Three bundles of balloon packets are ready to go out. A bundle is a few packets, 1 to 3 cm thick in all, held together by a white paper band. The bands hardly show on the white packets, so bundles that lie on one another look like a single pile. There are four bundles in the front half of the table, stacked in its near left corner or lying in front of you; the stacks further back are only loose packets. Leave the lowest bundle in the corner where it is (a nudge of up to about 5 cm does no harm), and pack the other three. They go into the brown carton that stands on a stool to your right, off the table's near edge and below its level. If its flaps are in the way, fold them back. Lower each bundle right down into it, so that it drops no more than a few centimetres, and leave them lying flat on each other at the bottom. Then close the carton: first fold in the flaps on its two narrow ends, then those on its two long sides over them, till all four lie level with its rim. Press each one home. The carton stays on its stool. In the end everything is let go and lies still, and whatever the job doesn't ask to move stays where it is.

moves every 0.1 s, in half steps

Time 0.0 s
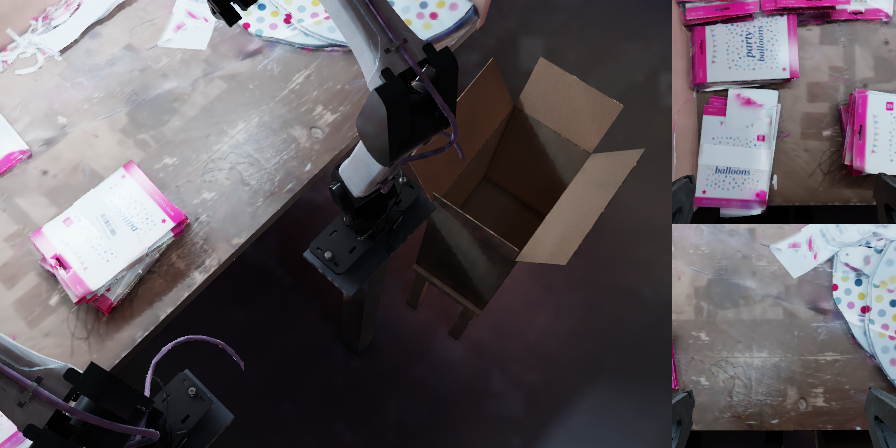C569 R468700410466589530568502573090 L376700309467589530569501572090

R464522482498492494488 L528522507495504496487
R430542463494482489488 L552544513491508492487
R388568444491472482477 L583568518486510488476
R370580443490472480483 L594572519486510488482
R362584443493474480474 L597574520486508488474
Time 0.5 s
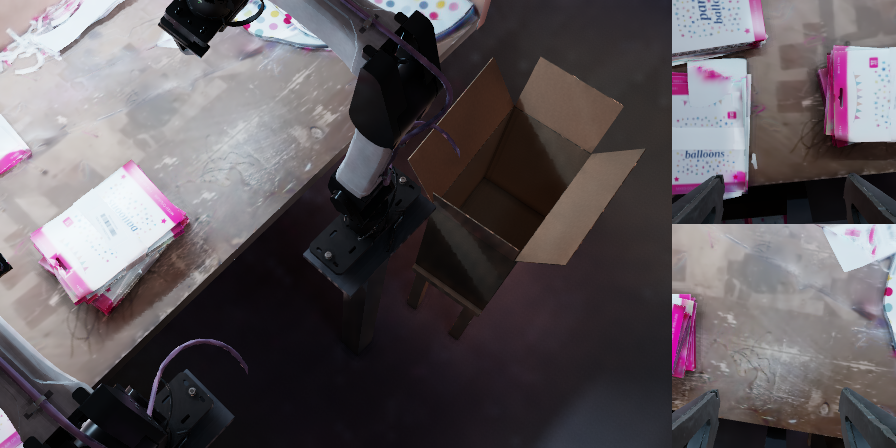C569 R450711398472594517551500586058 L391713313478594525577501564056

R361582445496476481483 L594576519484506489483
R360580443497476482475 L590578520483504488474
R355572444496476485483 L590580520483502488482
R349564446496474488474 L588580521486500488475
R350564443496472488483 L591582524486500488483
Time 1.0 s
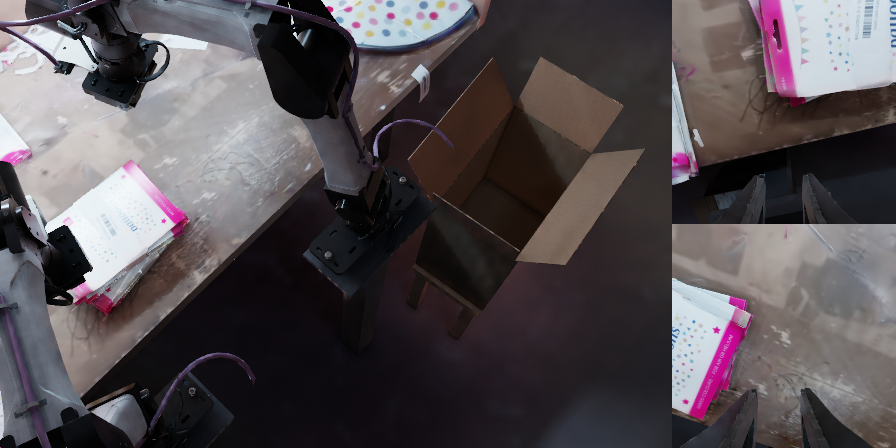C569 R421730384485599506531499595018 L413730317492599513584500554014

R367574443495474486483 L574588522487498490481
R388586441494476485492 L560596523491496492490
R439596458493484488492 L529596516496492495500
R475600476497492492500 L509590516502490499500
R498566491 L496556518506492501500
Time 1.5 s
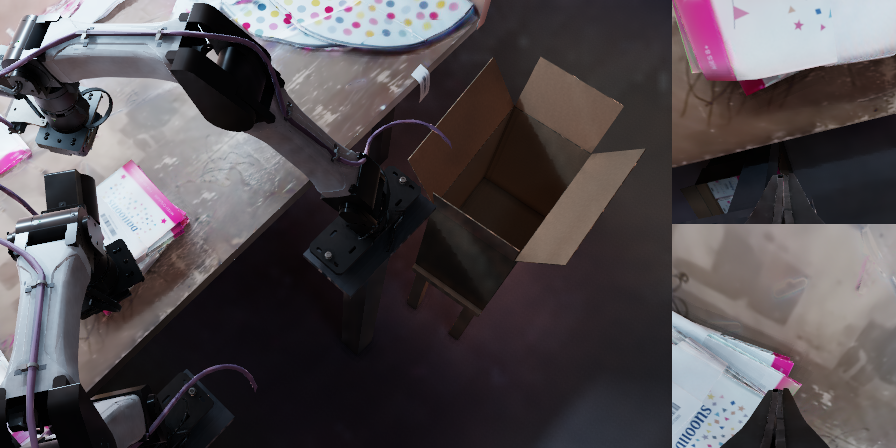C569 R405749376494600502519499598000 L422749318496600505585501552000

R495534496 L494526519507494500500
R487508500 L496504518507496500500
R490504500 L499502508
R494504499
R499504498
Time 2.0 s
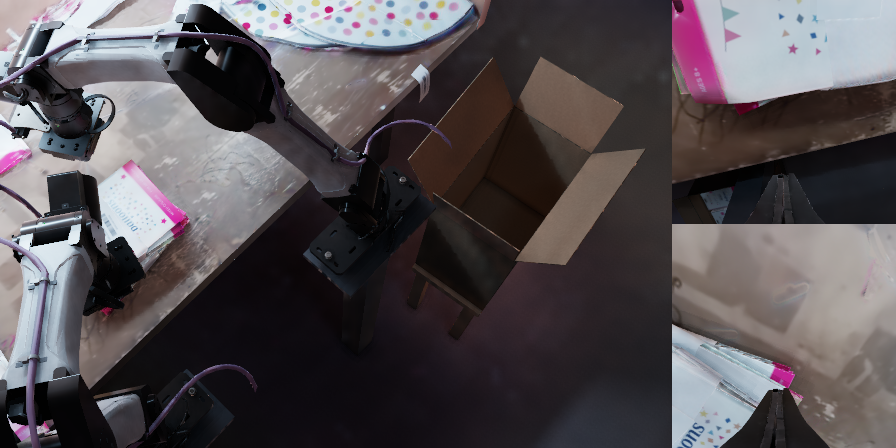C569 R404751376492600502519499598000 L422751320495600509585499553000

R500504497 L499502496
R500504497 L499502496
R502504499 L499502496
R502504499 L502502496
R502504499 L502502496
R502504499 L502502496
R502504499
R502504499
R502504499
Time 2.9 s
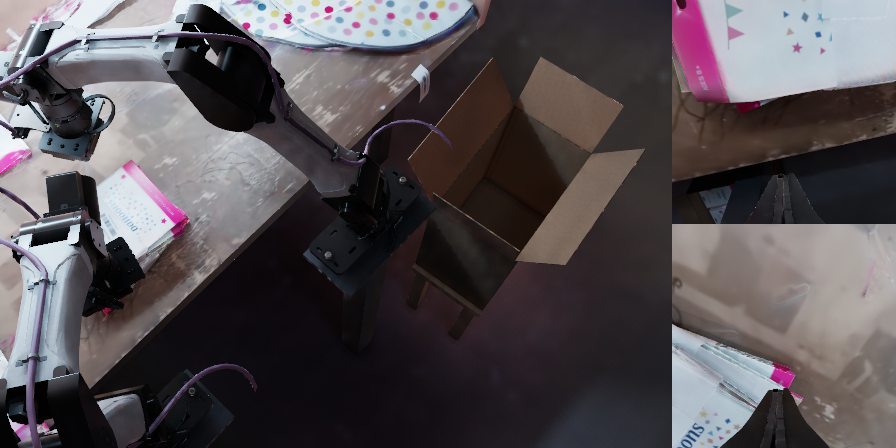C569 R404751376492600502518499598000 L422751320496600508584499554000

R502504499
hold
hold
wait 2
R502532499 L498532501
R502564499 L498564501
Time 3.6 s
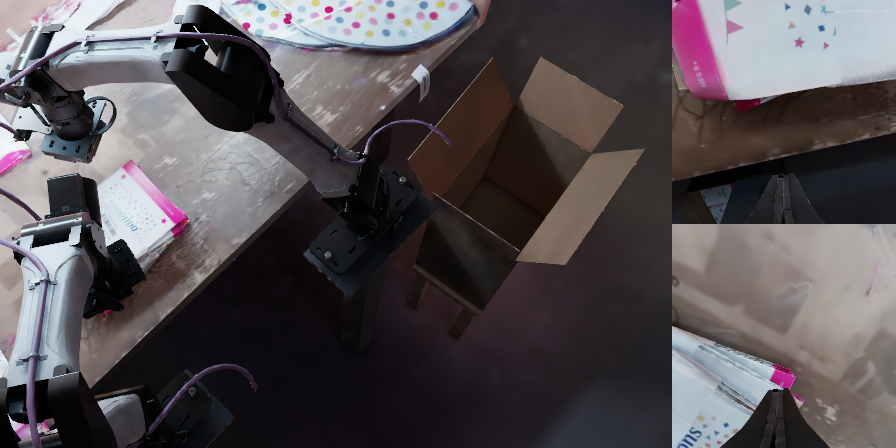C569 R404753376493600502518500598000 L422752320496600507584499554000

R500588497 L496588505
R492590499 L493590518507500502500
R483572500502500509500 L490570533512500503500
R480552500501500512500 L489552538515500504500
R496530495500500510500 L471530544516500505500
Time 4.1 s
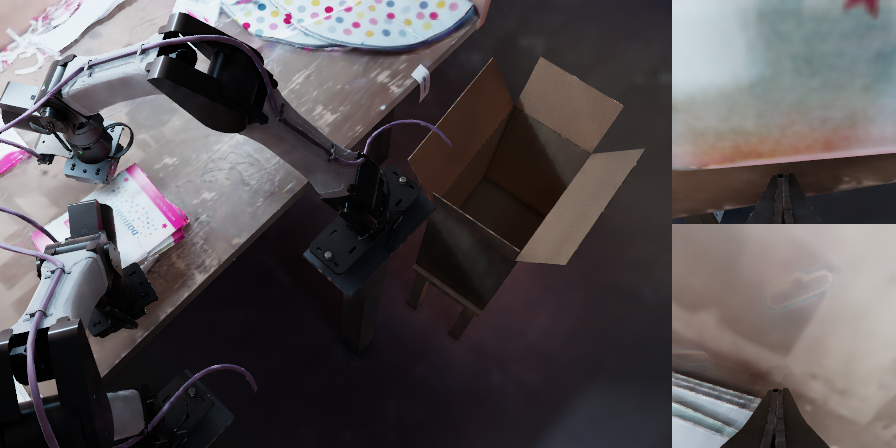C569 R406770375494600501518500598000 L422770317497600502583501555000

R522522489 L455516544514502505500
R549512488 L435506534511502504500
R562492493 L426500525510506503500
R579488488 L416492535511508504500
R586488485 L411492542510510507500
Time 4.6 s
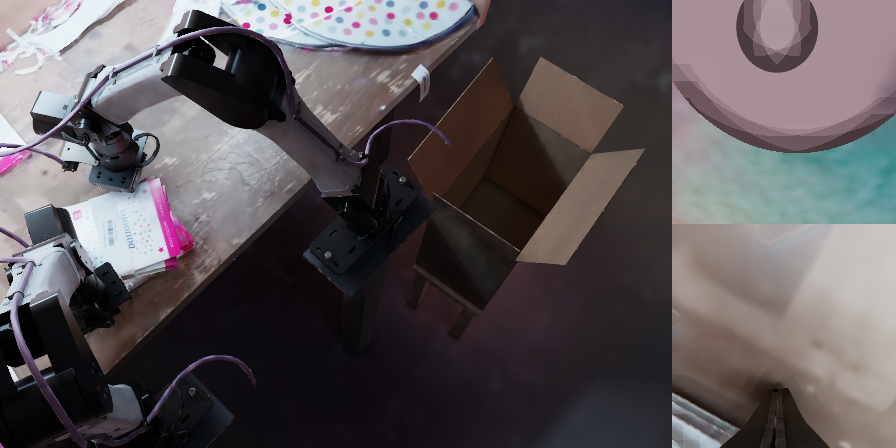C569 R416774374491600502518499598000 L411773318499600503581499559000

R582486476 L414492552510512507500
R580488470 L416494558510512507500
R567486460 L420494567510512507500
R563486450 L424492572510510507500
R553484440 L430492577509510506500
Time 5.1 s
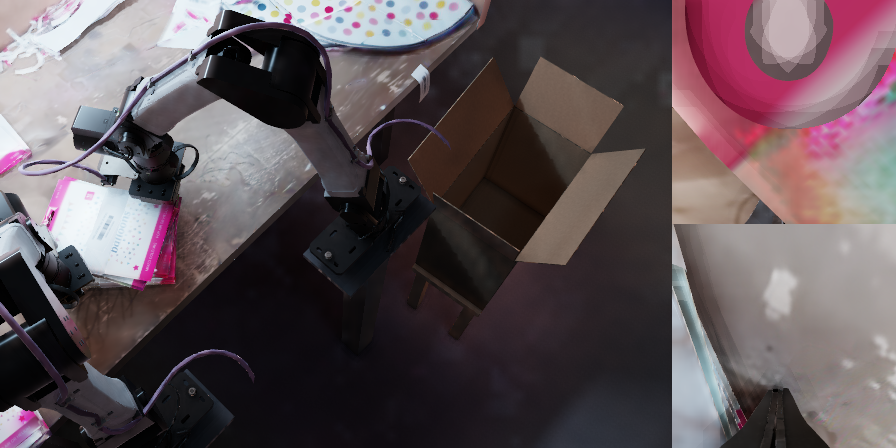C569 R432774368494600502516499599000 L397773326498600504582499557000

R548484437 L438492581509508506500
R535484434499506506500 L448492584506506505500
R532486429500506503500 L456492588508506504500
R521488434500506503500 L467494582508506504500
R512488446498506504500 L478494571507506502500
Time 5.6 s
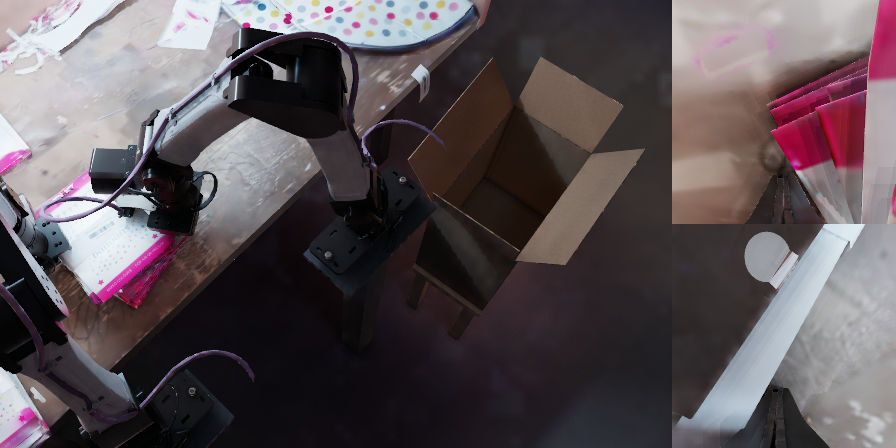C569 R439774355494600502515499599000 L387773338496600505582500557000

R520460487495510506500 L482462536506506501500
R530432517490510507500 L479430508504504499500
R537402542472520519514 L482386493506516501514
R540384557453530528506 L485348486508528501508
R532412546438532531512 L502370489516560501520
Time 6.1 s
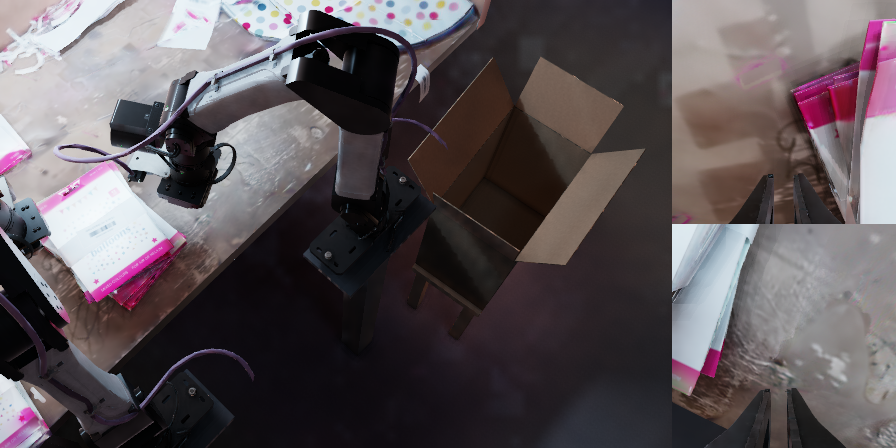C569 R444760362483598490529515595008 L383758340497600508586499551012

R516444518431526532507 L519414488519586498514
R494480492426522535522 L534464482516606495527
R477490482424522539516 L540488483516616495518
R460490487425526546524 L539490488522622496527
R449486496426528551516 L536482495528626497519
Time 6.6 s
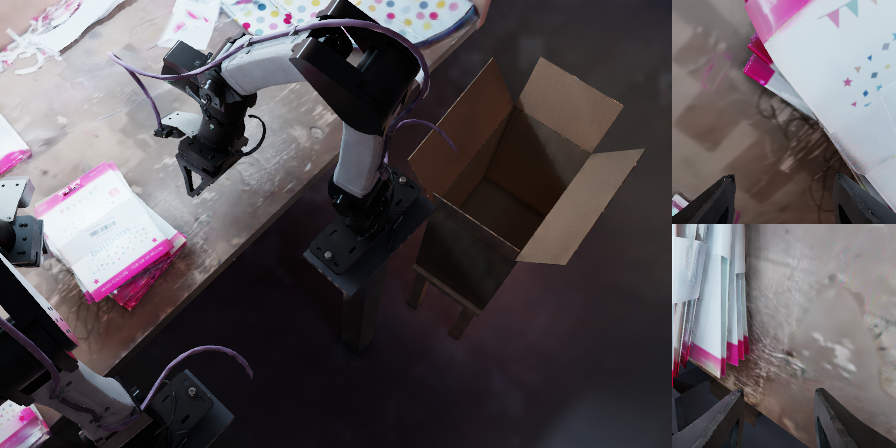C569 R446760365464584458542554573036 L388753335508599515600492502049

R444480499428532554524 L536478498530626497527
R441476504429534556516 L538478497530626497518
R443470508435532554520 L538480497530618497522
R445466514440530550513 L535482496529608496514
R454460515461520542507 L526482501522576496507
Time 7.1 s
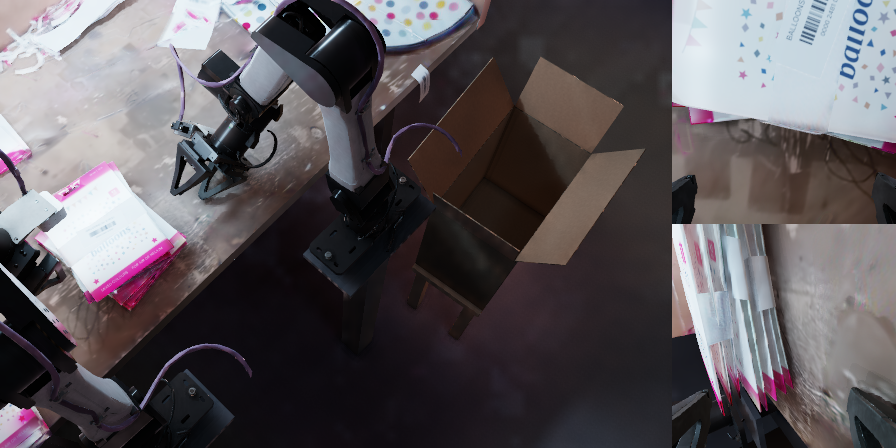C569 R441764364435547441538588528071 L393752332523596518574494433088

R462456516480510533500 L516484505518548497500
R470456517492504526500 L510486510513528498500
R480464513496502518500 L504488512510516497500
R487474510497502512500 L504488512508510497500
R490478507497502510500 L503488510508506497500
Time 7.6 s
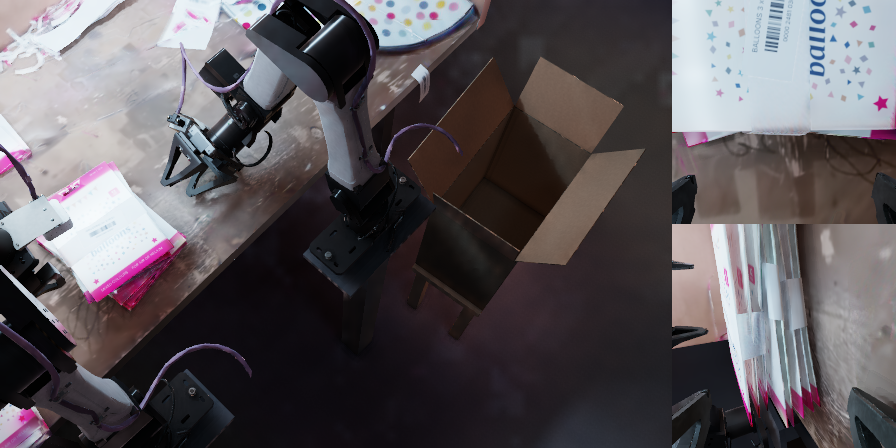C569 R437760365429537440530593521071 L395751332527595518563497423088

R493482508498500507500 L503490510506504498500
R496488505 L502494506
R497492502 L501498504
R497494502
R497496502
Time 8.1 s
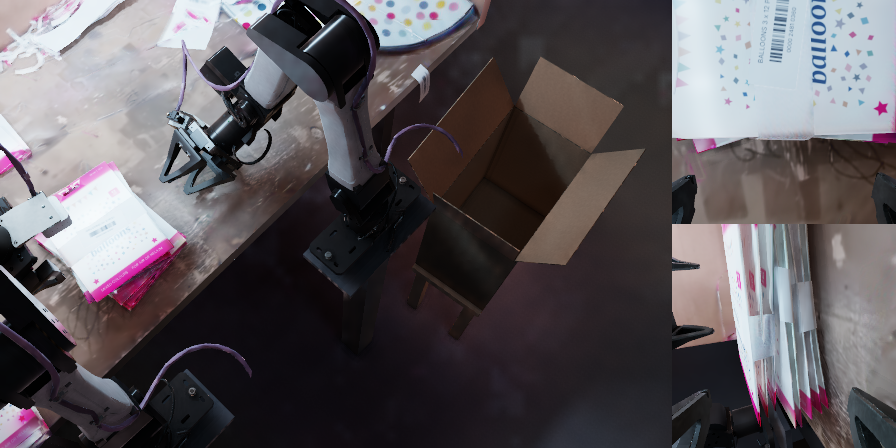C569 R437759366428534440528594519071 L395750333528594520562499421088

R497496502
R498496501
hold
hold
hold
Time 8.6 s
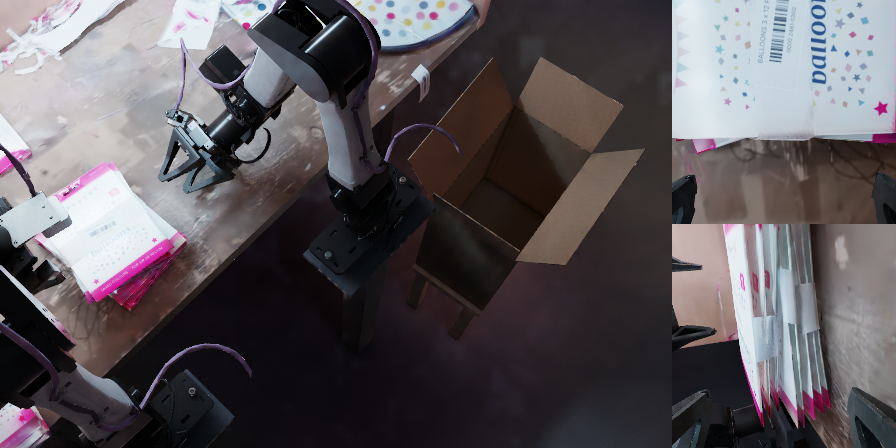C569 R436759366428534440528594520071 L395750333528594520562499421088

hold
hold
R485504494 L496528501500498500500
R474508485503498500500 L493554500500496500500
R462510479 L494572502
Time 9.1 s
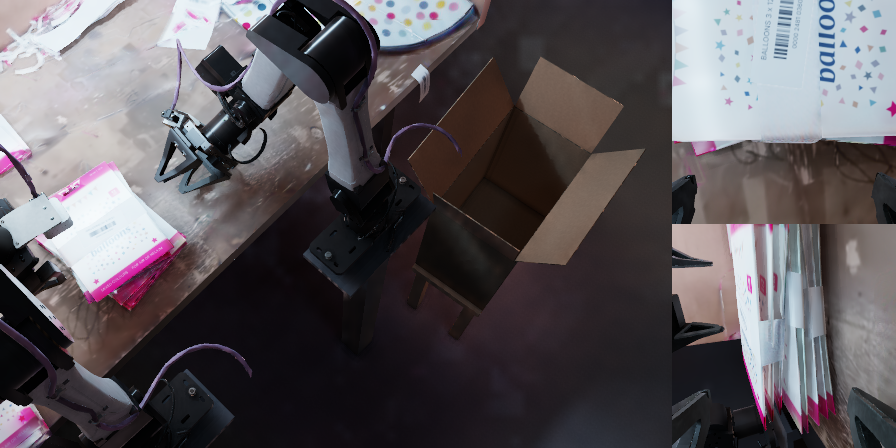C569 R434758365428533439526594521071 L395754333528594520562498421088

R458518477 L497578502499494498500
R457526480502504496500 L502554513501494502500
R458530481501506494500 L511530522502494503500
R472524489501506494500 L524514529502496503500
R483520498501508494500 L534508532
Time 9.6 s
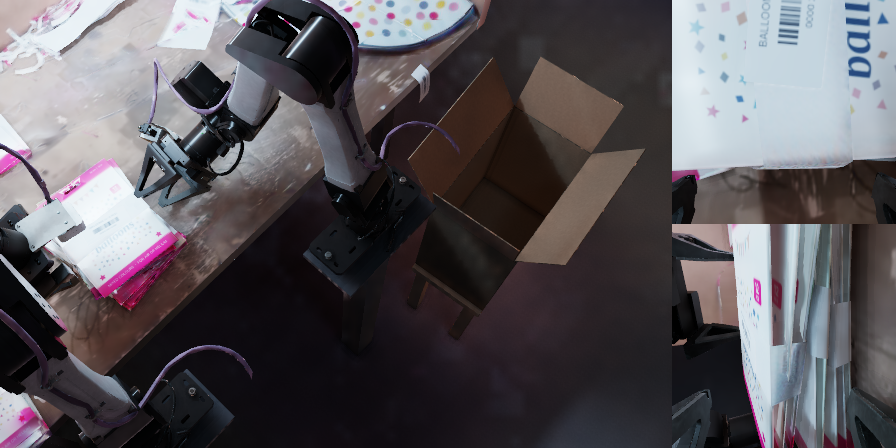C569 R427759360430533437524594523071 L396761336528594520563498422088

R494516505501508494500 L539508528
R496518505501506494500 L539506526
R498518501500506493500 L539506526500494500500
R500518500500504493500 L538504527500494500500
R502516499499504496500 L526502518500494500500
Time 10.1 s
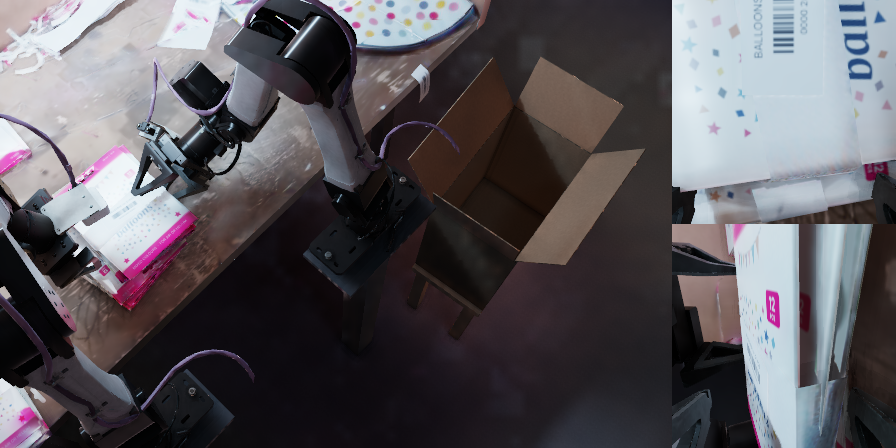C569 R426760361428535439526594523071 L404762343528594520562498422088

R503514498 L513502508500494500500
R503508498 L504502499
R502504499
hold
hold
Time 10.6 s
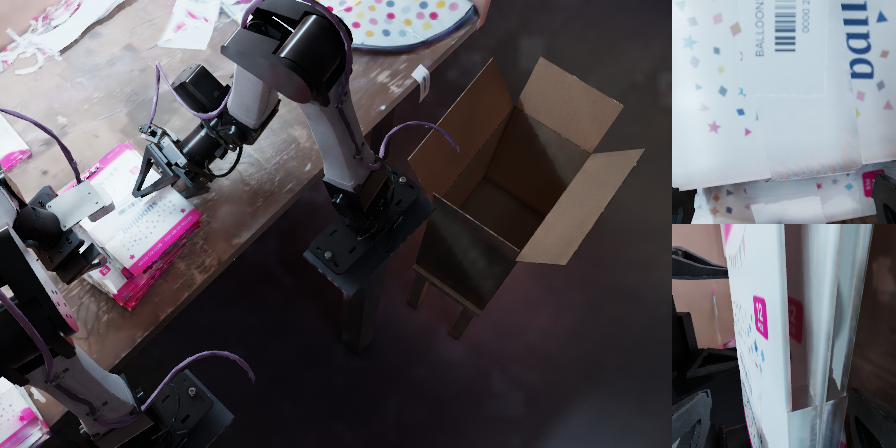C569 R426761360428535440527594523071 L405762344528594520564497423088

hold
hold
hold
L500494503
L498494501
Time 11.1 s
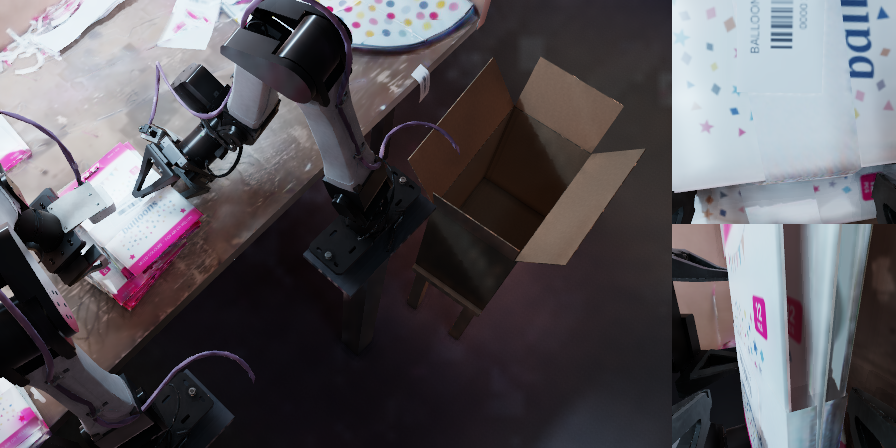C569 R426761360428535440527594523071 L405763343528594520564497423088

L498496501
hold
hold
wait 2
R495500506500488500500
R488500517499478498500
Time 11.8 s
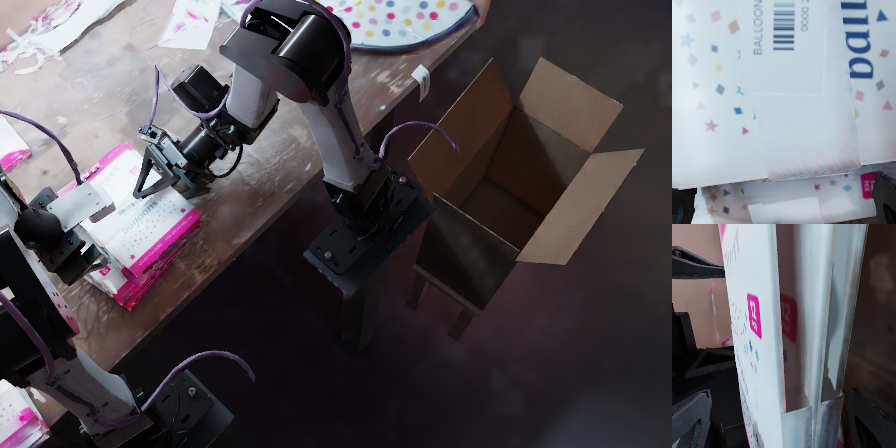C569 R426762360429536439527593523071 L405762343528594520564498423088

R486486518500478500489
R494474512498484501489
R512470496496490498483
R512466493496494498489
R503454500498496504477
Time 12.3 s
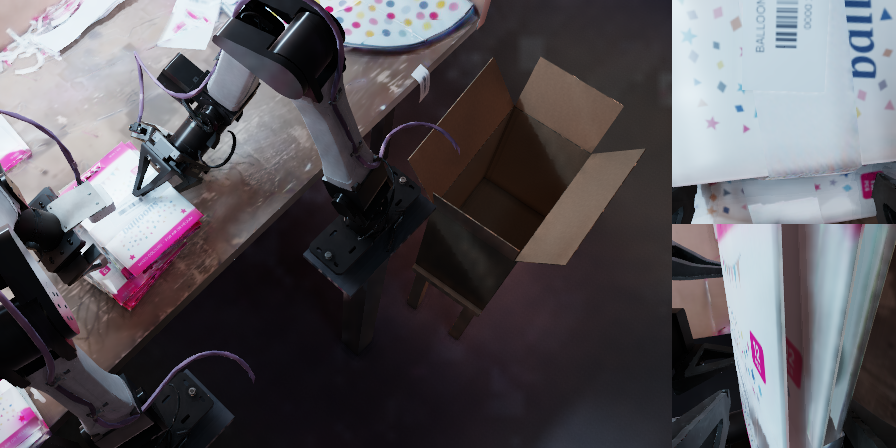C569 R425761362436537433528593525047 L405762343528594520564498423088

R495444504500496507482
R492446506500498507473
R493452508500498507481
R498464507500500503470
R500478507503502498475
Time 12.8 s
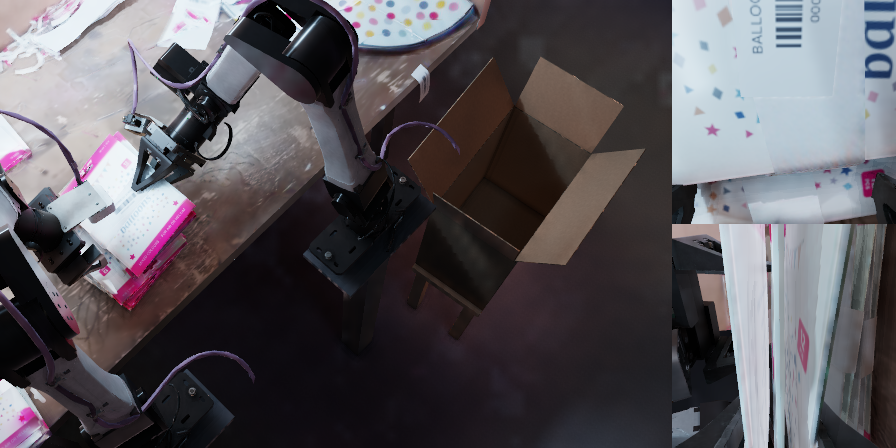C569 R425755361436534431524594524025 L405762343527594520564498423088

R499478508504502499476
R497478510503502500476
R494480509
R493480510505502504490
R493480510505502504490
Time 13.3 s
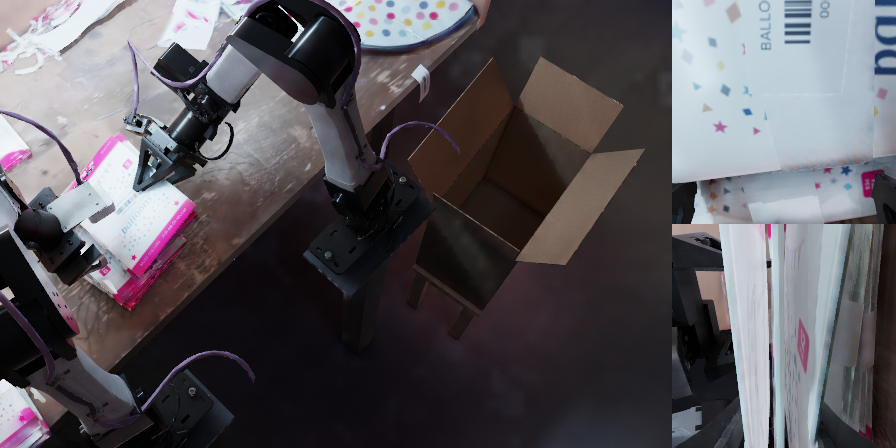C569 R425754361437535431526594523025 L405762343527594520564498423088

R493480510505502504490
R493480510505502504490
R493484508504500505490
R496488505
R500494503
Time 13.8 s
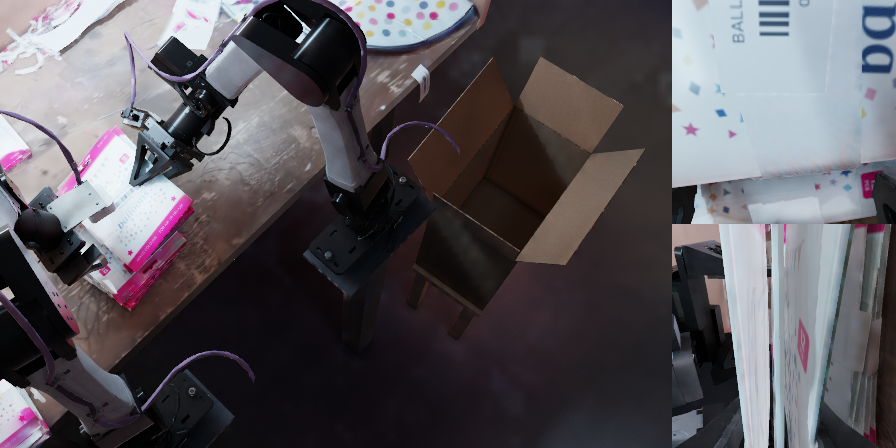C569 R424752362436536432526593525024 L405762343527594520564498423088

R500498500
hold
hold
hold
R502472503 L478486477500498500500
R508446507 L454470455500496500500
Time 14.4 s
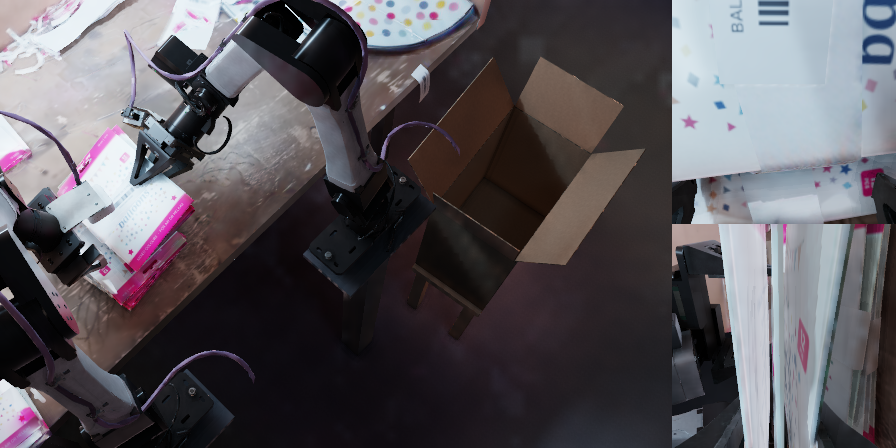C569 R424751363436536432525593526024 L404762342528594521565498424088

R518416524501502502490 L443452430500484500500
R528400534502504499490 L447438420500476503500
R550420570504514492490 L472450443500484500500
R566446598508522484490 L495474466497494500500
R584474619509530476490 L508500481494502495500
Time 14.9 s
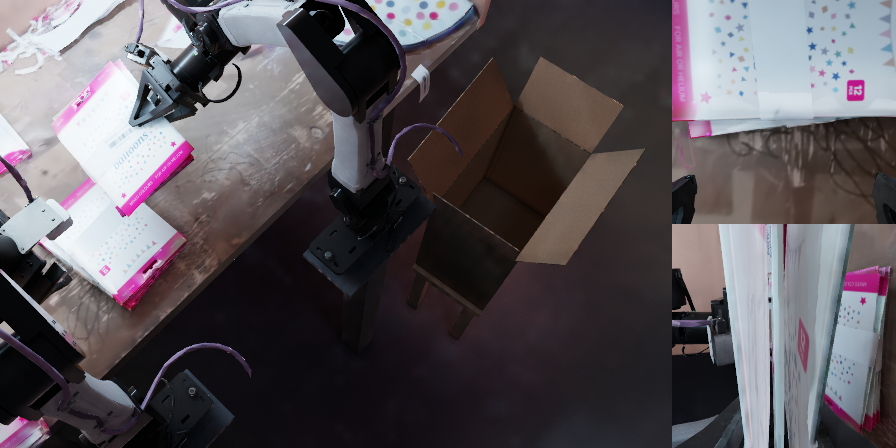C569 R429732381427539444525592532024 L395753332523594526574501433088

R592488623514532472490 L509506488495502496500
R604494615514532469490 L506506491495502496500
R610498610513532468490 L507506492
R622504603512532466490 L505504494
R629508598511532464490 L504504495
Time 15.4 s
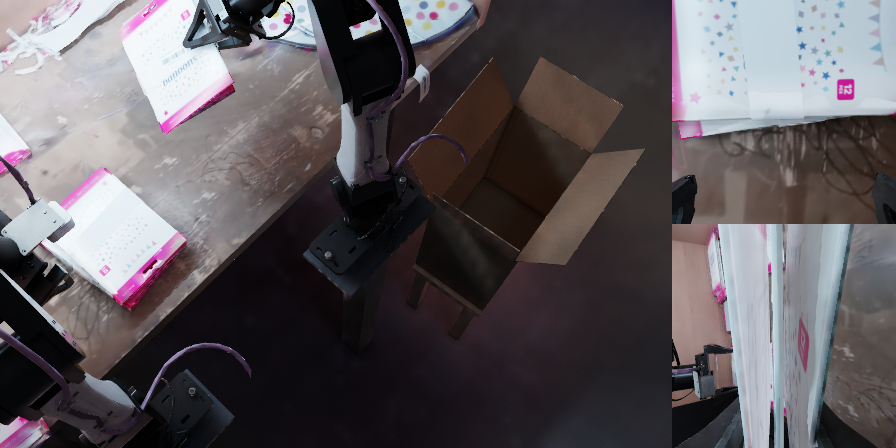C569 R449725410421555474545582535024 L396753331524594525574499433088

R638514587507532462490 L500504497
R643520577503534460490 L499504498
R651526564497534460490 L499504498
R656530558494534459490
R662534543493534460490
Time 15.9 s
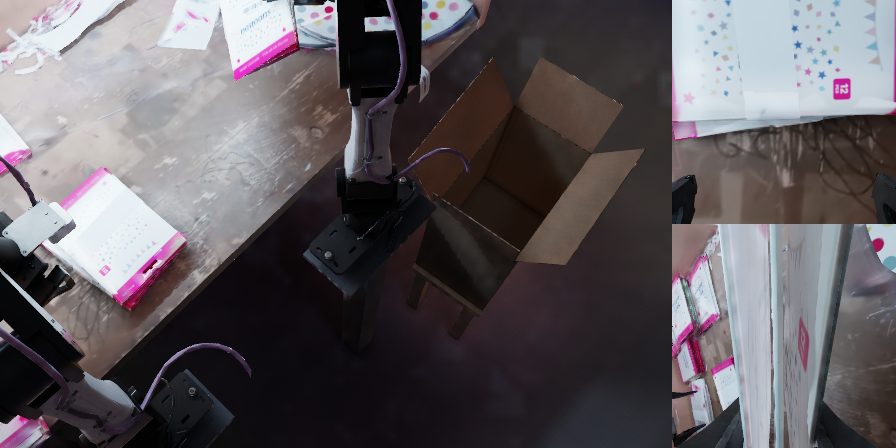C569 R479724429430571502569567526024 L396754331525594524574498432088

R665536533490536460490
R669538515487536460490
R670540507486536461490
R671544491481536462490
R673548480478536464490
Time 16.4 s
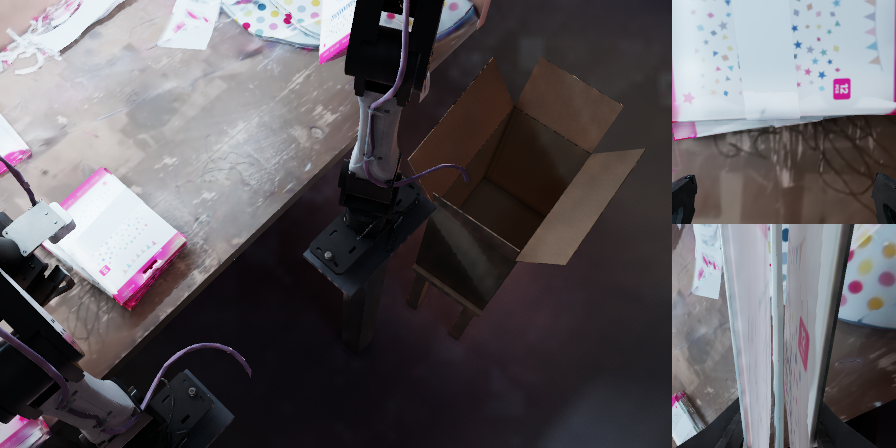C569 R513727435451585520587550503024 L396754331525594524574498432088

R670552463475536464490
R668554451474536465490
R662556436470536467490
R658560427470536470490
R652566413467536472490
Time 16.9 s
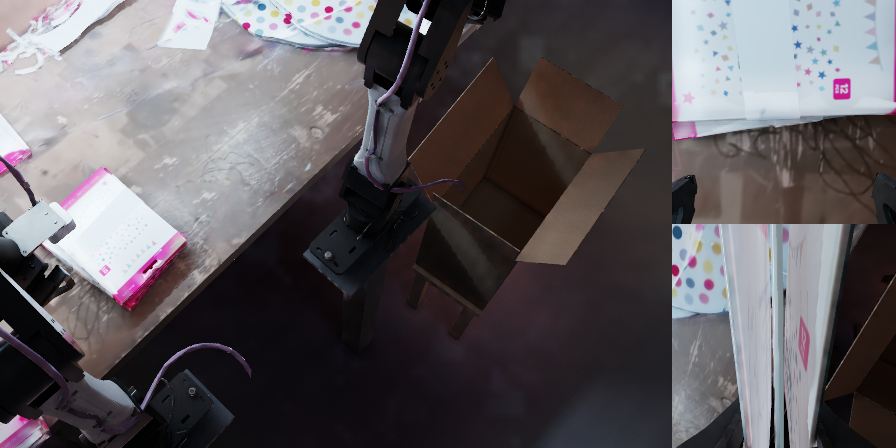C569 R547732426475594522591530473024 L396754331525594524574498432088

R645570403465536474490
R633578387460536477490
R622584376458536481490
R608600371459534486490
R598612374460532487490
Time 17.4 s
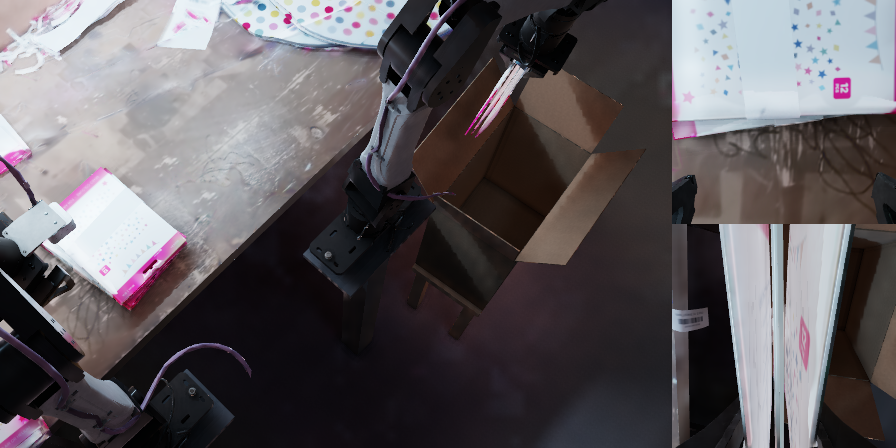C569 R574743406493599511583511446024 L396754331525594524574498432088

R568644401468522491490
R547668430475514494490
R526672458482506496490
R520662477486502495490
R519608488492500493490
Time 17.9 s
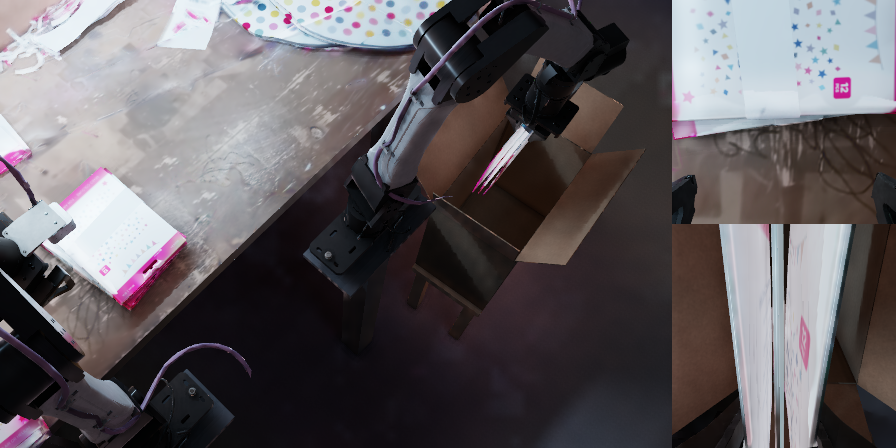C569 R580771395495600501579505439024 L396754331525594524574498432088

R514560492494500492490
R507528490494500495490
R498522484492502499490
R489522478488502504490
R485522476489502506490
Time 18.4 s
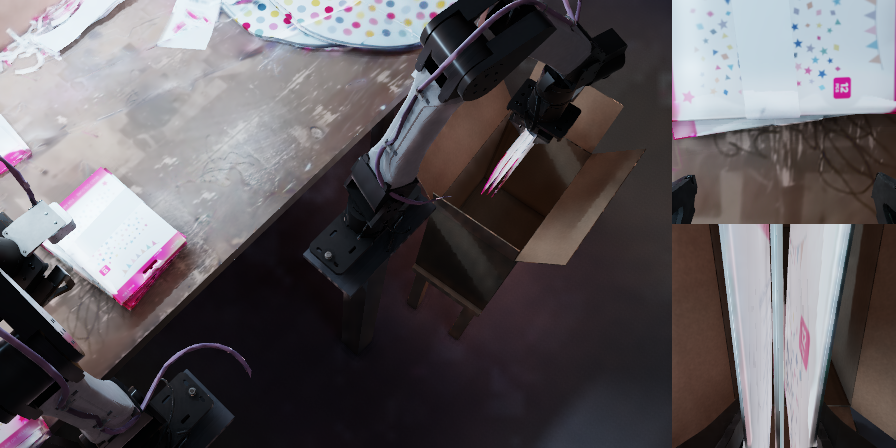C569 R584774396500600503579502439024 L396754331525594524574498432088

R483520478489502506490
R484518482490502507490
R490512490494502505490
R495506496
R497500500
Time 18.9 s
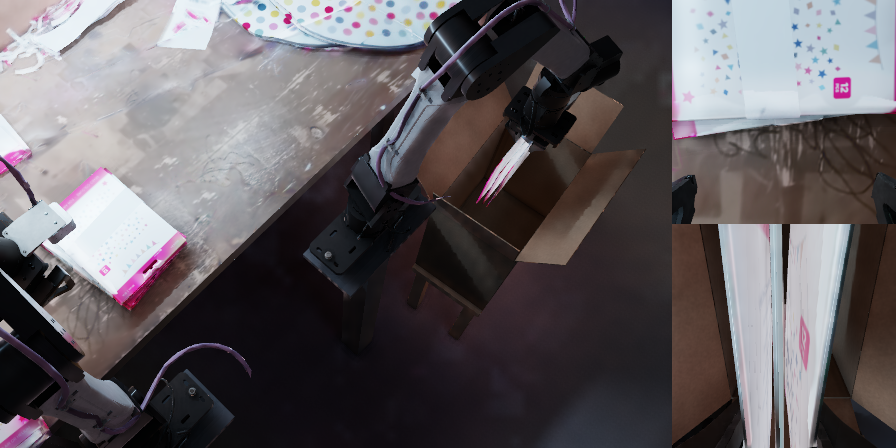C569 R582777394498600499579501439024 L396754331525594524574498432088

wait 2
R500542500
R503584498
R502638496
R509664498504500499490
R517670510512500496490
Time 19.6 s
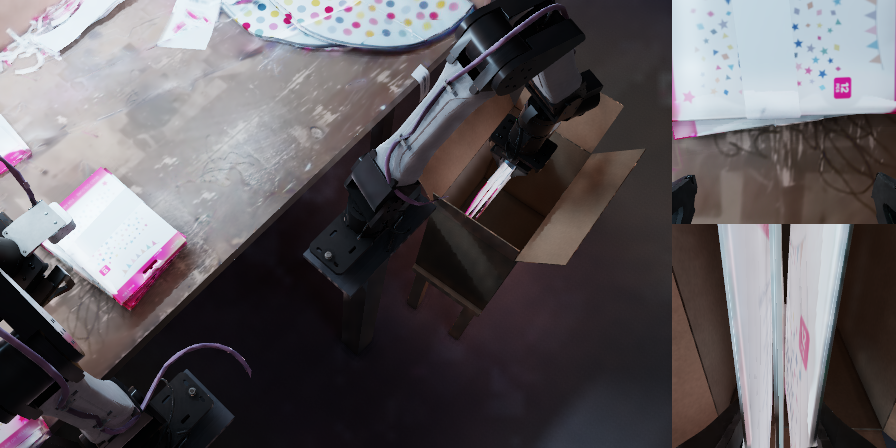C569 R578799391490599494578504438024 L396754331525594524574498432088

R523668520518500494490
R518664534524498499490
R515662544529496506490
R510658547532496509490
R505656546534498512490
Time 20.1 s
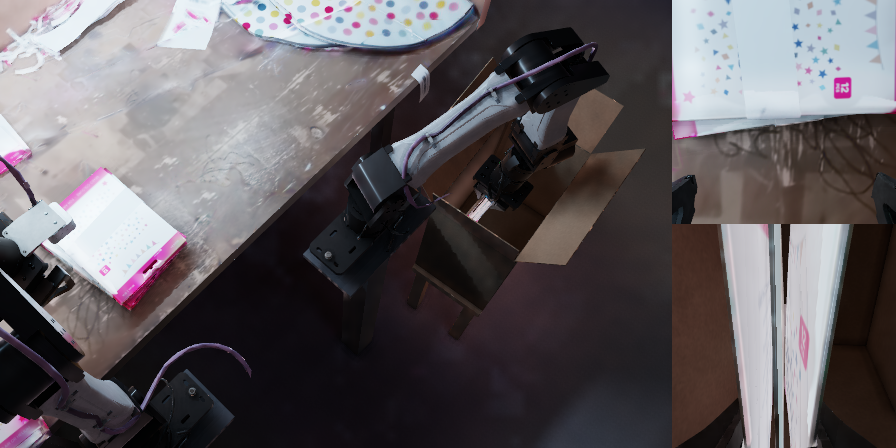C569 R576835393482598503576515437024 L396754331525594524574498432088

R503634540529498508490
R504616535525496506490
R504588529520496503490
R508574524516496501490
R506548518513496500490
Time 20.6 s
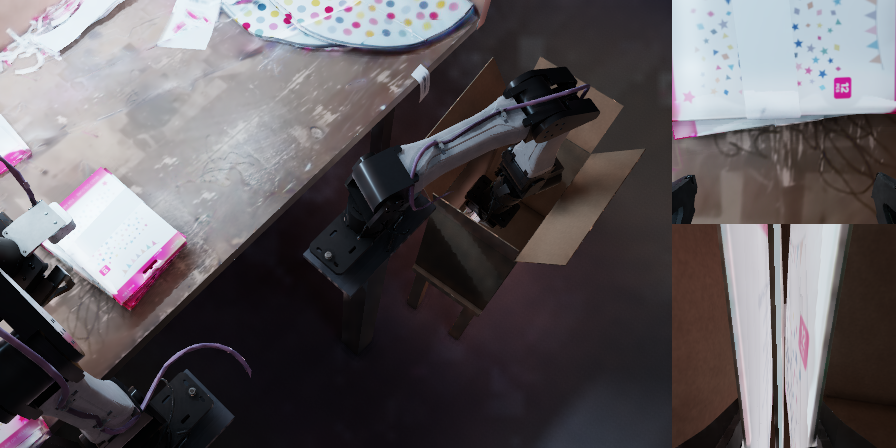C569 R575858396478597511575524439024 L396754331525594524574498432088

R504528515510496500490
R503512510508496501514
R504508509508498501510
R503508508508498501527
R500510503506498501519
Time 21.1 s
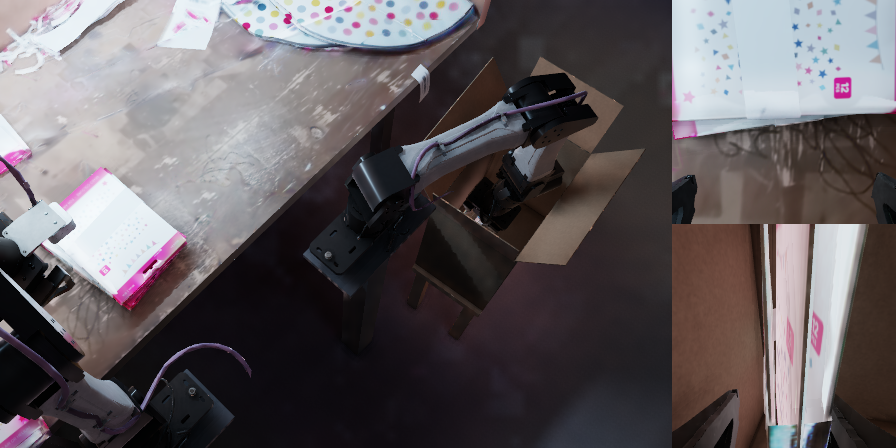C569 R577861397479597513575524439047 L396754331525594524574498432088

R497512500503496500531
R500512500503496498521
R509518496501496494528
R516524491498496491518
R524538482492496486509
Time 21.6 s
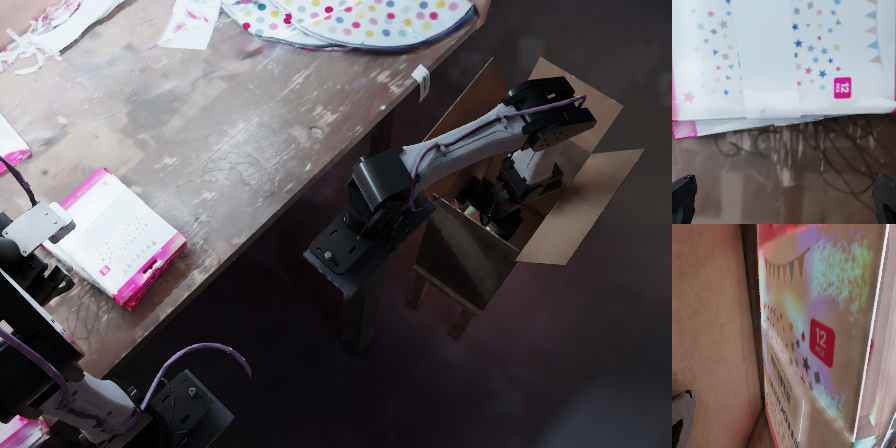C569 R577863396481597512576523439089 L396754331525594524574498432088

R529548476487496480500
R531552474483496478500
R531552474482496476500
R527548480484496479500
R525542484488498481500
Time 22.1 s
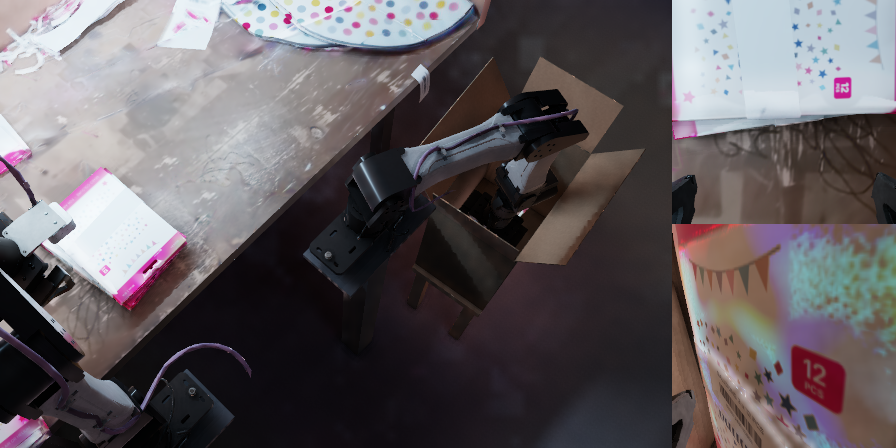C569 R583872391494600502578506438089 L396754331525594524574498432088

R516528491493498488500
R506516495497498492500
R504490499
R504470502
R502422503
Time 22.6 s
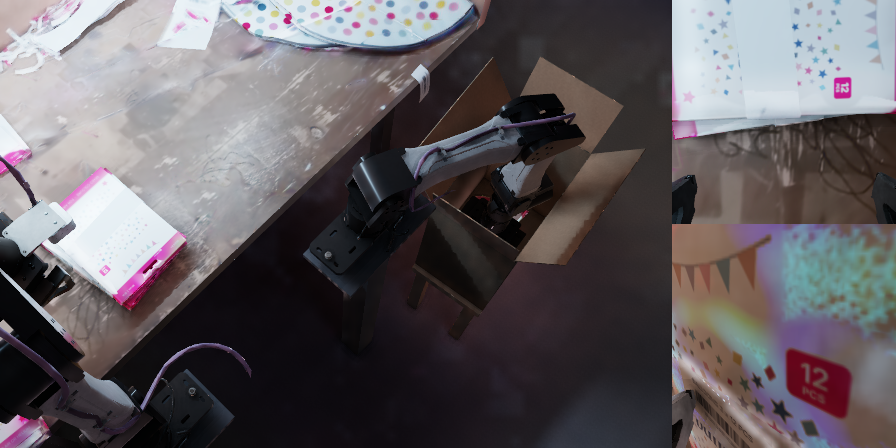C569 R582873388496600498578502438089 L396754331525594524574498432088

R513378510
R526336521502498493500
R540318530504498489500
R537310530504498489500
R525312526504498492500
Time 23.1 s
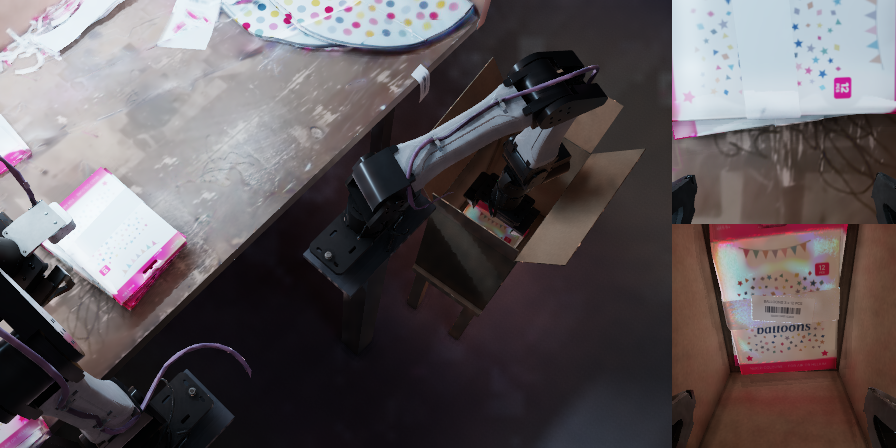C569 R583842389497600498578501438089 L396754331525594524574498432088

R508318517
R498320511
R493320508
R491318504
R485318504
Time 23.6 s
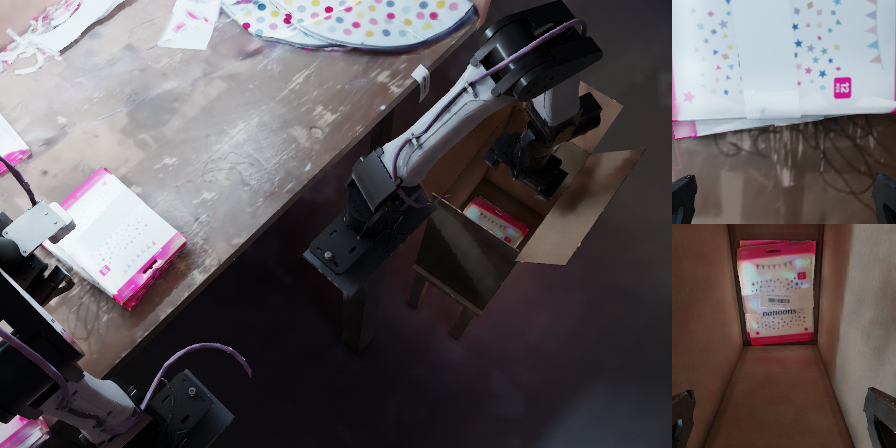C569 R587805392501600500578499438089 L396754331525594524574498432089

R480318500498498507500
R473334498496498508500
R475348496496498508500
R480398500496498508500
R484442499498498507500
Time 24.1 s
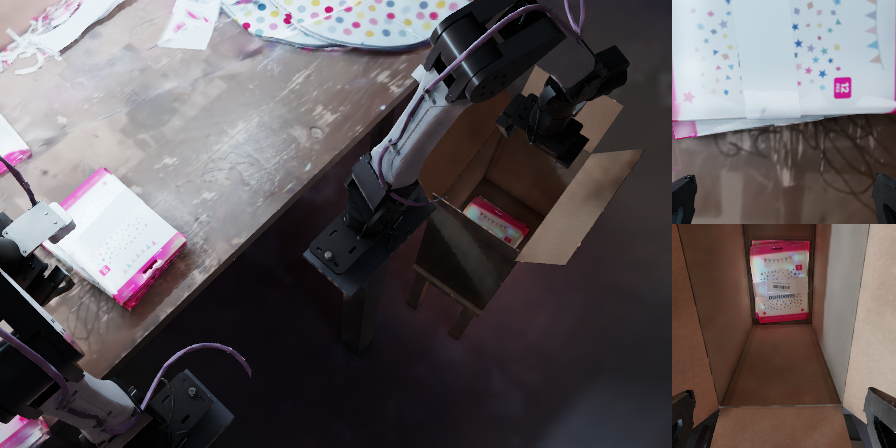C569 R585778392500600500578500438089 L396754331525594524574498432089

R486476501496498505500
R491486502
R500486507
R504486509
R507486510
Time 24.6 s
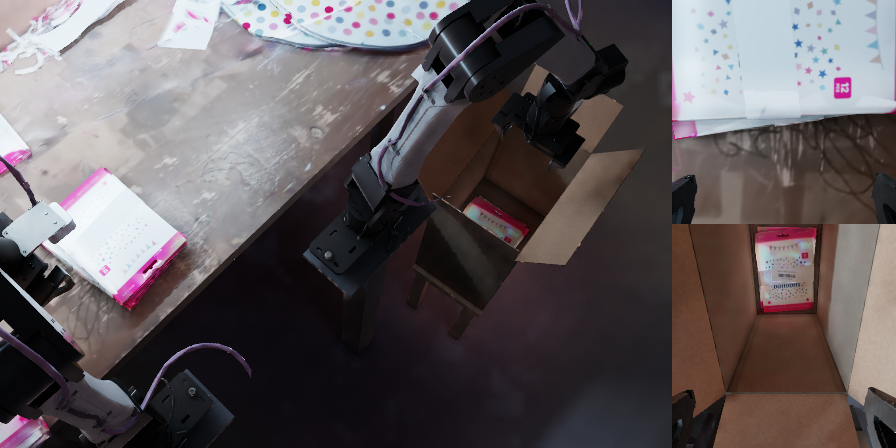C569 R583777391496600498579502438089 L396754331525594524574498432089

R509486508
R509488506
R508490504
R504496502
hold
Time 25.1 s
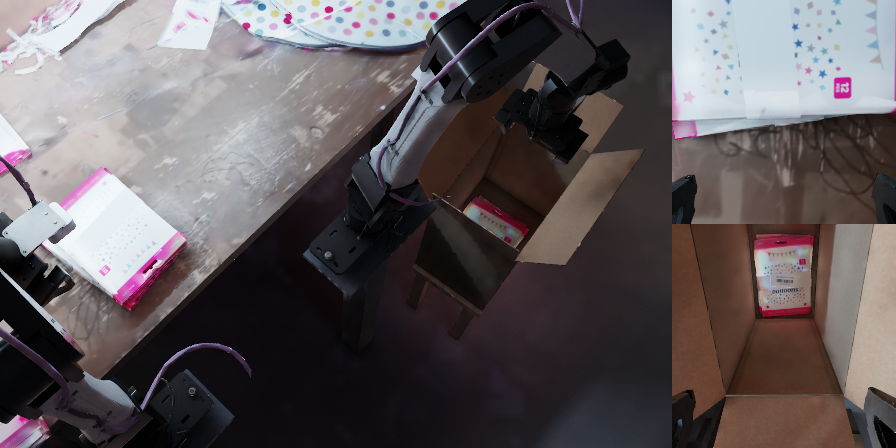C569 R584775392498600499579501439089 L396754331525594524574498432089

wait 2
R476474525506492505492
R452448553512484509492
R422418583518472514485
R401400602523466518489
R382400599522464526489
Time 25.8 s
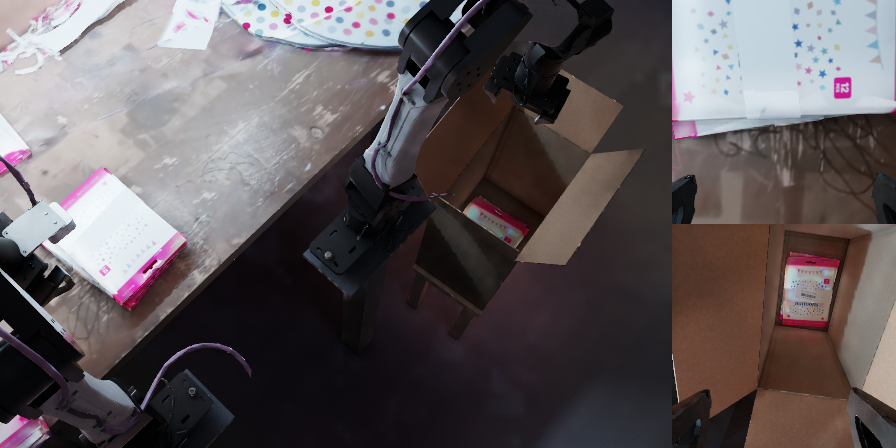C569 R574762406496600507588506453070 L396754331525594524574498432089

R367404590520464533495
R353412578518464537500
R344416569516464541500
R334420559512462543500
R332422553511460544500
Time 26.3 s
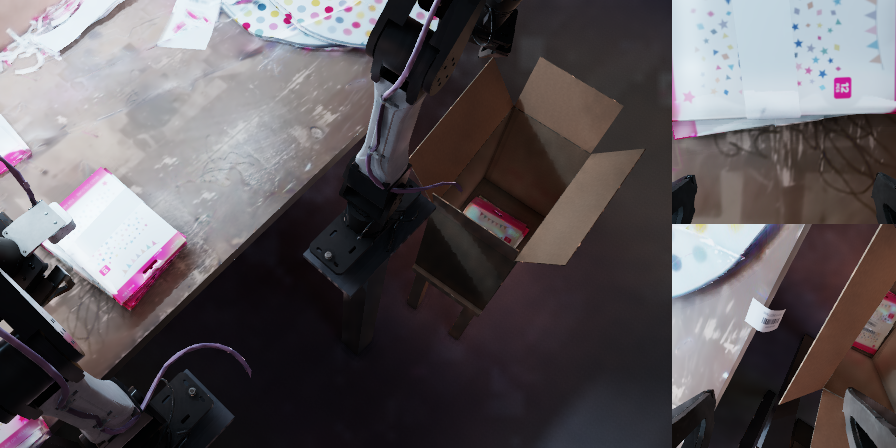C569 R548744423477596514595525481067 L396754331525594524574498432089

R324428539509460546500
R318434527506458548500
R311442512503458548500
R311446502500458550500
R312458486497456550500
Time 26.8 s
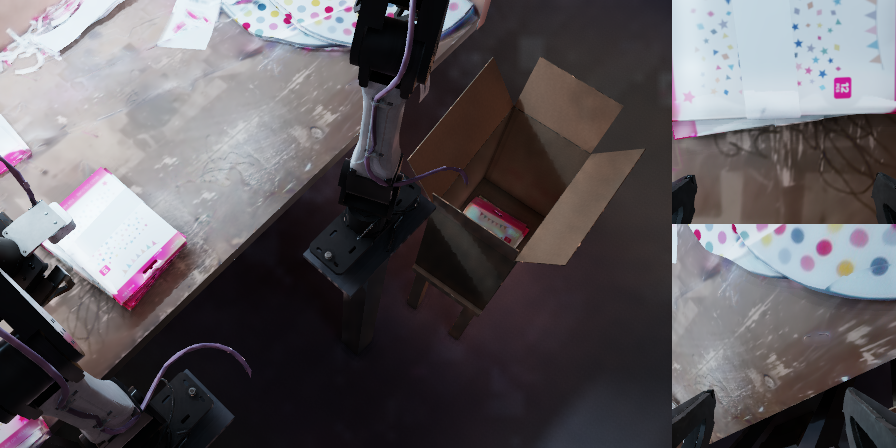C569 R512734429452587505587548512067 L396754331525594524574498432089

R314464475493458550500
R316478458489456548500
R319488446484456549500
R326508425478456547500
R334522412471458544500
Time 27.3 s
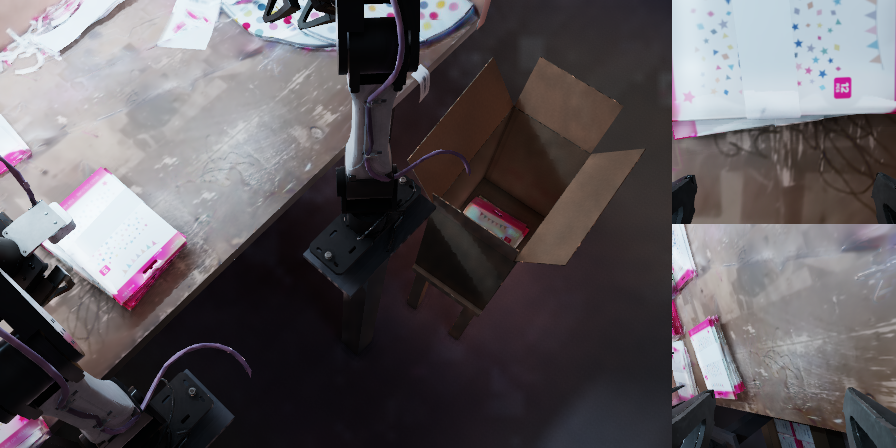C569 R477730419435573480565567535067 L396754331525594524574498432089

R347538403468458541500
R356548401467460540500
R370560393466462535500
R378566387465464534500
R391572382464466529500
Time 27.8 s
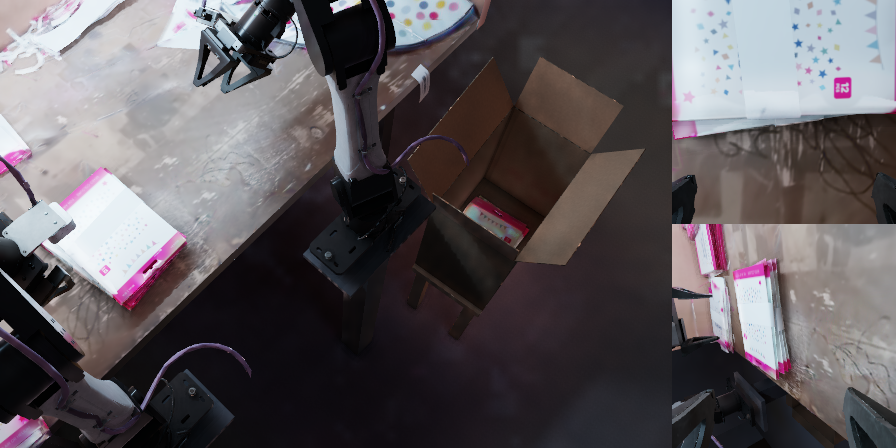C569 R450740395436555446540583538067 L396754331525594524574498432089

R397576380465468526500
R410576393470478523500
R416576405476486518500
R428570427484498515500
R431568442488506511500
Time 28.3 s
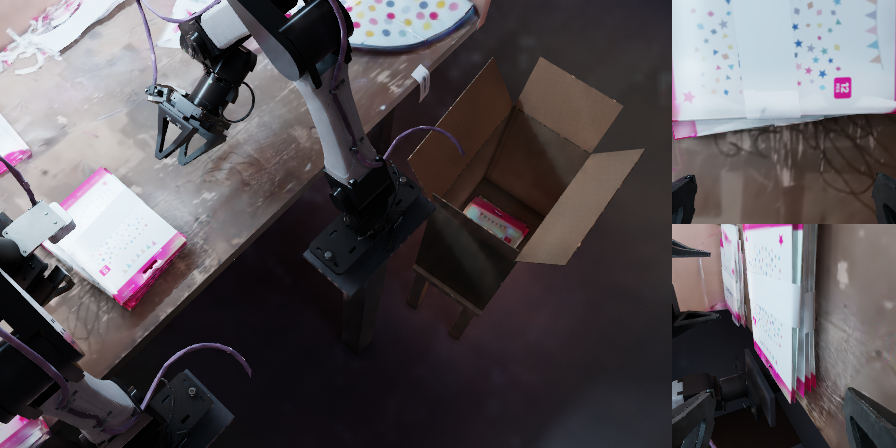C569 R434755373445543429527590533067 L396754331525594524574498432089

R450548470490508510500
R467526492492508509500
R480510507492508509500
R492508503489506506500
R500508497488504504500
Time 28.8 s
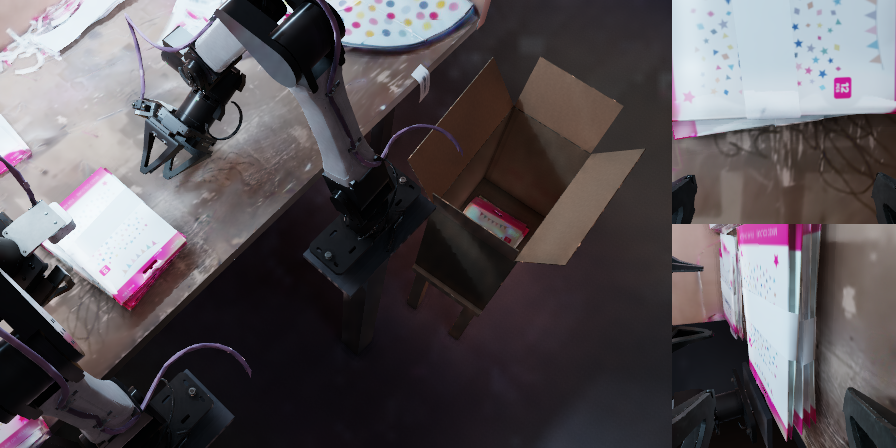C569 R429759370441541430525591533067 L396754331525594524574498432089

R505510494488502501500
R506510495490502500500
R506506498493502500500
hold
hold
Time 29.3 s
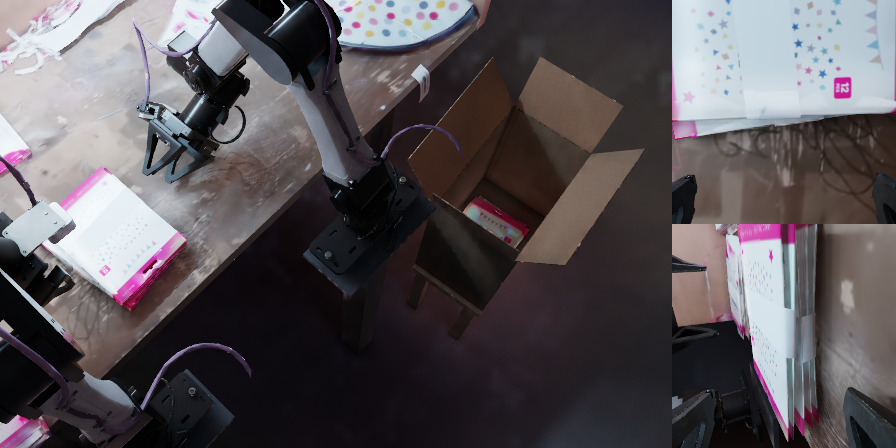C569 R429760370440538429525593528067 L396754331525594524574498432089

hold
hold
hold
R492510486 L505526504500498500500
R483516470502498499500 L509554506500496500500
R474522462 L513574508500494500500
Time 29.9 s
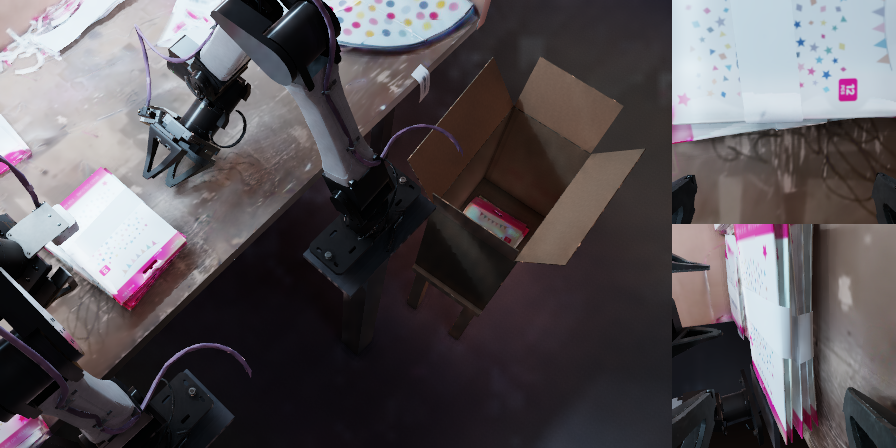C569 R429761367440537429526593527067 L397758331525594524574498433089

R466522458503496498500 L516578511500492500500
R470514477 L505552516502494503500
R476508495 L498528517504494505500
R486506505506504501500 L496512515504496505500
R491506504507502500500 L503508510
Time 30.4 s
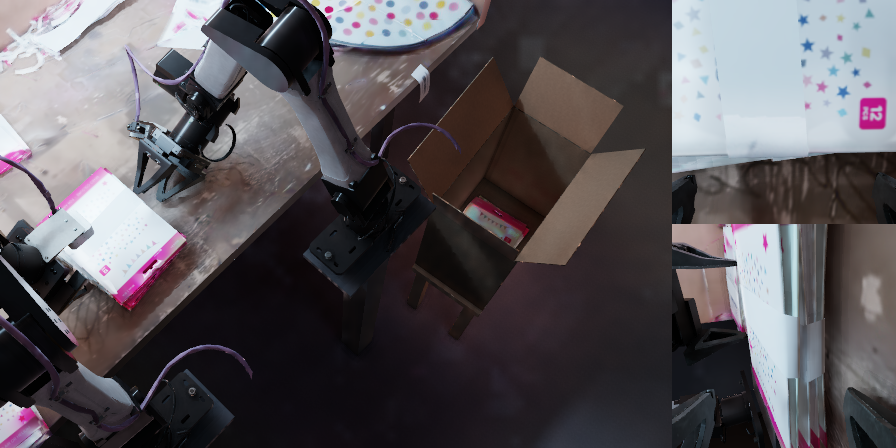C569 R426763363441536428525593526067 L398765334523594525575499434089

R494506502506502498500 L516508515
R494506502507500500500 L524508522
R496506501 L530508527
R497504500 L530508530496494498500
L530508533497494500500
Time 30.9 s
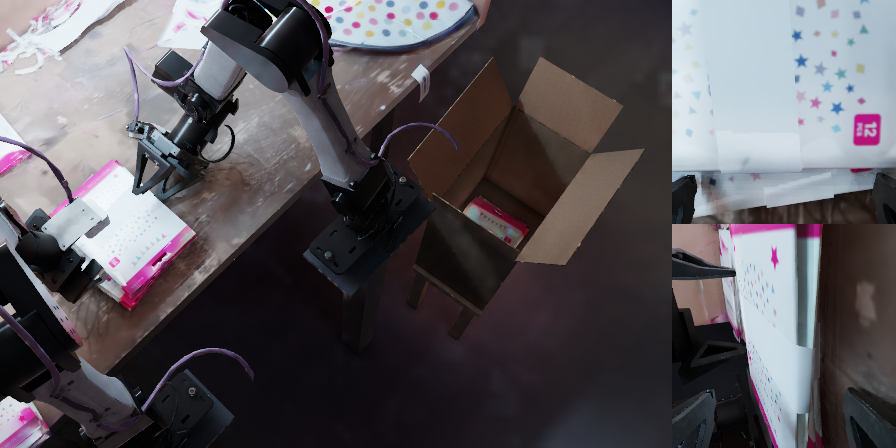C569 R425764363441538429526592528067 L404766338524594524574498433089

L526506535499494498500
L513502528500494500500
L500500520501492502500
L494498512501494502500
L493498510
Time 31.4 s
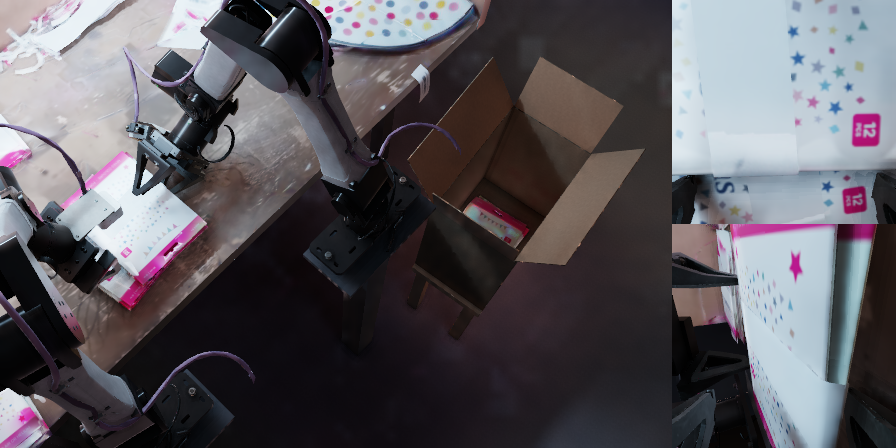C569 R425764363441539429526592529067 L408767341525594523574496433089

L492498509
L492498509
L493498508
L495500504
hold
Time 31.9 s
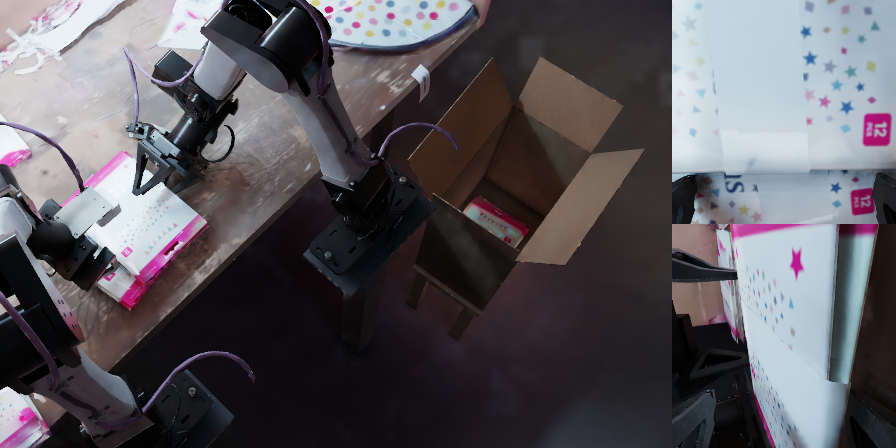C569 R425764363441539429526592529067 L407766342524594524575497434089

hold
hold
hold
R500486500498500501484
R500474500498500501484
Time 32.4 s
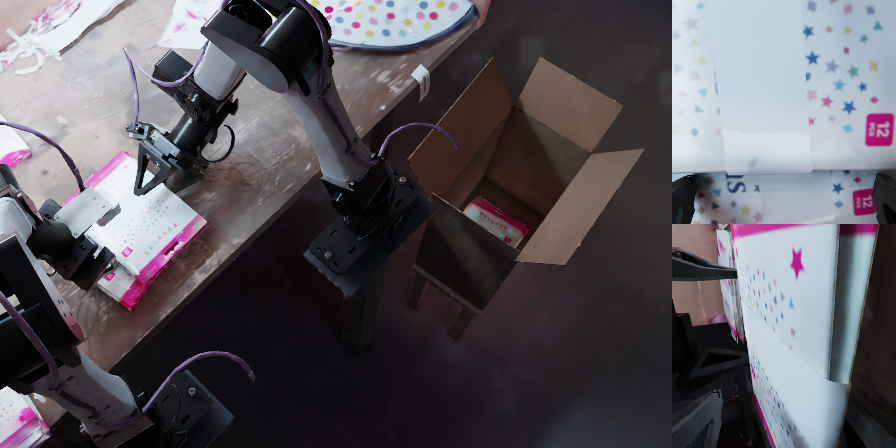C569 R425764363441539429527592529056 L407766342524594524575497434089

R500464500500500500473
R498454501500500503481
R497454502500500503472
R495460504500500503481
R497466502498500501475
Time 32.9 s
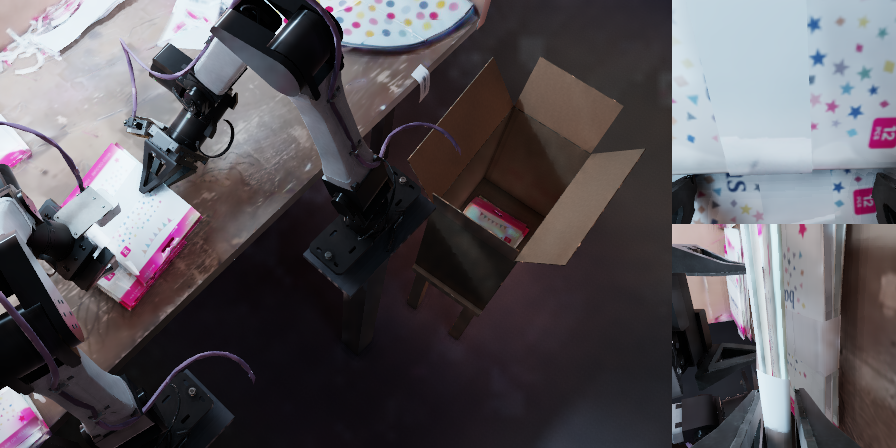C569 R426759363442538429526592528013 L407767342524594524575497434089

R497468502500500503484
R498476504500502500490
R498484504500502497491
R496486505502502499491
R496486505
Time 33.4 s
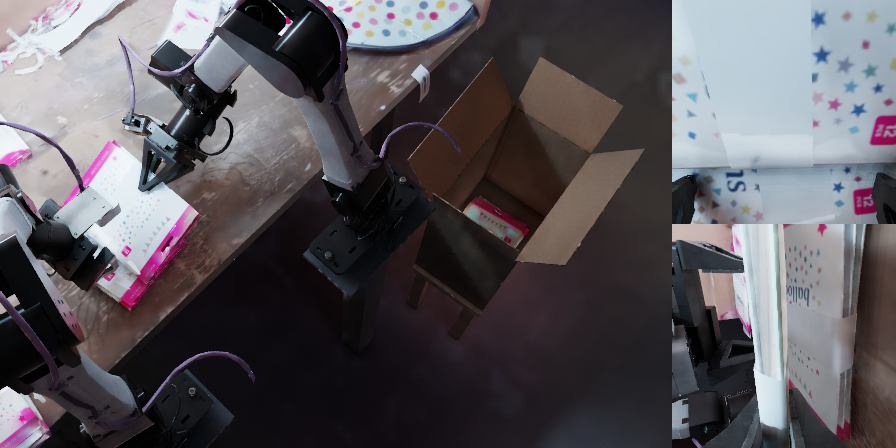C569 R426757363442538428525593528010 L407767342524594524575497434089

R496488505
R496488505
R495488506
R496490505
R497492502
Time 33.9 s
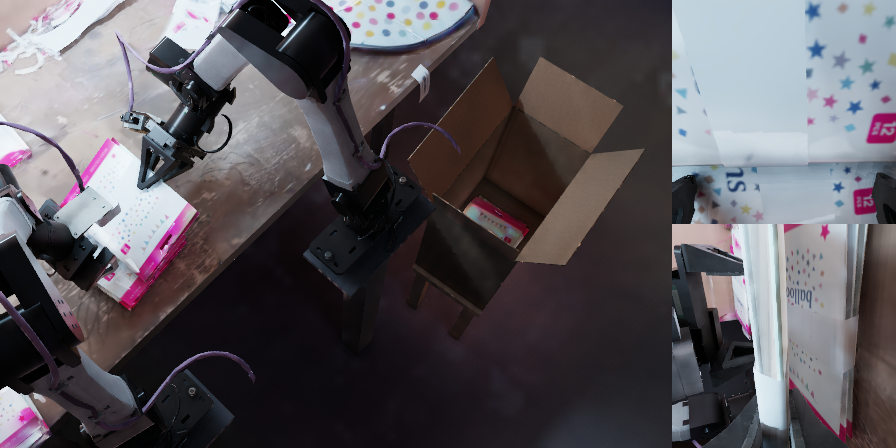C569 R425756363442539429526592529010 L407767342524594524575497434089

R498496501
hold
hold
hold
R504474505 L493470490
R507450510 L484442479
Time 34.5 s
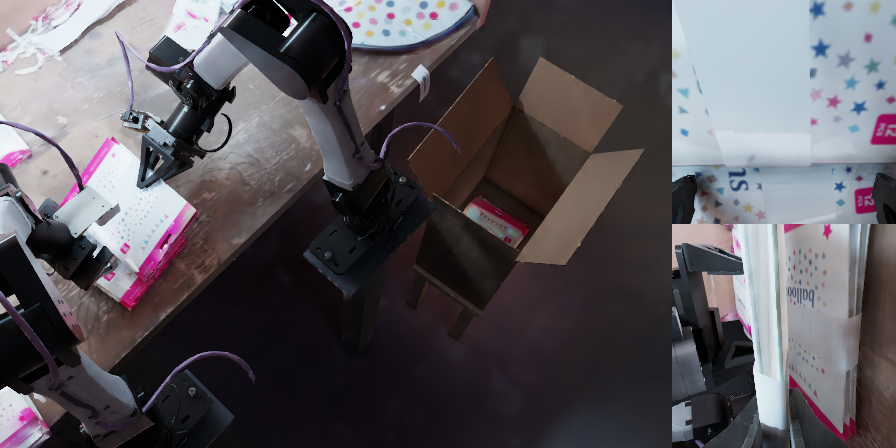C569 R425754363442539429527592528010 L406765342524594523576497435089

R516416525501502502491 L486410481
R524398539503504500491 L492390483
R546414578508514494491 L512390496498502501500
R566438605513522488491 L526400501492500503500
R586464625516530481491 L538434511482498506500
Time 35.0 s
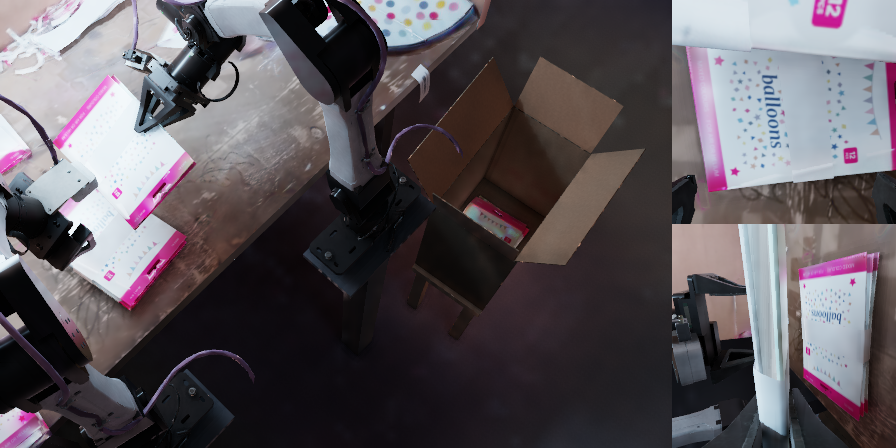C569 R429735380433543440528590532009 L404746345521594526575501434089

R596476628518532477491 L546462521474494512500
R604480619519530476491 L541490524469488516500
R610480613521530474491 L532512526464484519500
R622482606520530473491 L522524526464480522500
R630486600518532471491 L517520530466480525500
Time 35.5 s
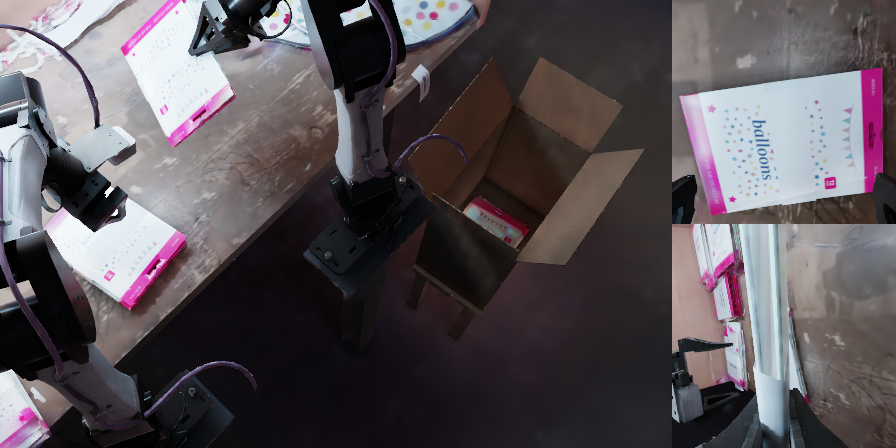C569 R449729409425558467548581534009 L415744355514598511575497434089

R640490590516532468491 L517516532469482526500
R646494581515532466491 L517516532470482527500
R653498567511532464491 L517522530472484526500
R659502558508532464491 L518528524472484526500
R665508543505532464491 L514538519472484523500
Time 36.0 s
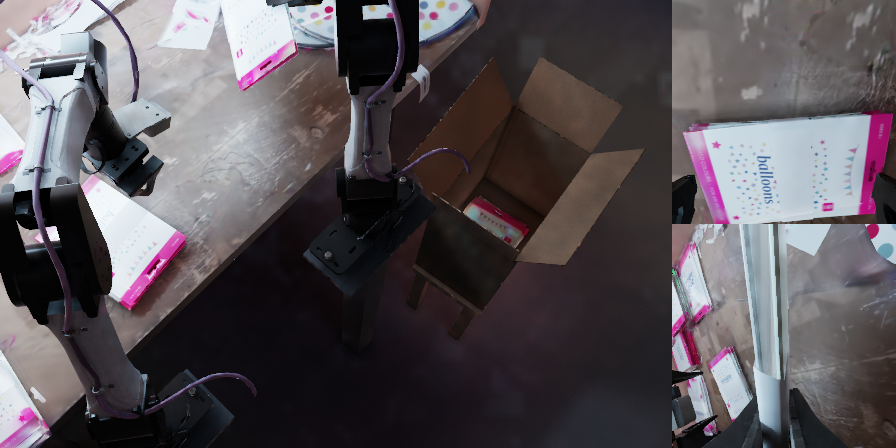C569 R479726429432574496571566525009 L422748366502600497579497438089

R670512533502532463491 L512546516477486522500
R673518517498532464491 L508554511480488520500
R673522507495532464491 L507560510483490518500
R672528493492534463491 L498540504490492513500
R671534481488534464491 L492520499494494512500
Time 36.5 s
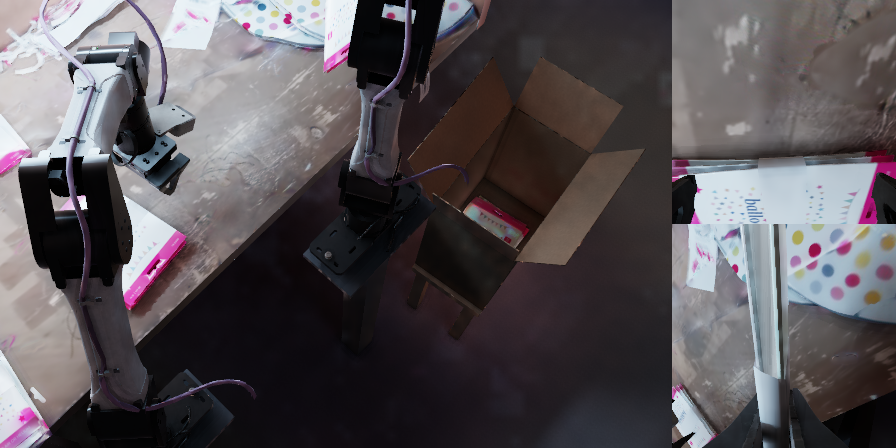C569 R511727435449585514586551506009 L427758369497599487581495442089

R672540466485534464491 L488502497497496510500
R670542457482532463491 L486498498499496508500
R667548442479532466491 L486498498499498508500
R661552431476532468491 L486500495499498508500
R656562418473534470491 L489500496498498507500
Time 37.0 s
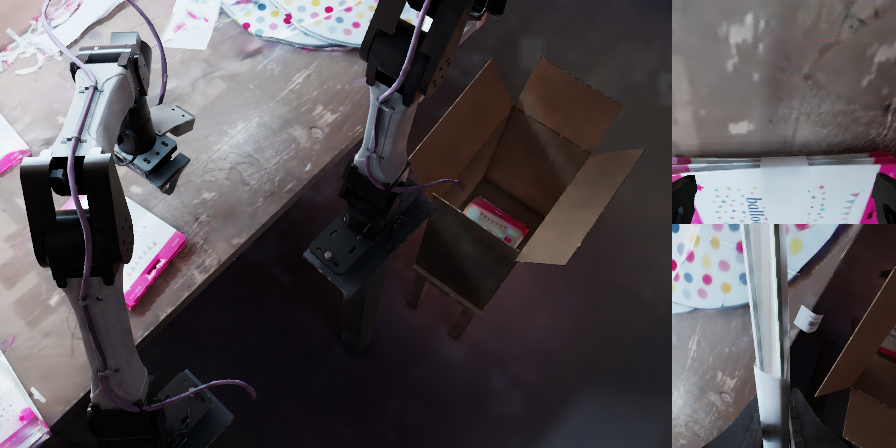C569 R547732425475595519592530474009 L426759370494599487582497443089

R650570407471534474491 L492500496
R638578391468532477491 L495500496
R630582383464532479491 L498500497
R614598379464530482491
R604610382466528485491
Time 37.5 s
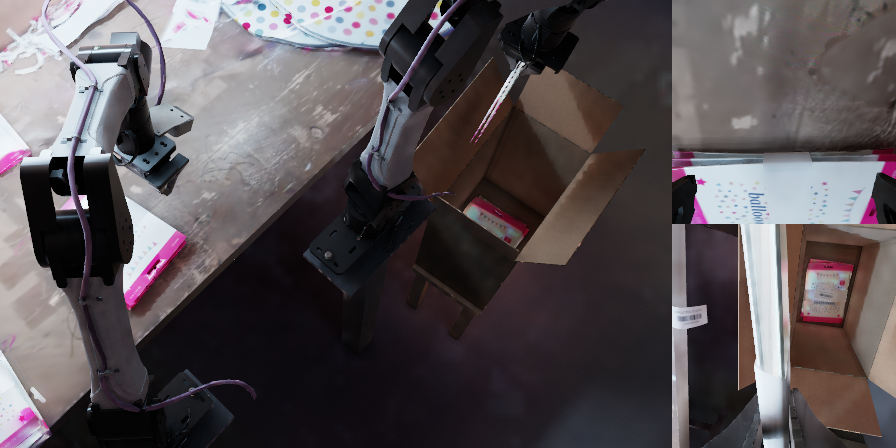C569 R574742405493599509584511446009 L426759369493599486582498443089

R578644404472520489491
R558666427477512492491
R536686458484504495491
R524690479491498494491
R523690490494496492491
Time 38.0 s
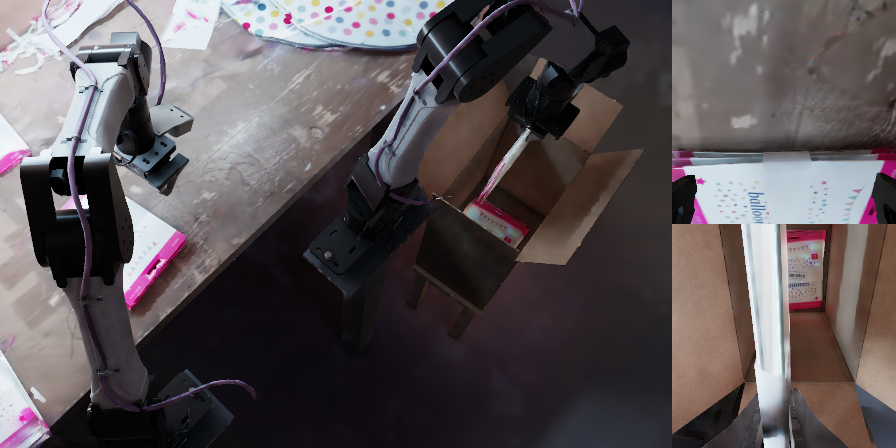C569 R580770394494600499578504438009 L426759369493599486582498443089

R521688494497496490491
R519688496500496493491
R514686495501496494491
R506686498506498501491
R496686498509498506491
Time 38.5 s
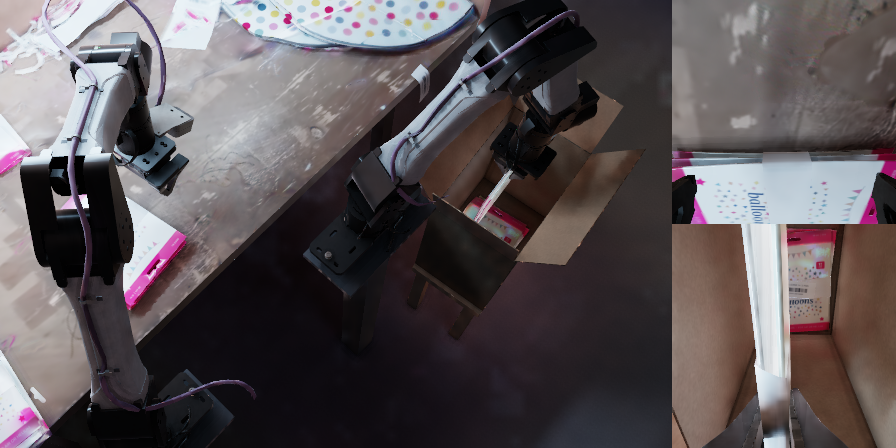C569 R581809394493600500579505438009 L426759369493599486582498443089

R491682504513498510491
R491678512517498512491
R491660512516498511491
R485642506514496512491
R479620498508496511491
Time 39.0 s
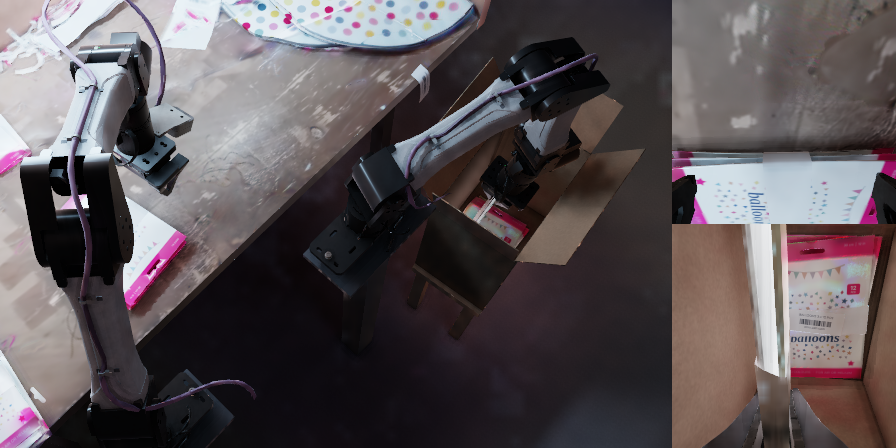C569 R582841397487599509578515439009 L426759369493599486582498443089

R472606493504496509491
R468572487502498509491
R465544484499498508491
R467524482497498510491
R468522481497498510491
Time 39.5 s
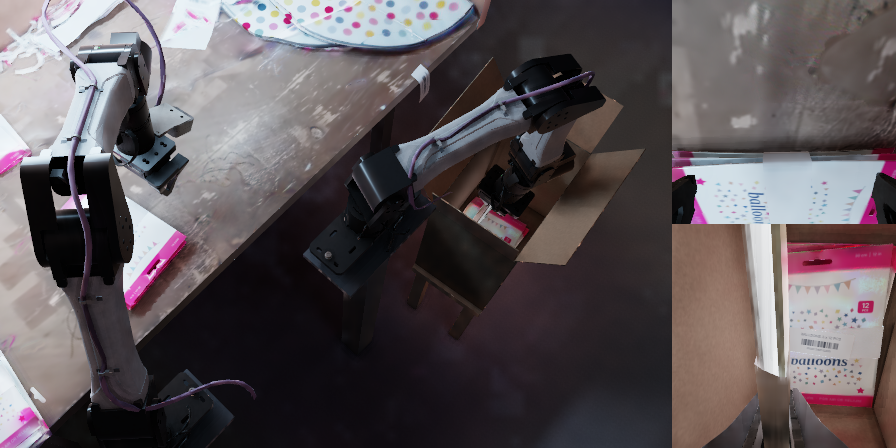C569 R583850398487598512578517440009 L426759369493599486582498443089

R466522478497498510491
R462522476496498511491
R462520476496498511491
R468514481496498508491
R479506488496498505491
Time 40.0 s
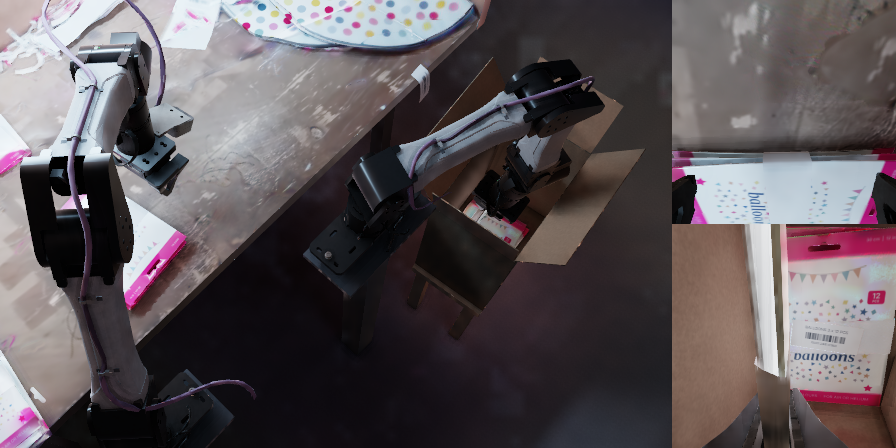C569 R580852396485598511578519440009 L426759369493599486582498443089

R488502494
R496500498
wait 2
R497506500498500501514 L495526496500498500500
R498514501 L491550492500494500500
R500516500498500501516 L486570485500494500500
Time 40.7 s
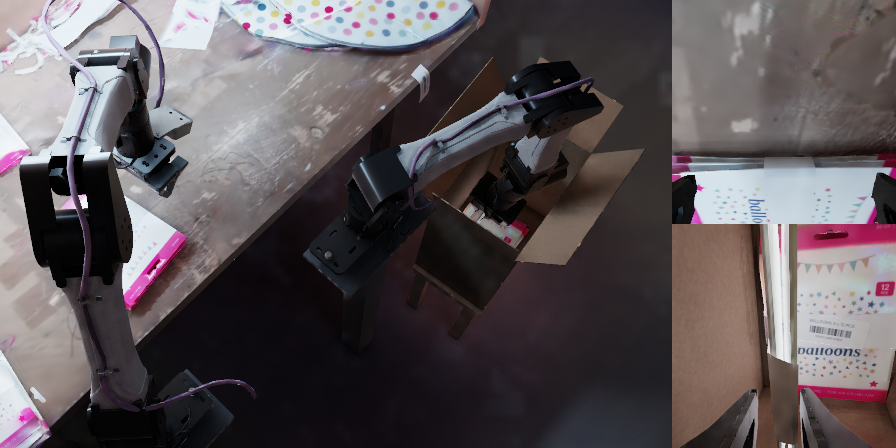C569 R578853395483598510578520440023 L425762368493599486583498444089

R506514501500500500507 L486578481500492500500
R511508502499500498523 L484560482503494500500
R514506502499500496520 L481544482506496501500
R517506500498500494530 L471524464
R516508498498500494520 L463508450506500501500
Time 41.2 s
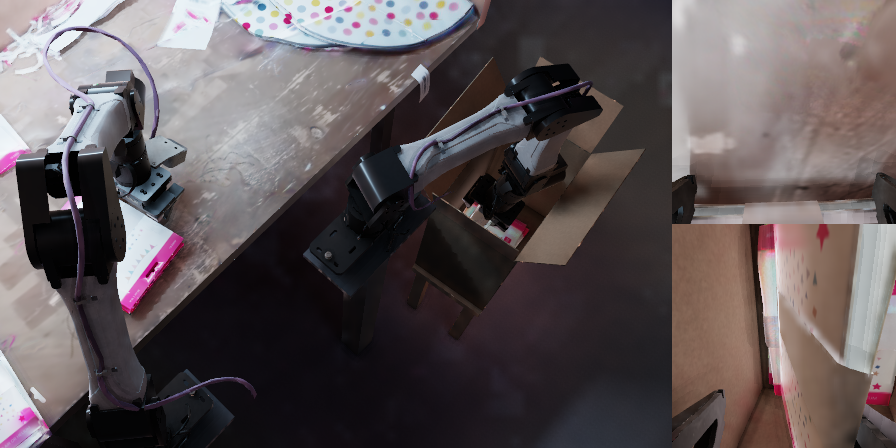C569 R578855395482598510578520440061 L421774361494598483585496447089

R521512494497500492530 L456488441508502501500
R524514492496500491520 L452484436508502501500
R533526488492500486514 L452484436508504501500
R540538483488500481500 L454486435507506502500
R543546480486500478500 L461486434508518501500
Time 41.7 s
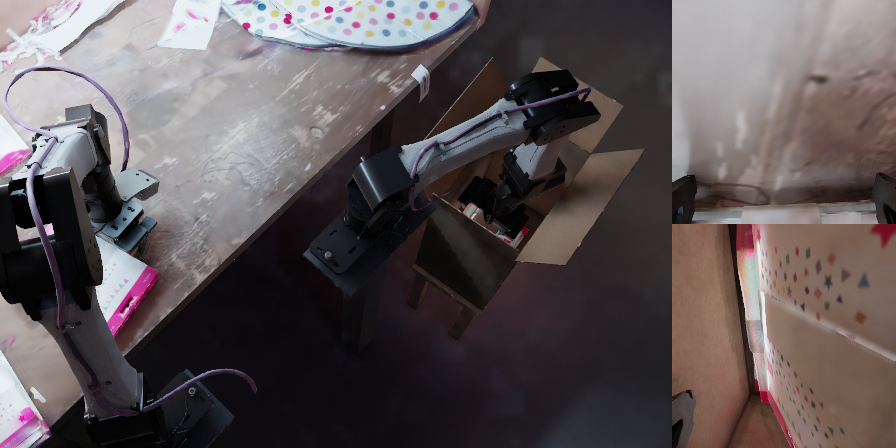C569 R580859393486599506578515440089 L412773347495598483586495449089

R542548479486500478500 L464484432508528501500
R540544480486500478500 L467484432508536501500
R541540484488500477500 L465486434507540502500
R537526490491500482500 L468490444507540502500
R533512498494502485500 L471492452507538502500
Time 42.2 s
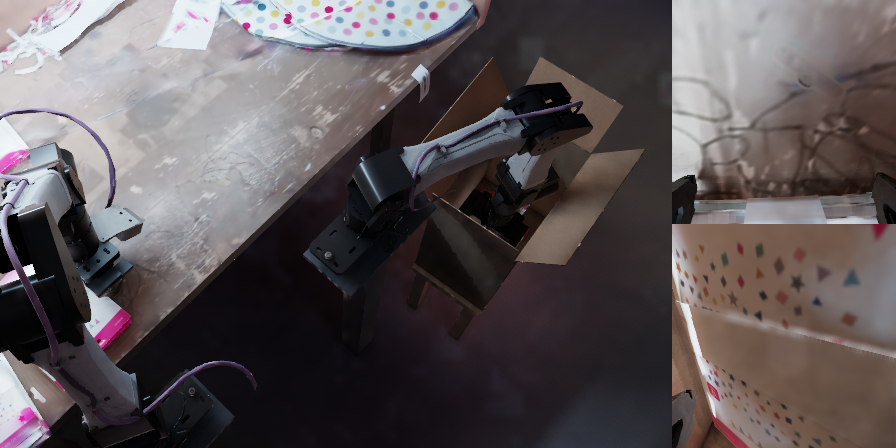C569 R582868390493600499580505440089 L405772332494599485577495436089

R528492501498502487500 L476492465507536502500
R527476502500502490500 L482492469507534502500
R524438505498502491500 L492478486505526504500
R523398510500502493500 L503466498505518504500
R533350520501502492500 L520436510508496504496
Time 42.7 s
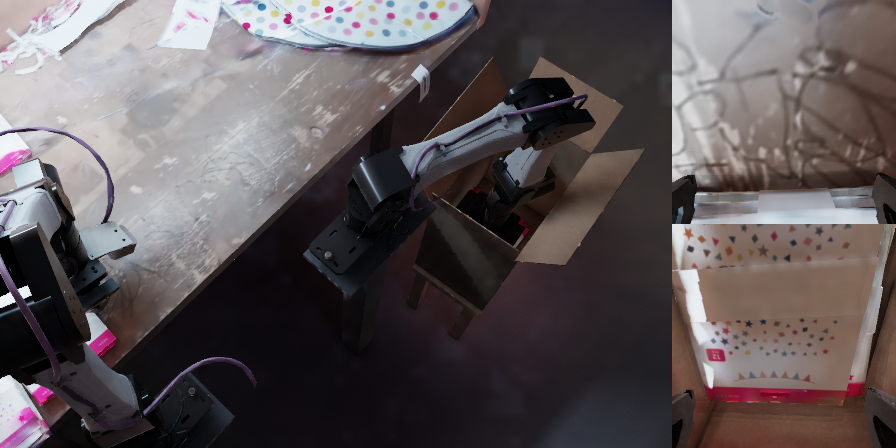C569 R578861387491600496580505440089 L402770327491599487568496427088

R546324531504502485500 L532408516512478503500
R546312535504502485500 L533414510524442505486
R534314532503502488500 L530438493529414506488
R521320524501502492500 L531468474531392502484
R509322516499504496500 L532486469532384499489
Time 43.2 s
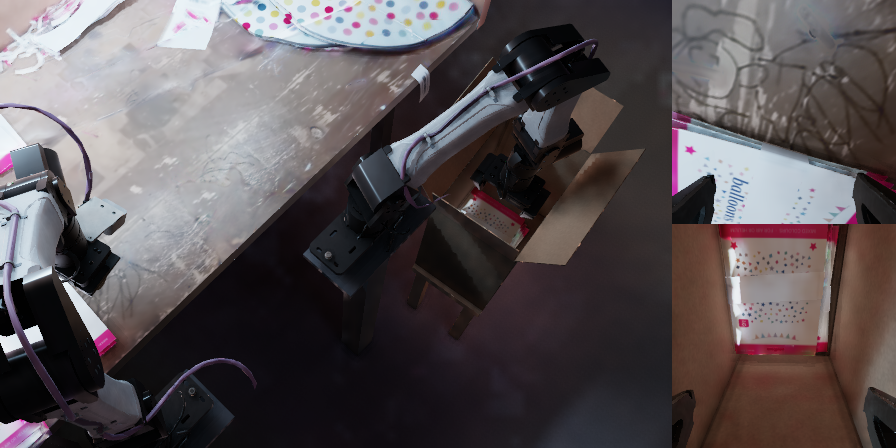C569 R583826391497600499580502440089 L406758328488599497590510458067

R504320509 L531488474537378500484
R503318508 L525484484541376502489
R498318507 L524482489544376505484
R492318503 L518484491545376506489
R487334500 L517486490545374506483
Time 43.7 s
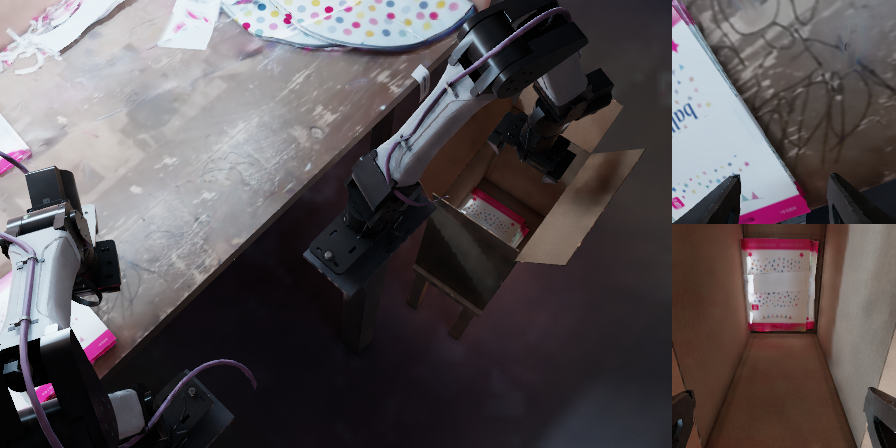C569 R585792393498600500580501440089 L411756324483598507594514530040

R490346500 L510484487543372508488
R496394501 L508482487544370509484
R496438501 L505484484543370510489
R497470502 L504486479542370509484
R502478506 L502486473540368510489
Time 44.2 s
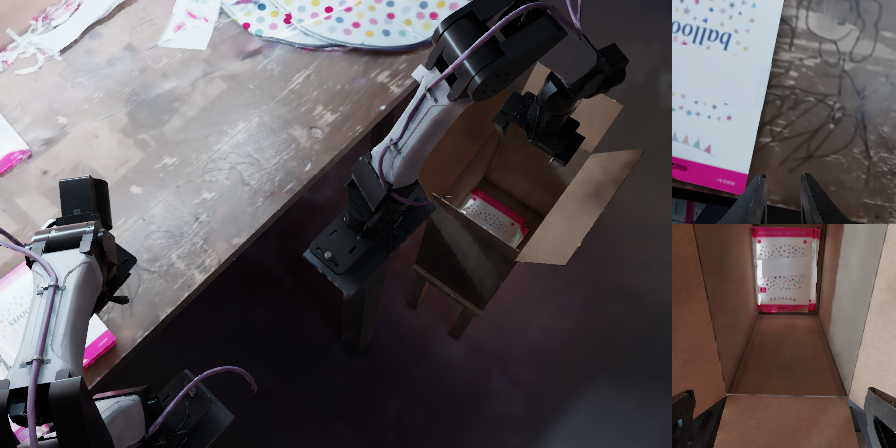C569 R583778392494600498580503440089 L414752322471595512548503588014

R510478510501502492500 L503494470540370510489
R516478511503502490500 L502504469538370511494
R517480510503502490500 L497542472530402510493
R518482507501502492500 L492580476520432510500
R514486505501502492500 L490570480512462509500
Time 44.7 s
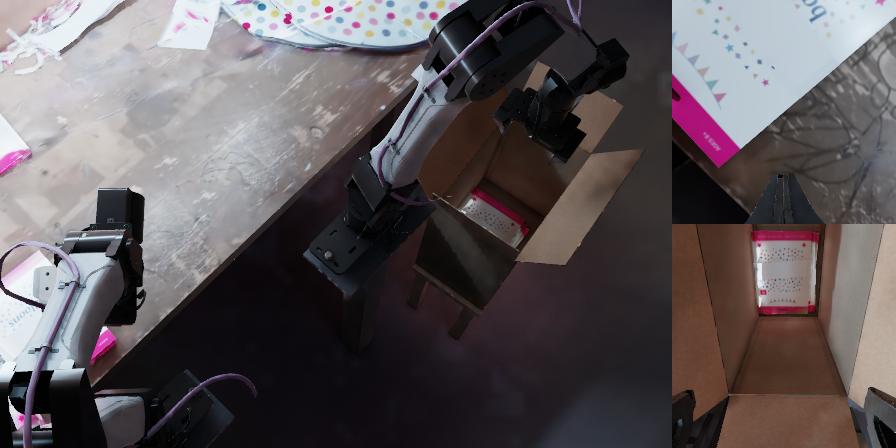C569 R583776393496600498579502439089 L415759317462592504491492599000

R508492504 L492536499513478508500
L491502514516488508500
L491498512512494506500
R499504498 L492498503508498507500
R498504497 L494498499505498506500
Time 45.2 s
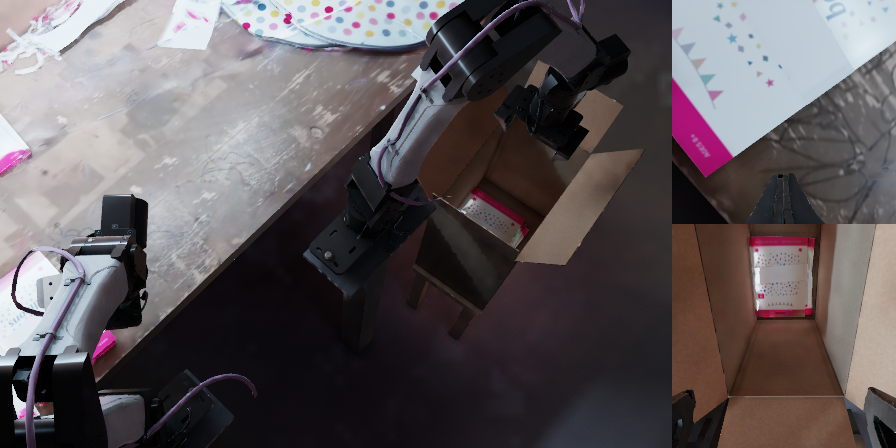C569 R584775393498600499579501439089 L414762318460592506484486598000

R497504500 L495500496502500506500
R497504500 L496500495
R499504498 L498498497
R497504500
R497504500
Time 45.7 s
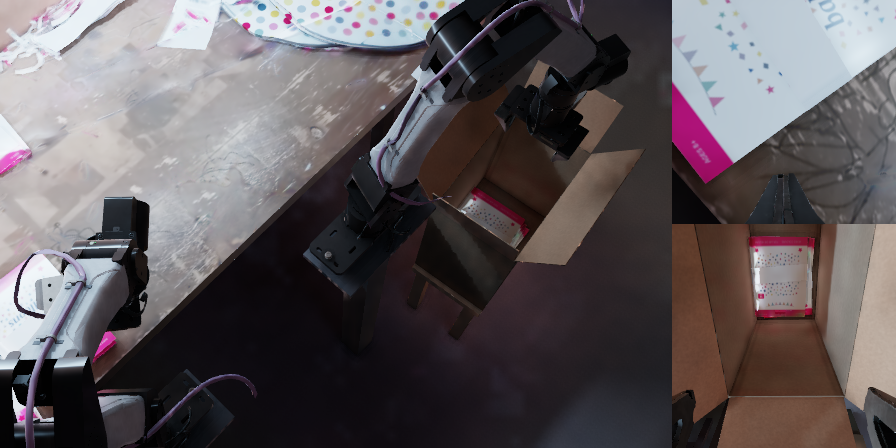C569 R584775393498600499579501439089 L414761318458590507484485598000

R499504498
R496504498
R496504498
R496504498
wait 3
R471478522505492504492
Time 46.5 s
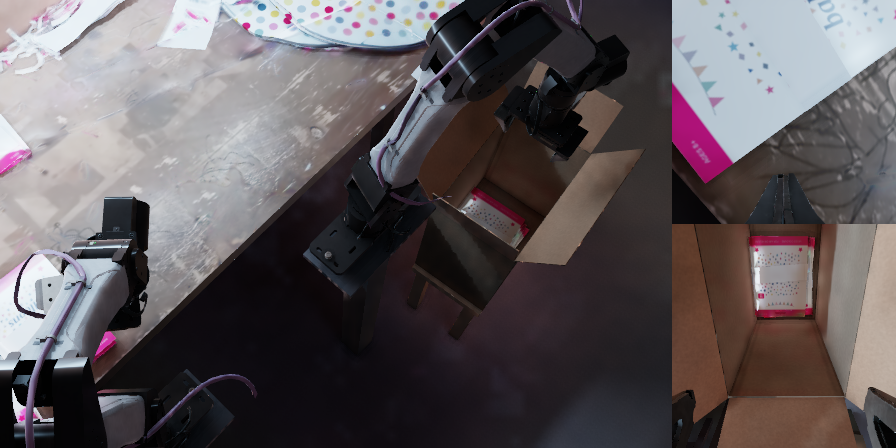C569 R584775393498600498579501439087 L414761318458590507484485598000

R445458546509486506492
R411428574516476508483
R390408590523474510487
R373404588525474516485
R363408581523474520492
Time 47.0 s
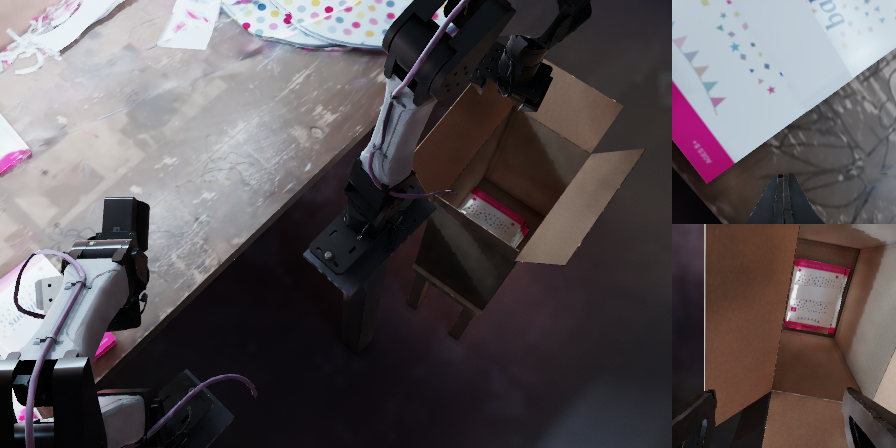C569 R567761409497600509589507456064 L414761318458590507484485598000

R354416569521474524494
R349418566520474527500
R346418558520474530500
R344416552518474531500
R339416546518472531500
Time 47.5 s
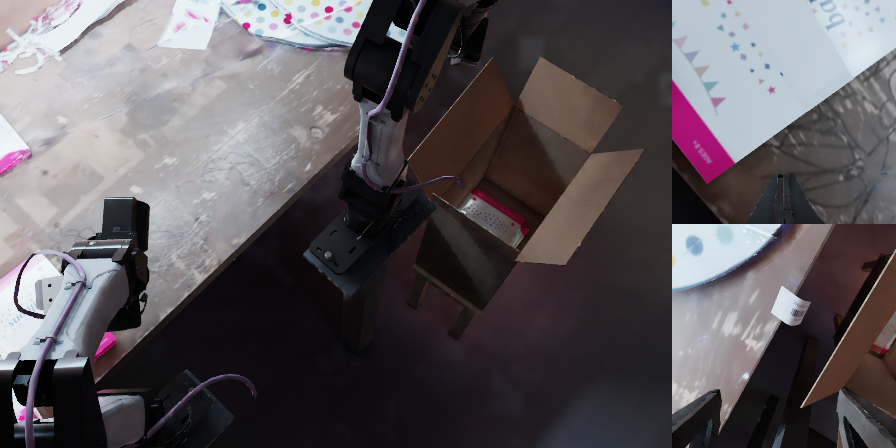C569 R537747421481597516595523479061 L414761318458590507484485598000

R337416540520472533500
R332424526516470535500
R329428519513470538500
R328436507512470539500 L505524496
R324438499510470540500 L508548494
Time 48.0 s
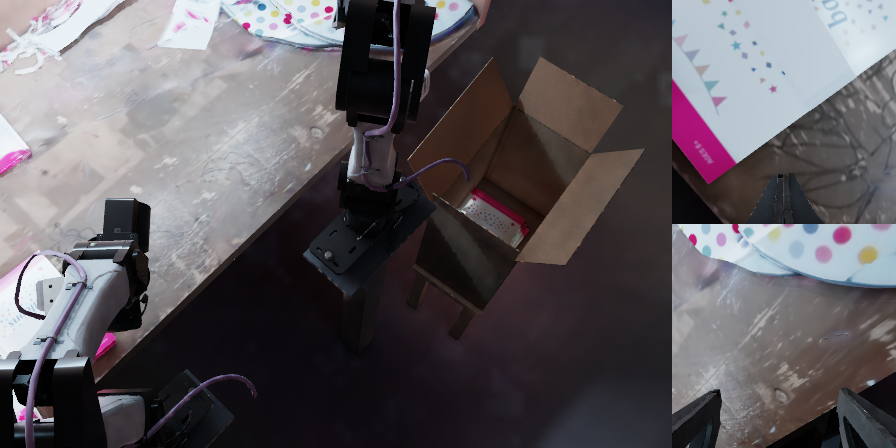C569 R504737424459590515591540506061 L414763317458591506485486598000

R326446485506472541500 L507560492
R326454475503472540500 L502554499
R328466461498472541500 L492530506510496497500
R333474451496472541500 L483510508512496499500
R338482437492472539500 L477500502509498498500
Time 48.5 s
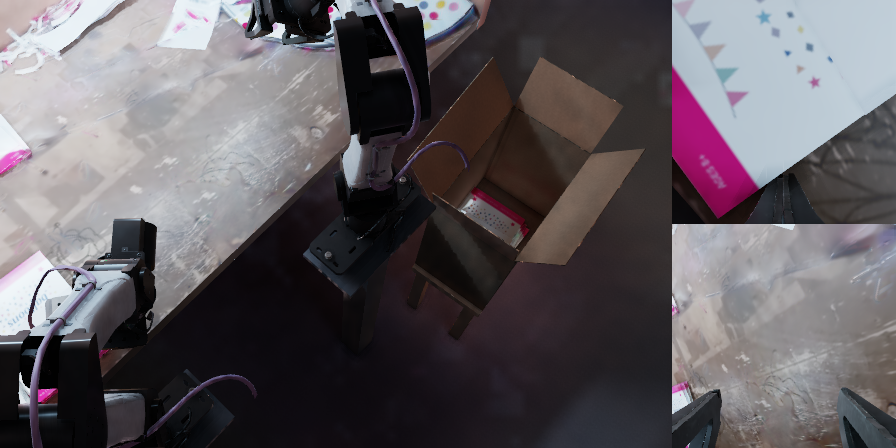C569 R470733415440580501578557526061 L413771313458591504483488598000

R341486432492474539500 L474498495507502500500
R347490423490474537500 L473498488504504499500
R350492417490476537500 L474500485
R358494411489476536500 L478500484
R364498405486478535500 L481500482494504502500
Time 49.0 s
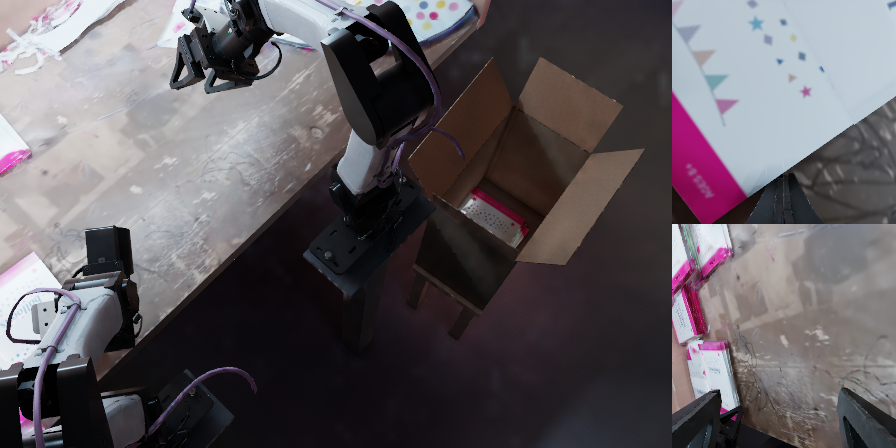C569 R444737396432571481563570534061 L410771313461591511483482597000

R370500397485478534500 L485492476491502504500
R375506394484478532500 L485482476491500504500
R383514388482478529500 L485466474489498506500
R391518382480480527500 L484456472489498506500
R401520374479480526500 L482444473489498506500
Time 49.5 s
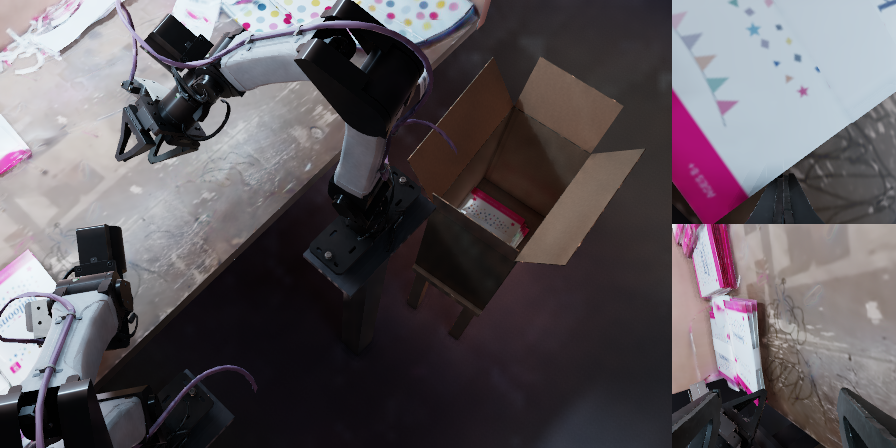C569 R423745366432560458548580536061 L409766313461591512484480597000

R406518368479480526500 L482438473489498506500
R412518366479482526500 L485456474486500505500
R418518364479482526500 L488474477486500505500
R426514378481486524500 L490490480488500504500
R428508391484490525500 L490492483491498504500
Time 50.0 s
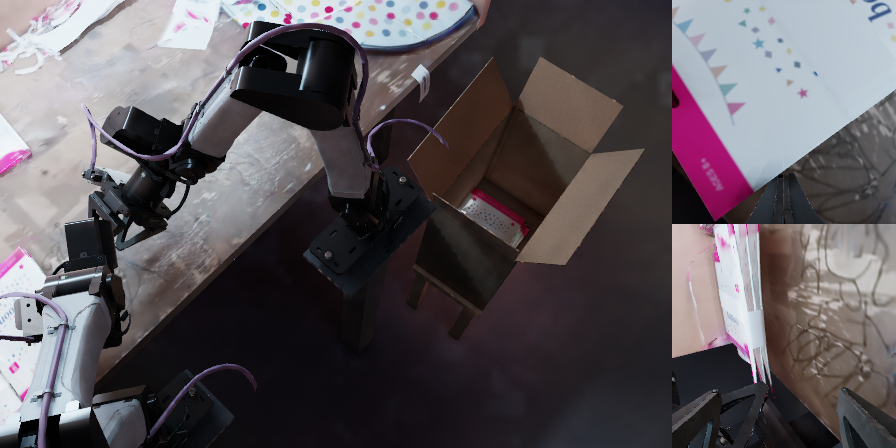C569 R412756336439550438539587531061 L409761312461591511485482597000

R443490438488496524500 L488492484491498504500
R455478476494502522500 L488492484491498504500
R464468505497506520500 L489494486491498504500
R468472511499506518500 L492496486494498505500
R474478509500504513500 L494500485494500505500
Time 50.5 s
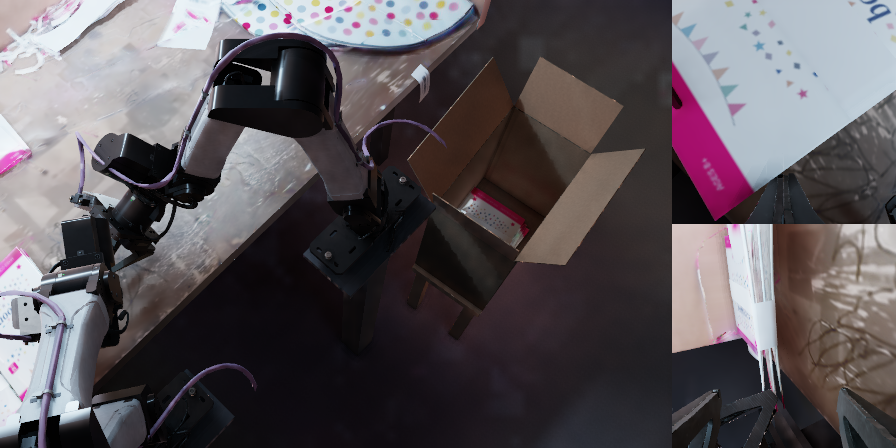C569 R409756329438544436535590528061 L408760311461592510484483597000

R479482508500502513500 L493500488494498505500
R482486509500502510500 L493500488495498504500
R485490506500502507500 L493500488495498504500
R490492503 L494500489495498504500
R494494502 L494500489
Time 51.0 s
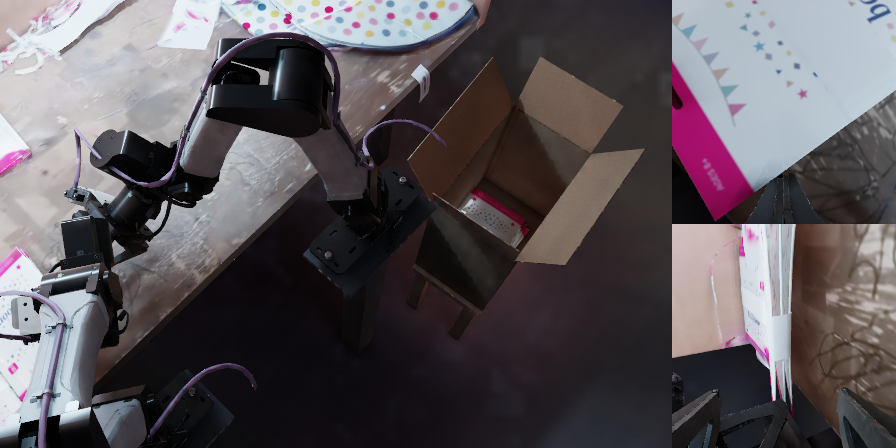C569 R407754330435541436531591528061 L408760311461592510485483597000

R497498500 L494500489
L494500489
L494500489
L494500489
R484514492 L494500489
R467524482 L494500489
R455532474 L494500489
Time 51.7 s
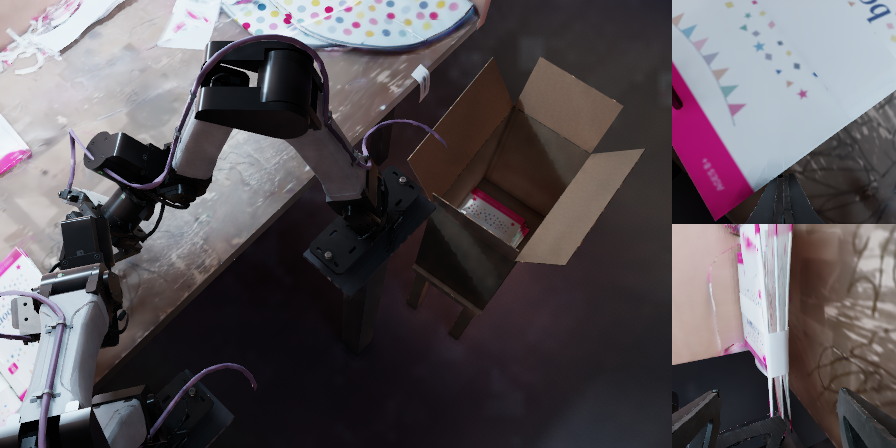C569 R403757330435542437532591528061 L408760311461592510485483597000

R454530465502498499500 L494500489
R457524460 L494500489
R460518460 L494502489
R464518462 L494502489
R466522461 L494502489
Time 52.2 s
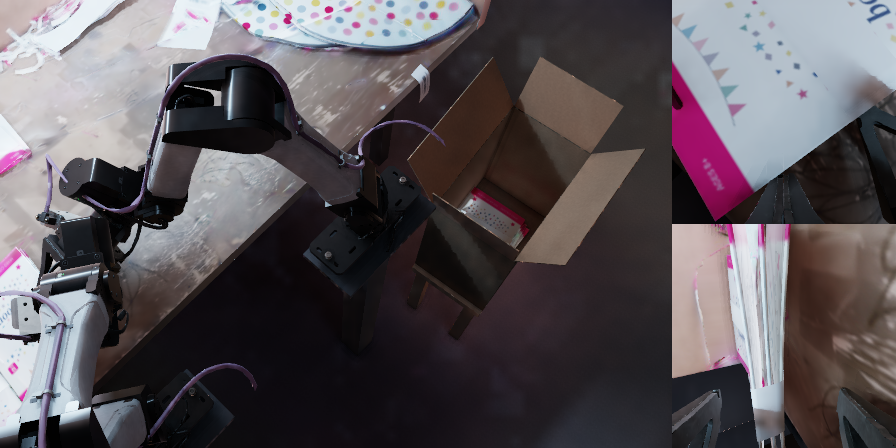C569 R394762323435543437532590529061 L408760311461592510485483597000

R473516468 L494502489
R481510474 L494502489
R494500485500502500480 L494502489
R497492490500500500480 L494502489
R501488492500500500469 L494500489
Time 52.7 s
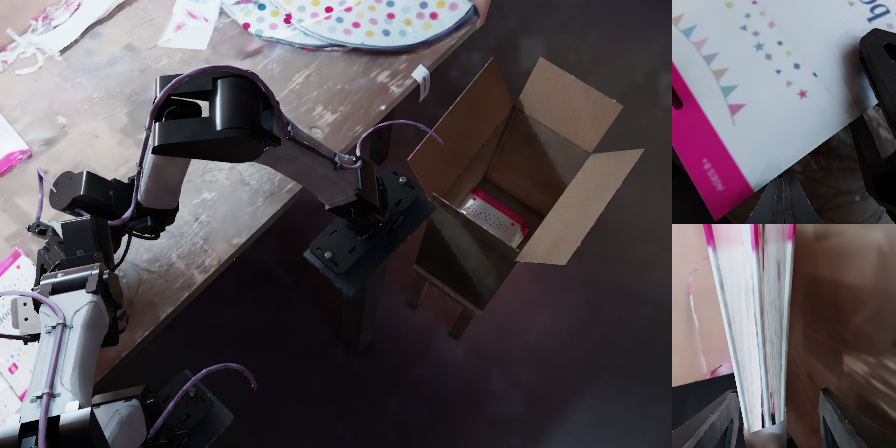C569 R391764320435542437532591528037 L408760311461592510485483597000

R501484492500498500479 L494502489
R504484492500498500468 L494502489
R507484492500498497473 L496502488
R507486492500500497475 L496502488
R507486492502500499475 L496502488
R505486494502500499475 L496502488
R507486492 L496502488
R507486492 L496502488
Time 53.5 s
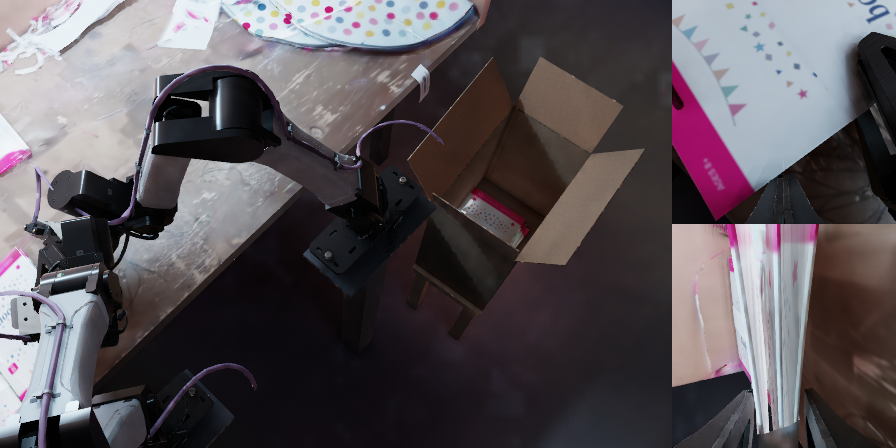C569 R390763320435542437531591528026 L408760311461591510485483597000

R507486492 L496502488
R507486492 L494502489
R505488494 L496504491
R504490495 L496506491
R504492495 L496506491
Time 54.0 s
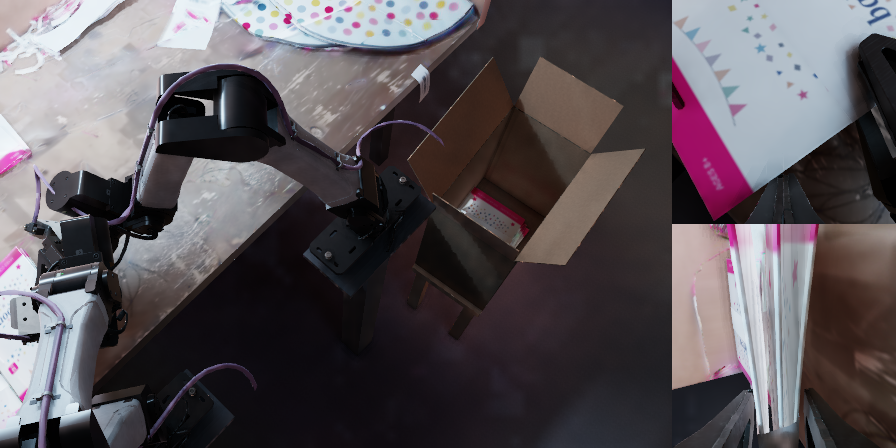C569 R391762320435543438533590528026 L408759311461592509485484597000

R504492495 L496506491
R504492495 L496506491
R504492495 L496506491
R502494496 L496506491
R502494496 L494506492
R502494496 L494506492
R502494496 L516484485498498504514
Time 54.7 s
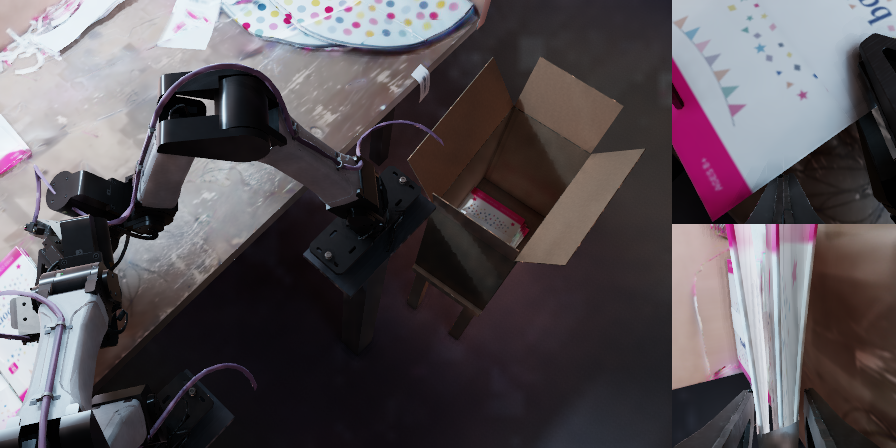C569 R391762319435544438533590529026 L408759311461592509485484597001

R502496496 L539464478498498504506
R503476500495498506490 L538444477497498502517
R503464508490500510490 L528438481499494498512
R506432515473502528490 L521434502508492494527
R505408526460504543490 L523434518513494490518
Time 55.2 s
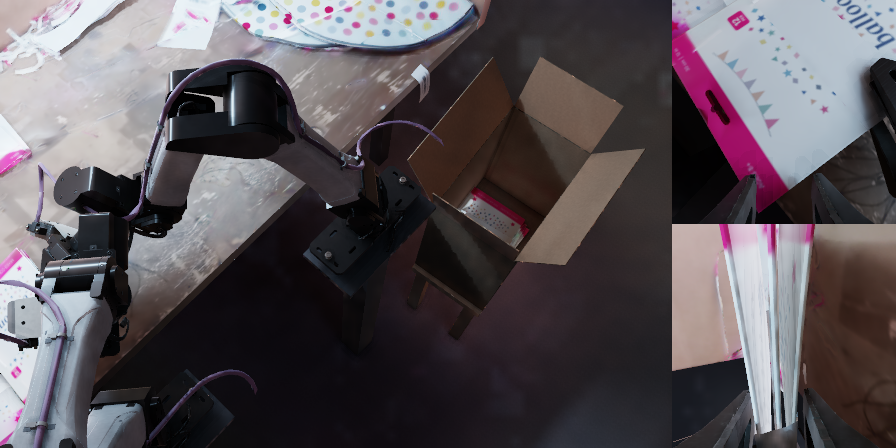C569 R394757317436537433528593525025 L410749304455589501486491599027

R511408572467512542490 L527436522514498489526
R515410614480520537490 L528436527516498488518
R524426652500526523490 L529438526516500488527
R529432668511528514490 L529440526518500487518
R539448668519528506490 L529440526518500487527
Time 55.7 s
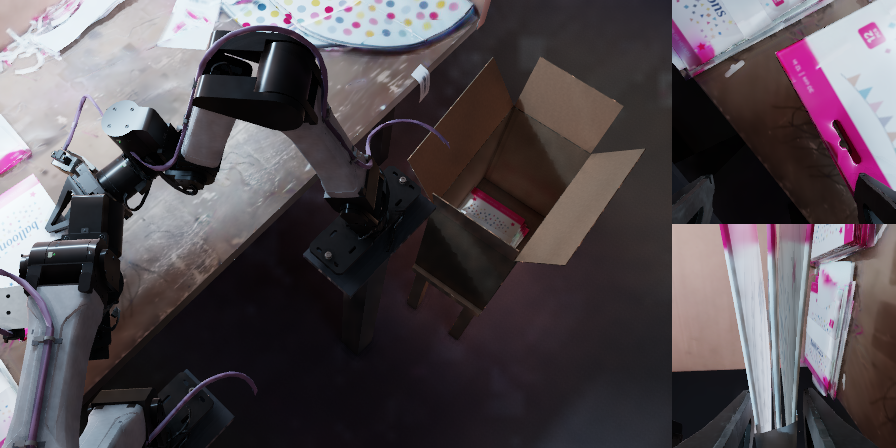C569 R400738342422515439508599513025 L411735304454589501485491598075

R551478667524526492490 L529440526516500488518
R567506660524526479490 L528460527516500488509
R579520656522526473490 L526482525515500486500
R592524646522528469490 L525500526515498486500
R600524640520528467490 L524502532518500487500
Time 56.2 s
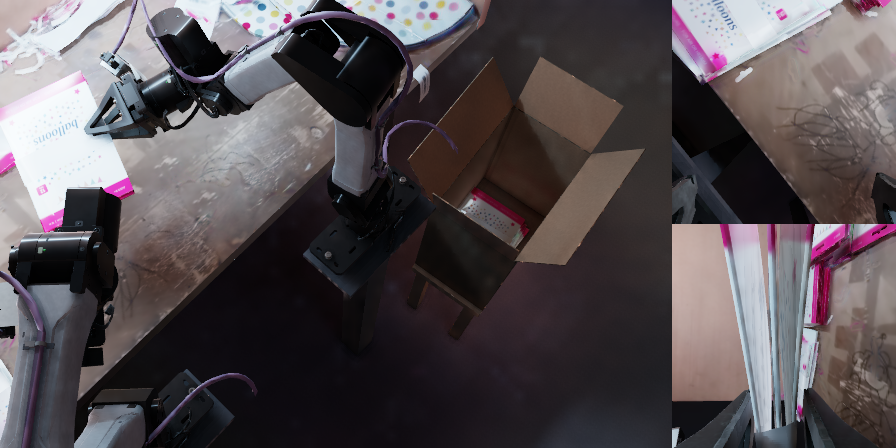C569 R414730375412525460514595527025 L412728302453588500485492598088

R608520634519528466490 L525502536519500486500
R614512632518526467490 L524502539521500484500
R626510621515526464490 L523502538519500486500
R637512609511526462490 L521502534518500487500
R647514592510526460490 L516504525513500490500
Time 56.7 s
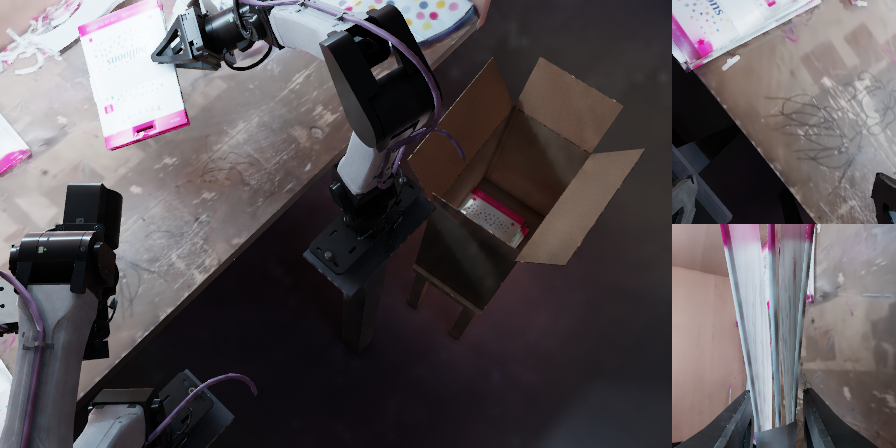C569 R437726404410542486535587535025 L414728305457590505484487598088

R654514582506528458490 L511502514508500494500
R664516569504530455490 L505502506
R670516563502532453490
R676520548498532451490
R679522535496532451490
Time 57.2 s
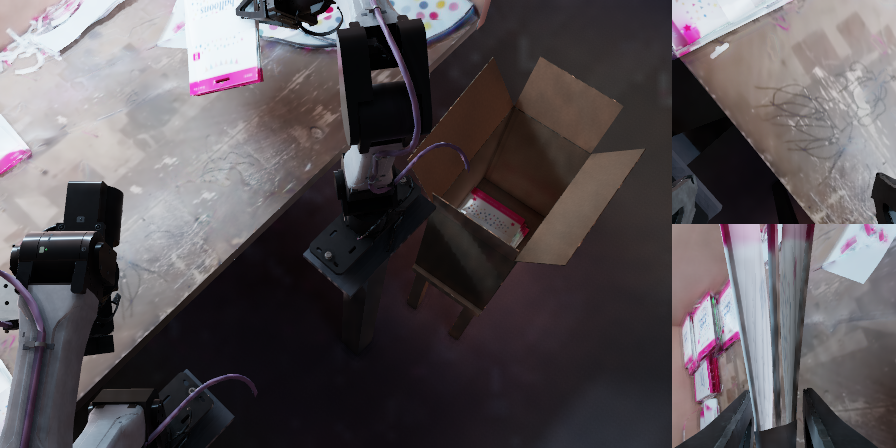C569 R469724422421559514560574531024 L415728307459591508484484597088

R683524520490532450490
R686528511484534449490
R686532498478536451490
R686538488474536452490
R686546475466538455490
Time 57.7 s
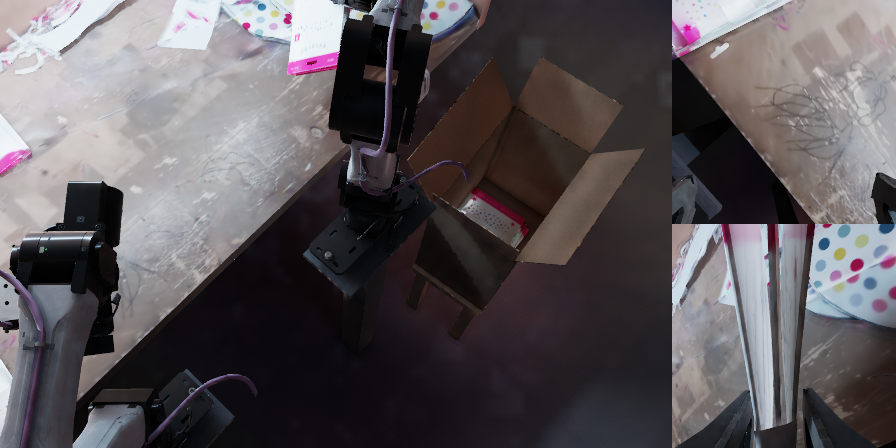C569 R505725428446577534584554511024 L415728307459591508484484597088

R686550465462538456490
R683554450457538460490
R682554439455538464490
R676558425452538469490
R673560417450538470490
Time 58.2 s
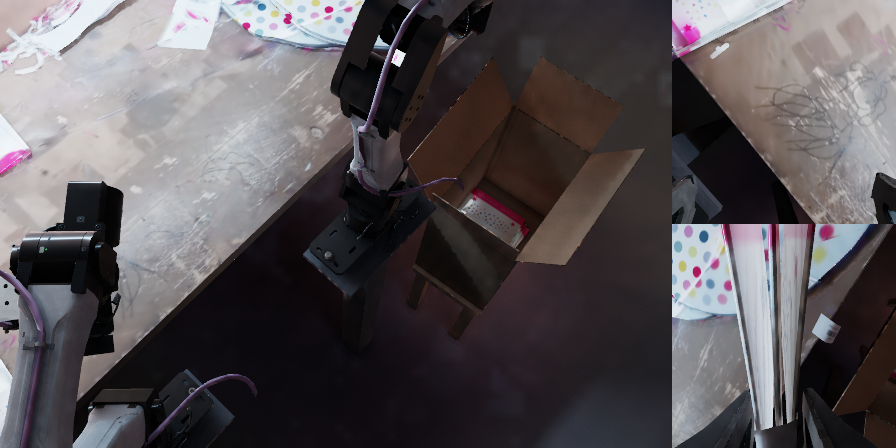C569 R541732423477591533592532478024 L415728307459591508484484597088

R665562403448538477490
R661562394447538480490
R654566385448536484490
R647570379448534487490
R624600389453528490490
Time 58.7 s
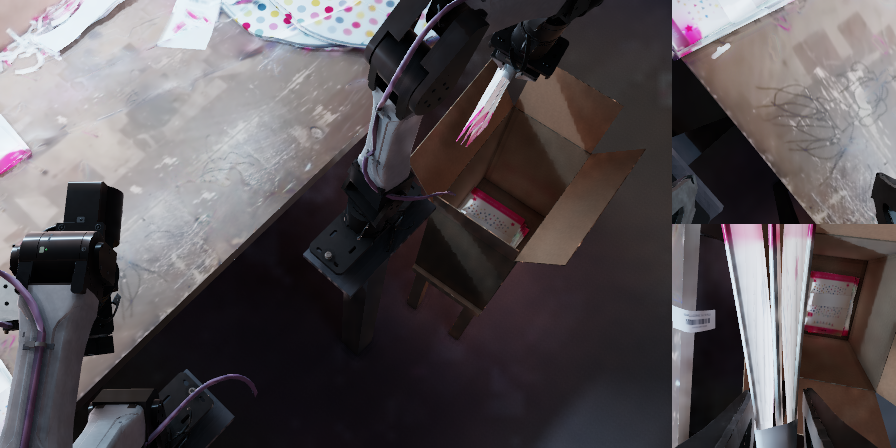C569 R572743406495599516585512448024 L415728307459591508484484597088

R606626401457524492490
R568660427465516496490
R537686442470510503490
R518698457478504504490
R514696469484502502490
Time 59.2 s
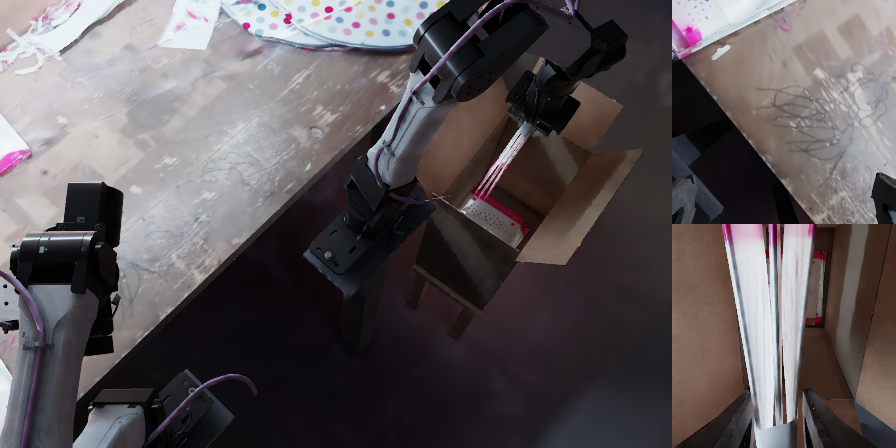C569 R582770398498600505580504440024 L415728307459591508484484597088

R515692476487502500490
R516692478490502500490
R507694480494502505490
R496694481498502511490
R482692486504502522490
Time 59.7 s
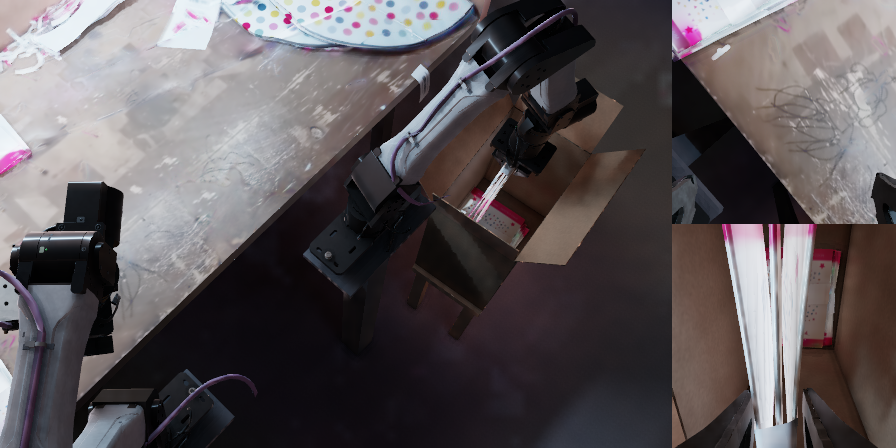C569 R582810398495600505580507441024 L415728307459591508484484597088

R476690495512502529490
R481670502512502526490
R478652497511502524490
R469628488504500522490
R464616479497500520490
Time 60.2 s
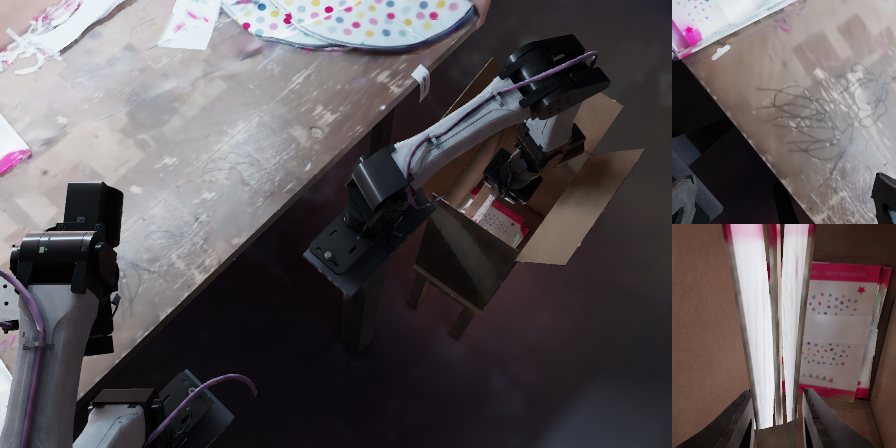C569 R583839402487598517579521443024 L415728307459591508484484597088

R458582471493500518490
R456554465490502517490
R455532464489502518490
R457528462488502517490
R456530461486502518490
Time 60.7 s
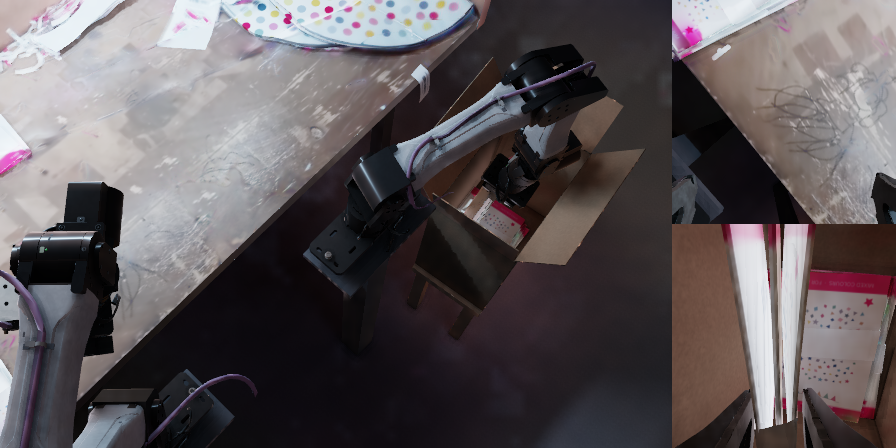C569 R584844403487597519580522444024 L415728307459591508484484597088

R454530459486502518490
R457526462488502517490
R463518468489502516490
R474508479490500510490
R489502488494500505490
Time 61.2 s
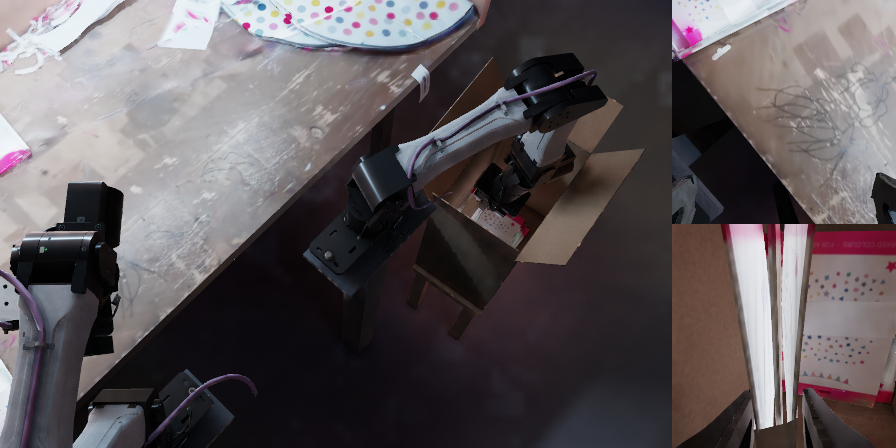C569 R579847399480597515577525442024 L415728307459591508484485597088

R498500497
hold
hold
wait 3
R502508496
R504516495
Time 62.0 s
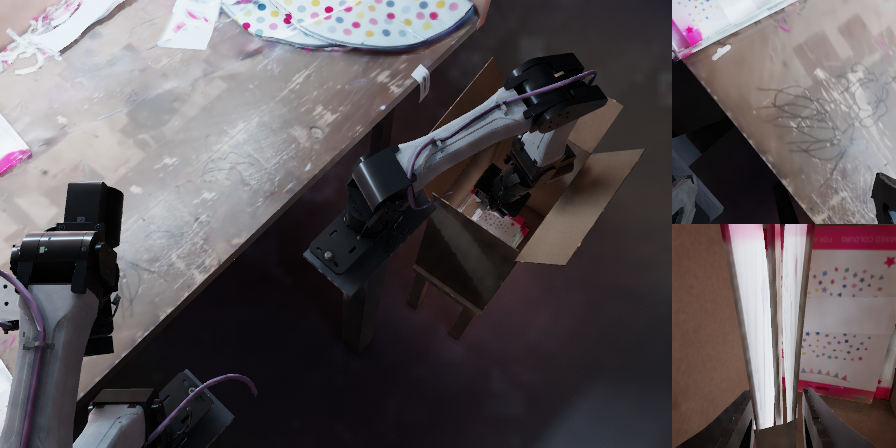C569 R579847398480597513577524441024 L415728307459591508484485597088

R504518495500500500514
R501516494
R501512494500500500518
R500510493499500498507
R501510492499498498523
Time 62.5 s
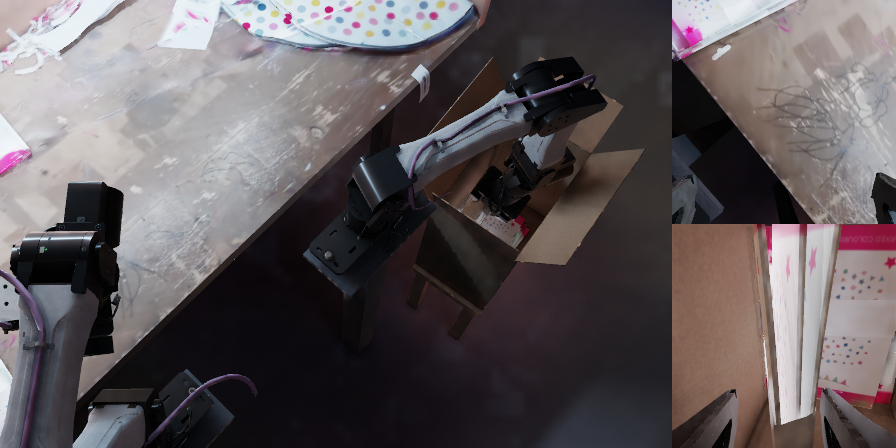C569 R579849398479597513577524441047 L415728307459591508484485597088

R504512492499498496520
R507514490498498494531
R512516489497500492521
R519530486493500488518
R527542482490500483508
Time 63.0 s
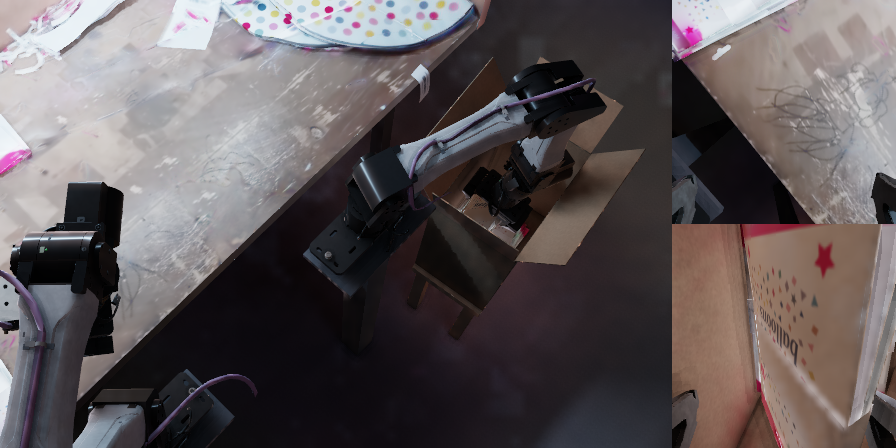C569 R580852396482598511578520441087 L415728307459591508484485597088

R532550479487500480500
R534550475485500476500
R534546475485500476500
R535544476486500478500
R531536484488500481500
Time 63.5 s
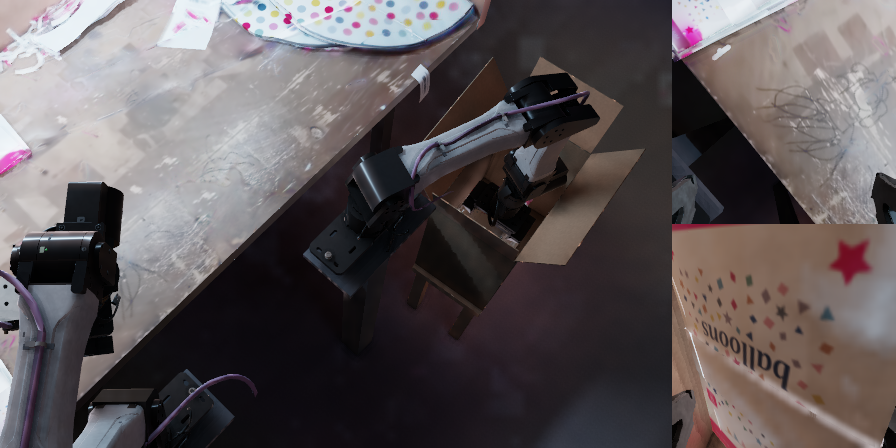C569 R584861392493600501580507440089 L415728307459591507484485597088

R524528489491502484500
R518512494494502489500
R512500496498502491500
R510468500501502494500
R508440501
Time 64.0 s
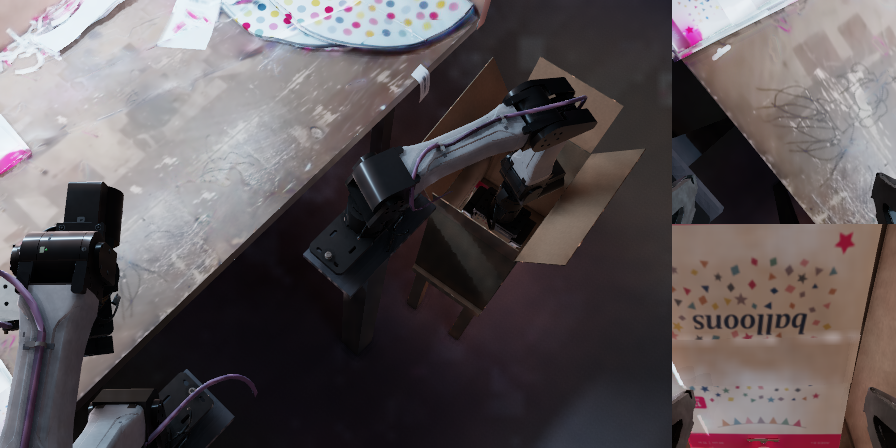C569 R584863389495600498580502440089 L415728307459591507484485597088

R508386507
R526342521503502490500
R534314529505502486500
R531310532505502486500
R512316523503502490500
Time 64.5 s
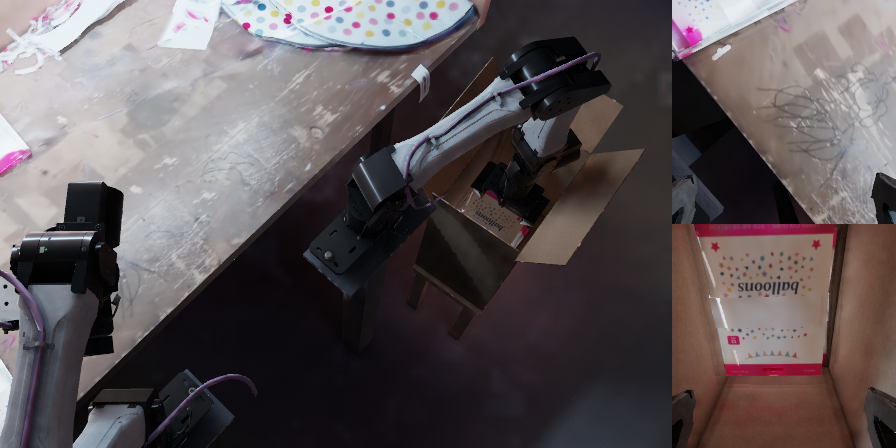C569 R585833391498600499580501440089 L415728307459591507484485597088

R496322515
R490322507
R490320503
R487320500
R482320496496502505500
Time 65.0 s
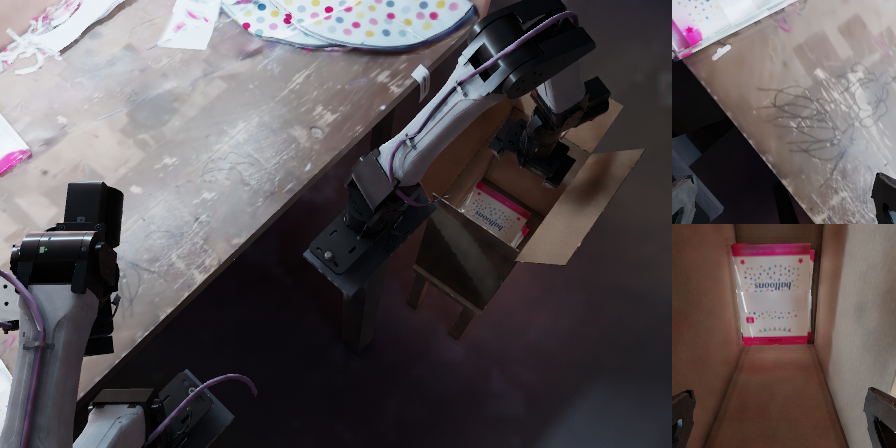C569 R587797394502600501580499440089 L415728307459591507484485597088

R475338494495502506500
R476350495495502506500
R482400496496502505500
R485444496
R488478497
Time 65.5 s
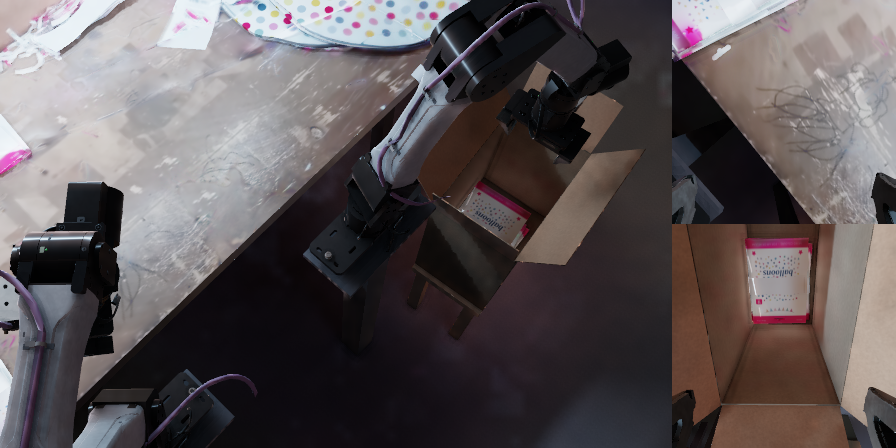C569 R585777393498600499580501440089 L415728307459591507484485597088

R493486500
R501486504
R505486506
R508486507
R508486507
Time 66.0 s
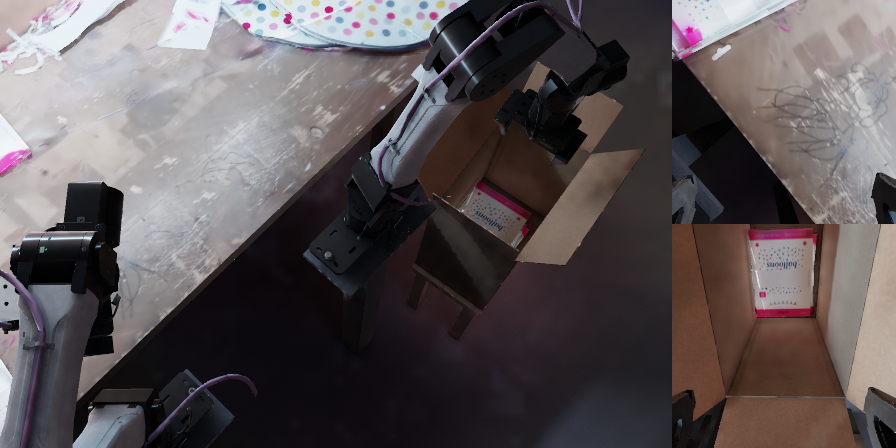C569 R584776393497600498580501439089 L415728307459591507484485597088

R508488504
R505494504
R504498502
hold
hold
R492500483500526500500
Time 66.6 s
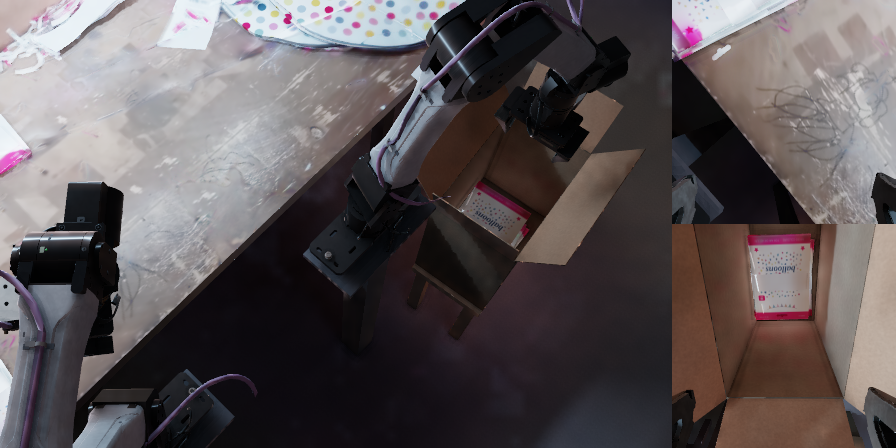C569 R584775393498600499579501438089 L415728307459591507484485597088

R485500466500552500500
R470500443498586501500
R461502424500608503500
R459504416500622503500
R460502417500628500500
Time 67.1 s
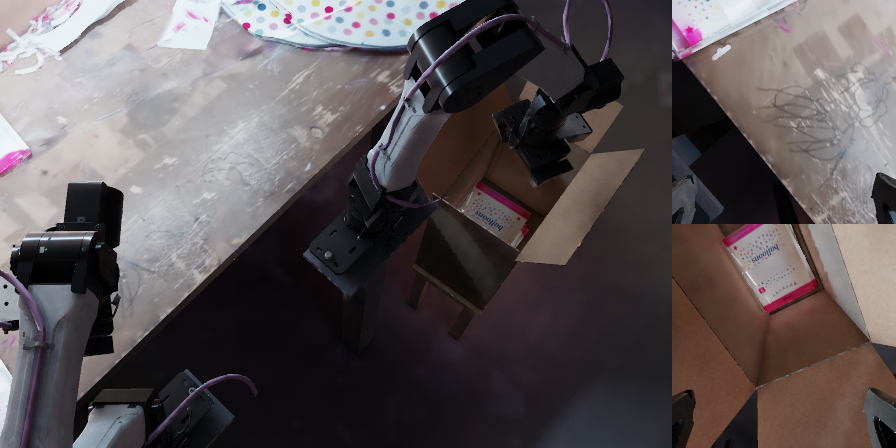C569 R578773382498600500536500407089 L415728307459591507484485597088

R460502420500630500500
R459504418500630500500
R454508409500628500500
R450512400501624502500
R460546423501596502500
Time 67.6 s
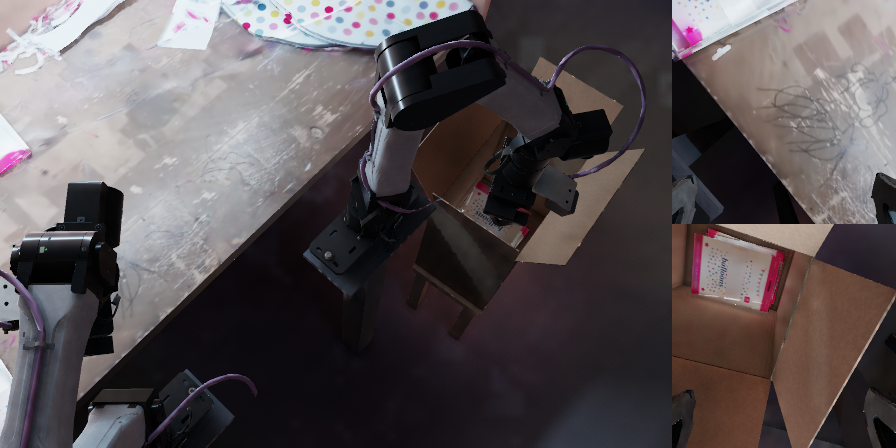C569 R570773364499600501459500409089 L415728307459591507484485597088

R474578452500566500500
R505584504500536500500
R530574537500518500500
R564548575501510494500
R584528599502508493500
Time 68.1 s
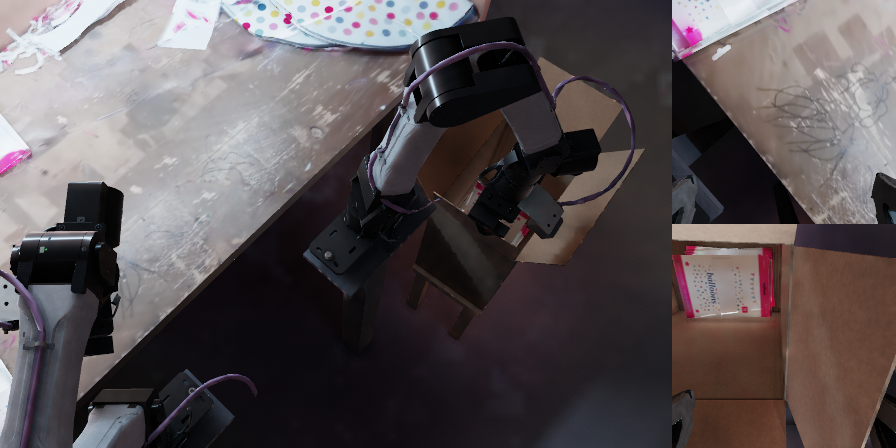C569 R571784368496600500443498418089 L415728307459591507484485597088

R589540606502508493500
R577562602500510497500
R548592577500510503500
R529608558498510504500
R514602532500510503500
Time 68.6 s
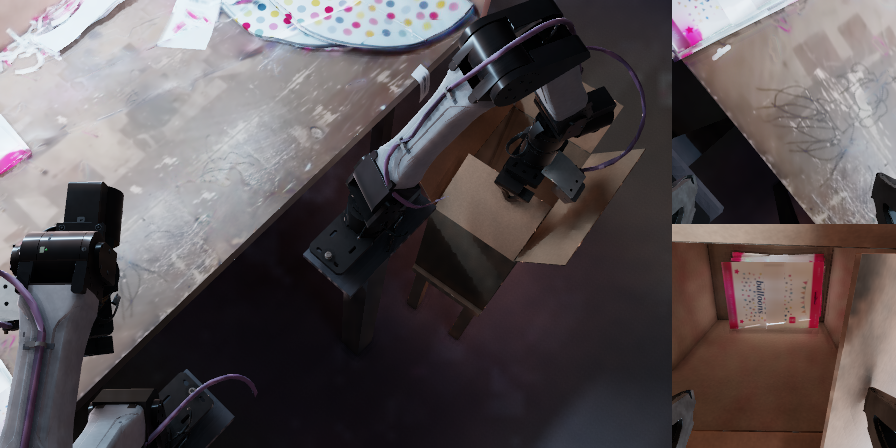C569 R585797387498600501442500419089 L415728307459591507484485597088

R510590520498508501500
R506570511
R505562506
R501554502
R496550498
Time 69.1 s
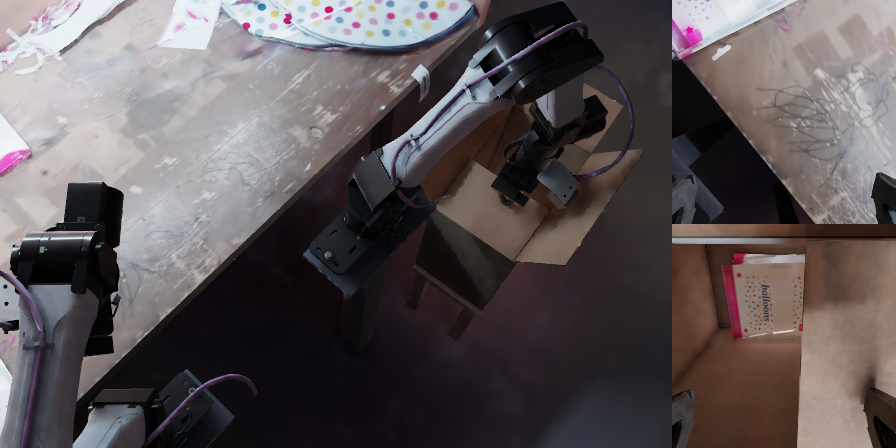C569 R586807390499600501440500420089 L415728307459591507484485597088

R494540495
R494530495
R491524494
R491522494
R487522492
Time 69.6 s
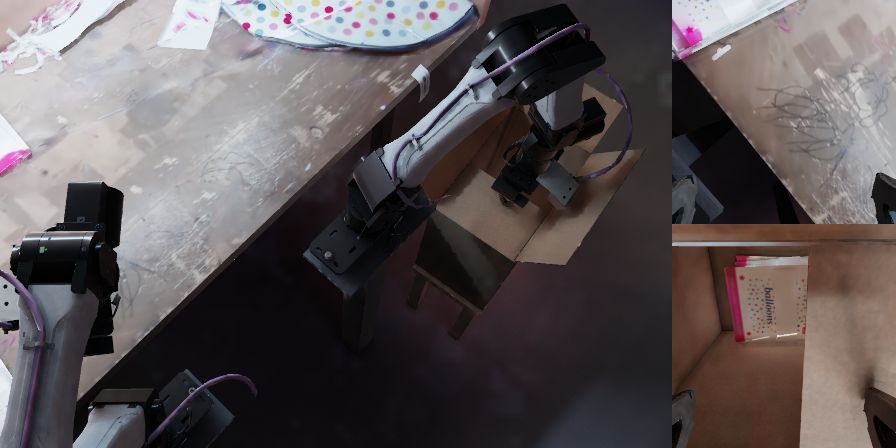C569 R587809390500600501439501421089 L415728307459591507484485597088

R487522492
R487520492
R490516493
R490516493
R490516493
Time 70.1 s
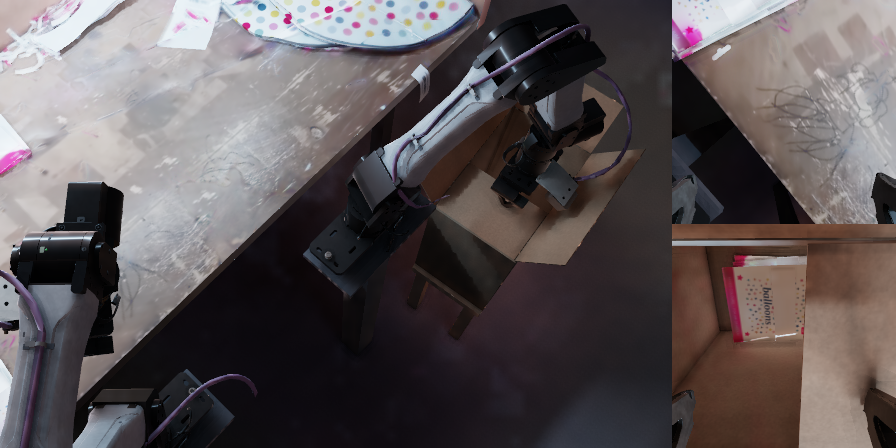C569 R587809390500600501439501421089 L415728307459591507484485597088

R490516493
R493474500
R495432506
R502378516
R515328526
R535320556498500501500
R536340575495500506500
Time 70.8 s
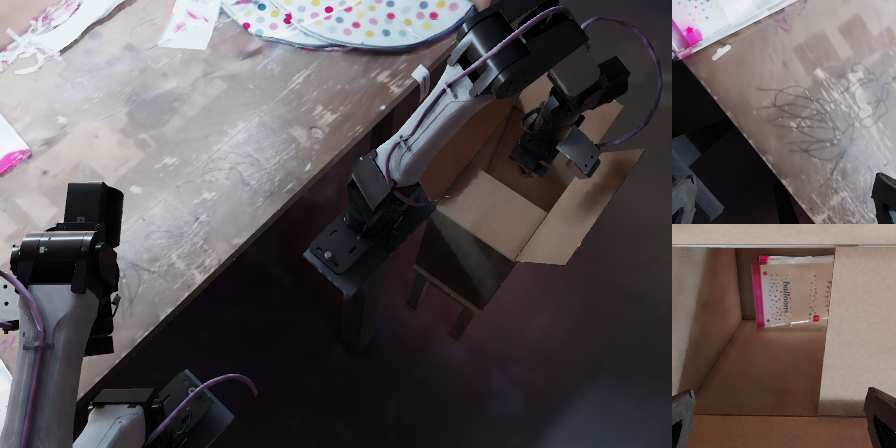C569 R593786398503600502440503420089 L415728307459591507484485597088

R534396599490502513500
R529440608484502519500
R527486610481506524500
R529504606478506524500
R516526571480506520500
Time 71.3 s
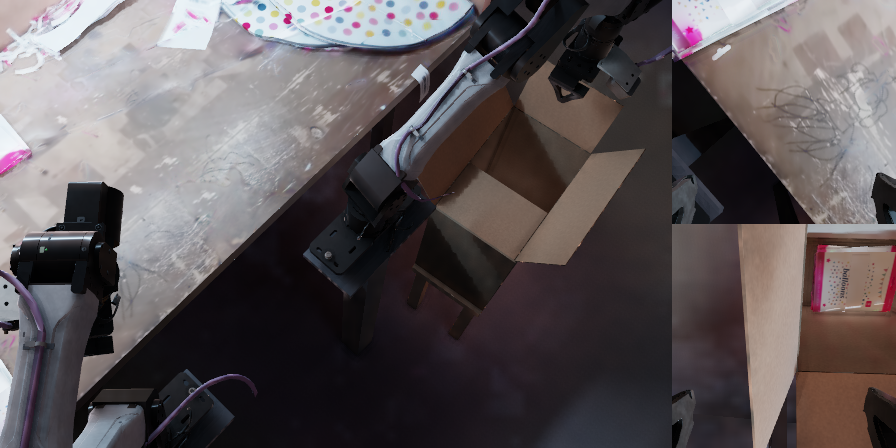C569 R609776429501600502442503419089 L415728307459591507484485597088

R499544536482506519500
R468562477485506516500
R458570447488506511500
R440540413498504501500
R449488408512502486500
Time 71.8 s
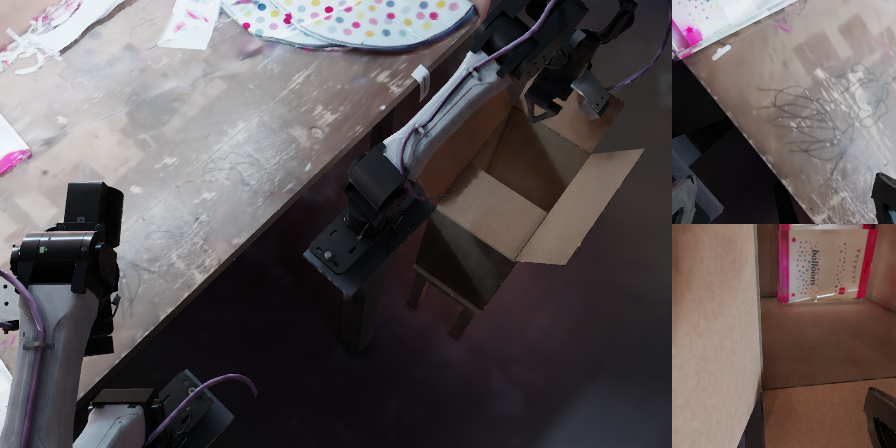C569 R597792423489599492441487420089 L415728307459591507484485597088

R467452412522502476500
R468474407518502481500
R473518418515500484500
R470548423510496487500
R480566440509494488500
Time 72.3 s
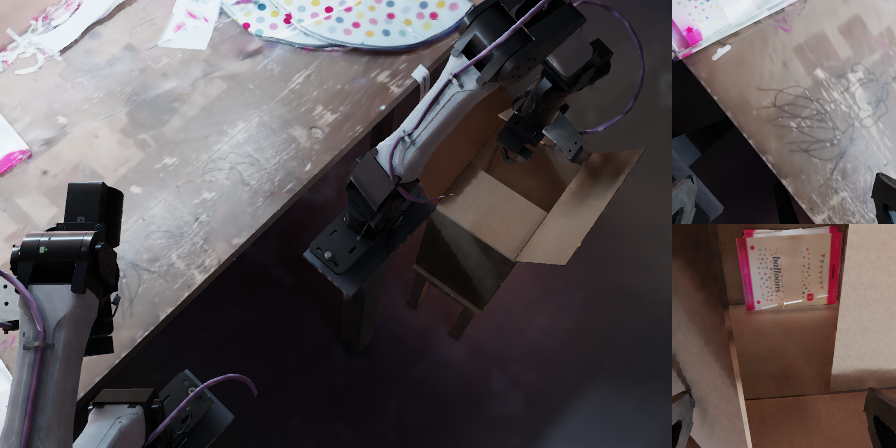C569 R584795402493600496438492422089 L415728307459591507484485597088

R495568456510494487500
R513558480509494486500
R514558489509496488500
R510556493505496494500
R504548489
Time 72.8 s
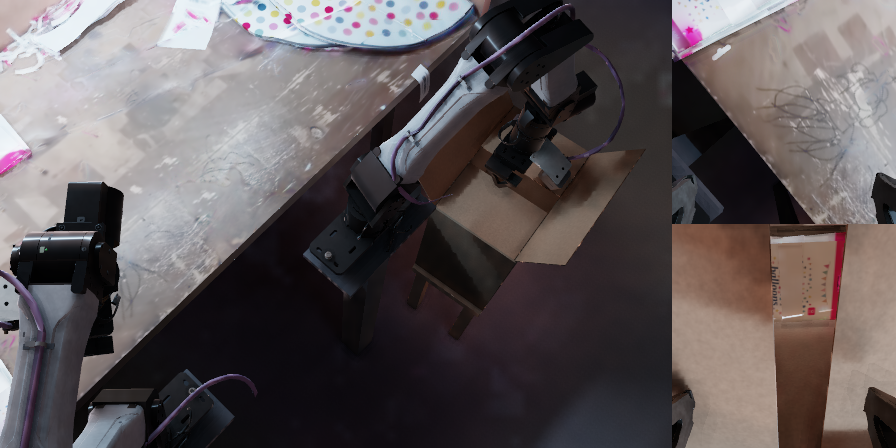C569 R584806398498600500439498421089 L415728307459591507484485597088

R503538490
R501532492
R500520490
R498518491
R498518491
R498518491
R498518491
R498518491
R498518491
R498518491
R495474494500488500500
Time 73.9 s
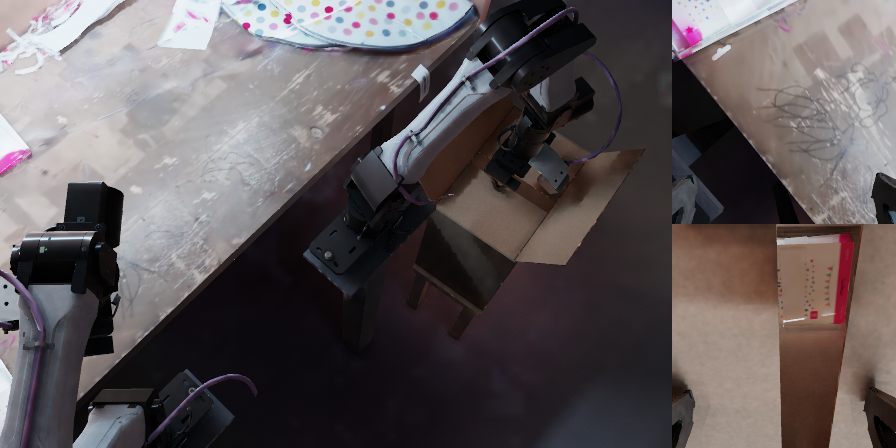C569 R584809398498600500439499421089 L415728307459591507484485597088

R489430496497480500500
R481374502496466501500
R479326506494456499500
R462332516490428497500
R439364516483406500500
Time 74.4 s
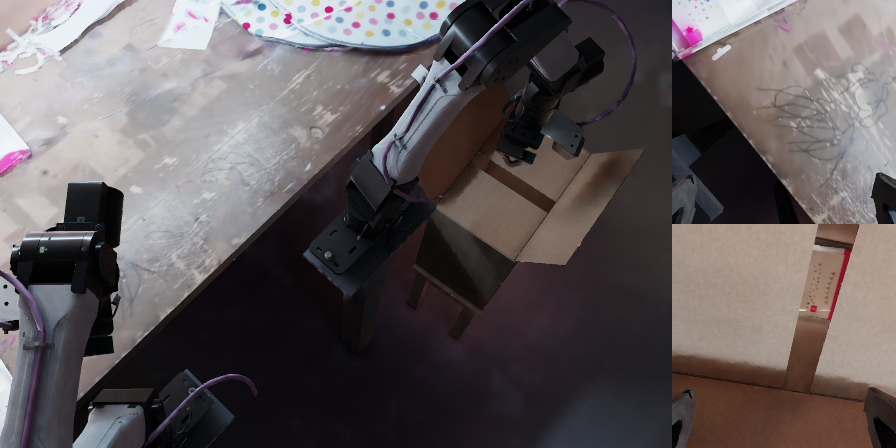C569 R583786402503600501460502408089 L415728307459591507484485597088

R422420516475388504500
R421454514472380503500
R426470515474376502500
R432472516476376498500
R428474521478376497500
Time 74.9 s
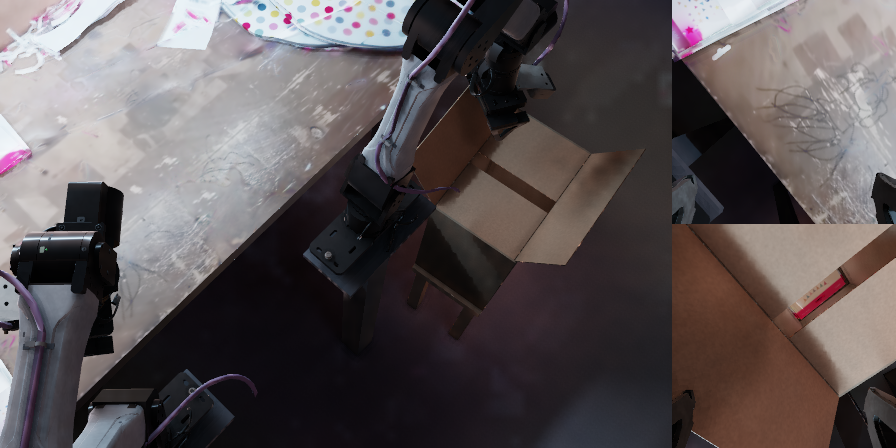C569 R567779410506599490533489406089 L415728307459591507484485597088

R424476529479376496500
R443506520483398498500
R465536506488422497500
R509550478494454499500
R540558463498474501500
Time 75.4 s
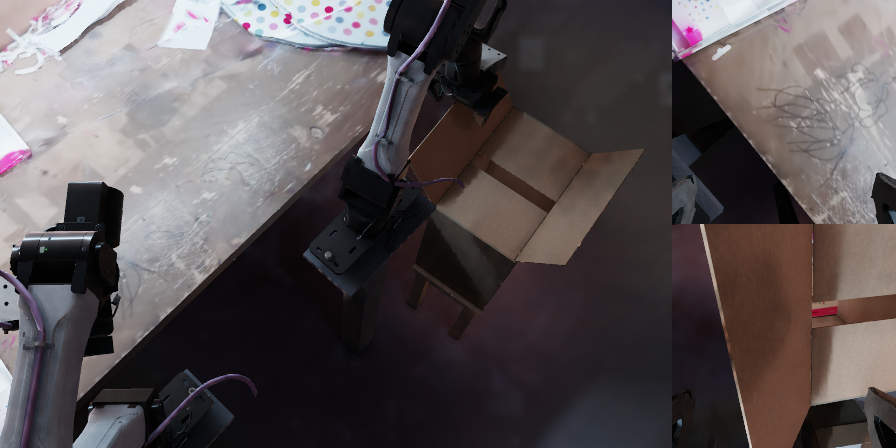C569 R557783413511599487576483437089 L415728307459591507484485597088

R575532444512486516500
R597504430526492528500
R607494422524490525500
R605494426519484516500
R593522440512478509500
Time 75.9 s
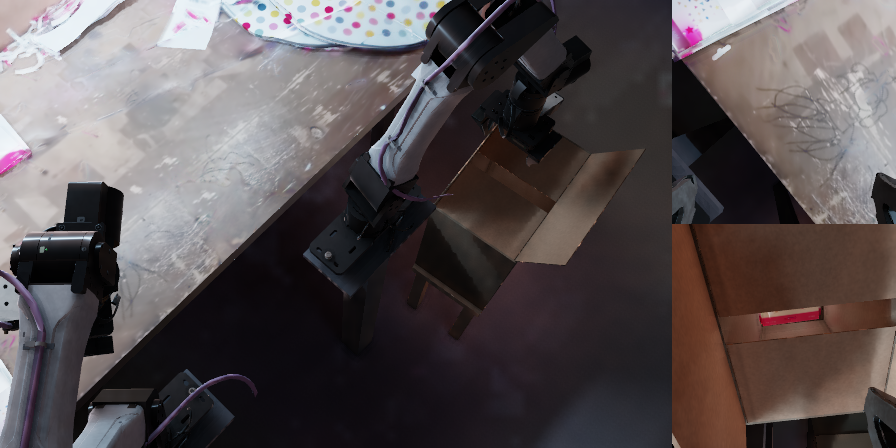C569 R579786396502600496574496433089 L415728307459591507484485597088

R581550442508478507500
R564578449505482506500
R556588458505486504500
R540578480507486500500
R531566494508488497500
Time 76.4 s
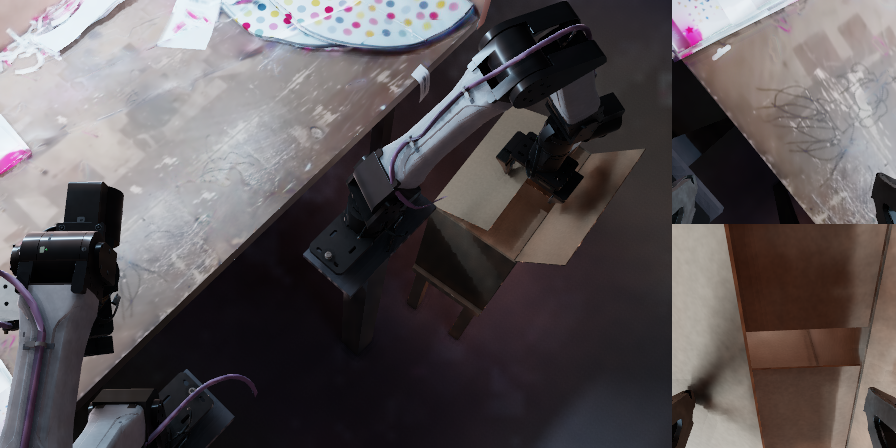C569 R589801386496600495577500436089 L415728307459591507484485597088

R522548506508490497500
R520538507506494495500
R516530508508496497500
R509526506506496498500
R508518504506496498500
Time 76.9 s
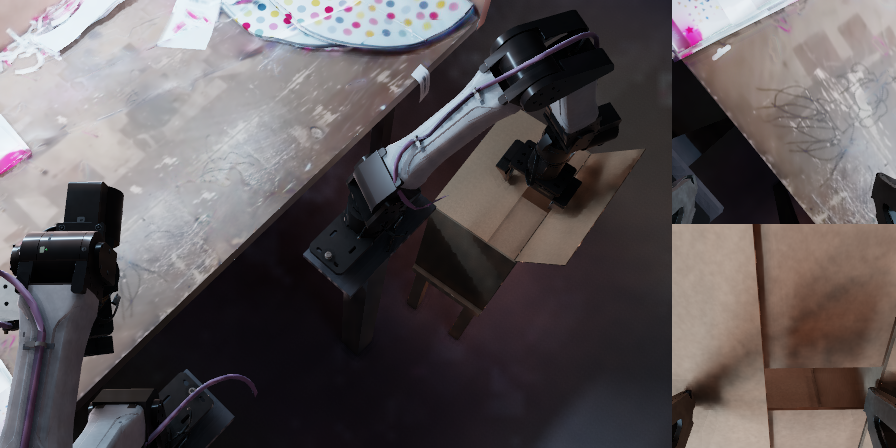C569 R591809386497600496579500439089 L415728307459591507484485597088

R506518505506498498500
R507516502
R507516502
R507516502
R507516502
R507516502
R507516502
R509474498
R512432496507498500500
R516376488508498501500
R522326483510498503500
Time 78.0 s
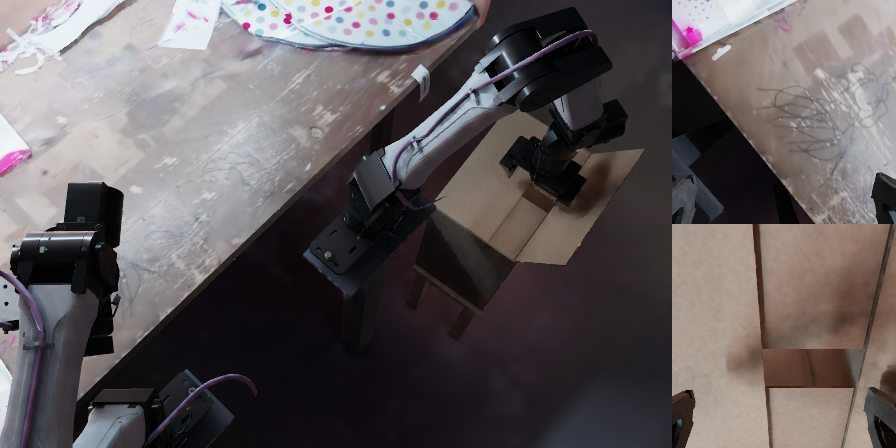C569 R593801386497600497579501439089 L415728307459591507484485597088

R542322456514498509500
R552346429517496520500
R549406396518496531500
R538450381519492538500
R497518420516488538500
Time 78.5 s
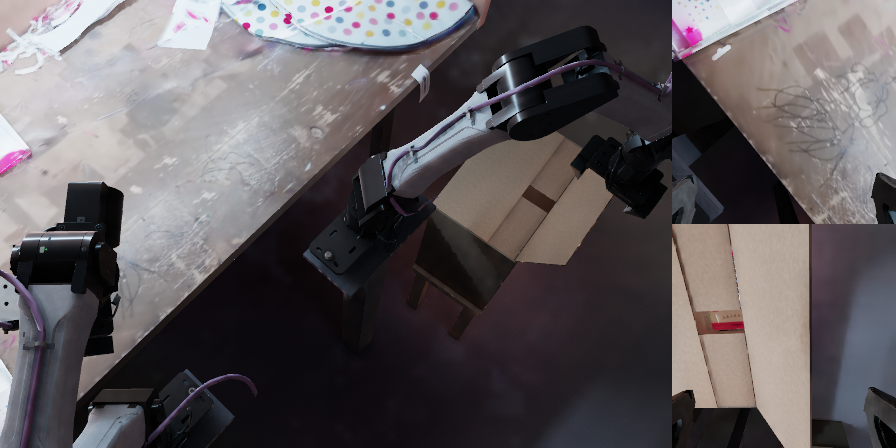C569 R614777368496600506576507435089 L415728307459591507484485597088

R462566466514486535500
R424568519510486523500
R418552551506488508500
R408518574492490486500
R418478587482494463500
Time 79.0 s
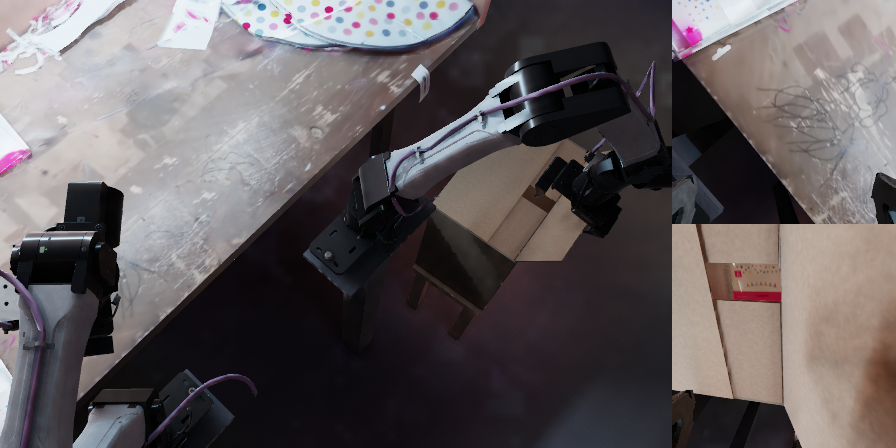C569 R595791371482598503579517440089 L415728307459591507484485597088

R434460595486500458500
R448468597495506464500
R451514584500512477500
R438548574503512488500
R447570560504512492500
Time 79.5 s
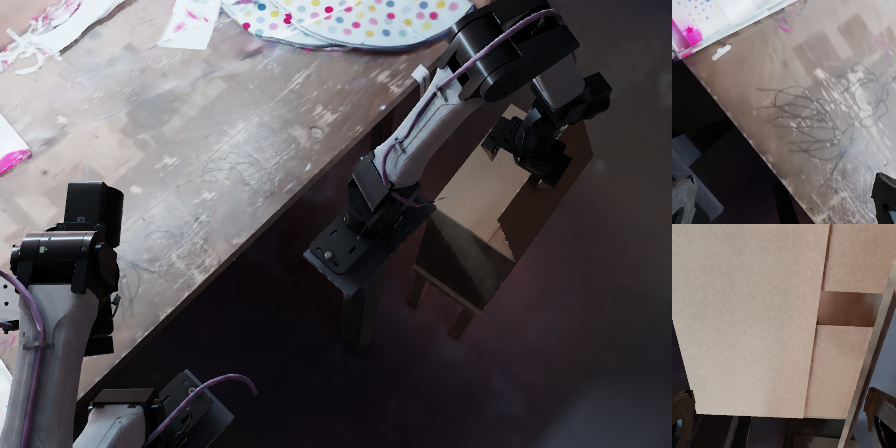C569 R579791389496600497582501443089 L415728307459591507484485597088

R458584551504510495500
R480584533504510495500
R491572522504510495500
R502552513505508494500
R507542510504506495500
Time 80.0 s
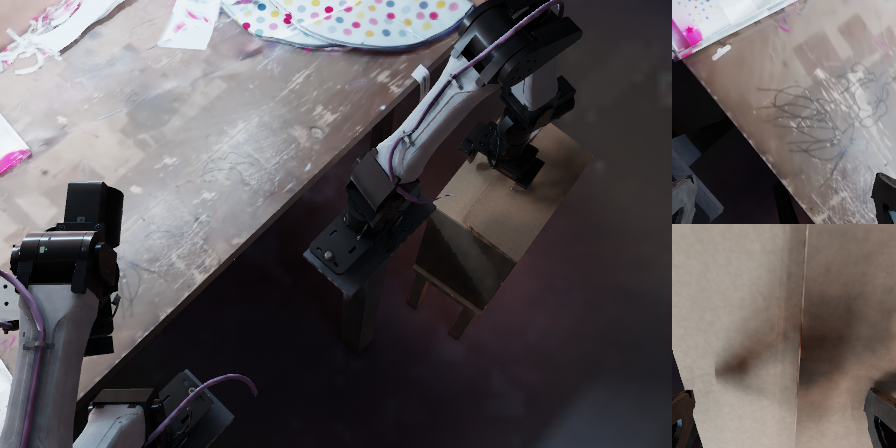C569 R574805394497600497580501441089 L415728307459591507484485597088

R505534506503504498500
R501530504
R501520504
R501520504
R501518504
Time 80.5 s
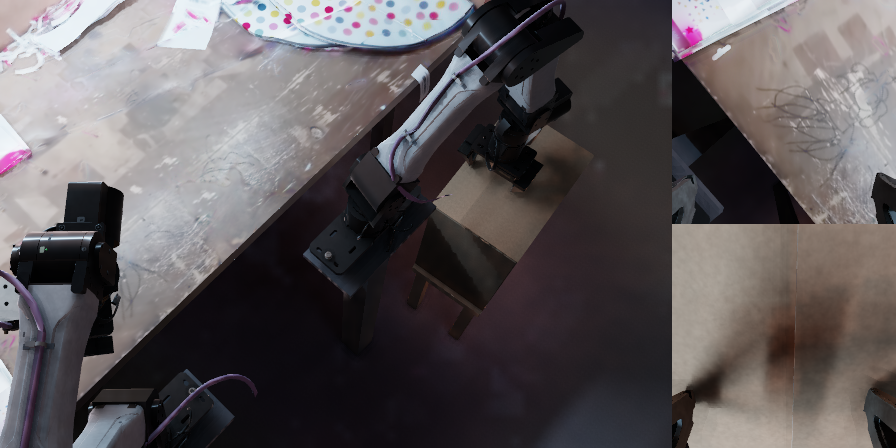C569 R575808395499600496580499439089 L415728307459591507484485597088

R501518504
R501518504
R501518504
R501518504
R501518504
R501486504
R501454504
R500410503
R501366504
R498356501
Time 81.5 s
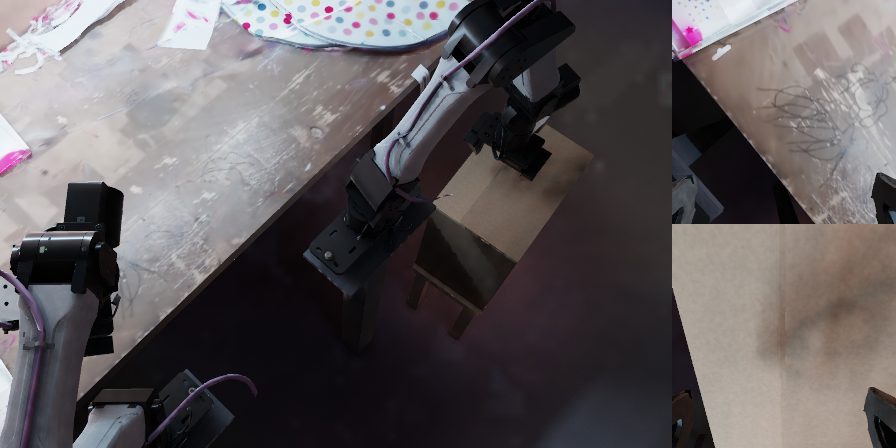C569 R577796396502600498579497439089 L415728307459591507484485597088

R489372496
R480422490499500508500
R476460488498500511500
R479482488499500508500
R488486494
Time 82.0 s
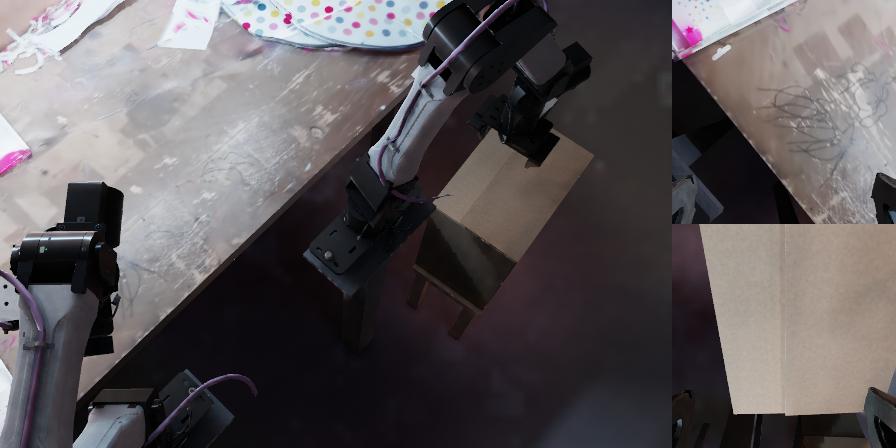C569 R576785395500600497579498439089 L415728307459591507484485597088

R494486499
R496486501
R498486501
R500488503
R498494501
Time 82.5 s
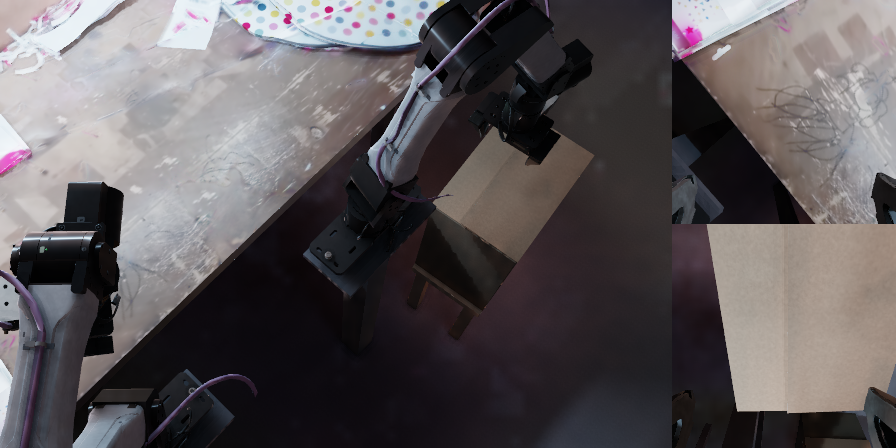C569 R575783396500600498579499439089 L415728307459591507484485597088

hold
hold
hold
hold
hold
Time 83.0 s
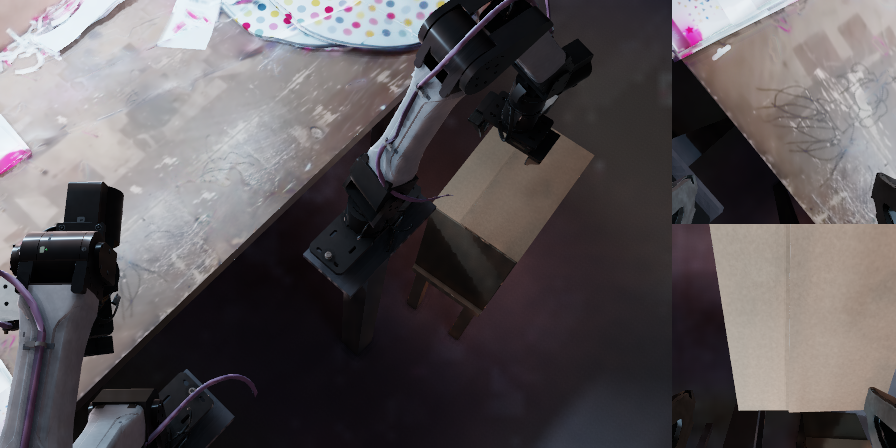C569 R575783396499600499579500439089 L415728307459591507484485597088

hold
hold
hold
hold
hold
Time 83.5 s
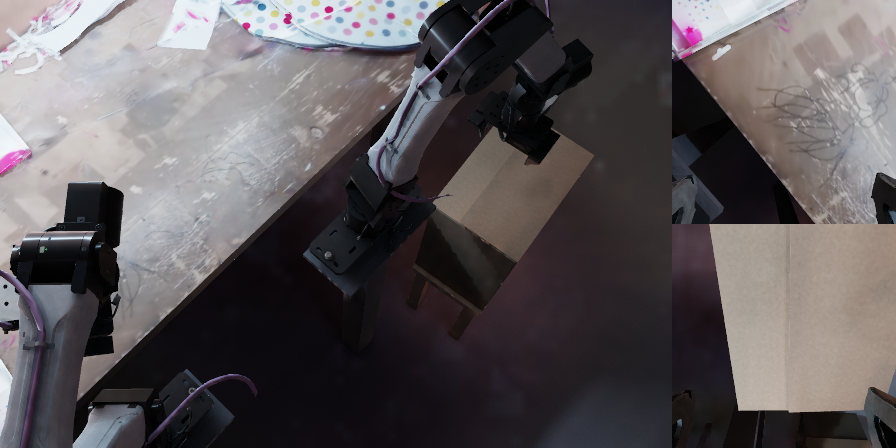C569 R575783396499600499579500439089 L415728307459591507484485597088

hold
hold
hold
hold
hold
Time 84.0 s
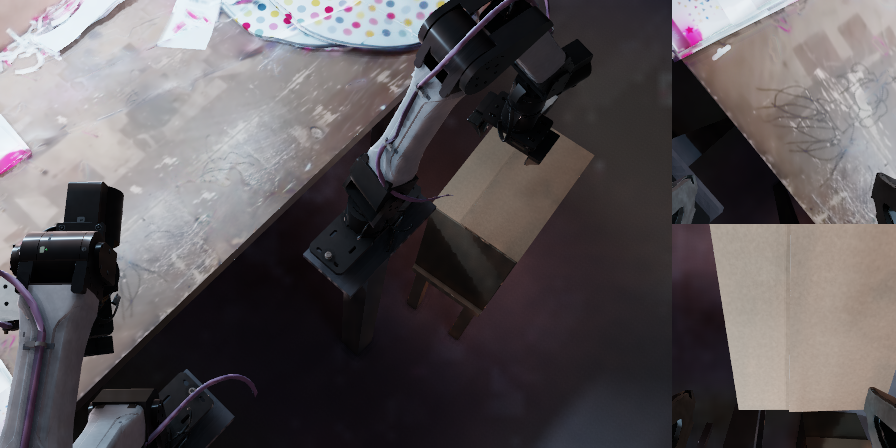C569 R575783396499600499579500439089 L415728307459591507484485597088

done
